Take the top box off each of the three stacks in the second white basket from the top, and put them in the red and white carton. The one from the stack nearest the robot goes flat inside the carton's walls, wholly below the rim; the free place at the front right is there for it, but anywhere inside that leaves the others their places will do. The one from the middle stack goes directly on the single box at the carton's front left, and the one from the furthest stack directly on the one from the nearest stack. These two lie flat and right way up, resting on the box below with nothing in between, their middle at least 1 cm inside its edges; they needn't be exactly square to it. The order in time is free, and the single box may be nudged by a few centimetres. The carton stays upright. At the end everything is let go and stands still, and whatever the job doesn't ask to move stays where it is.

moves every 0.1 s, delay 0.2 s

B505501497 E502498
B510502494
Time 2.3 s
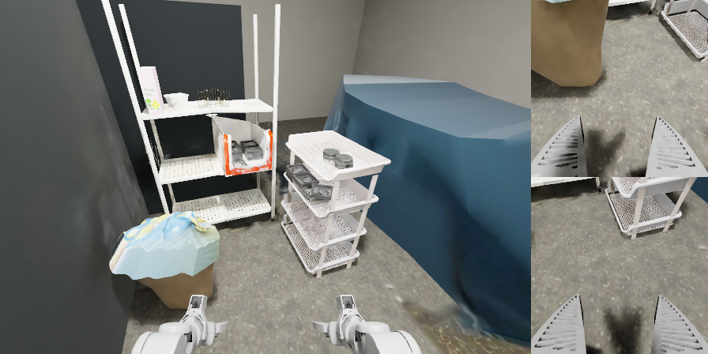C530 R559712354499585552600501501119e551609234 L449712354502585553600499499118e437609233 E500530

B515503491
B518504490
B520504489
B521505489
B521505489
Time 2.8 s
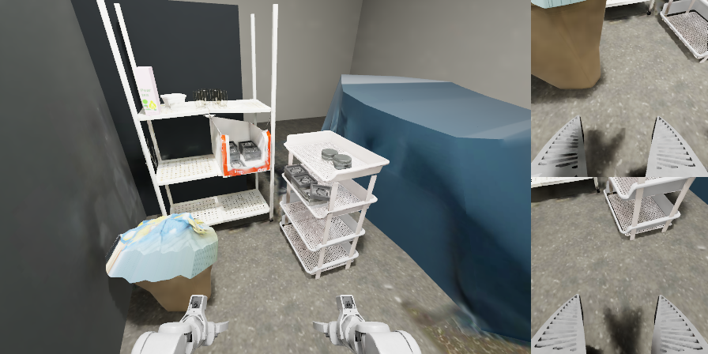C530 R561715352499585553600501501119e552612231 L451715352502585553600499498118e438612231 E500530

B522505489
B522506488
B522506488
B522506488
B521506489
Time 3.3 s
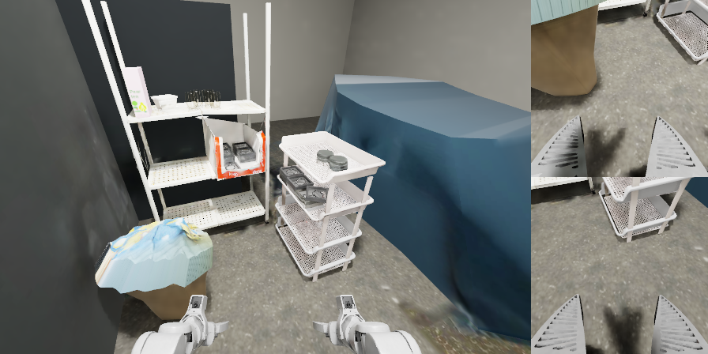C530 R559713353499585553600501501119e549610232 L448713354502585553600499498118e435610233 E500530

B521505489
B521505489
B521505489
B522506489
B522506489
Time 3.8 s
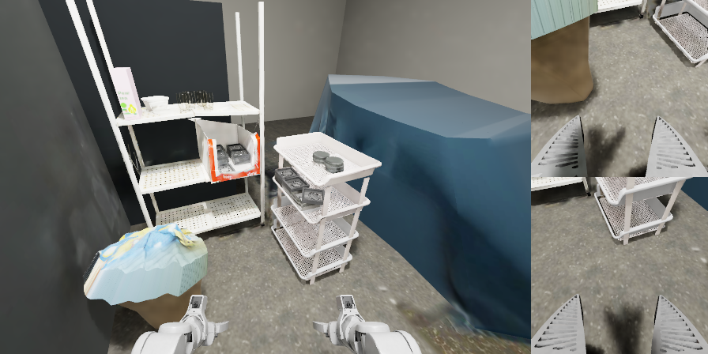C530 R559713355499585552600501500119e549610234 L448713356502585553600499498118e434610236 E500530

B522506489
B522506489
B521506489
B521506488
B521505488
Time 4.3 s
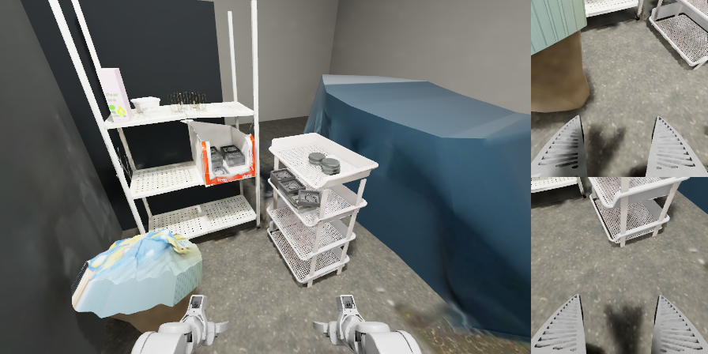C529 R560711354499585552600501501119e551608233 L450711354502585553600499499118e437608234 E500530

B521505489
B521505489
B521506489
B521506489
B521506489
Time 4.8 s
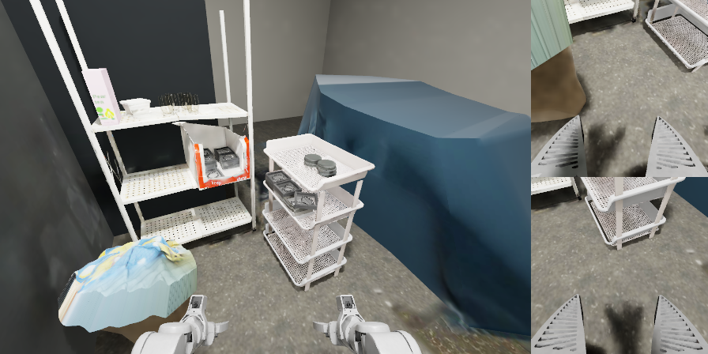C530 R558711355499585552600501500119e549608234 L448711356502585553600499498118e434608235 E500530

B522506489
B522506488
B522506488
B522506488
B521506489
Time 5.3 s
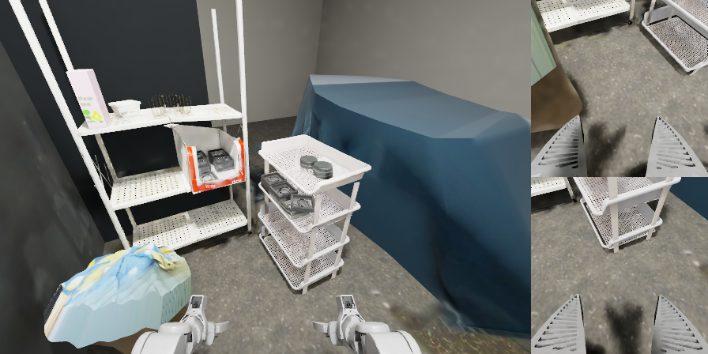C530 R562713352499585552600501501119e553610232 L452713353502585553600499498118e439610232 E500530

B521506489
B521505489
B521505489
B521505489
B521506489
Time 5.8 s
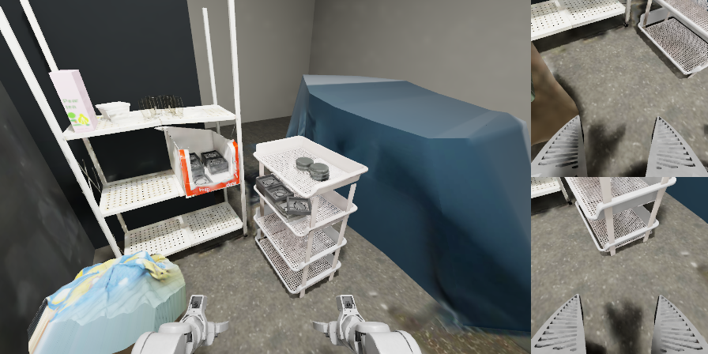C530 R562713351499585552600501501119e553610230 L452713351502585553600499499118e439610230 E500530

B521506489
B521506489
B521505488
B521505488
B521505489
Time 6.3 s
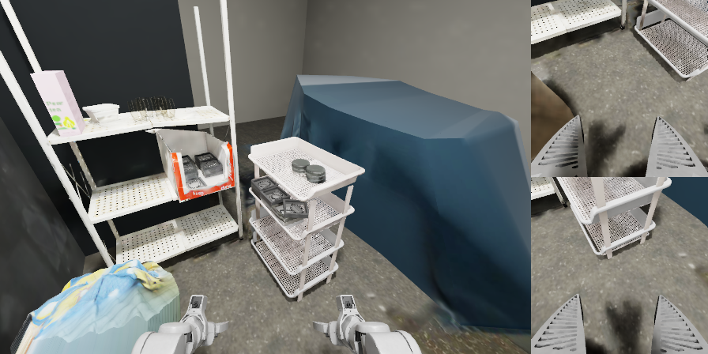C530 R561708355499585552600501500119e551605234 L451708356503585553600499498118e437605236 E500530

B522505489
B522505489
B522505489
B522505489
B522505489
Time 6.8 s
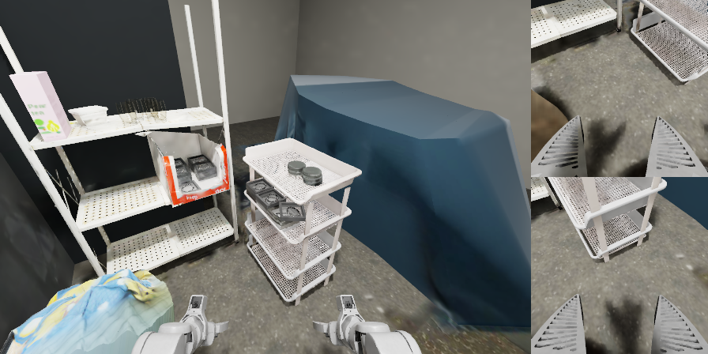C530 R558714353499585552600501500119e549611233 L448714354502585553600499498118e434611233 E500530

B521504488
B521504488
B521504488
B522503489
B522503489
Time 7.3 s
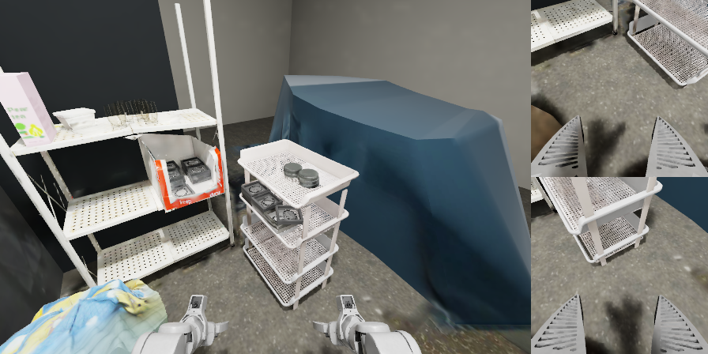C530 R557717354499585552600501500119e547614233 L447717355502585553600499498118e433614234 E500530

B522503489
B522503489
B522503489
B522503489
B522503489
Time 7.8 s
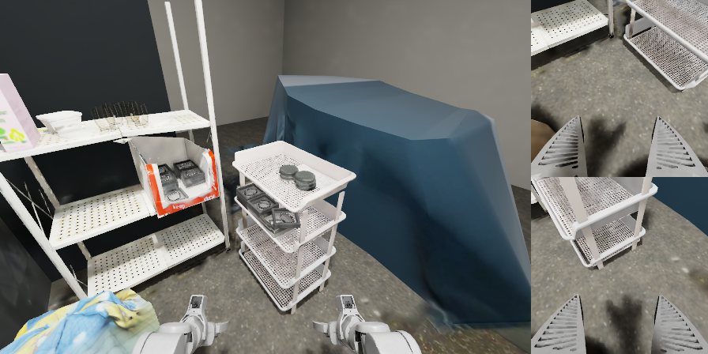C530 R560713350499585552600501501119e551610229 L450713350502585553600499499118e437610229 E500530

B522503489
B522502489
B522502488
B522502488
B522503488
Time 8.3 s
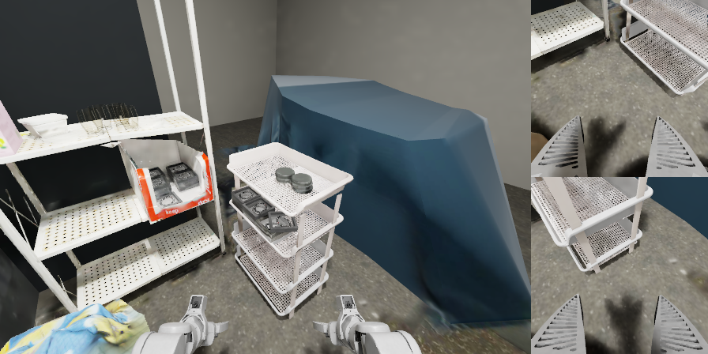C529 R561710354499585552600501500119e551607233 L451710355502585553600499498118e437607234 E500530

B522503489
B522503489
B522503489
B522503489
B522503489
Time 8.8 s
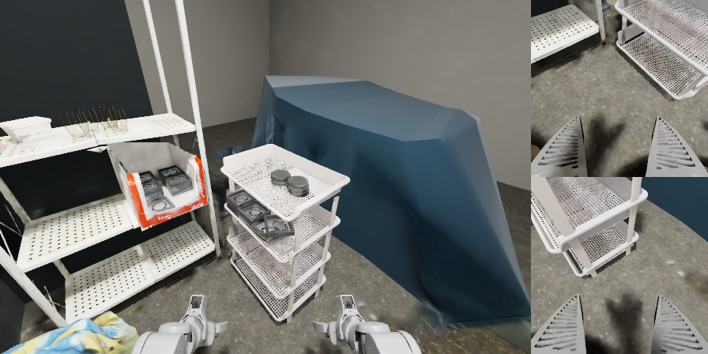C530 R563710355498585552600501502119e555607234 L453710354502585553600499500118e441607233 E500530

B522503489
B522503489
B522503488
B522503488
B522503488
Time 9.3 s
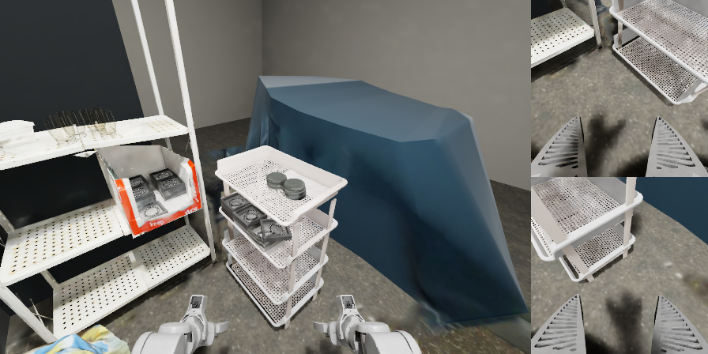C530 R560712355499585552600501501119e551609234 L450712355502585553600499499118e437609234 E500530

B522503489
B522503489
B522503489
B522503489
B522503489
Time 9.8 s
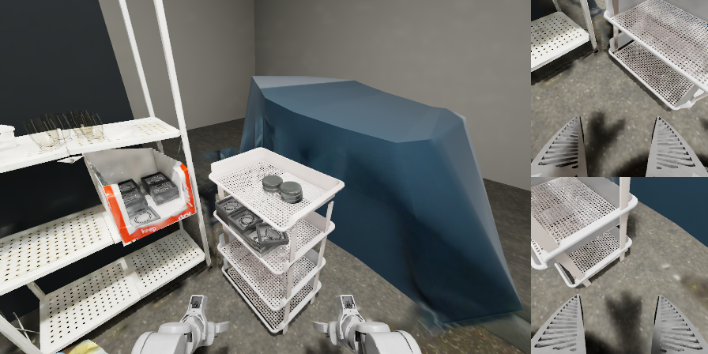C529 R564710354499585552600501501119e556607234 L454710354502585553600499499118e441607233 E500530

B522503489
B522503489
B522503489
B522503488
B522503488
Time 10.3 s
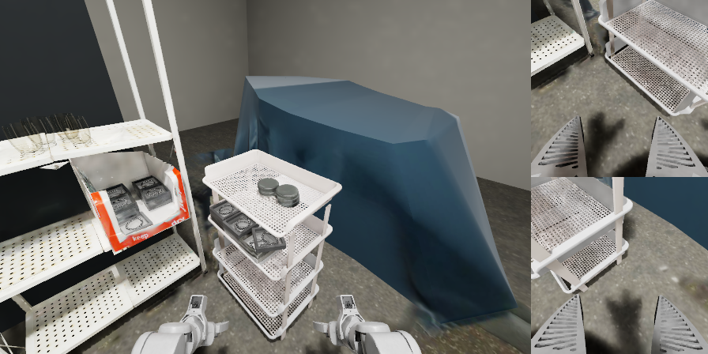C530 R560712360498585552600501502119e553608239 L450712359502585553600499500118e438608238 E500530

B522503489
B523503489
B523503489
B523503489
B522503489
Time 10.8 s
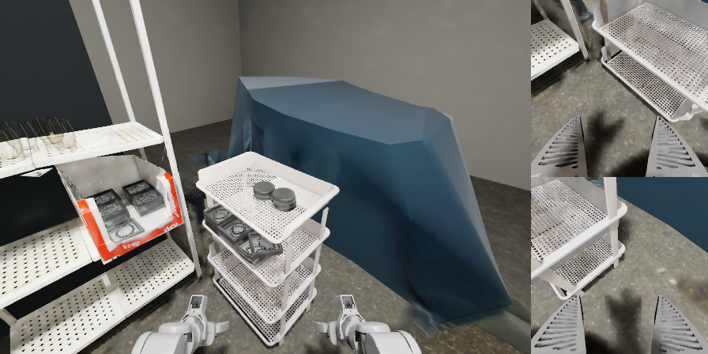C530 R557714349499585552600501500119e547611228 L446714350502585553600499498118e432611230 E500530

B522503489
B522503489
B522503489
B522503488
B522504488
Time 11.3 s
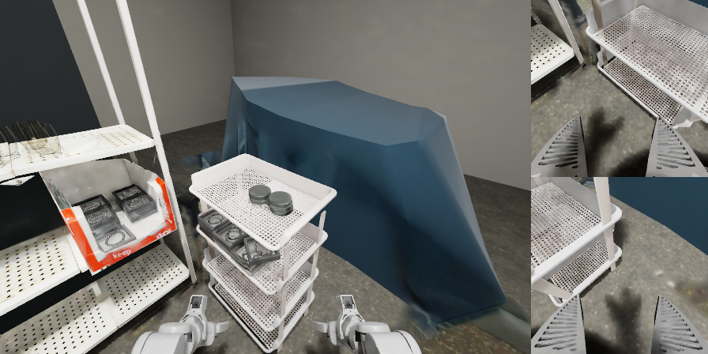C530 R557714350499585552600501501119e548610230 L447714350502585553600499499118e434610230 E500530

B522504488
B522504489
B522503489
B522503489
B522503489
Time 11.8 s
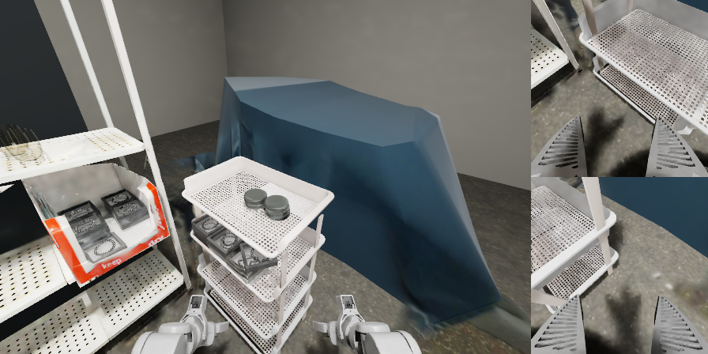C531 R561715352500585552600501499119e551612231 L451715354503585553600499497118e436612233 E500530

B522503489
B518502492
B513502495
B508501498
hold
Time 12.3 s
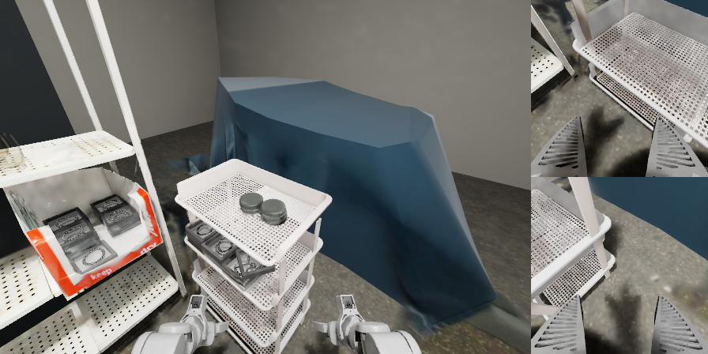C529 R566711356499585552600501501119e558607234 L456710355502585553600499499118e444607234 E500530

hold
hold
hold
L501494499501504503460
L502488498503509505460
L501487495503511506462
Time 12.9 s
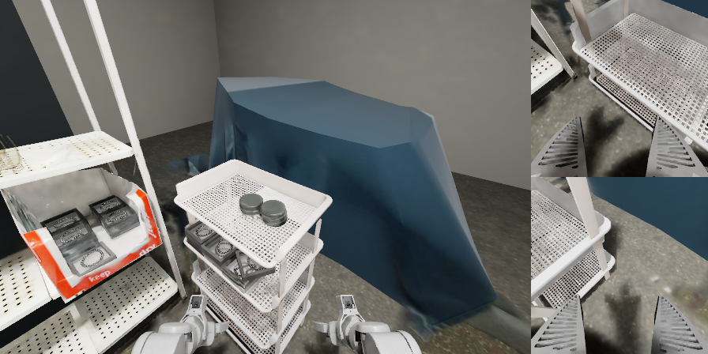C530 R556715350499585552600501500119e546612229 L446714351502584554600500496098e431612229 E500530

L498492496502507505485
L499491497502507505494
L502488497503509506500
L501486497504510506500
L500491497502507504500
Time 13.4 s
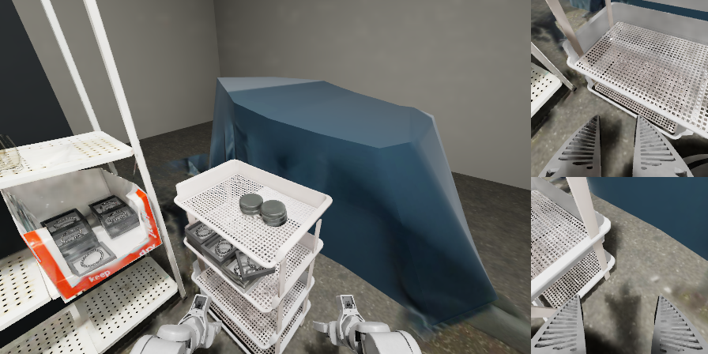C530 R556715350499585552600501500119e546612229 L447708350503582557598510480059e425610227 E500530

L500491497502507504500
L502489496503510506500
L501487496503511507500
L501486496503511507500
L501486497504511507500
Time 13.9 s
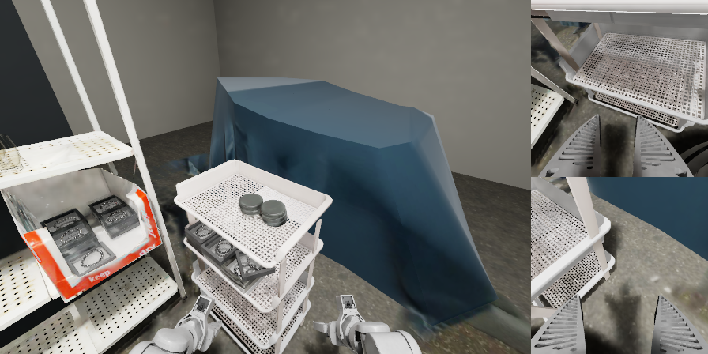C530 R556715350499585552600501500119e546612229 L448703349505580560592520466059e417607224 E500530

L502486497504511507500
L502486496503511507500
L503486496503512507500
L503486497504512506500
L502486496504511506500
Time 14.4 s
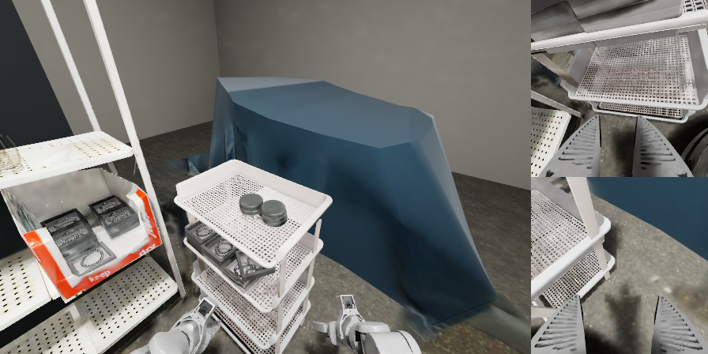C530 R556715350499585552600501500119e546612229 L449695348508577564581533451059e408602223 E500530

L503486495503511507500
L504487496503512507500
L503486497503512507500
L504486496503511506500
L504486496504511506500
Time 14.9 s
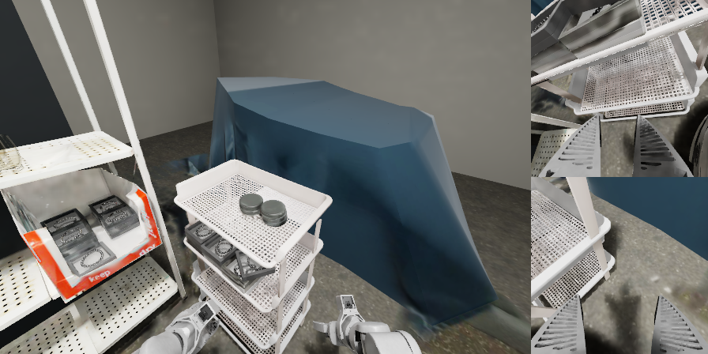C530 R556715350499585552600501500119e546612229 L450687347512573567563546438059e398595224 E500530

L505487496504512506500
L506487496503512507500
L506486497503511507500
L504491498502507504500
L506492498502507503500
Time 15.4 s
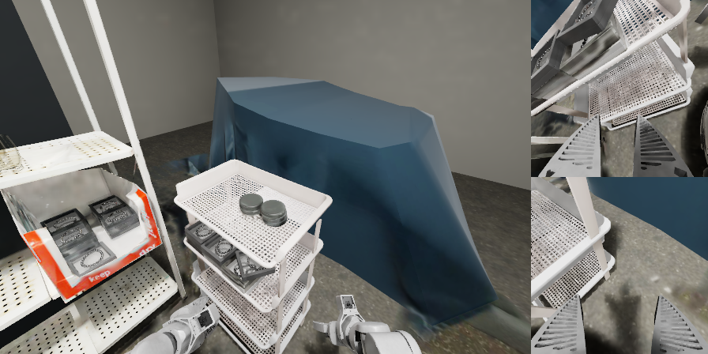C530 R556715350499585552600501500119e546612229 L452681346516571569547556431059e391589226 E500530

L507489499502509505500
L508487500502511506500
L506489501502508504500
L507488503503507504500
L508487502503509505500
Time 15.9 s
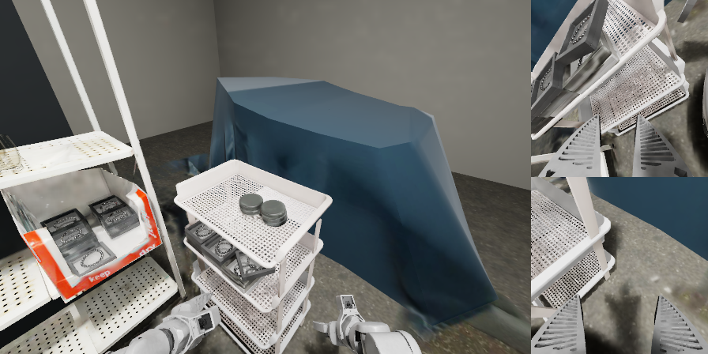C530 R556715350499585552600501500119e546612229 L454676346520570569533561428059e386584229 E500530

L509485503503510505500
L508487503503508505500
L508488504503508505500
L508487505503509505500
L509486505503509505500
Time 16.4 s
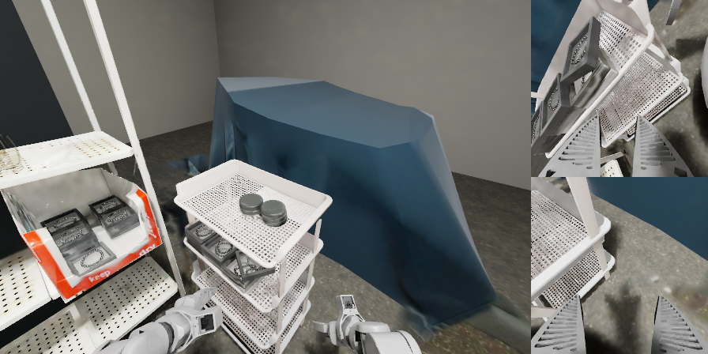C530 R556715350499585552600501500119e546612229 L458671347524569569517567427059e383579234 E500530

L510487505503509504500
L510487505503509504500
L509487505503509505500
L510487505503509505500
L510486506503509505500
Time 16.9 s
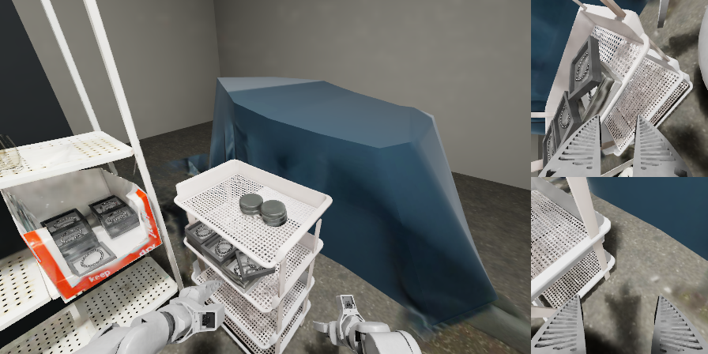C530 R556715350499585552600501500119e546612229 L461665349528568568501571429059e380574239 E500530

L510486505503509505500
L510486505503509505500
L510487505503509505500
L510486506503509505500
L510486505503509505500
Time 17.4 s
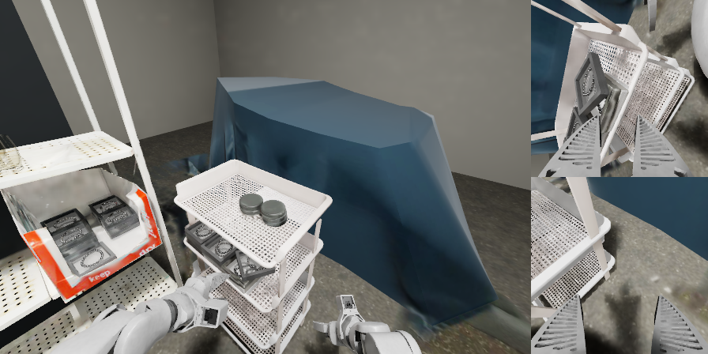C530 R556715350499585552600501500119e546612229 L466659351533567566484573434059e378570244 E500530

L510486505503508505500
L510487505503508505500
L510486506503509504500
L506491504502506503500e500500498
L502496501e501505495
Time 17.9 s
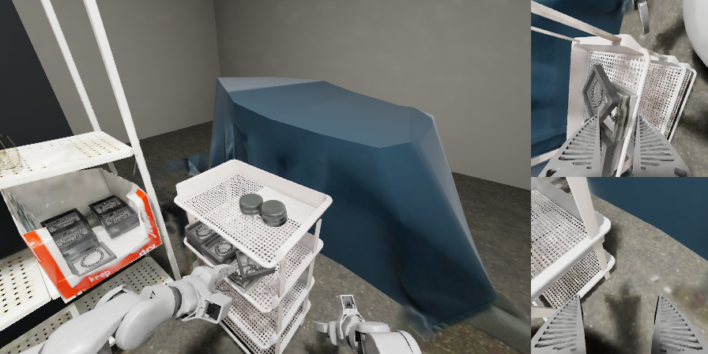C530 R556715350499585552600501500119e546612229 L470653354536567565469574441059e377567248 E500530

L503502496
L502502497
L501501499
hold
hold
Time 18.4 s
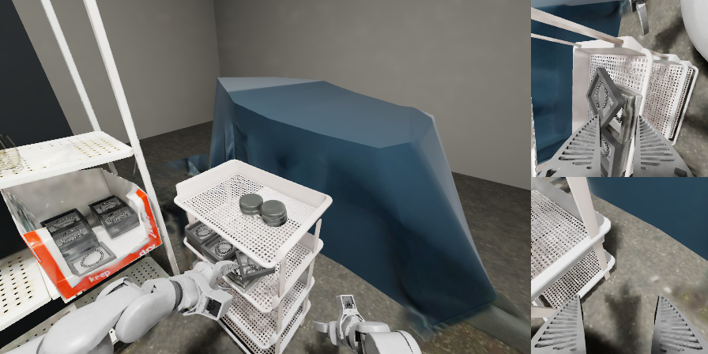C530 R556715350499585552600501500119e546612229 L470652354537567565467574442059e377567248 E500530

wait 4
L504503503497500501508
L507507506495500502508
L509502514496500503505
L508500515496500503500
L509499516496500502500
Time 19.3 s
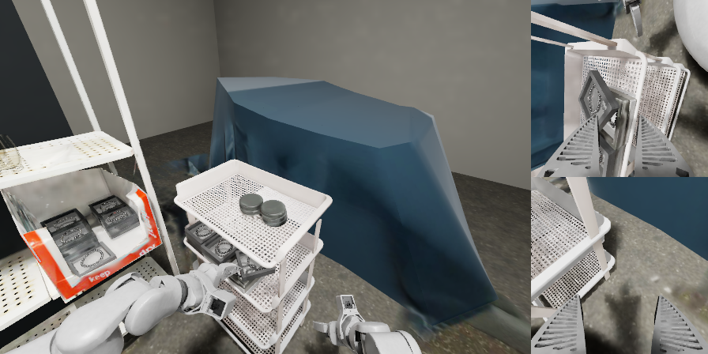C530 R556715350499585552600501500119e546612229 L472657354534573559464568437065e380572252 E500530

L510501515496500502500
L510501515496500503500
L509501514496500503500
L506503512
L503507508
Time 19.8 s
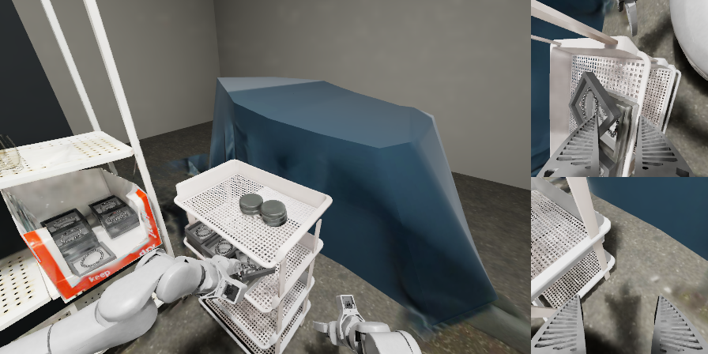C530 R556715350499585552600501500119e546612229 L477660359530580551460560430065e385579260 E500530

L501507502
L499503499
L498503497
L495502492
L492502488
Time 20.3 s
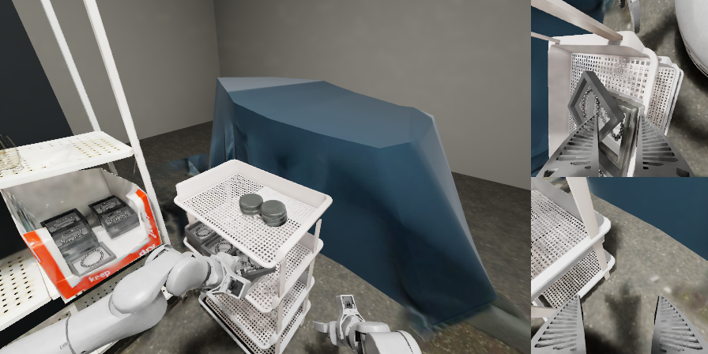C530 R556715350499585552600501500119e546612229 L477661361530580553460561431067e386580261 E500530

L491503486
L490503486
L491502487
L492503488
L492503489
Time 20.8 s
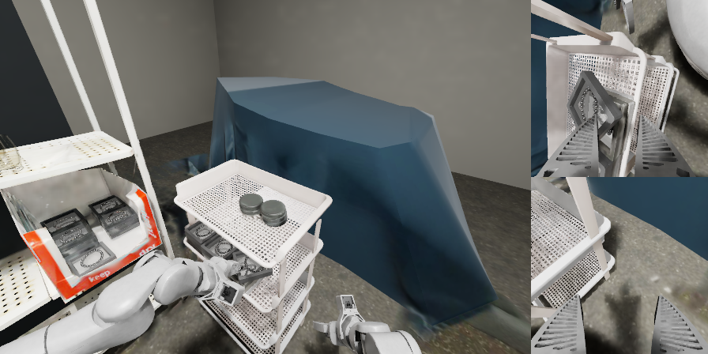C530 R556715350499585552600501500119e546612229 L473661356530580552459561432067e383577258 E500530

L493503490
L495503492
L496502494
L498500497505495497500
L500497499512492495500
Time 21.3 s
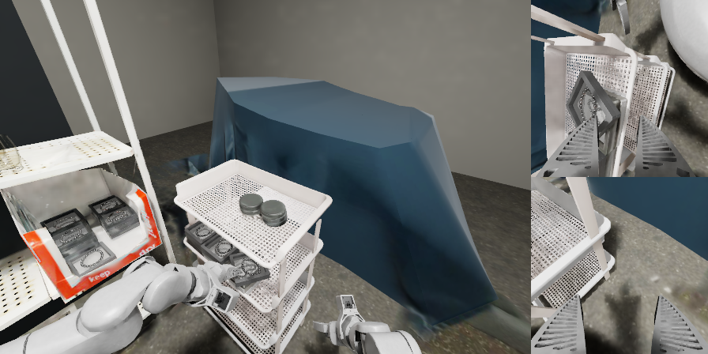C530 R556715350499585552600501500119e546612229 L471661353530580553459561432067e382575254 E500530

L503500496512492495500
L505503494508493496500
L504501497507494496500
L503499500506496497500
L501502499505496498500
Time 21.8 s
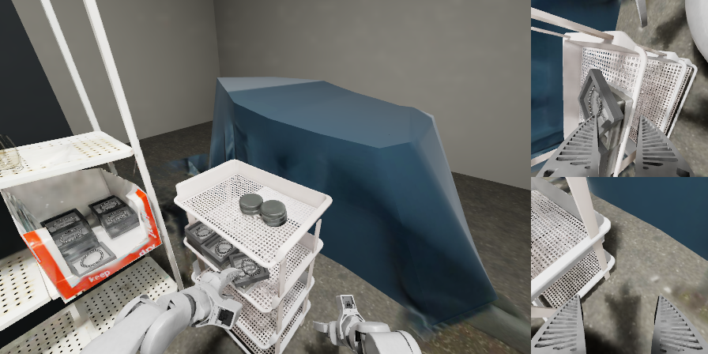C530 R556715350499585552600501500119e546612229 L472659354529565570472576441067e383579247 E500530

L501501501505496498500
L502501500505496498500
L501500501505496498500
L501501501504496498500
L500501501504497498500
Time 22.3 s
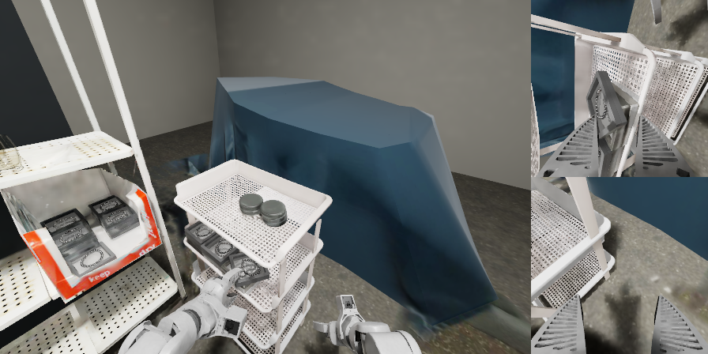C530 R556715350499585552600501500119e546612229 L474659354527557577478582447067e386585242 E500530

L500500501505497498500
L500500500506496498500
L501500500506495497500
L500501500506495497500
L500501500505496498500
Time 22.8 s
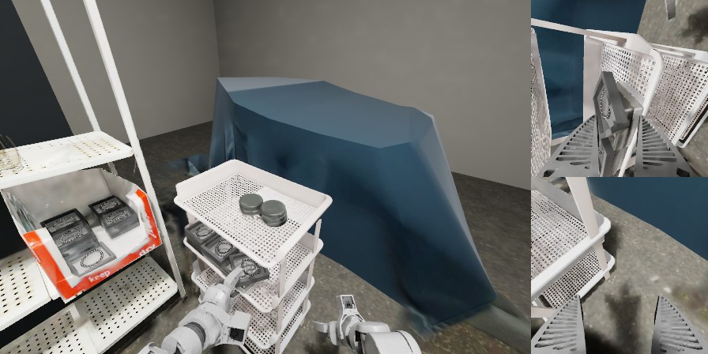C530 R556715350499585552600501500119e546612229 L475658355525548584484588455067e391590237 E500530

L500499500509494497500
L499497501513491495500
L498502499507494496500
L498503499502498499500
L498501500
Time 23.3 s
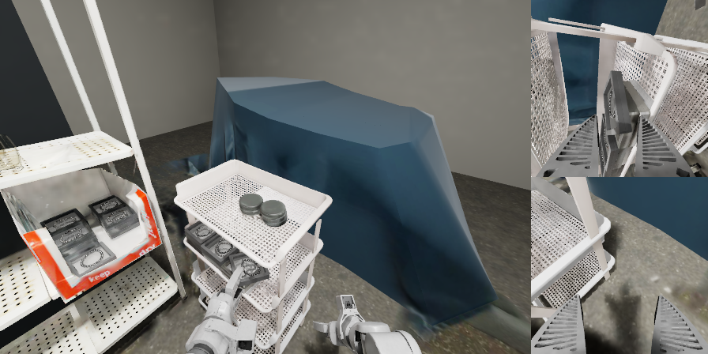C530 R556715350499585552600501500119e546612229 L476657355520533592493594468067e398597232 E500530

hold
hold
hold
L499500501500500500460
L499501503500500500460
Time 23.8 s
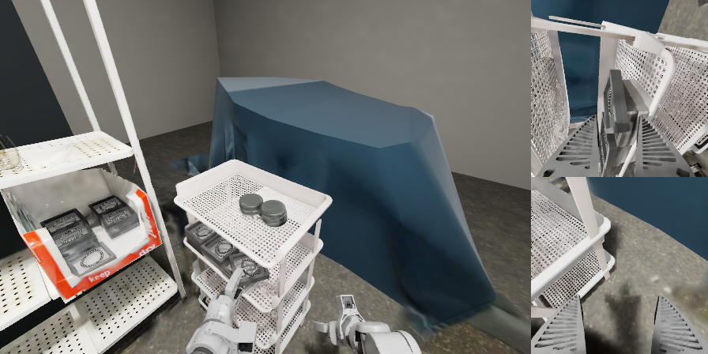C530 R556715350499585552600501500119e546612229 L476658355519532593493595468067e399597231 E500530

L499501502500500500460
L500500502500500500474
L498494500499499500475
L496489498499499500475
L493486497500500500476
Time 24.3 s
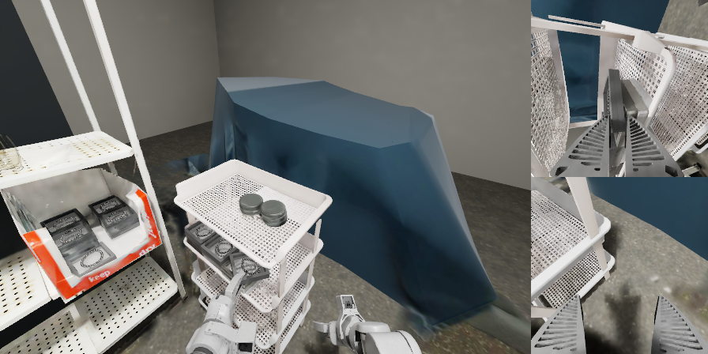C530 R556715350499585552600501500119e546612229 L476656355519533593493594468024e398597231 E500530

L493488496500500500477
L493489495500499500478
L493488495500499500479
L493486497500499500479
L494487498
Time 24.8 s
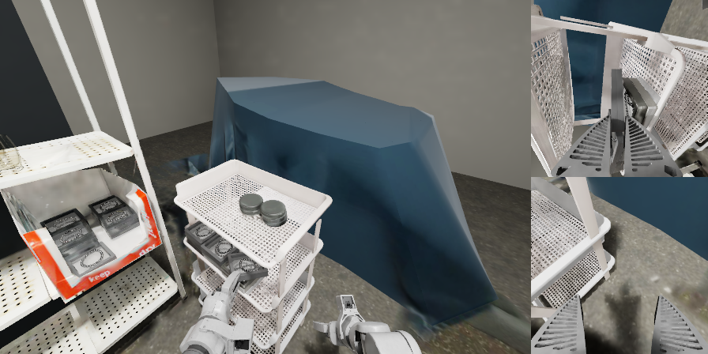C530 R556715350499585552600501500119e546612229 L473651353519533593494595468021e395594230 E500530

L490491498
L485494498500498500490
L484496497
L485496497500498499490
L485496497500498499490
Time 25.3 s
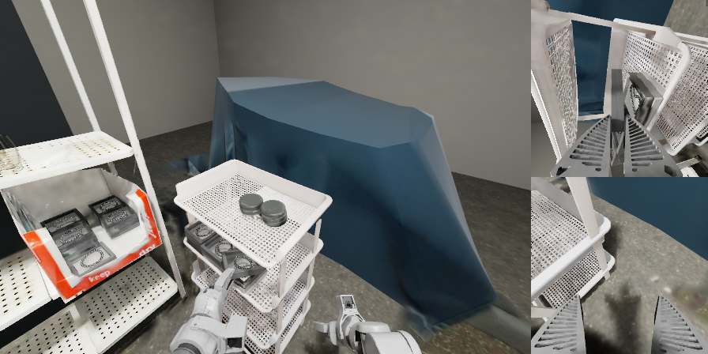C530 R556715350499585552600501500119e546612229 L468646352518533593495594468021e392590229 E500530

L484496497499497499490
L484496498
L486496498500498500490
L487497498500498499490
L485497498500497499490
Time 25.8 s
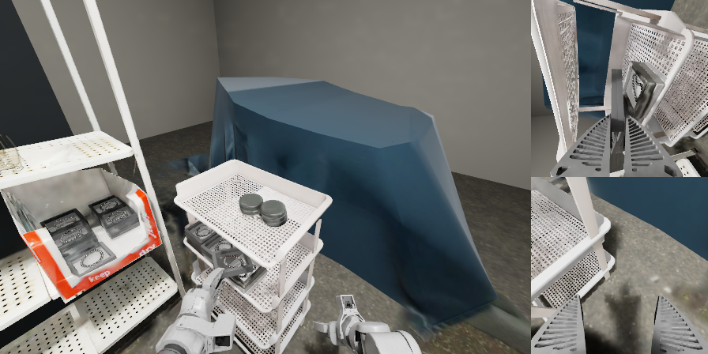C530 R556715350499585552600501500119e546612229 L461644351515533593497594467021e388586227 E500530

L485497497
L484497497499497499490
L485498497
L485497498500498499490
L486497497500498499490
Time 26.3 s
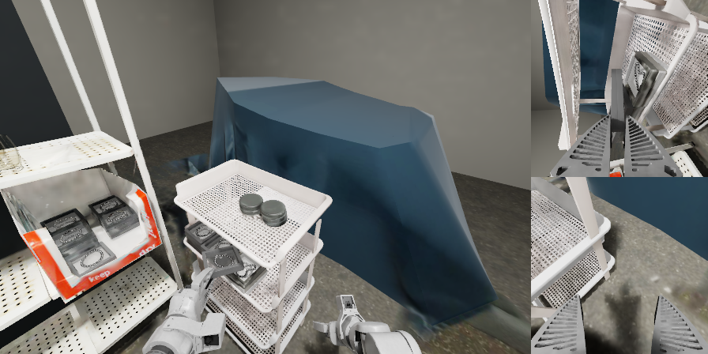C530 R556715350499585552600501500119e546612229 L454643351511533594500594466021e386582225 E500530

L489498497499498499490
L489498497499498499490
L486498498500497499490
L485498498500497499490
L485499498499497498490
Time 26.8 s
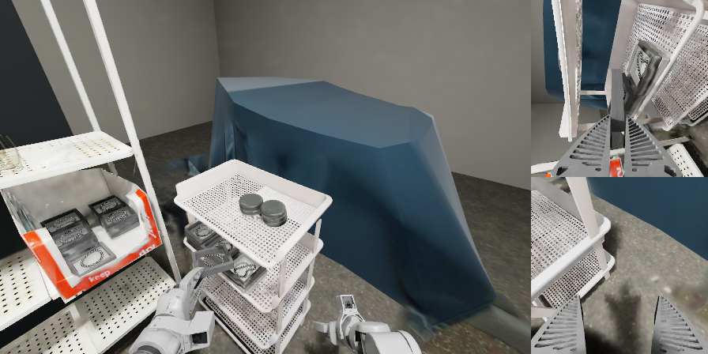C530 R556715350499585552600501500119e546612229 L447642350508533594503594466021e384578222 E500530

L486498498499497498490
L488498497500497499490
L488498498500497499490
L486498499500497499490
L486498499500497498490
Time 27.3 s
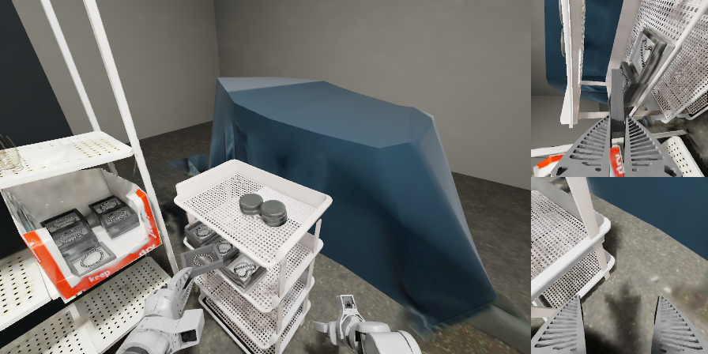C530 R556715350499585552600501500119e546612229 L439641349503534594507594466021e383575220 E500530

L487499498499497498490
L488499497499497498490
L487499498499497498490
L487499498500497498490
L488498498500497498490
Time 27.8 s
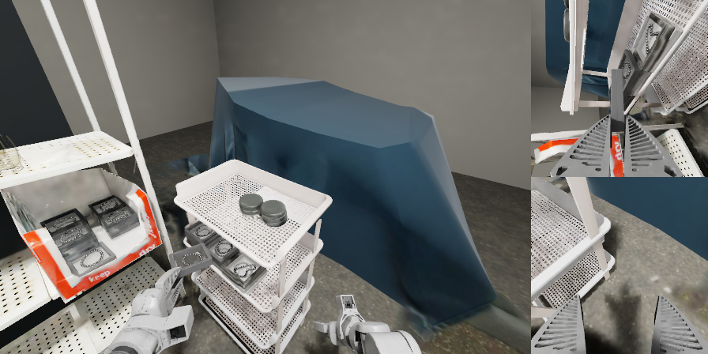C530 R556715350499585552600501500119e546612229 L431640349498535594512593465021e382573217 E500530

L487499498499497498490
L488498499499497499490
L489499498500497499490
L486499498500496498490
L485499498499496498490
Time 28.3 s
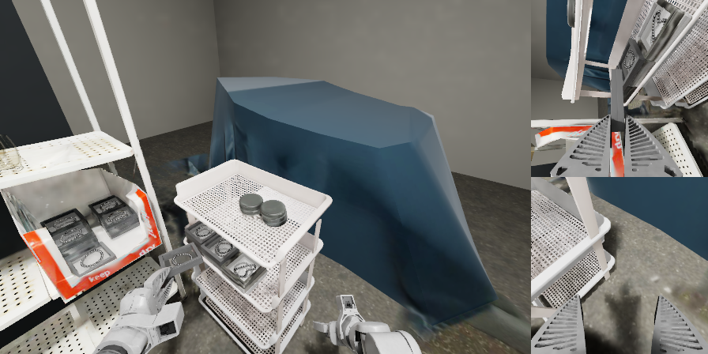C530 R556715350499585552600501500119e546612229 L425639349494535593516593466021e382571214 E500530

L487499499499497498490
L487499499500497498490
L487499498500497498490
L486499498499497498490
L488500499499497499490
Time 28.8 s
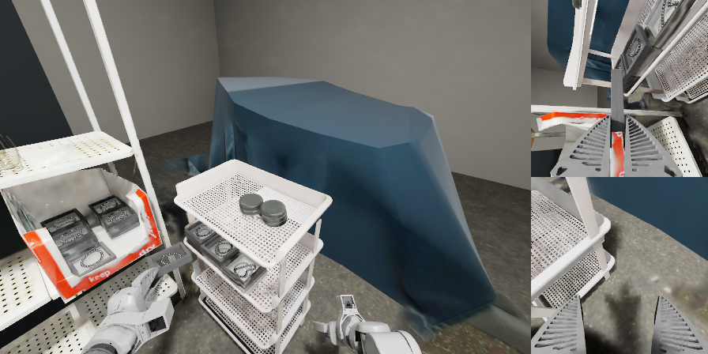C530 R556715350499585552600501500119e546612229 L417639348489536593521592467021e382570210 E500530

L490499499499497498490
L486498499500496498490
L485497499500496499490
L485497499499496499490
L485498499499496498490
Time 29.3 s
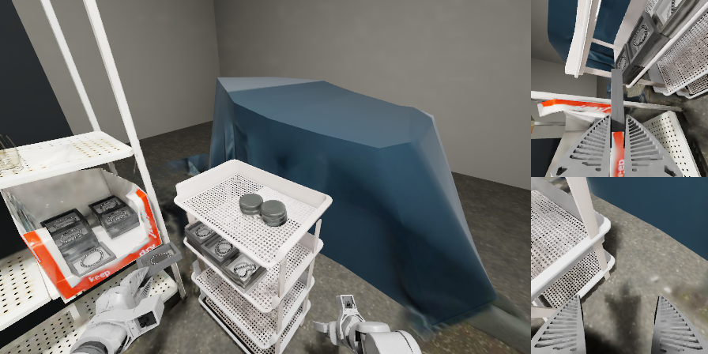C530 R556715350499585552600501500119e546612229 L410638348485537592525591467021e383569208 E500530

L485498498500496498490
L486498498500497498490
L488498499499497498490
L489497500499497499490
L488492501500497499490
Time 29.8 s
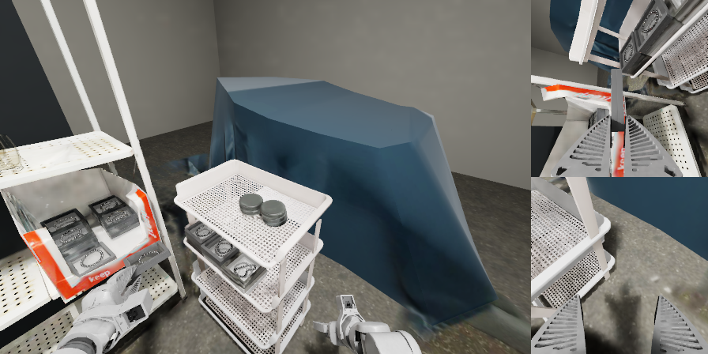C530 R556715350499585552600501500119e546612229 L403637348480539590530590468021e384568205 E500530

L487490502500497498490
L488492501499497498490
L489492501499496499490
L488491501500496499490
L487489503500497498490
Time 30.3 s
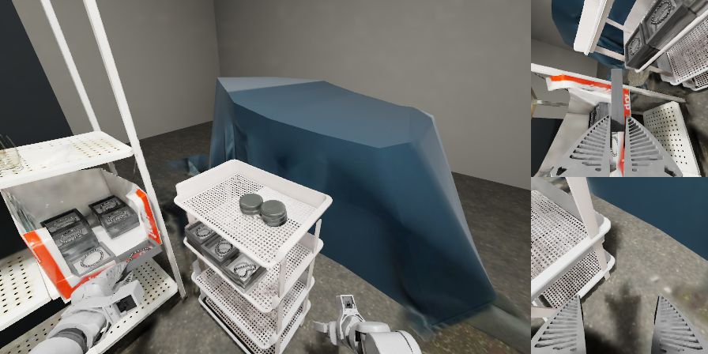C530 R556715350499585552600501500119e546612229 L397633348476540588533589468021e384567204 E500530

L488491502500497498490
L495496500
L498499500
hold
hold
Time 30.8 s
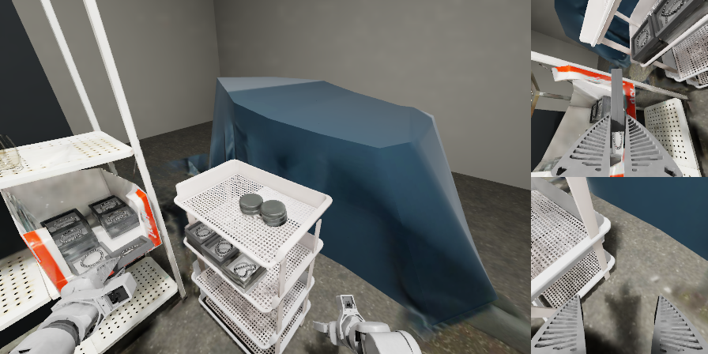C530 R556715350499585552600501500119e546612229 L393630349474541587536588470021e384567203 E500530

hold
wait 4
L495499503
L490500507499499500490
L489500509
L487498510499499501490
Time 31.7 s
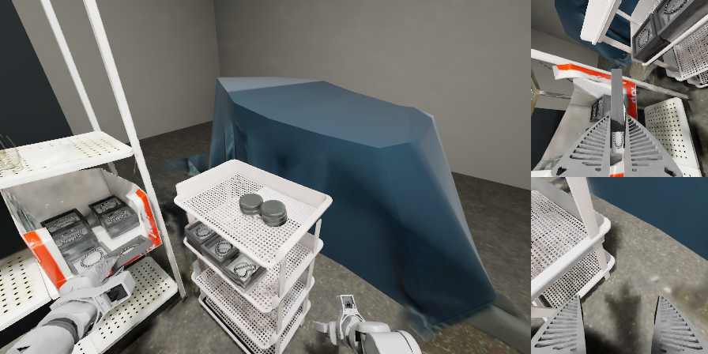C530 R556715350499585552600501500119e546612229 L391630350473542587537588469021e384567204 E500530

L488499509
L487499509500498500490
L488500509
L491499507
L491499508499500501490
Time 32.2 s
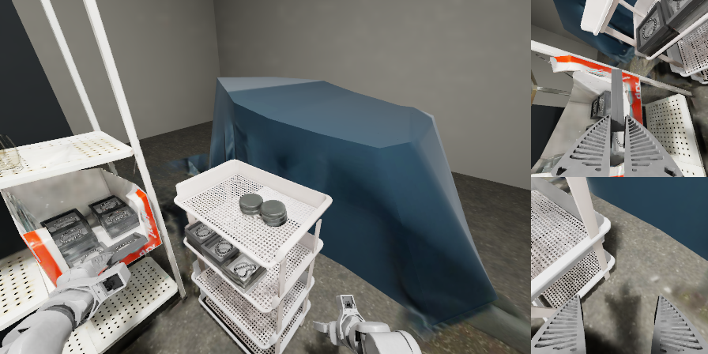C530 R556715350499585552600501500119e546612229 L384630354471543586538587469021e383568207 E500530

L491500510499500500490
L488499511499499500490
L488500510
L487499510500498501490
L489501510
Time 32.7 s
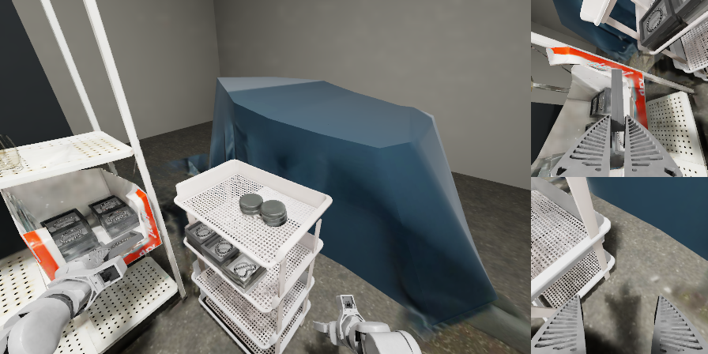C530 R556715350499585552600501500119e546612229 L379631358470544584538587468021e382569211 E500530

L488500510499499500490
L492500508
L492499509500499500490
L490502509
L488503510499498500490
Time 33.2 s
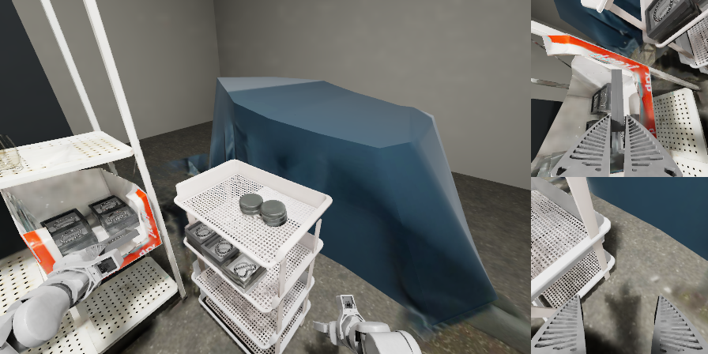C530 R556715350499585552600501500119e546612229 L375631362468545583539586468021e381570215 E500530

L490503511
L488501511
L489502511500499501490
L491502511499499500490
L492500508
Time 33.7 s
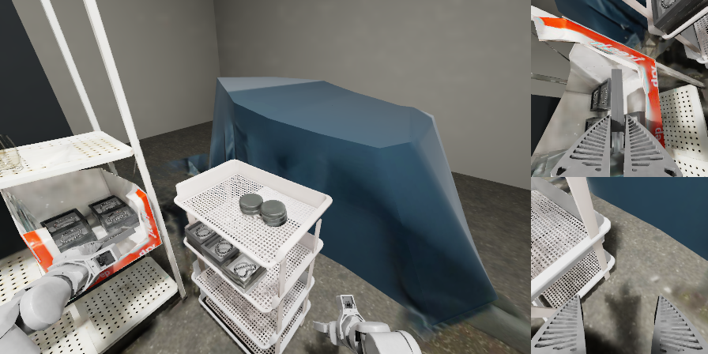C530 R556715350499585552600501500119e546612229 L369634367466547582540586468021e380571220 E500530

L493500510
L494503512
L495502515
L497502516500502500490
L497501516
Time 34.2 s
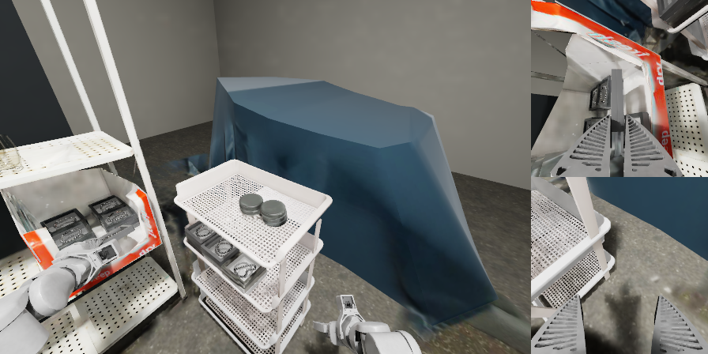C530 R556715350499585552600501500119e546612229 L366635372465548581540585467021e379572225 E500530

L496502516
L496502516
L498501516500502501490
L501501517500503501490
L502501517501504500490
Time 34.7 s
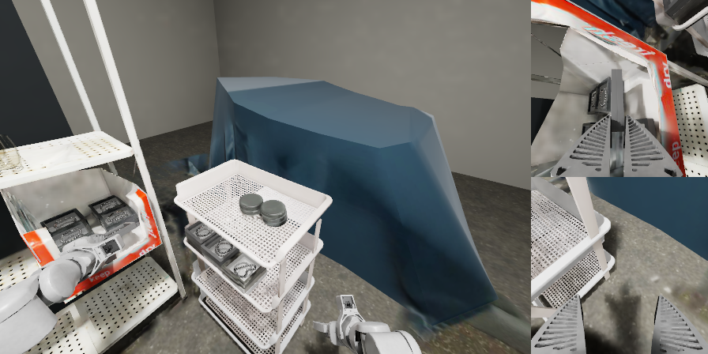C530 R556715350499585552600501500119e546612229 L364638378466548581540585466021e379572231 E500530

L502501516501503500490
L502502515500503500490
L501500515
L501500513501503500490
L501500512
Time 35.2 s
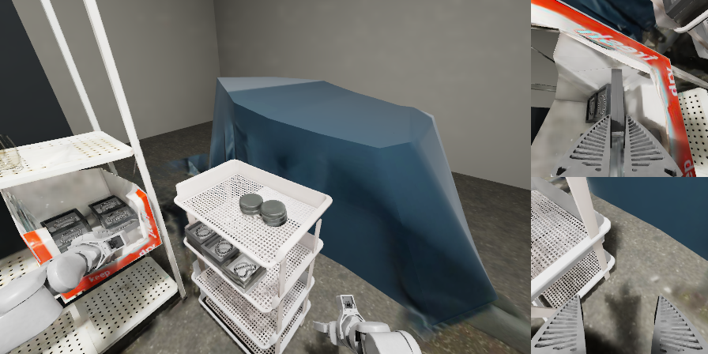C530 R556715350499585552600501500119e546612229 L365640385470548582538585464021e379573236 E500530

L501500509
L501502506
L500504504
L499505502
L500504502
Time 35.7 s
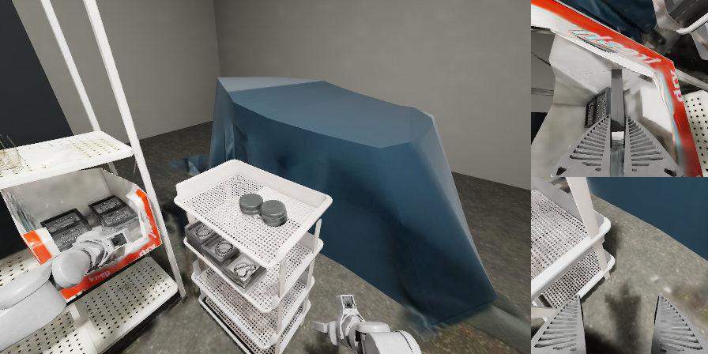C530 R556715350499585552600501500119e546612229 L365641389472548583538585463021e379573238 E500530

L500505502
L500503502
L500502502
L500502502
L500502502
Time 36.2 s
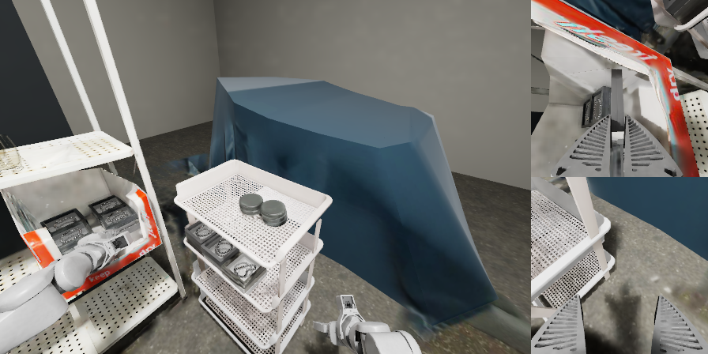C530 R556715350499585552600501500119e546612229 L365644389472548583538585463021e379574239 E500530

L500502502
L500501502
L500501502
L500501502
L500501502
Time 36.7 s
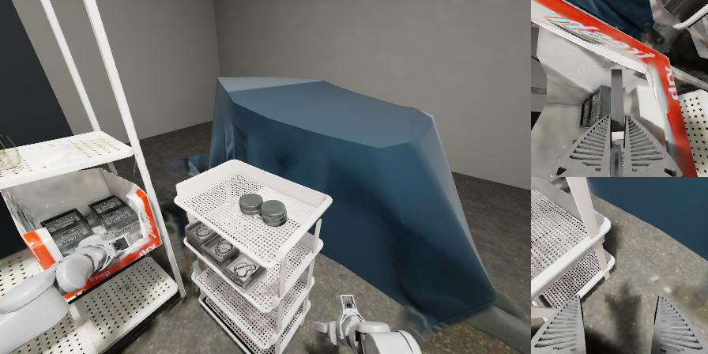C530 R556715350499585552600501500119e546612229 L364646389472548583538585463021e380575239 E500530

L500501502
L501502501
L501502501
L500502502
L500501502
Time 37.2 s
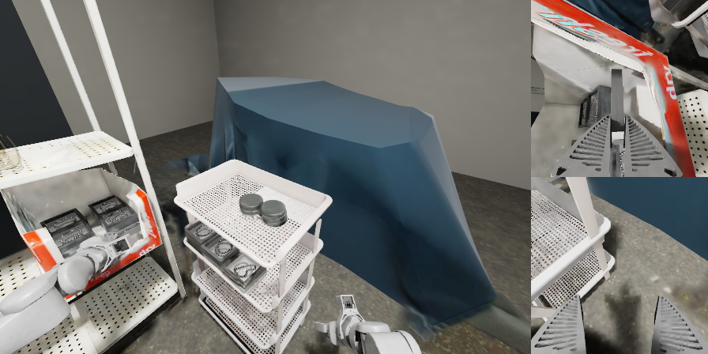C530 R556715350499585552600501500119e546612229 L364647389472548583538585463021e380576240 E500530

hold
hold
hold
hold
hold
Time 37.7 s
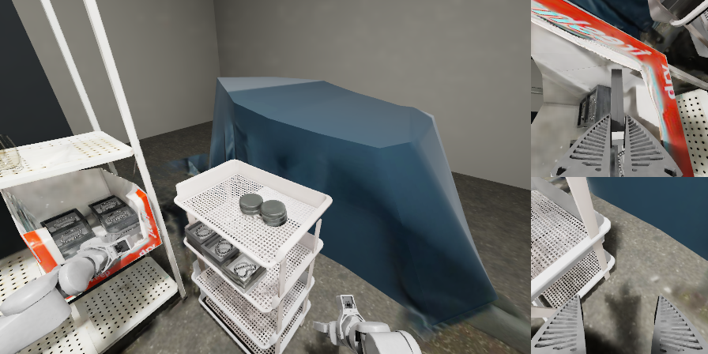C530 R556715350499585552600501500119e546612229 L364648389472548583538585464021e380576240 E500530

hold
hold
L500500500495501494525
L501501500490501487525
L504495497493500491522
L506488496499500497505
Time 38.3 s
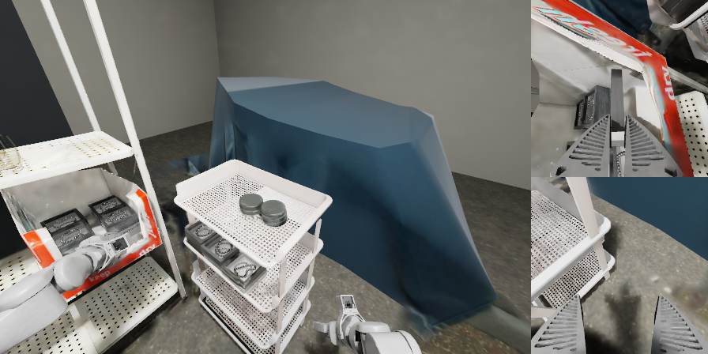C530 R556715350499585552600501500119e546612229 L365649389477556579545578457041e379574240 E500530

L508493492501500498500
L508496489
L509496488500499498500
L509495489
L509497489500499498500
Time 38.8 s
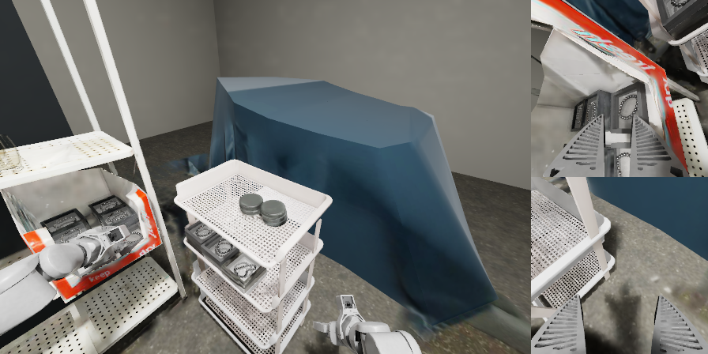C530 R556715350499585552600501500119e546612229 L368641387479555581547578459044e378571237 E500530

L509496489501500498500
L506499491
L508503490500501500500
L511501490501503501500
L512501489501504502500
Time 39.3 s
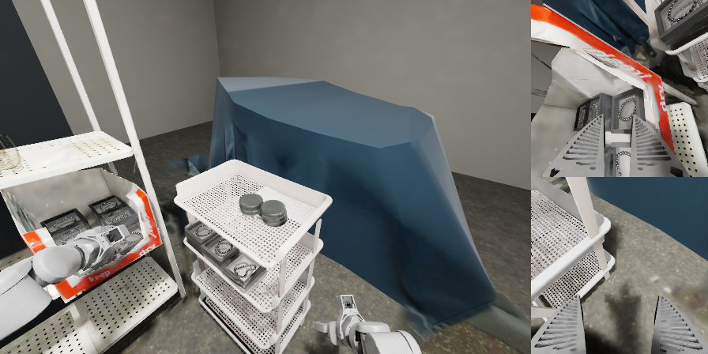C530 R556715350499585552600501500119e546612229 L372638384480554582548578460044e378571232 E500530

L513501488501504502500
L513501488501504502500
L513501488501504502500
L513501488501504502500
L512502490501504501500
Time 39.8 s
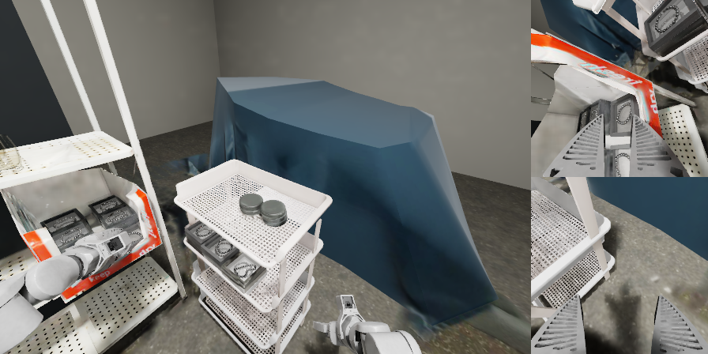C530 R556715350499585552600501500119e546612229 L378637380484550585542581460044e378570227 E500530

L513503492500504501500
L514503493500505502500
L515502494500506503500
L516503494500506503500
L516502494500506502500
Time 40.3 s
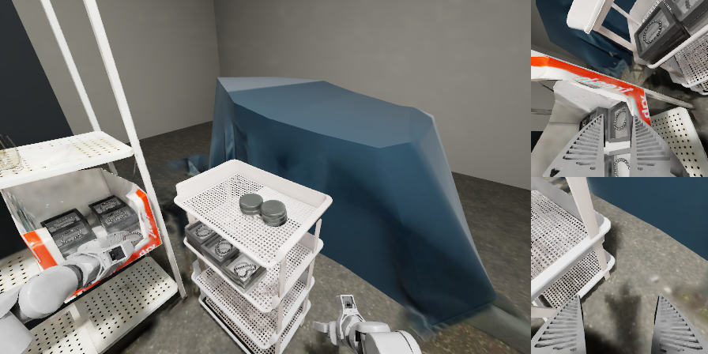C530 R556715350499585552600501500119e546612229 L384637376489549587536583458044e378569223 E500530

L515503494499506502500
L515504496499507502500
L516505498499507502500
L514506498498507502500
L515506498498507502500
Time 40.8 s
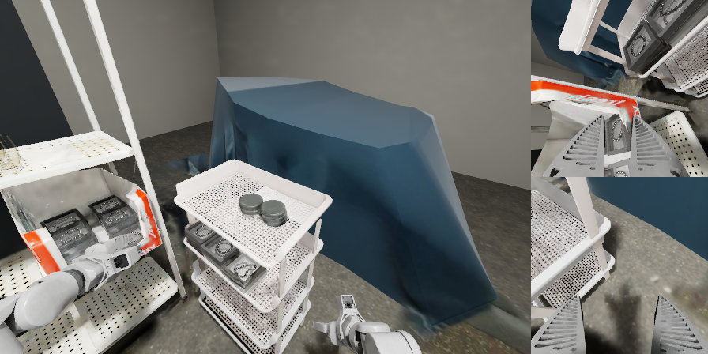C530 R556715350499585552600501500119e546612229 L392638375497548588528585454044e377566222 E500530

L514506498498507503500
L511505498498505502500
L511506498498505502500
L513506498498506502500
L515507498498507502500
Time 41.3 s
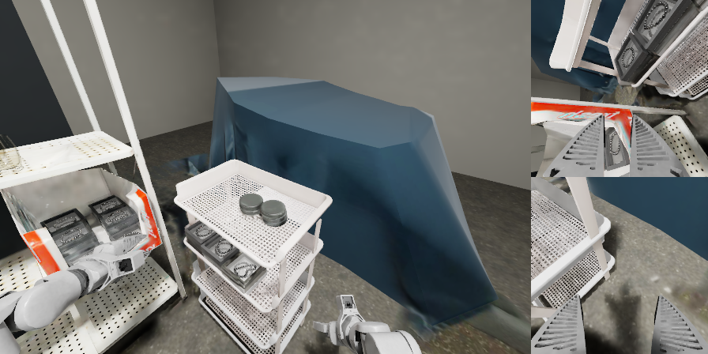C530 R556715350499585552600501500119e546612229 L398639375505550587520585450044e376564224 E500530

L515507498498507502500
L515506498498507503500
L510504498498505502500
L510505498498505502500
L513505499498506502500
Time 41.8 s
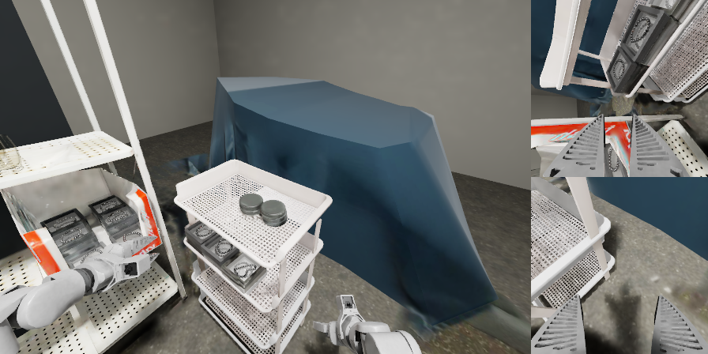C530 R556715350499585552600501500119e546612229 L405641375512552585511584447044e375561227 E500530

L515505499498507502500
L514504500499508502500
L514504500499508503500
L509502500499505502500
L510502500499504502500
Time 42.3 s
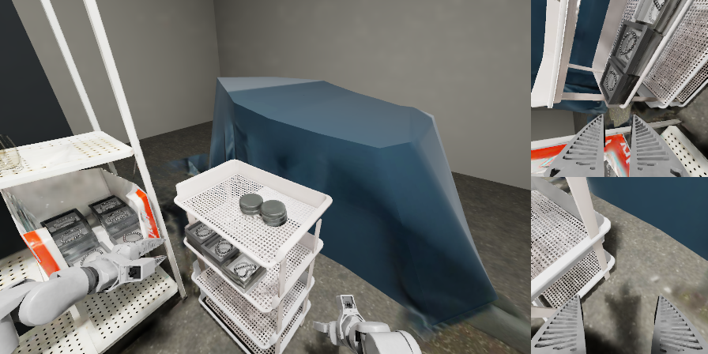C530 R556715350499585552600501500119e546612229 L412643374521554581501583444044e374559230 E500530

L513504499499506502500
L515503500499507502500
L514503501498507503500
L514503501498507503500
L509501501499505502500e501504503
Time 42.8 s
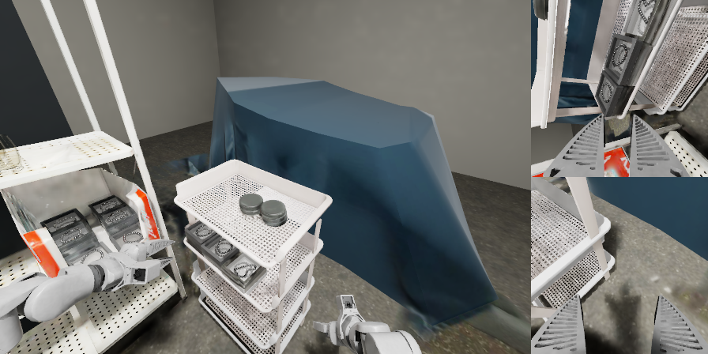C530 R556715350499585552600501500119e546612229 L419645374527557578492582443044e374557234 E500530

L509501501500505502500e501507502
L512502501499506501500
L513502501499507502500
L513501502499507502500
L514502501499507502500e501506506
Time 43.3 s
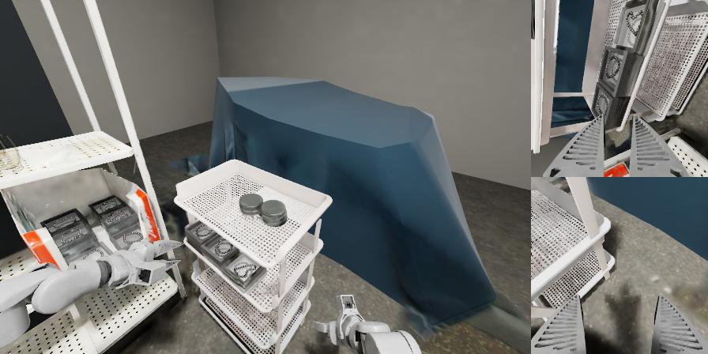C530 R556715350499585552600501500119e546612229 L425647374533559573483580443044e374558237 E500530

L509500502499504502500e502510501
L510499502500504501500
L513501501499506502500
L513502501499506502500
L511499503500506502500e502507506
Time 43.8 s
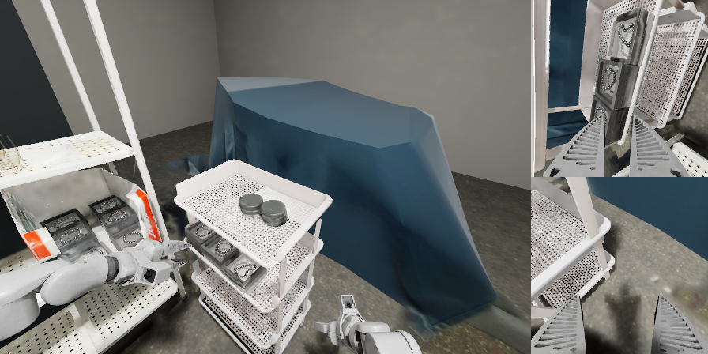C530 R556715350499585552600501500119e546612229 L431649373539562568475578443044e374559241 E500530

L509500502500505502500e503510504
L510500502499504501500
L507500502499503501500
L505499503500503501500
L506501501500503501500
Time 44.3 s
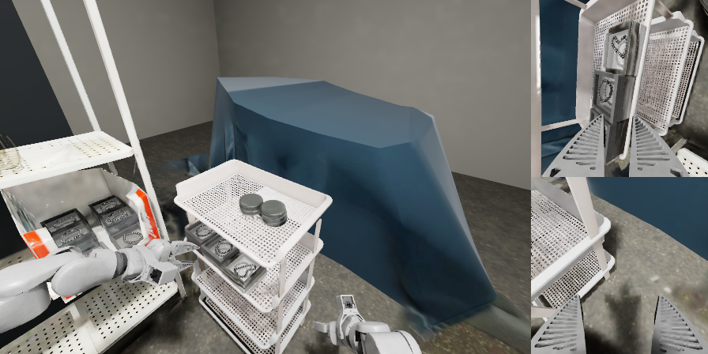C530 R556715350499585552600501500119e546612229 L437649374542564564468577445044e375561244 E500530

L506500501500503502500e502507502
L505500501499503502500e502508502
L506500501499503500500
L505500501
L504500501500502501500
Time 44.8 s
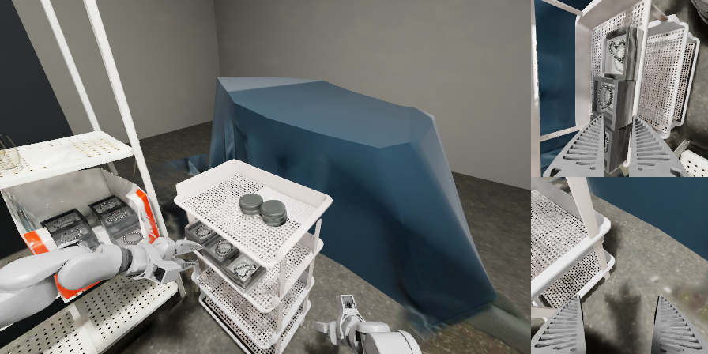C530 R556715350499585552600501500119e546612229 L440650374545565561463576446044e375563246 E500530

L503501500
L503500500500502501500
L502501499
L502501500499501501500
L502502500499502501500
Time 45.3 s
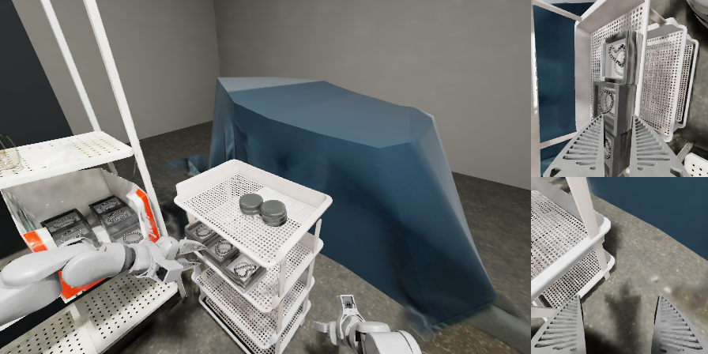C530 R556715350499585552600501500119e546612229 L442650374546565560461576447044e376563248 E500530

L502500501
L501500501e501504500
L502501500500501501500
L503500500
L503501500499502500500
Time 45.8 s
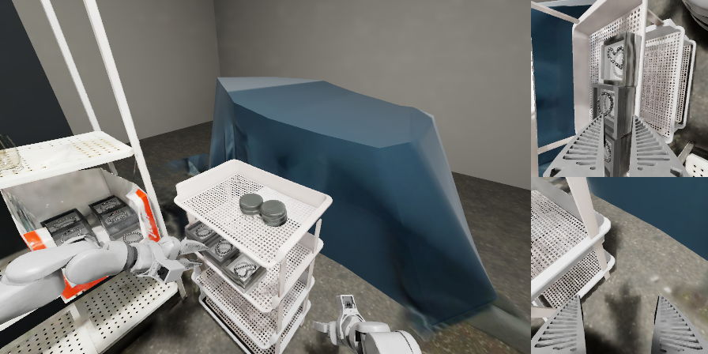C530 R556715350499585552600501500119e546612229 L443651374547566559459575448044e376564249 E500530

L503501499
L502499501500501501500
L503500500
hold
hold
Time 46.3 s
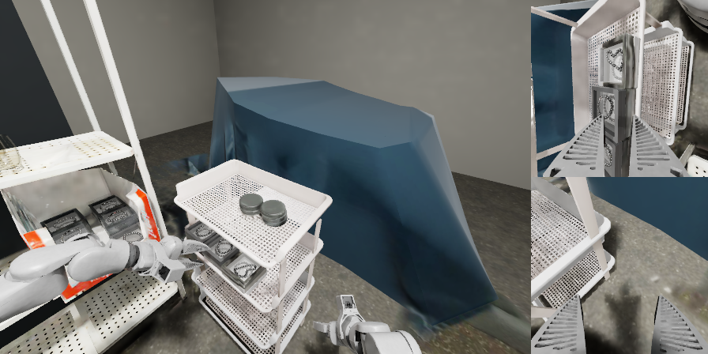C530 R556715350499585552600501500119e546612229 L445651374548567557457574449044e376565250 E500530

hold
hold
L501504505499500501515
L503507509497500502515
L503504514498500502508
L503502517498499502500
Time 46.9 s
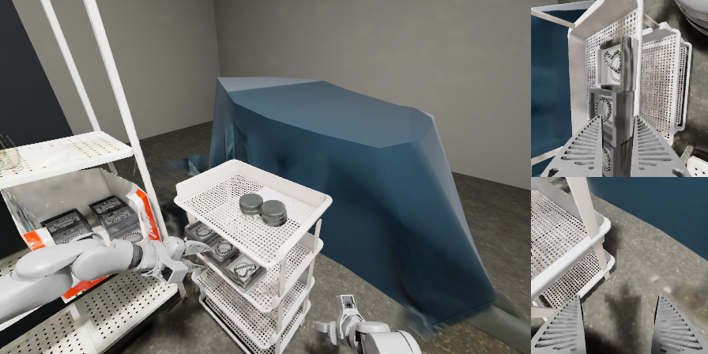C530 R556715350499585552600501500119e546612229 L446654374547570555455572447057e377566252 E500530

L502502513
L502500514499499501500
L503506512498500502500
L504504515498500502500
L504503515498500502500
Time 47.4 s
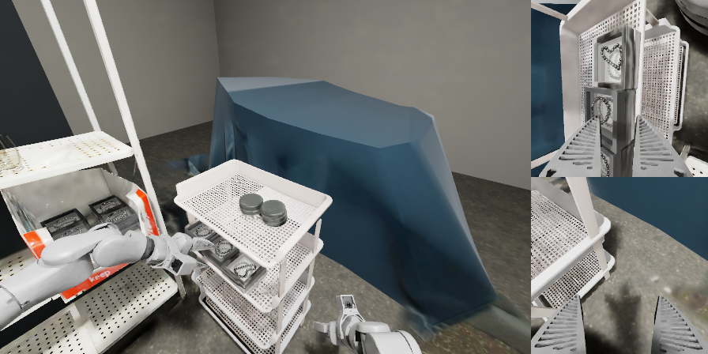C530 R556715350499585552600501500119e546612229 L448658379544573552453568443058e380570259 E500530

L504502512
L502505507
L501511502
L501509500
L501504498
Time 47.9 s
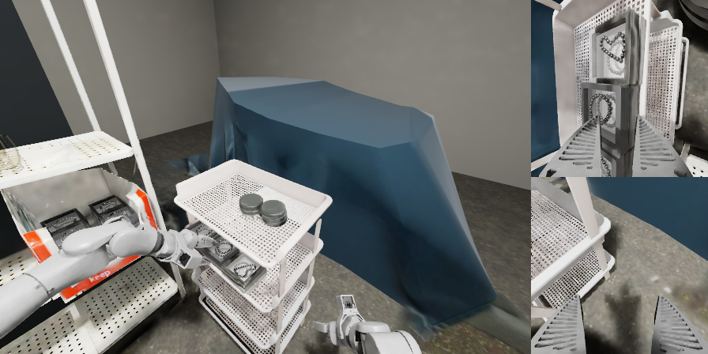C530 R556715350499585552600501500119e546612229 L449661384542575551452566442058e383573264 E500530

L499504496
L496503492
L493503489
L493504487
L495504487
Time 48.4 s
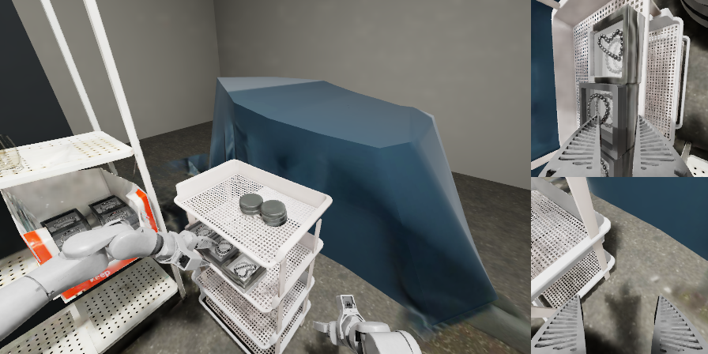C530 R556715350499585552600501500119e546612229 L447661383542575551452566443059e383573263 E500530

L495504488
L496504489
L497503490
L498503492
L499503493
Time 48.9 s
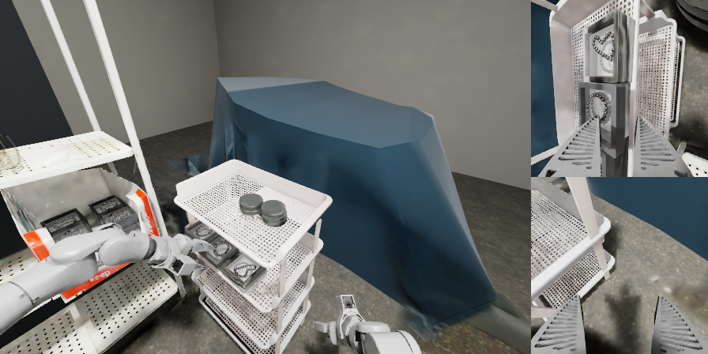C530 R556715350499585552600501500119e546612229 L445661380542575551452567443059e381571260 E500530

L501500495504500496500
L502496496510500491500
L503501492509501492500
L502507490505501495500
L503504494505500495500
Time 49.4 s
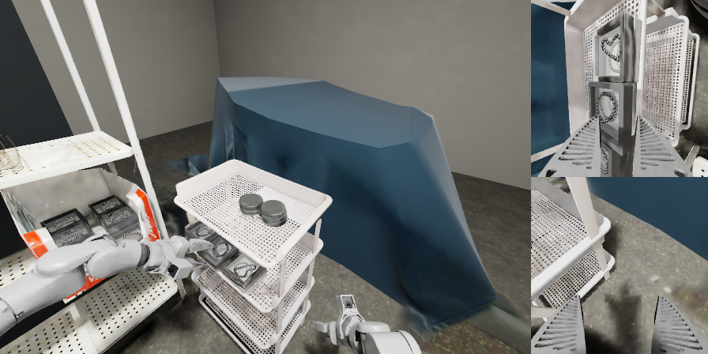C530 R556715350499585552600501500119e546612229 L445659380549564559459577451059e380571256 E500530

L503503495505500495500
L504504494504501496500
L503502496504500496500
L503501497505500495500
L503502496505500495500
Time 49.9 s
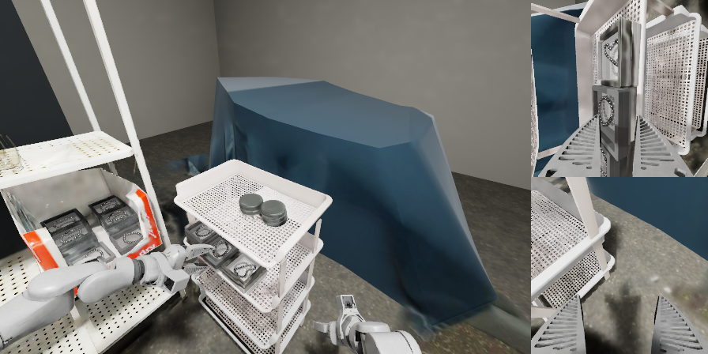C530 R556715350499585552600501500119e546612229 L447659379553554565465584459059e380573252 E500530

L504502495505500495500
L504503495504501495500
L503502496507501492500
L502497498511500490500
L501498498507500493500
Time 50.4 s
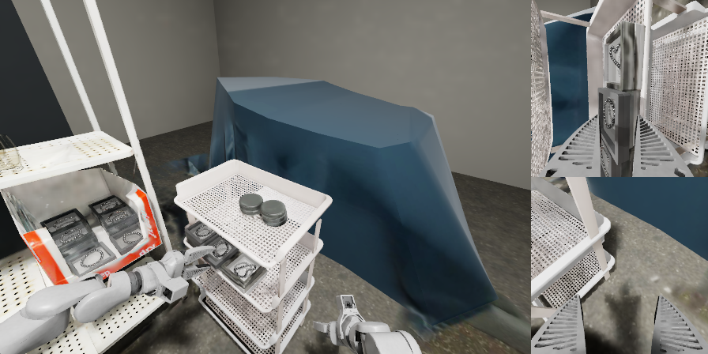C530 R556715350499585552600501500119e546612229 L448658378558541570474591469059e381576250 E500530

L501501498
hold
hold
hold
hold
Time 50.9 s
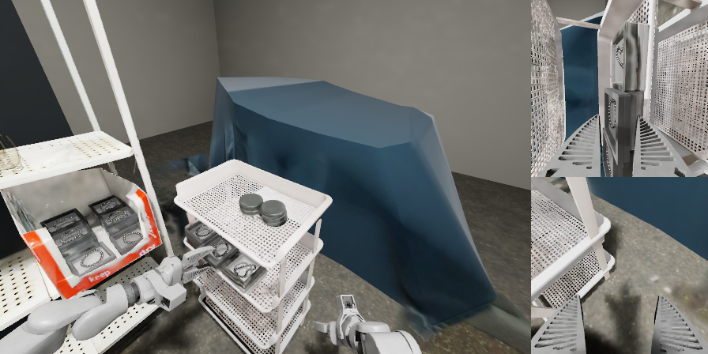C530 R556715350499585552600501500119e546612229 L448658378560533573479595475059e383579250 E500530

hold
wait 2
L500500500500500500460
L500500501500500500460
L500500500500500500461
L500501500500500500476
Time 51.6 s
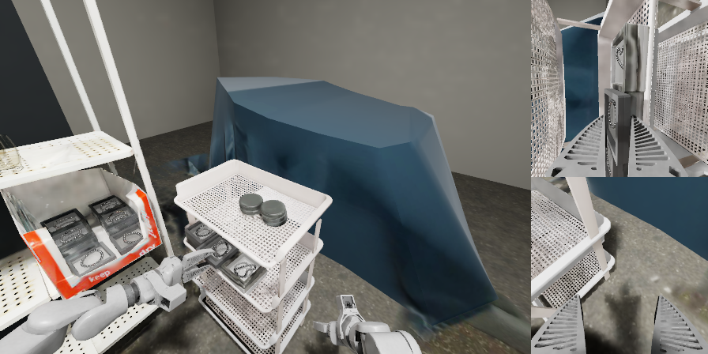C530 R556715350499585552600501500119e546612229 L448658378561532573479595475024e383579250 E500530

L499495498500500500477
L498490496500499500477
L497488494
L495490493499499501478
L495489494499499501479
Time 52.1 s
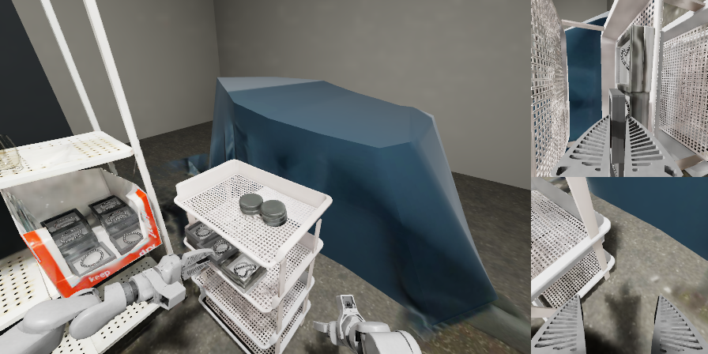C530 R556715350499585552600501500119e546612229 L448654377561532573480595475022e382577248 E500530

L495489494500499500480
L495489494
L495489495
L492492494499495500490
L488495494498492500490
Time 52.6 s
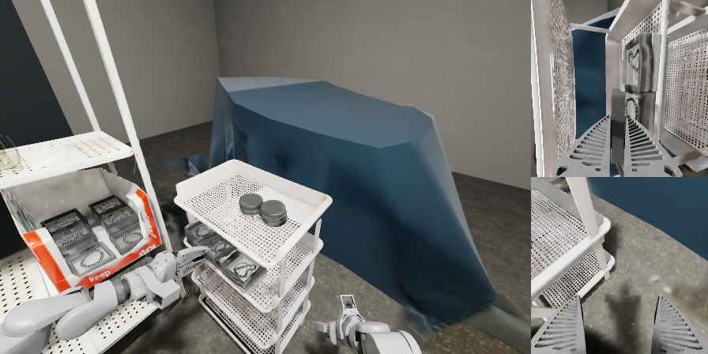C530 R556715350499585552600501500119e546612229 L446647374560532573479595475021e379573243 E500530

L488500491498492500490
L487500491498492500490
L487499491498492500490
L492501493498495500490
L491502493498494499490
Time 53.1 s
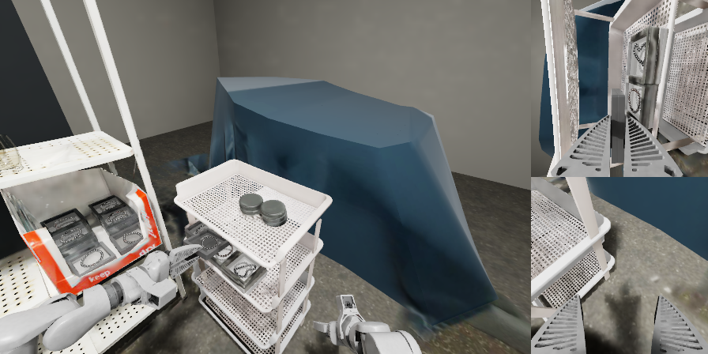C530 R556715350499585552600501500119e546612229 L440644372550533580482594472021e378570235 E500530

L487497495499491499490
L486498493499490499490
L486499492498491499490
L488500493498493500490
L489500493499491500490
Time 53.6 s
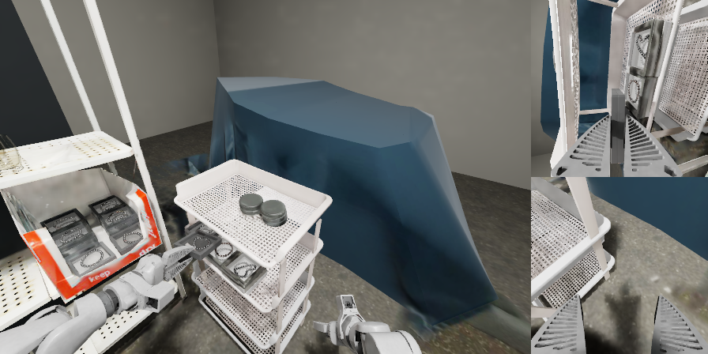C530 R556715350499585552600501500119e546612229 L435642370540535585487594468021e378570226 E500530

L486499493499489500490
L485498492498488499490
L487499493498490499490
L487499493499489500490
L485498493499487500490
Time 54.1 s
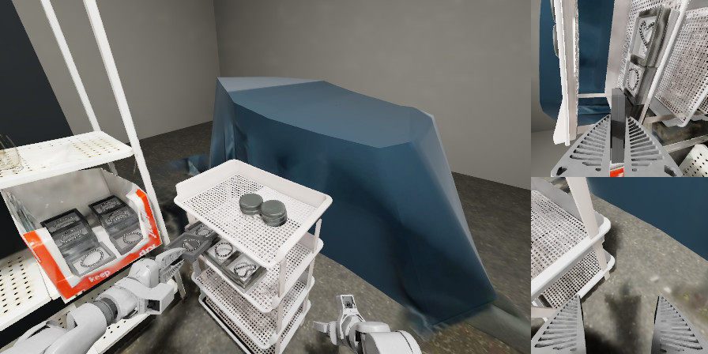C530 R556715350499585552600501500119e546612229 L429641367526537589493593464021e381572218 E500530

L486498492498487499490
L485497492498486499490
L484497492499485500490
L484496494499486500490
L484495495499486499490
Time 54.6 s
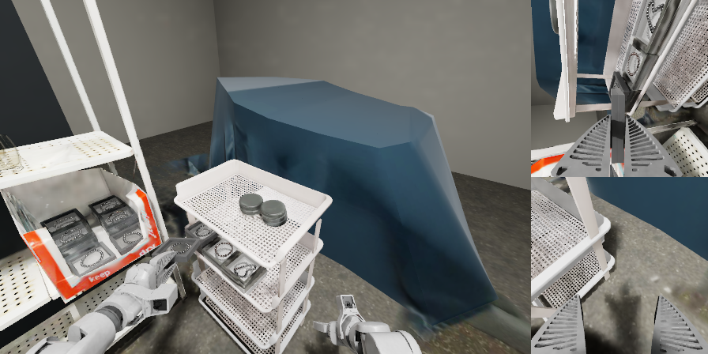C530 R556715350499585552600501500119e546612229 L423641363505539592501592461021e386577212 E500530

L484494495500486499490
L484494495500486499490
L484494495499486500490
L483493495499485500490
L484492496500486499490
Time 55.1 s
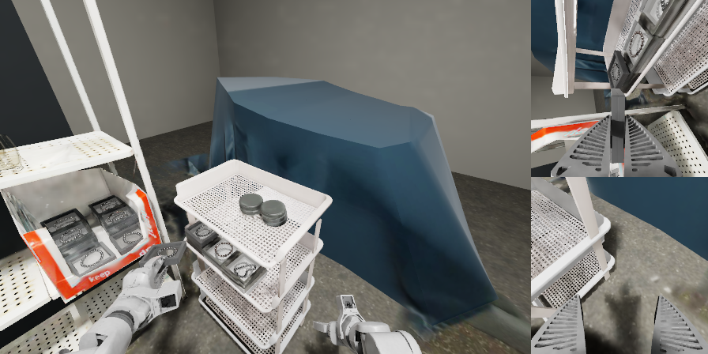C530 R556715350499585552600501500119e546612229 L416641359484542589510591459021e393587212 E500530

L484492496500486499490
L484494495500485499490
L484494496500486499490
L483494495500486499490
L484494495500486499490
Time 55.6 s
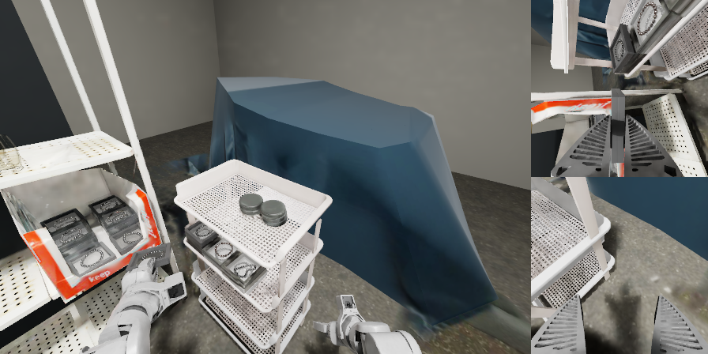C530 R556715350499585552600501500119e546612229 L410639356463544582520590461021e402597218 E500530

L485495494499486499490e537523507
L490497497500491499490e533517496
L495500497499493498490
L490495495499492499490
L488493496499490499490e532513505
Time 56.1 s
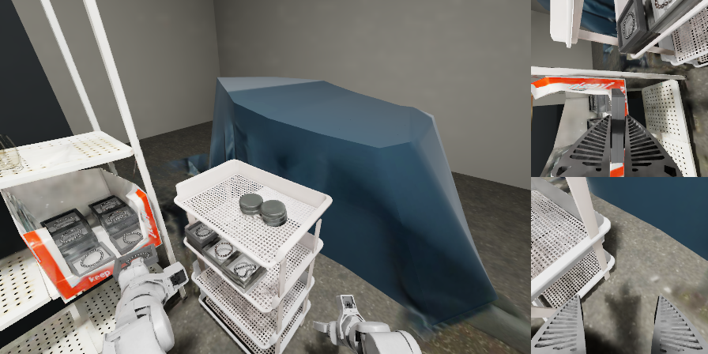C530 R556715350499585552600501500119e546612229 L403636353448545572527589464021e417606223 E500530

L487493495500489499490e538513504
L493495496499491498490
L491493497499492499490
L490491498500492499490
L490491497500492499490e537506508
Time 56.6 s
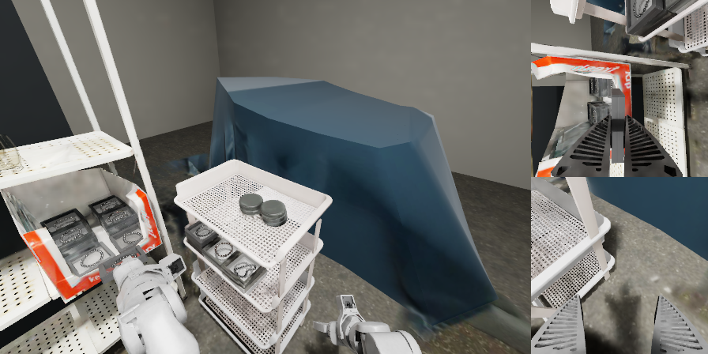C530 R556715350499585552600501500119e546612229 L397632350437546563533589467021e429611225 E500530

L491492498499492499490e540505506
L498498499499496499490
hold
hold
hold
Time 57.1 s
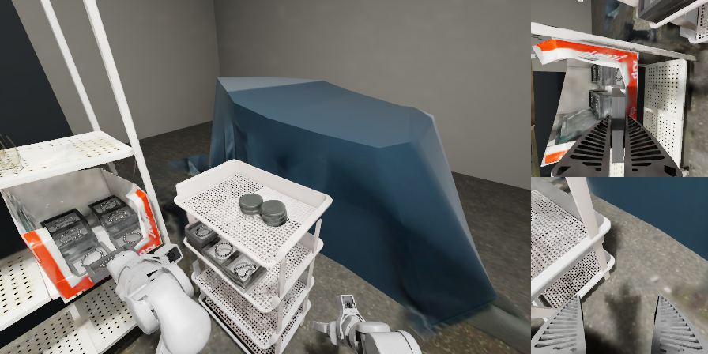C530 R556715350499585552600501500119e546612229 L394629349432547556536588470021e440613229 E500530

hold
L495501504
L491501507
L489499510
L488499510e503501504
L488499510e505501503
L491502510
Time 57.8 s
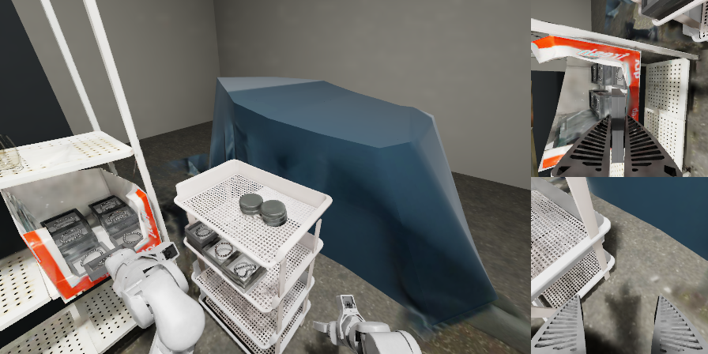C530 R556715350499585552600501500119e546612229 L389629352432547556536588470021e438613231 E500530

L492501509501500500490
L491500509
L488500509
L488500510
L489499510501501501490
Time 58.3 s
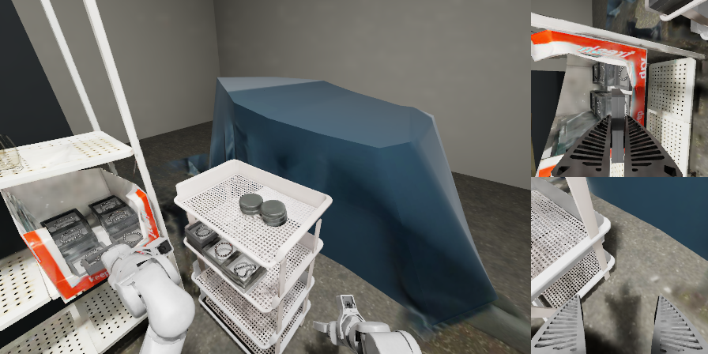C530 R556715350499585552600501500119e546612229 L384631357432547556536588470021e438613233 E500530

L488500510
L488500509e498500505
L490500509e500500505
L492501509
L490502509
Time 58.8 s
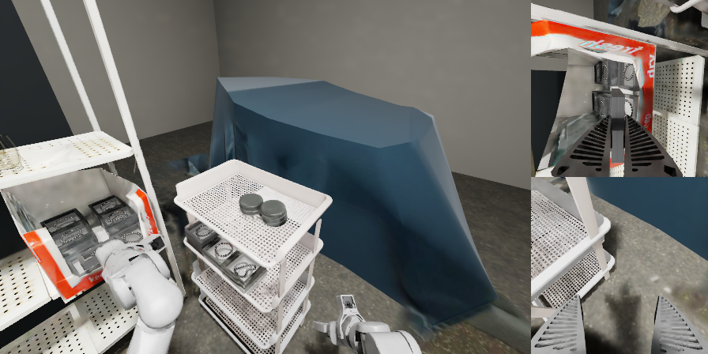C530 R556715350499585552600501500119e546612229 L378631361432546557535589471021e435613236 E500530

L488501510501500501490
L488501510
L489502510
L489501510
L490500509
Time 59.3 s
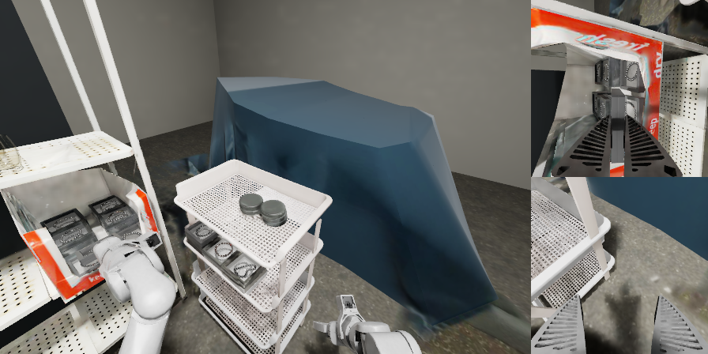C530 R556715350499585552600501500119e546612229 L373633366431545557535589471021e433613239 E500530

L489501508
L489502509501501501490
L488502509
L488503508
L488502509
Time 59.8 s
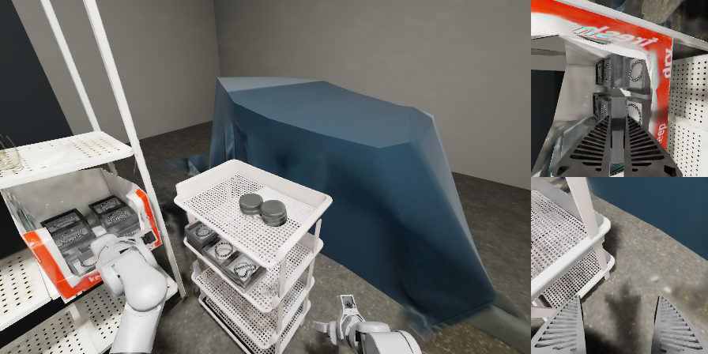C530 R556715350499585552600501500119e546612229 L367634370432544558534590472021e430612242 E500530

L488502509
L490501508
L491503502
L490505497
L491506493
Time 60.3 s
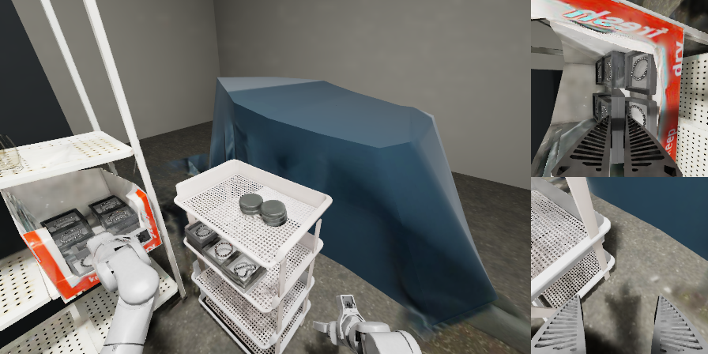C530 R556715350499585552600501500119e546612229 L362636373432544558534590472021e427612244 E500530

L492507493
L493506494
L493505494
L494506495
L495505495
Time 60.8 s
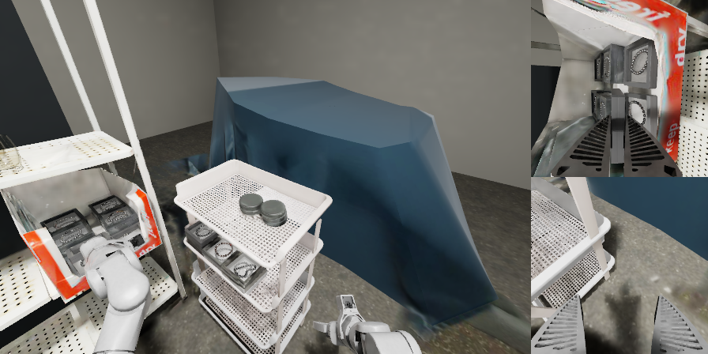C530 R556715350499585552600501500119e546612229 L358638371432544558534590472021e426611241 E500530

L495505495
L495504496
L496503497
L498504498
L499505499
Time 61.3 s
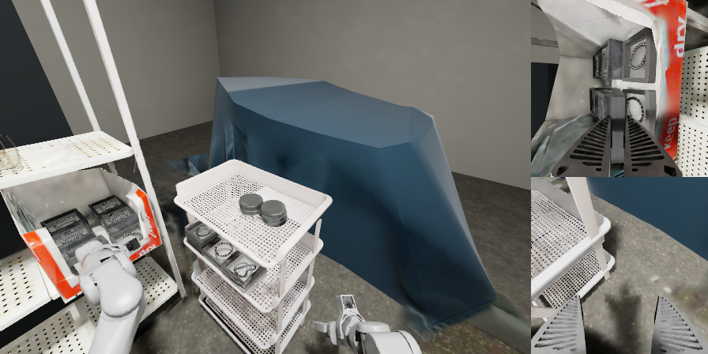C530 R556715350499585552600501500119e546612229 L356640369432544558534590472021e425611240 E500530

L499505499
L499505499
L499505499
L499505499
L499505499
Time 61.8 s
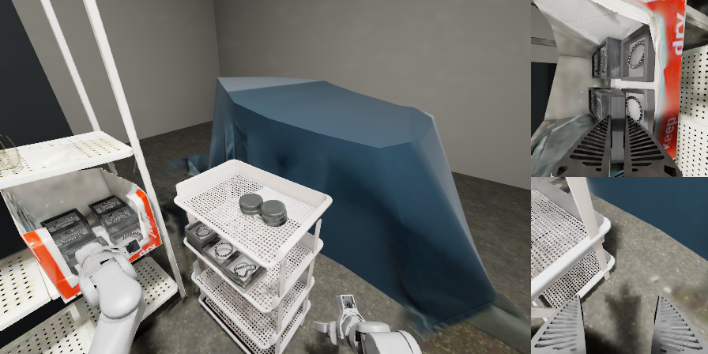C530 R556715350499585552600501500119e546612229 L356642369432544558534590472021e425611239 E500530

L500505499
L500504500
L499504500
L499504500
L499503500
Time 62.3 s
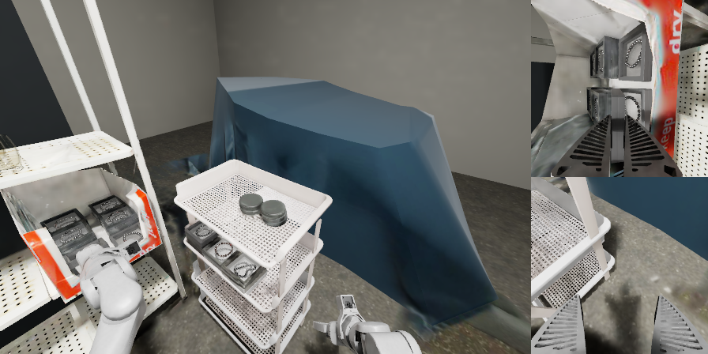C530 R556715350499585552600501500119e546612229 L355644369432544558534590472021e425611239 E500530

L500503500
L500503500
L500503500
hold
hold
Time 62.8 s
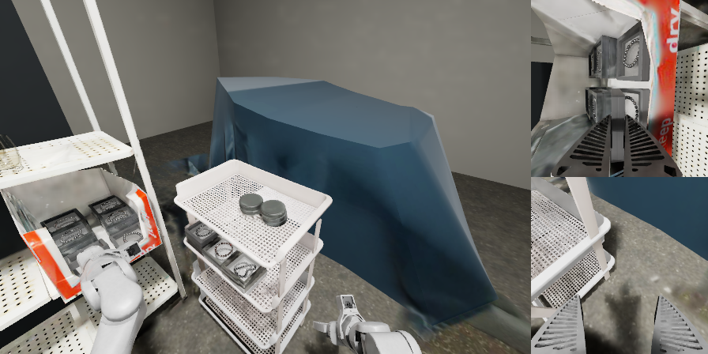C530 R556715350499585552600501500119e546612229 L355645369432544558534590472021e425611240 E500530

hold
hold
L500497500495500494526
L500494500490500487526
L502487499494500491522
L506484498499500498505
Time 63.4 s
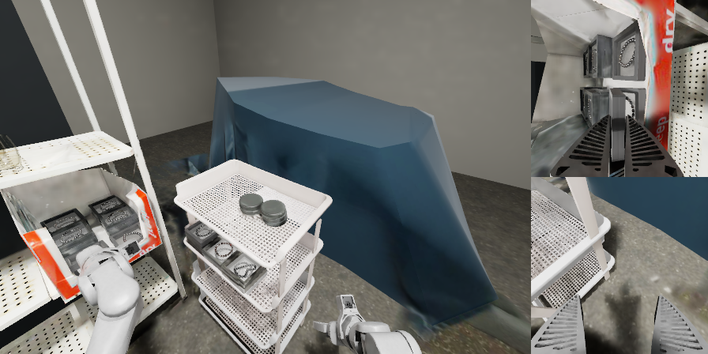C530 R556715350499585552600501500119e546612229 L356646368436555554542584465040e424611241 E500530

L508487495499500500500
L508490492
L507490491499498499500
L508491490
L508489492
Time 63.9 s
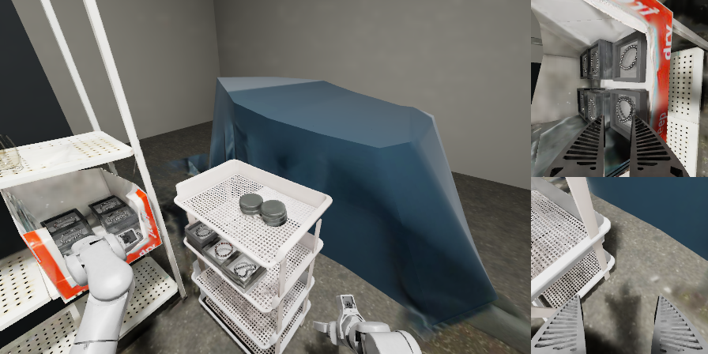C530 R556715350499585552600501500119e546612229 L359639366438558552544581463044e422610244 E500530

L508490492500499499500
L505495494e510503500
L508496496500502500500e512504493
L514496497501505501500
L514497495501506502500
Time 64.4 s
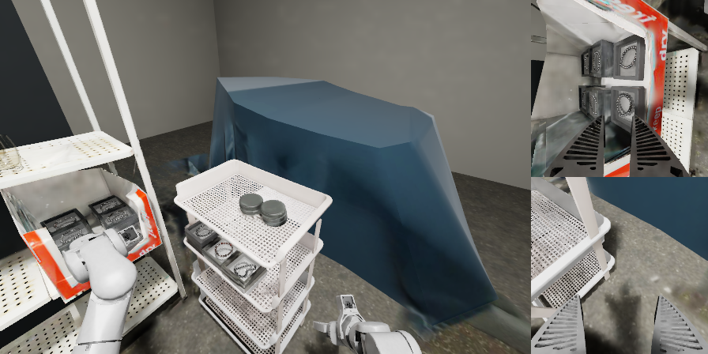C530 R556715350499585552600501500119e546612229 L363635364438559553545581462044e423611242 E500530

L515499495501506501500
L514498495501506501500
L515497495500506502500
L510499496500504502500
L510501500500506501500e502499486
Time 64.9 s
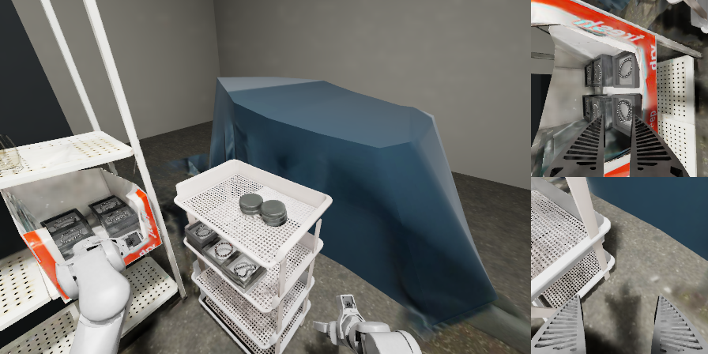C530 R556715350499585552600501500119e546612229 L370633362442556560539583460044e424611234 E500530

L513503503499509500500e498498483
L515504502499511501500
L513503502499510501500
L512504502498510501500
L513503504499511501500
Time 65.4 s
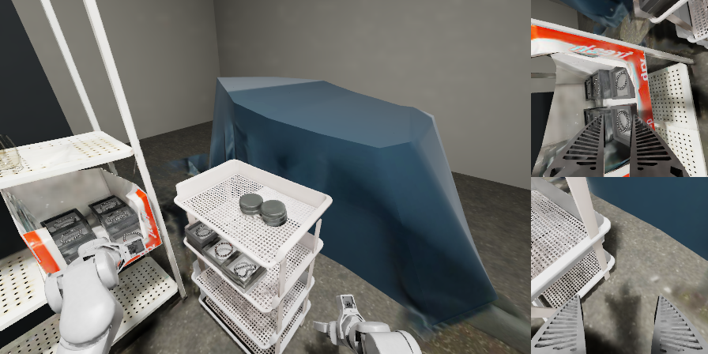C530 R556715350499585552600501500119e546612229 L376634364452555568532583455044e422609226 E500530

L513503504499511502500
L511504503498509502500
L511504504498509501500
L513503505499511501500
L513504505498511501500
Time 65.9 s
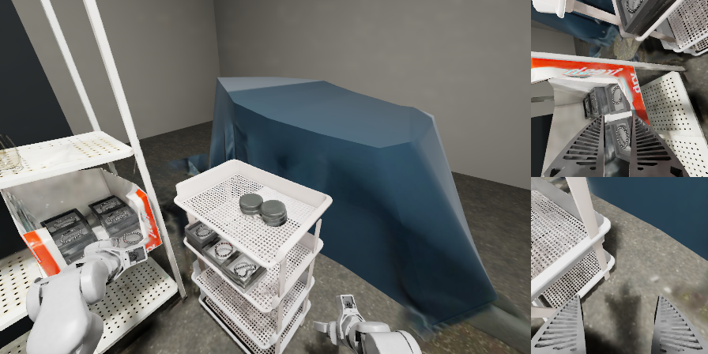C530 R556715350499585552600501500119e546612229 L383635367464556574522583449044e416606221 E500530

L511505503498510501500
L511505504498509501500
L513506504498510501500
L513505505499511501500
L511505504498510501500
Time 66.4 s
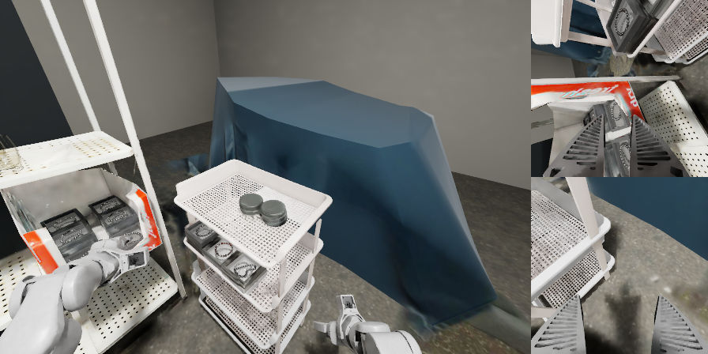C530 R556715350499585552600501500119e546612229 L390636370479557579510582444044e409602218 E500530

L511506505498509501500
L511506507498509501500
L511505508498509501500
L511503508499508501500
L509502507499507500500
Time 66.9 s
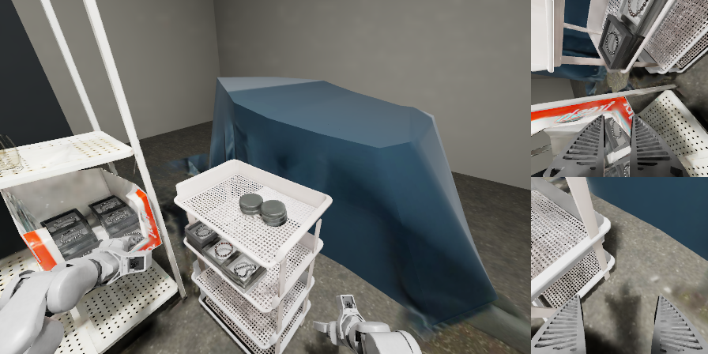C530 R556715350499585552600501500119e546612229 L396639373490559580501580441044e404599219 E500530

L508503508499507500500
L508504510499507500500
L509504510499507500500
L510503510499507500500
L511504510499508500500
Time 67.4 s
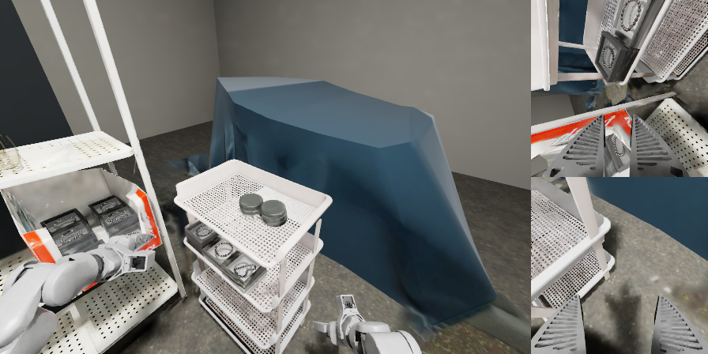C530 R556715350499585552600501500119e546612229 L401641377501561580494579440044e399596223 E500530

L508503509499506501500e488492511
L507503509499505501500
L507503510499506500500
L509503510499507500500
L509503511499507500500
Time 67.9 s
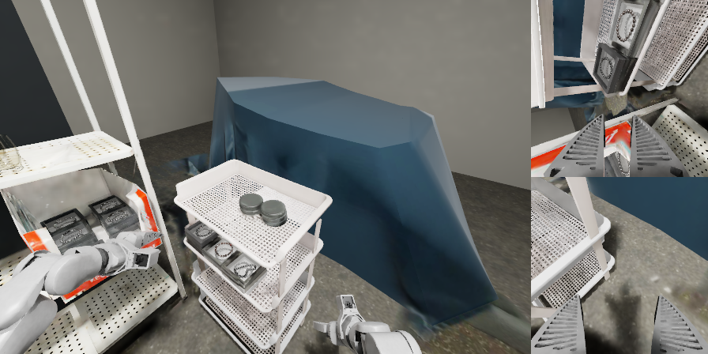C530 R556715350499585552600501500119e546612229 L406644381510562578487578439044e394593229 E500530

L510503511499507500500
L508503510499506500500
L508503510499506500500
L509503511499507500500
L509502512499507500500
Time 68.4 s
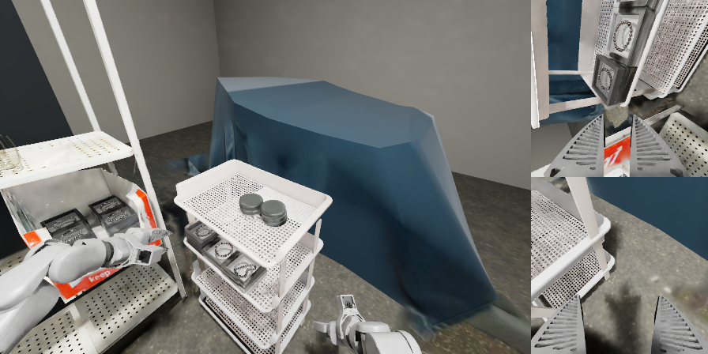C530 R556715350499585552600501500119e546612229 L411646386519564575480577439044e391590237 E500530

L507502511499506500500
L507501510499506500500
L506501509499505500500
L504500508499504500500
L505501507500504500500
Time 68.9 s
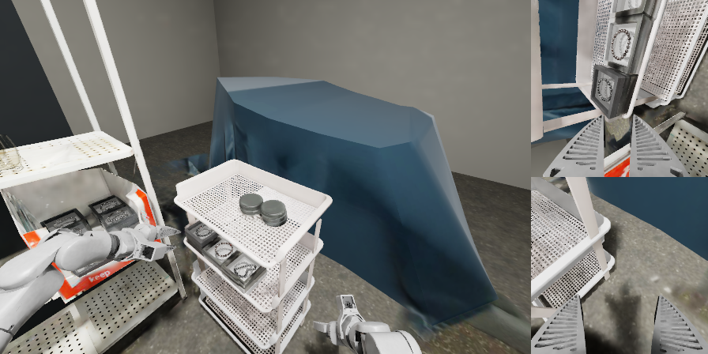C530 R556715350499585552600501500119e546612229 L416648390528565570474576440044e388588245 E500530

L505501507500504500500
L504501506499504500500
L503500506499503500500
L503500506500502501500
L503501504500502500500
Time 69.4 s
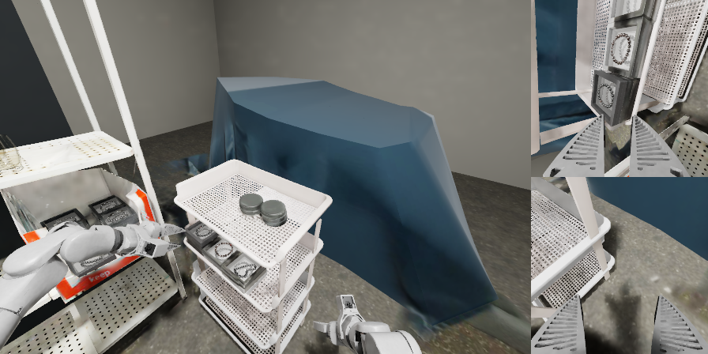C530 R556715350499585552600501500119e546612229 L418649393533566568470575441044e388586251 E500530

L502501504500503500500
L502501504
L502500504500502500500
L502501502
L501500503499502500500
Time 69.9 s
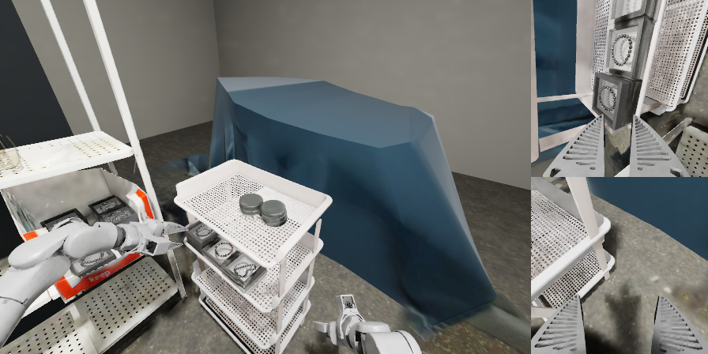C530 R556715350499585552600501500119e546612229 L420650395536566566468575442044e387584255 E500530

L502501502
L501500503
L502501502500501501500
L502502502500502501500
L501502502
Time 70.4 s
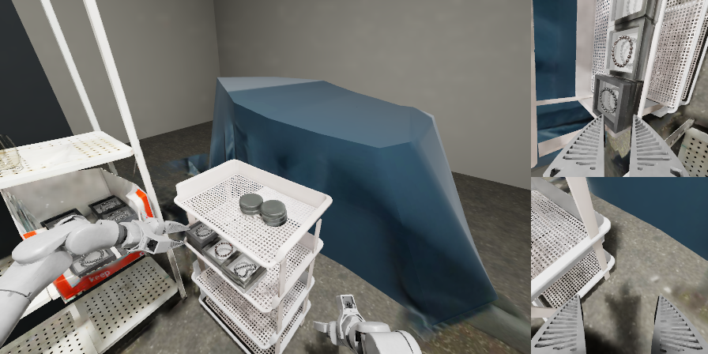C530 R556715350499585552600501500119e546612229 L421650396537566565467575442044e387583258 E500530

L500501502499501500500
L501501502
L501500502500502500500
L502501502
hold
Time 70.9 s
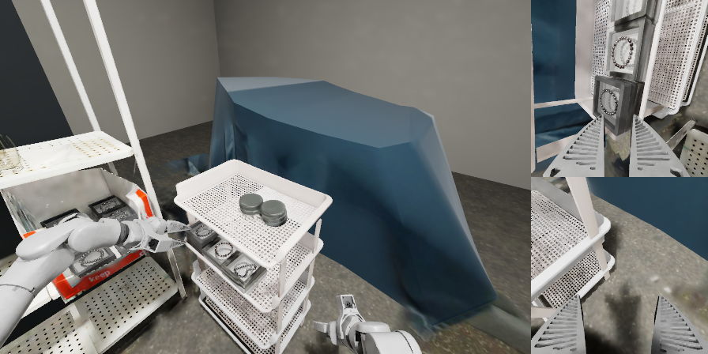C530 R556715350499585552600501500119e546612229 L422651397539567564466575443044e388583260 E500530

hold
hold
L499502499
hold
hold
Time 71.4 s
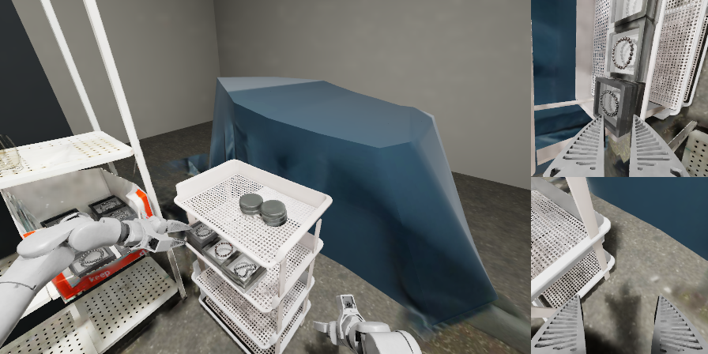C530 R556715350499585552600501500119e546612229 L422651397539566564465575443044e388582261 E500530

L503505503497500502517
L506509506495500503517
L505506511496500502509
L504507511497499502500
L505507510496499503500
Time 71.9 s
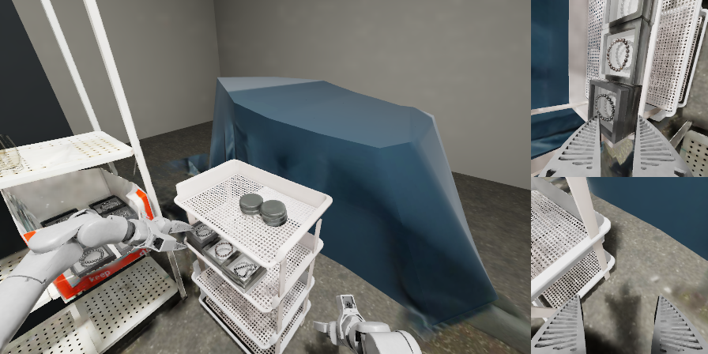C530 R556715350499585552600501500119e546612229 L425655398538571559462570440059e389582265 E500530

L506507510496499503500
L506506512497499502500
L503503508
L500505505
L498511502
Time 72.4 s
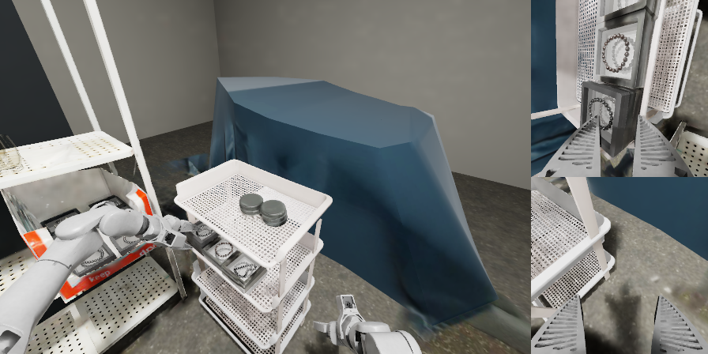C530 R556715350499585552600501500119e546612229 L428659402535576555459565436059e392582272 E500530

L499510501
L499504500
L499503497
L495503492
L491503488
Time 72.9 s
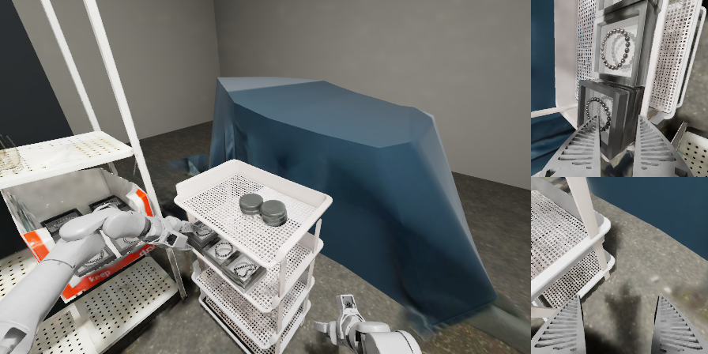C530 R556715350499585552600501500119e546612229 L428661403535575556460566436060e392582273 E500530

L490503486
L491503486
L492503487
L494503490
L496503493
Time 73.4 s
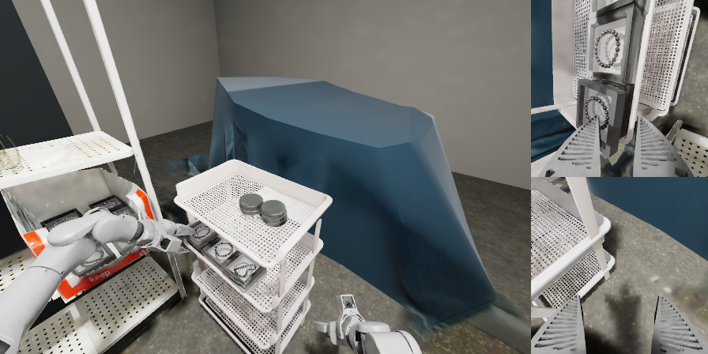C530 R556715350499585552600501500119e546612229 L423661398534576556460566436061e391582269 E500530

L498503494
L498499497505500497500
L498495500512500493500
L497500500510500493500
L497506499506500495500
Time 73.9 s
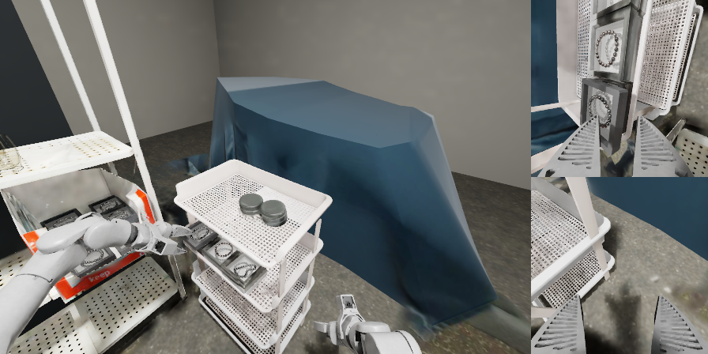C530 R556715350499585552600501500119e546612229 L422658399538568563464573443061e389582266 E500530

L496502503505500497500
L496501503504500497500
L497501503504500497500
L497499504504500497500
L498499502
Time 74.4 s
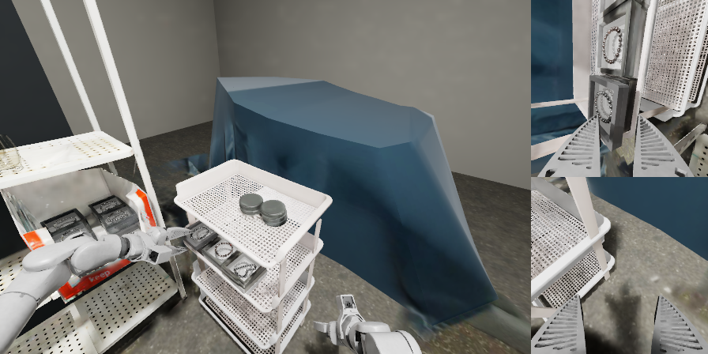C530 R556715350499585552600501500119e546612229 L421660400543559569469581450061e389583263 E500530

L498499503503500499500
L498499504504500498500
L498499503504500498500
L498499503503500498500
L499499503503500498500
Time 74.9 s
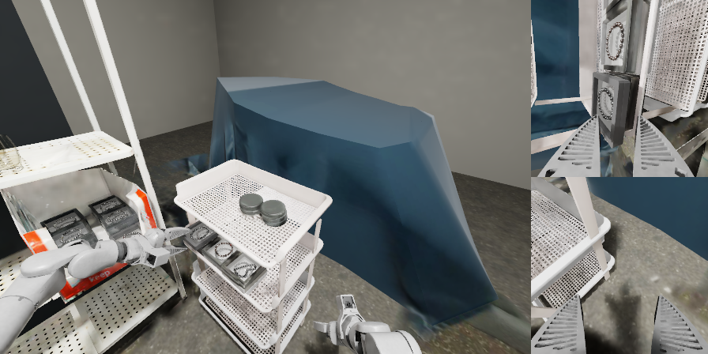C530 R556715350499585552600501500119e546612229 L420659401545553572472585455061e389583264 E500530

L499498503503500498500
L499499503503500498500
L499499503503500498500
L499499503503500498500
L499499502
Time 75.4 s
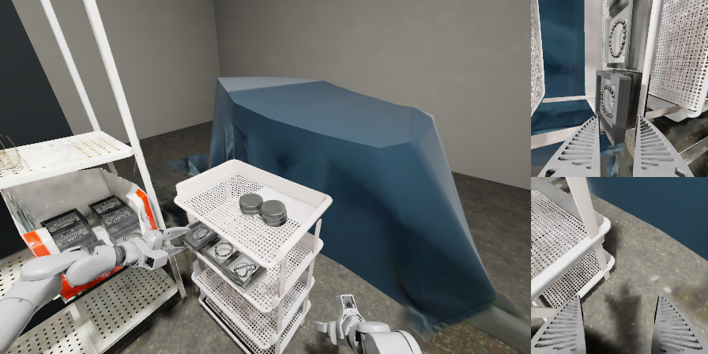C530 R556715350499585552600501500119e546612229 L419659402547547575475588460061e389582266 E500530

L499496503508500495500
L499494504514500492500
L498497502508499494500
L498496503502499498500
L500497502
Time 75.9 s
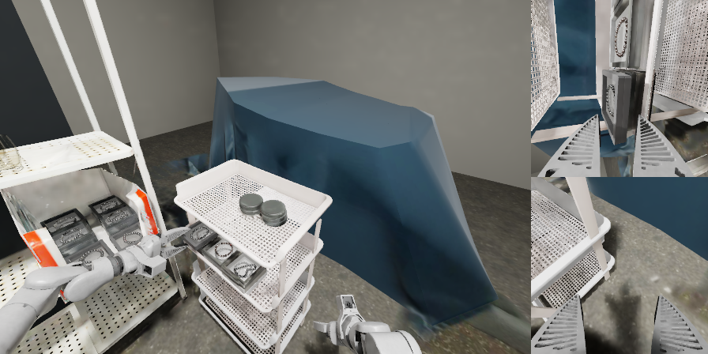C530 R556715350499585552600501500119e546612229 L419659403550534580482594472061e391582270 E500530

L500498502
L500498501
hold
hold
hold
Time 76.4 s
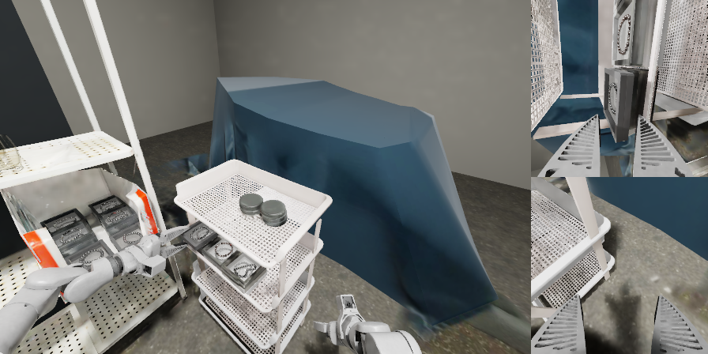C530 R556715350499585552600501500119e546612229 L419658404550533580482594472061e391581271 E500530

hold
L501501501500500500460
L502501502500500500460
L501500502500500500460
L500500502500500500476
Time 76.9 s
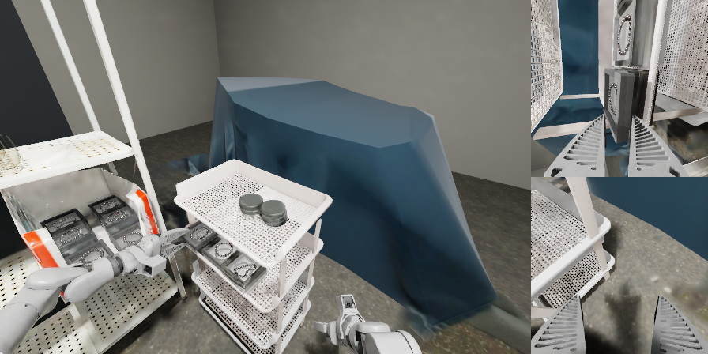C530 R556715350499585552600501500119e546612229 L419658404550533580483594472024e391582270 E500530

L498495499500500500477
L498490495500500501477
L497488493
L496491492500499501478
L495490493500498500479
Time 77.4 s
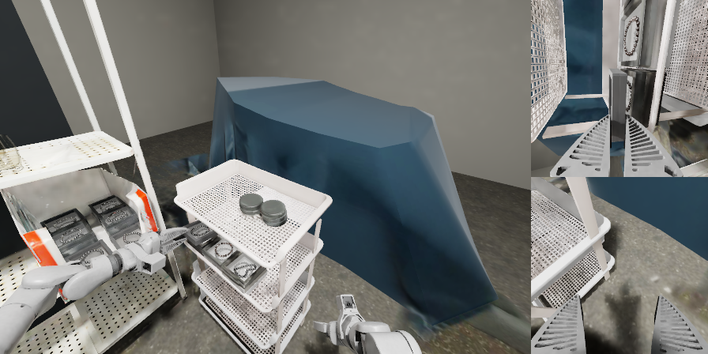C530 R556715350499585552600501500119e546612229 L419654403551533580483595472021e390582267 E500530

L496491492500499500480
L496491493
L495489494
L495492491499497501490
L494496488499494501490
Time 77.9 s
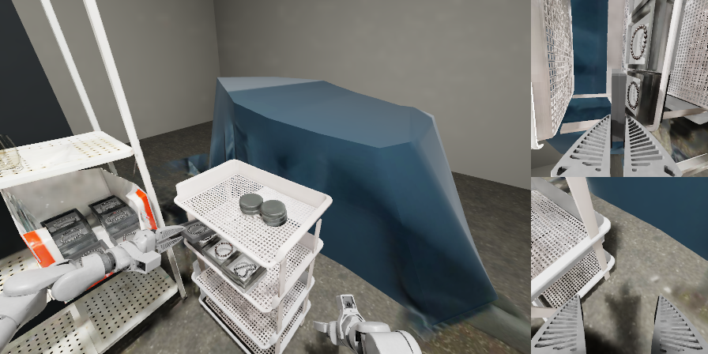C530 R556715350499585552600501500119e546612229 L418647400550532581484595472021e388583258 E500530

L495502485499493501490
L496503483498494500490
L495501484498494500490
L495500485499494500490
L496501487499494500490
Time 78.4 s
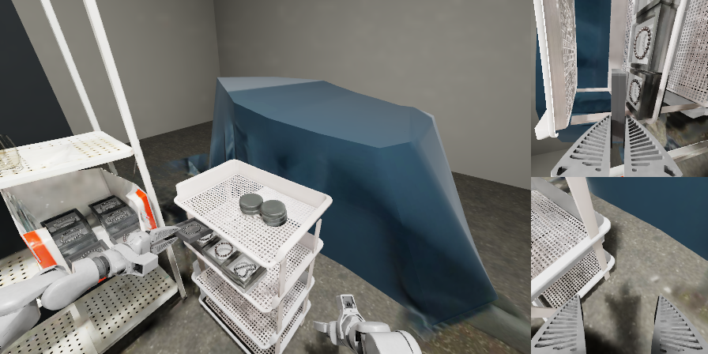C530 R556715350499585552600501500119e546612229 L415644394541534585485594469021e387586244 E500530

L495501487499494500490
L494500486499493500490
L494500485499493500490
L495500485499493500490
L494499485499492500490
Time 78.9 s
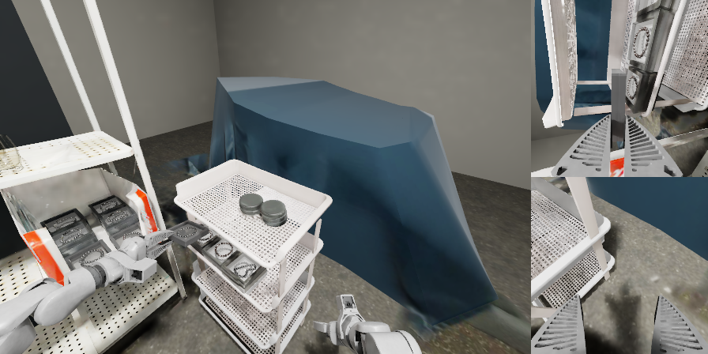C530 R556715350499585552600501500119e546612229 L413643388532535588488594467020e390589231 E500530

L495500487499493500490
L495501487499492500490e507502479
L493499486499490500490e510502477
L493500484498490500490
L494500485498490500490
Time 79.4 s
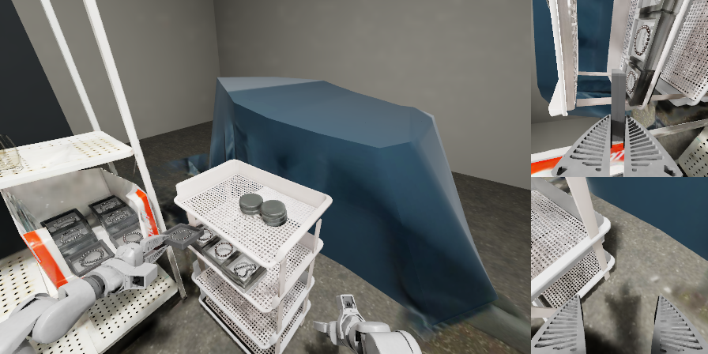C530 R556715350499585552600501500119e546612229 L410642381520536591493593465020e394591220 E500530

L495499490499493500490
L495499490499492500490
L494499487499488501490
L495498485499486500490
L495499490499491500490
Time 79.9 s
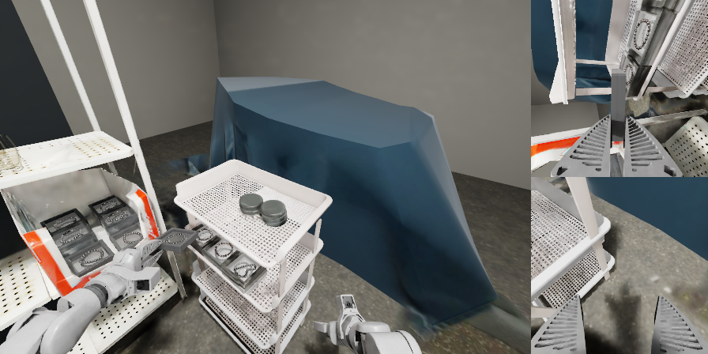C530 R556715350499585552600501500119e546612229 L408641375505538592498592462020e401594212 E500530

L494498491499491500490
L494498488499488500490
L494497486499486500490
L493497485499486500490
L492496485499486500490
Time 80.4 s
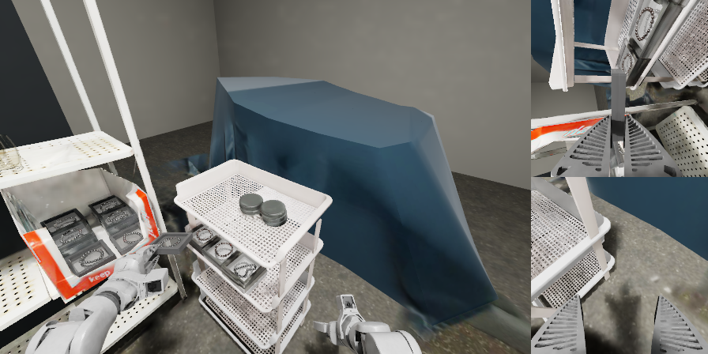C530 R556715350499585552600501500119e546612229 L407641369487541590505591460020e412599207 E500530

L492497485499485500490
L493496485499485500490
L493494486500486499490
L492494487500486499490
L492494487499485500490
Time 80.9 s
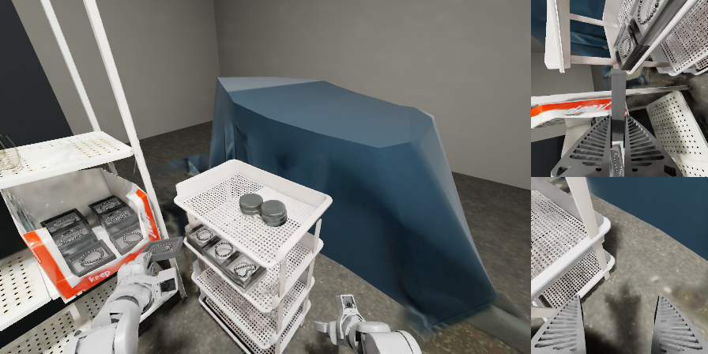C530 R556715350499585552600501500119e546612229 L405640361466543584514590459020e426604207 E500530

L492493487499485500490
L492494489500486499490
L491493490500485500490
L491491490499484500490
L493492493500487499490e513508527
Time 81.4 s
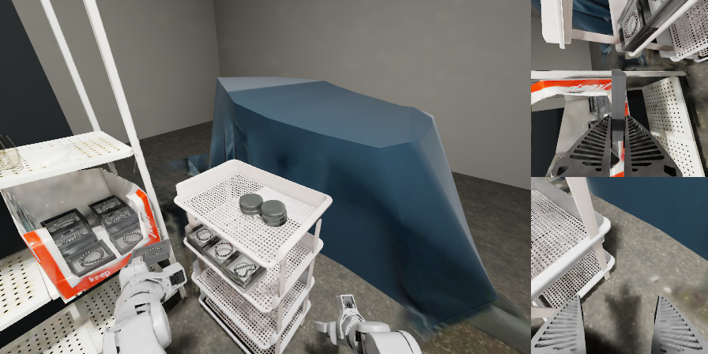C530 R556715350499585552600501500119e546612229 L401638354446545571523589461020e439609213 E500530

L492490496500487499490e506508530
L488486496499486501490
L491486498500487500490
L492488498500487500490e512504535
L491488496500486500490e510502538
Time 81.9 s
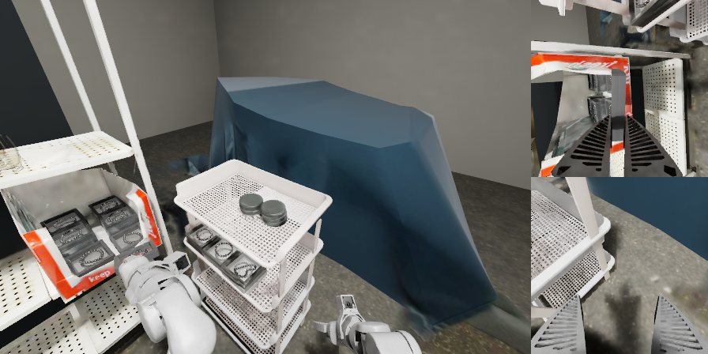C530 R556715350499585552600501500119e546612229 L397634351431546556531588465020e449612227 E500530

L491486499501487500490
L495491501501492500490
L500495502501497500490
L499497500
L499498499
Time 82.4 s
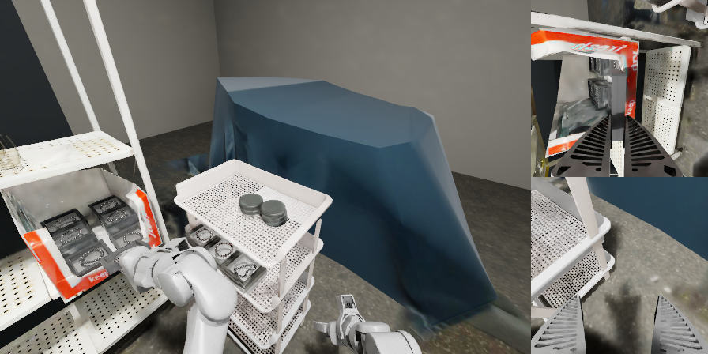C530 R556715350499585552600501500119e546612229 L394630349423547543536588469020e455613238 E500530

L499498499
L499497500
L499497500
hold
hold
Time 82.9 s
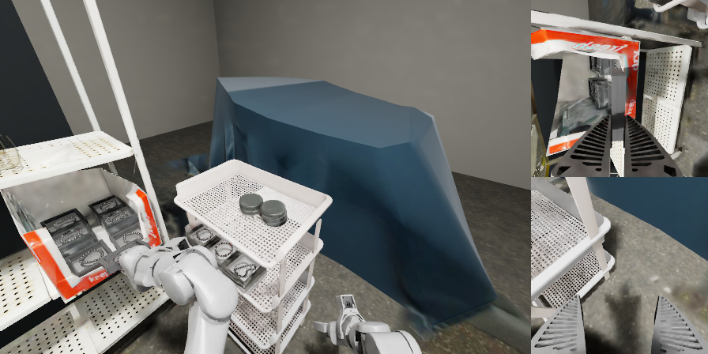C530 R556715350499585552600501500119e546612229 L394630349423546543536588470020e455613239 E500530

hold
L495500504
L491500508
L489501511
L490500512e485502509
L490500512e484501509
L488500511
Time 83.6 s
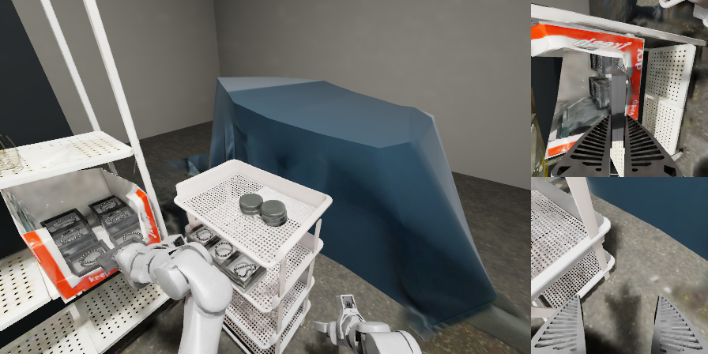C530 R556715350499585552600501500119e546612229 L390630352422546543537588470020e452613242 E500530

L488500510501501500490
L491500510
L490499510
L490500511
L490500511
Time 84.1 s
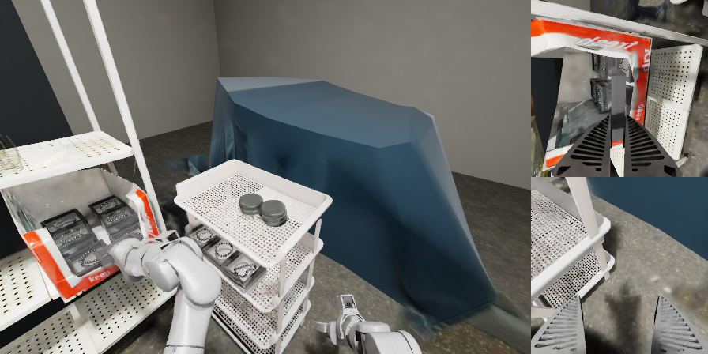C530 R556715350499585552600501500119e546612229 L384630356423546543537589471020e447613245 E500530

L489500512
L489500512
L489500512
L489500512
L491500510
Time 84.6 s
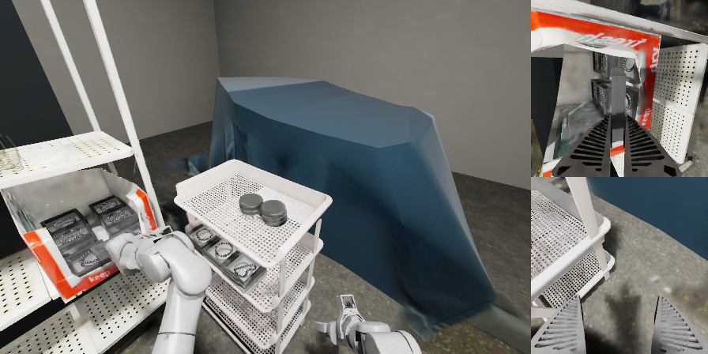C530 R556715350499585552600501500119e546612229 L378630361423546543537589471020e443613249 E500530

L491500510
L490500511
L489500512501501500490
L489500512
L489500511
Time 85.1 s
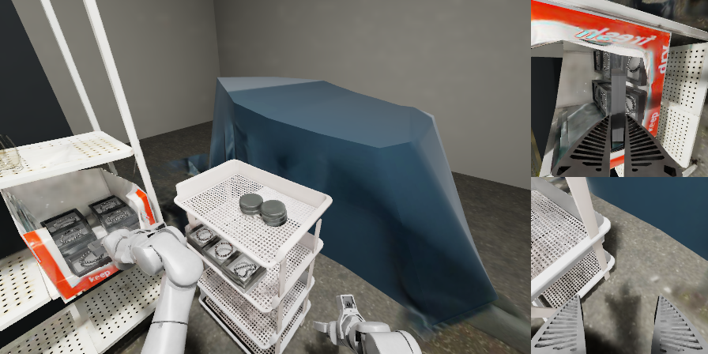C530 R556715350499585552600501500119e546612229 L373631366423546544537589472020e440612253 E500530

L489500512
L489500512
L491500510
L494501512
L495502514
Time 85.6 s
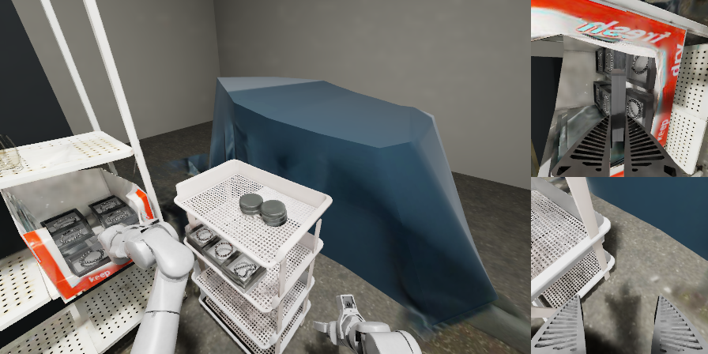C530 R556715350499585552600501500119e546612229 L368631370423546544537589472020e437611257 E500530

L496502516
L496502516
L496503516
L495503516
L495502515
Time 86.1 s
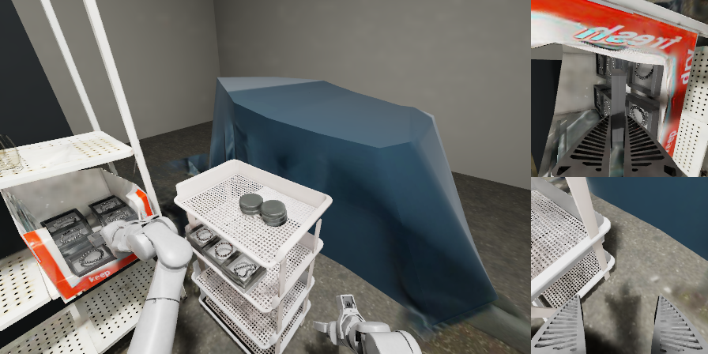C530 R556715350499585552600501500119e546612229 L365633377423546544536589472020e436610262 E500530

L499502514
L503503515
L505504515
L506504515
L506504514
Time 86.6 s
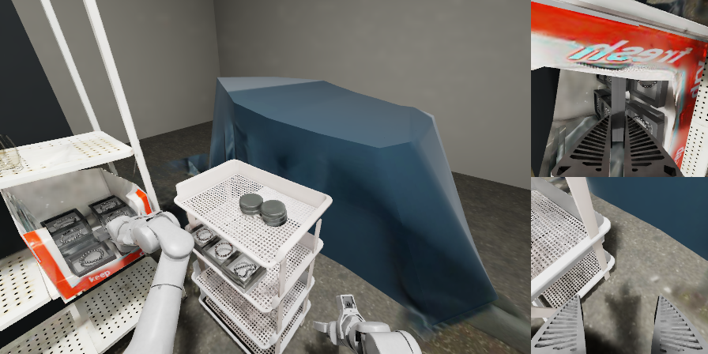C530 R556715350499585552600501500119e546612229 L365634384423545544536589471020e436608269 E500530

L505504513
L505504512
L505503511
L504503510
L502505506
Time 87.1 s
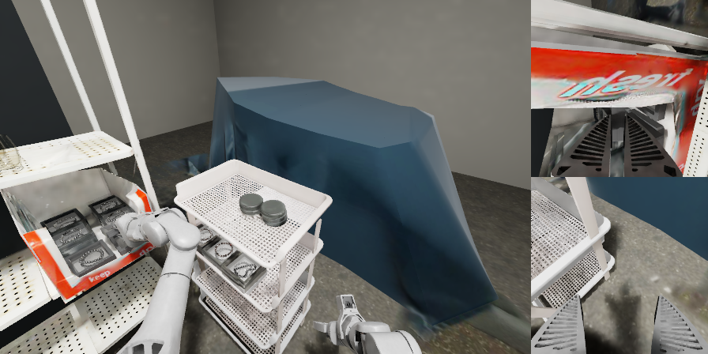C530 R556715350499585552600501500119e546612229 L367636389423545544536589471020e437606274 E500530

L501507503e495499500
L500508501e494500499
L497505500
L498505501
L499506501
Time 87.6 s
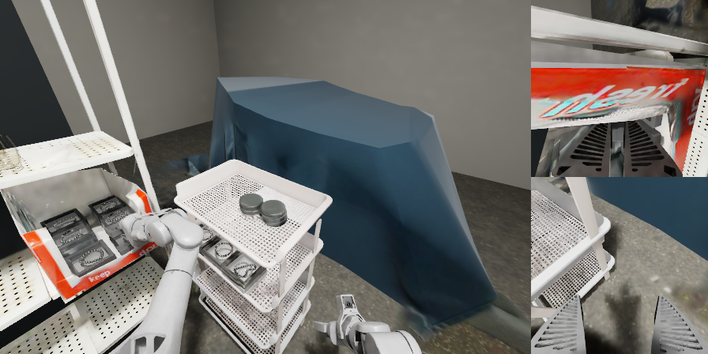C530 R556715350499585552600501500119e546612229 L368639391423546544536589472020e437605276 E500530

L499505500
L500505500
L500505500
L500505500
L500504500
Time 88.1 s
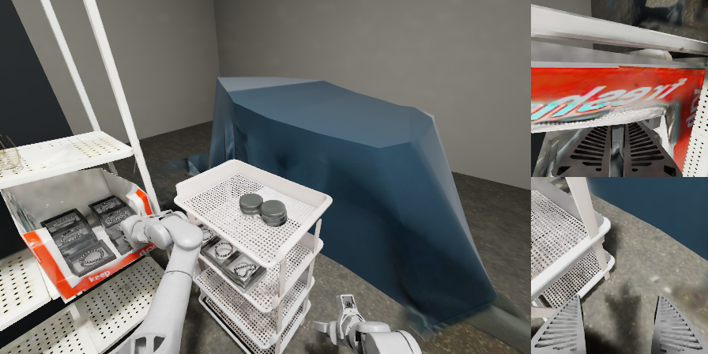C530 R556715350499585552600501500119e546612229 L367641391423545544536589472020e437605276 E500530

L500505500
L500505501
L500504501
L500503500
L500504500
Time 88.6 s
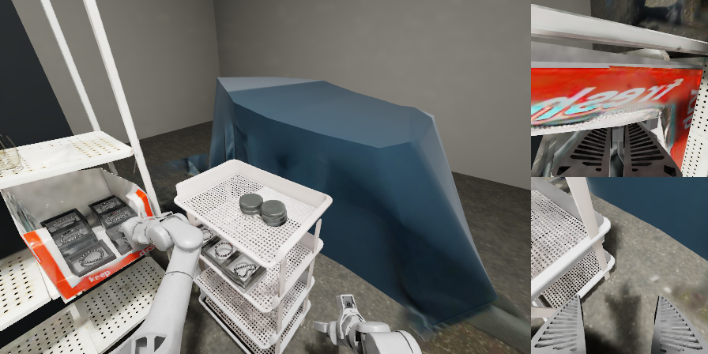C530 R556715350499585552600501500119e546612229 L367642391423545544536589472020e437605276 E500530

L500505500
L500505500
L500504500
L500503500
L500503500
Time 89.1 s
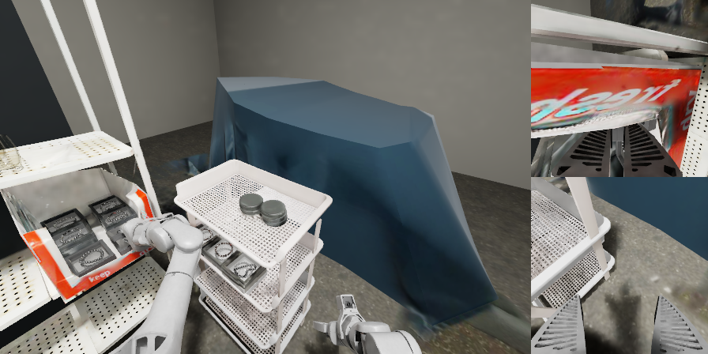C530 R556715350499585552600501500119e546612229 L367644391423545544536589472020e437605276 E500530

hold
hold
hold
hold
hold
hold
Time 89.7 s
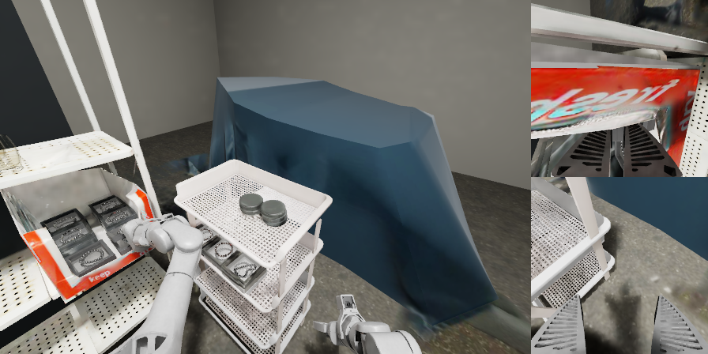C530 R556715350499585552600501500119e546612229 L367644391423546544536589472020e437604276 E500530

L500498500498501497526
L500495500495501493526
L503490499496500495522
L505485498498500499500
L509488496498500499500
L509489494498500498500
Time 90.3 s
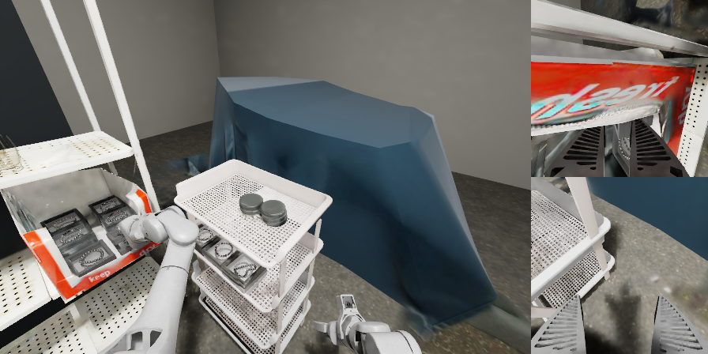C530 R556715350499585552600501500119e546612229 L368642390426553541542584467044e435604277 E500530

L509490494498501498500
L509490495497501499500
L509491494497500499500
L510490494498500499500e513502499
L507492498e515503498
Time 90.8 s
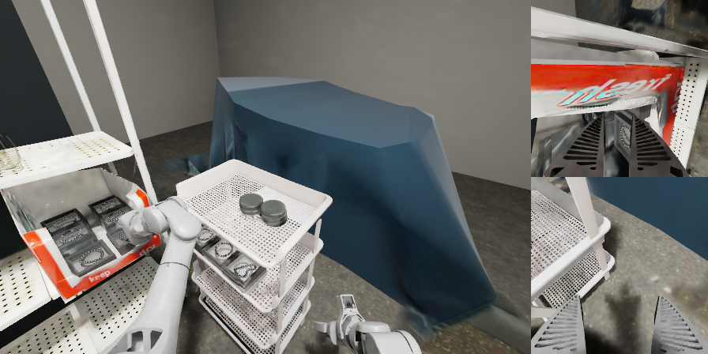C530 R556715350499585552600501500119e546612229 L372636386427557538545582464044e437604276 E500530

L510497497
L509494493500502500500
L509494490501503501500
L508495488e512508482
L508495488500502501500e514507484
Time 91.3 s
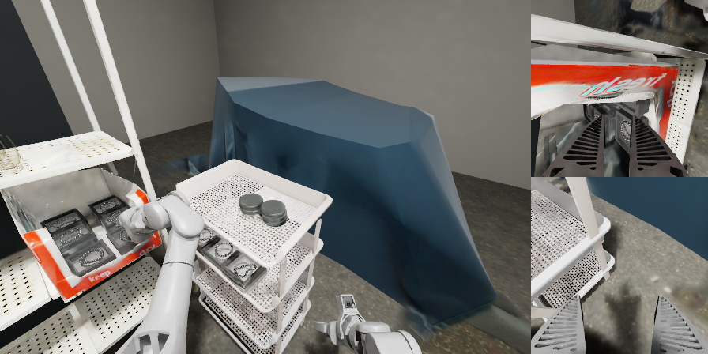C530 R556715350499585552600501500119e546612229 L376632384428557540545582465044e441606274 E500530

L511495490501502500500
L509495489501502501500
L507497490
L507496490500502501500
L509494490
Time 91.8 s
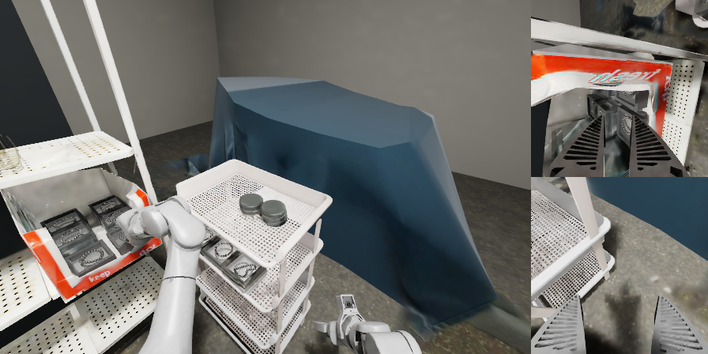C530 R556715350499585552600501500119e546612229 L379629378428555543544583466044e444609267 E500530

L508495488500502501500e510505485
L509495489501502501500e510504484
L509495488
L508494488501502501500
L508494489
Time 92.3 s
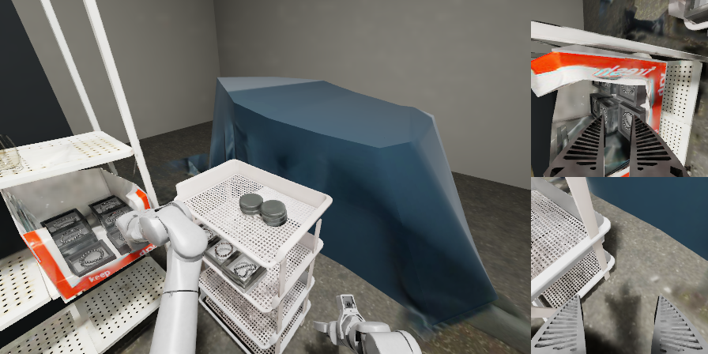C530 R556715350499585552600501500119e546612229 L383625374429553546542585467044e447610261 E500530

L507496490500501502500
L504499495
L501502497
L500501498
hold
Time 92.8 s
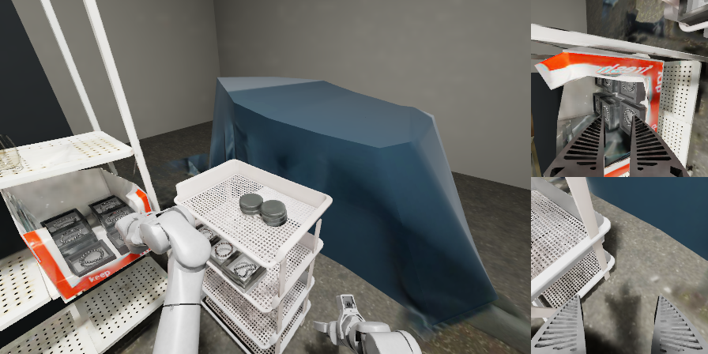C530 R556715350499585552600501500119e546612229 L385623371429551548540586468044e448611257 E500530

hold
hold
hold
hold
hold
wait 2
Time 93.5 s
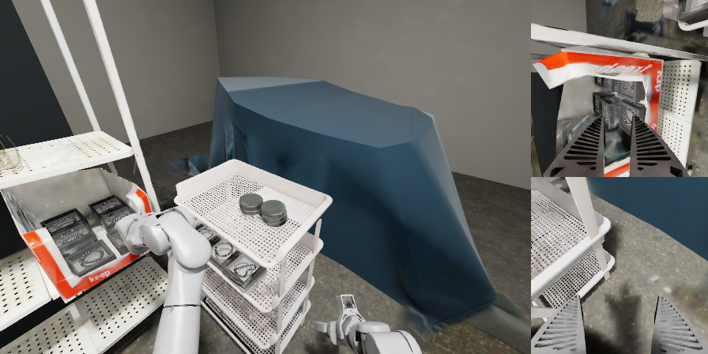C530 R556715350499585552600501500119e546612229 L386623370428551547540586468044e448612257 E500530

hold
hold
hold
hold
hold
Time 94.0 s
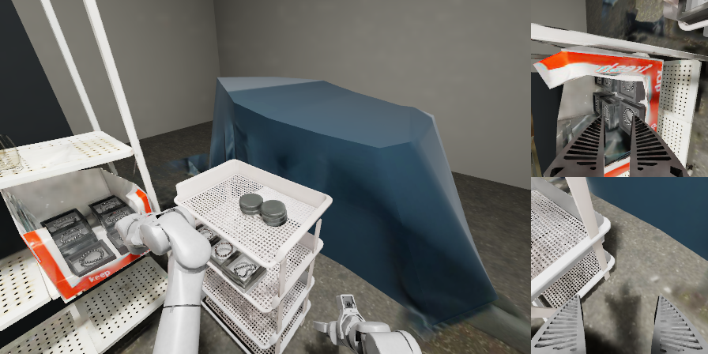C530 R556715350499585552600501500119e546612229 L386623370428551548540586468044e448612257 E500530

hold
hold
hold
hold
hold
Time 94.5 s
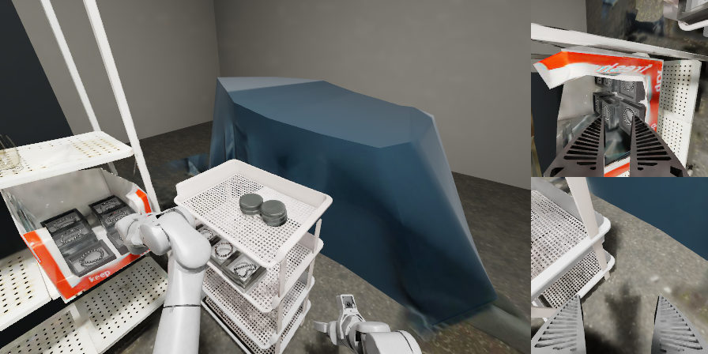C530 R556715350499585552600501500119e546612229 L386623370428551548540586468044e448612257 E500530

done
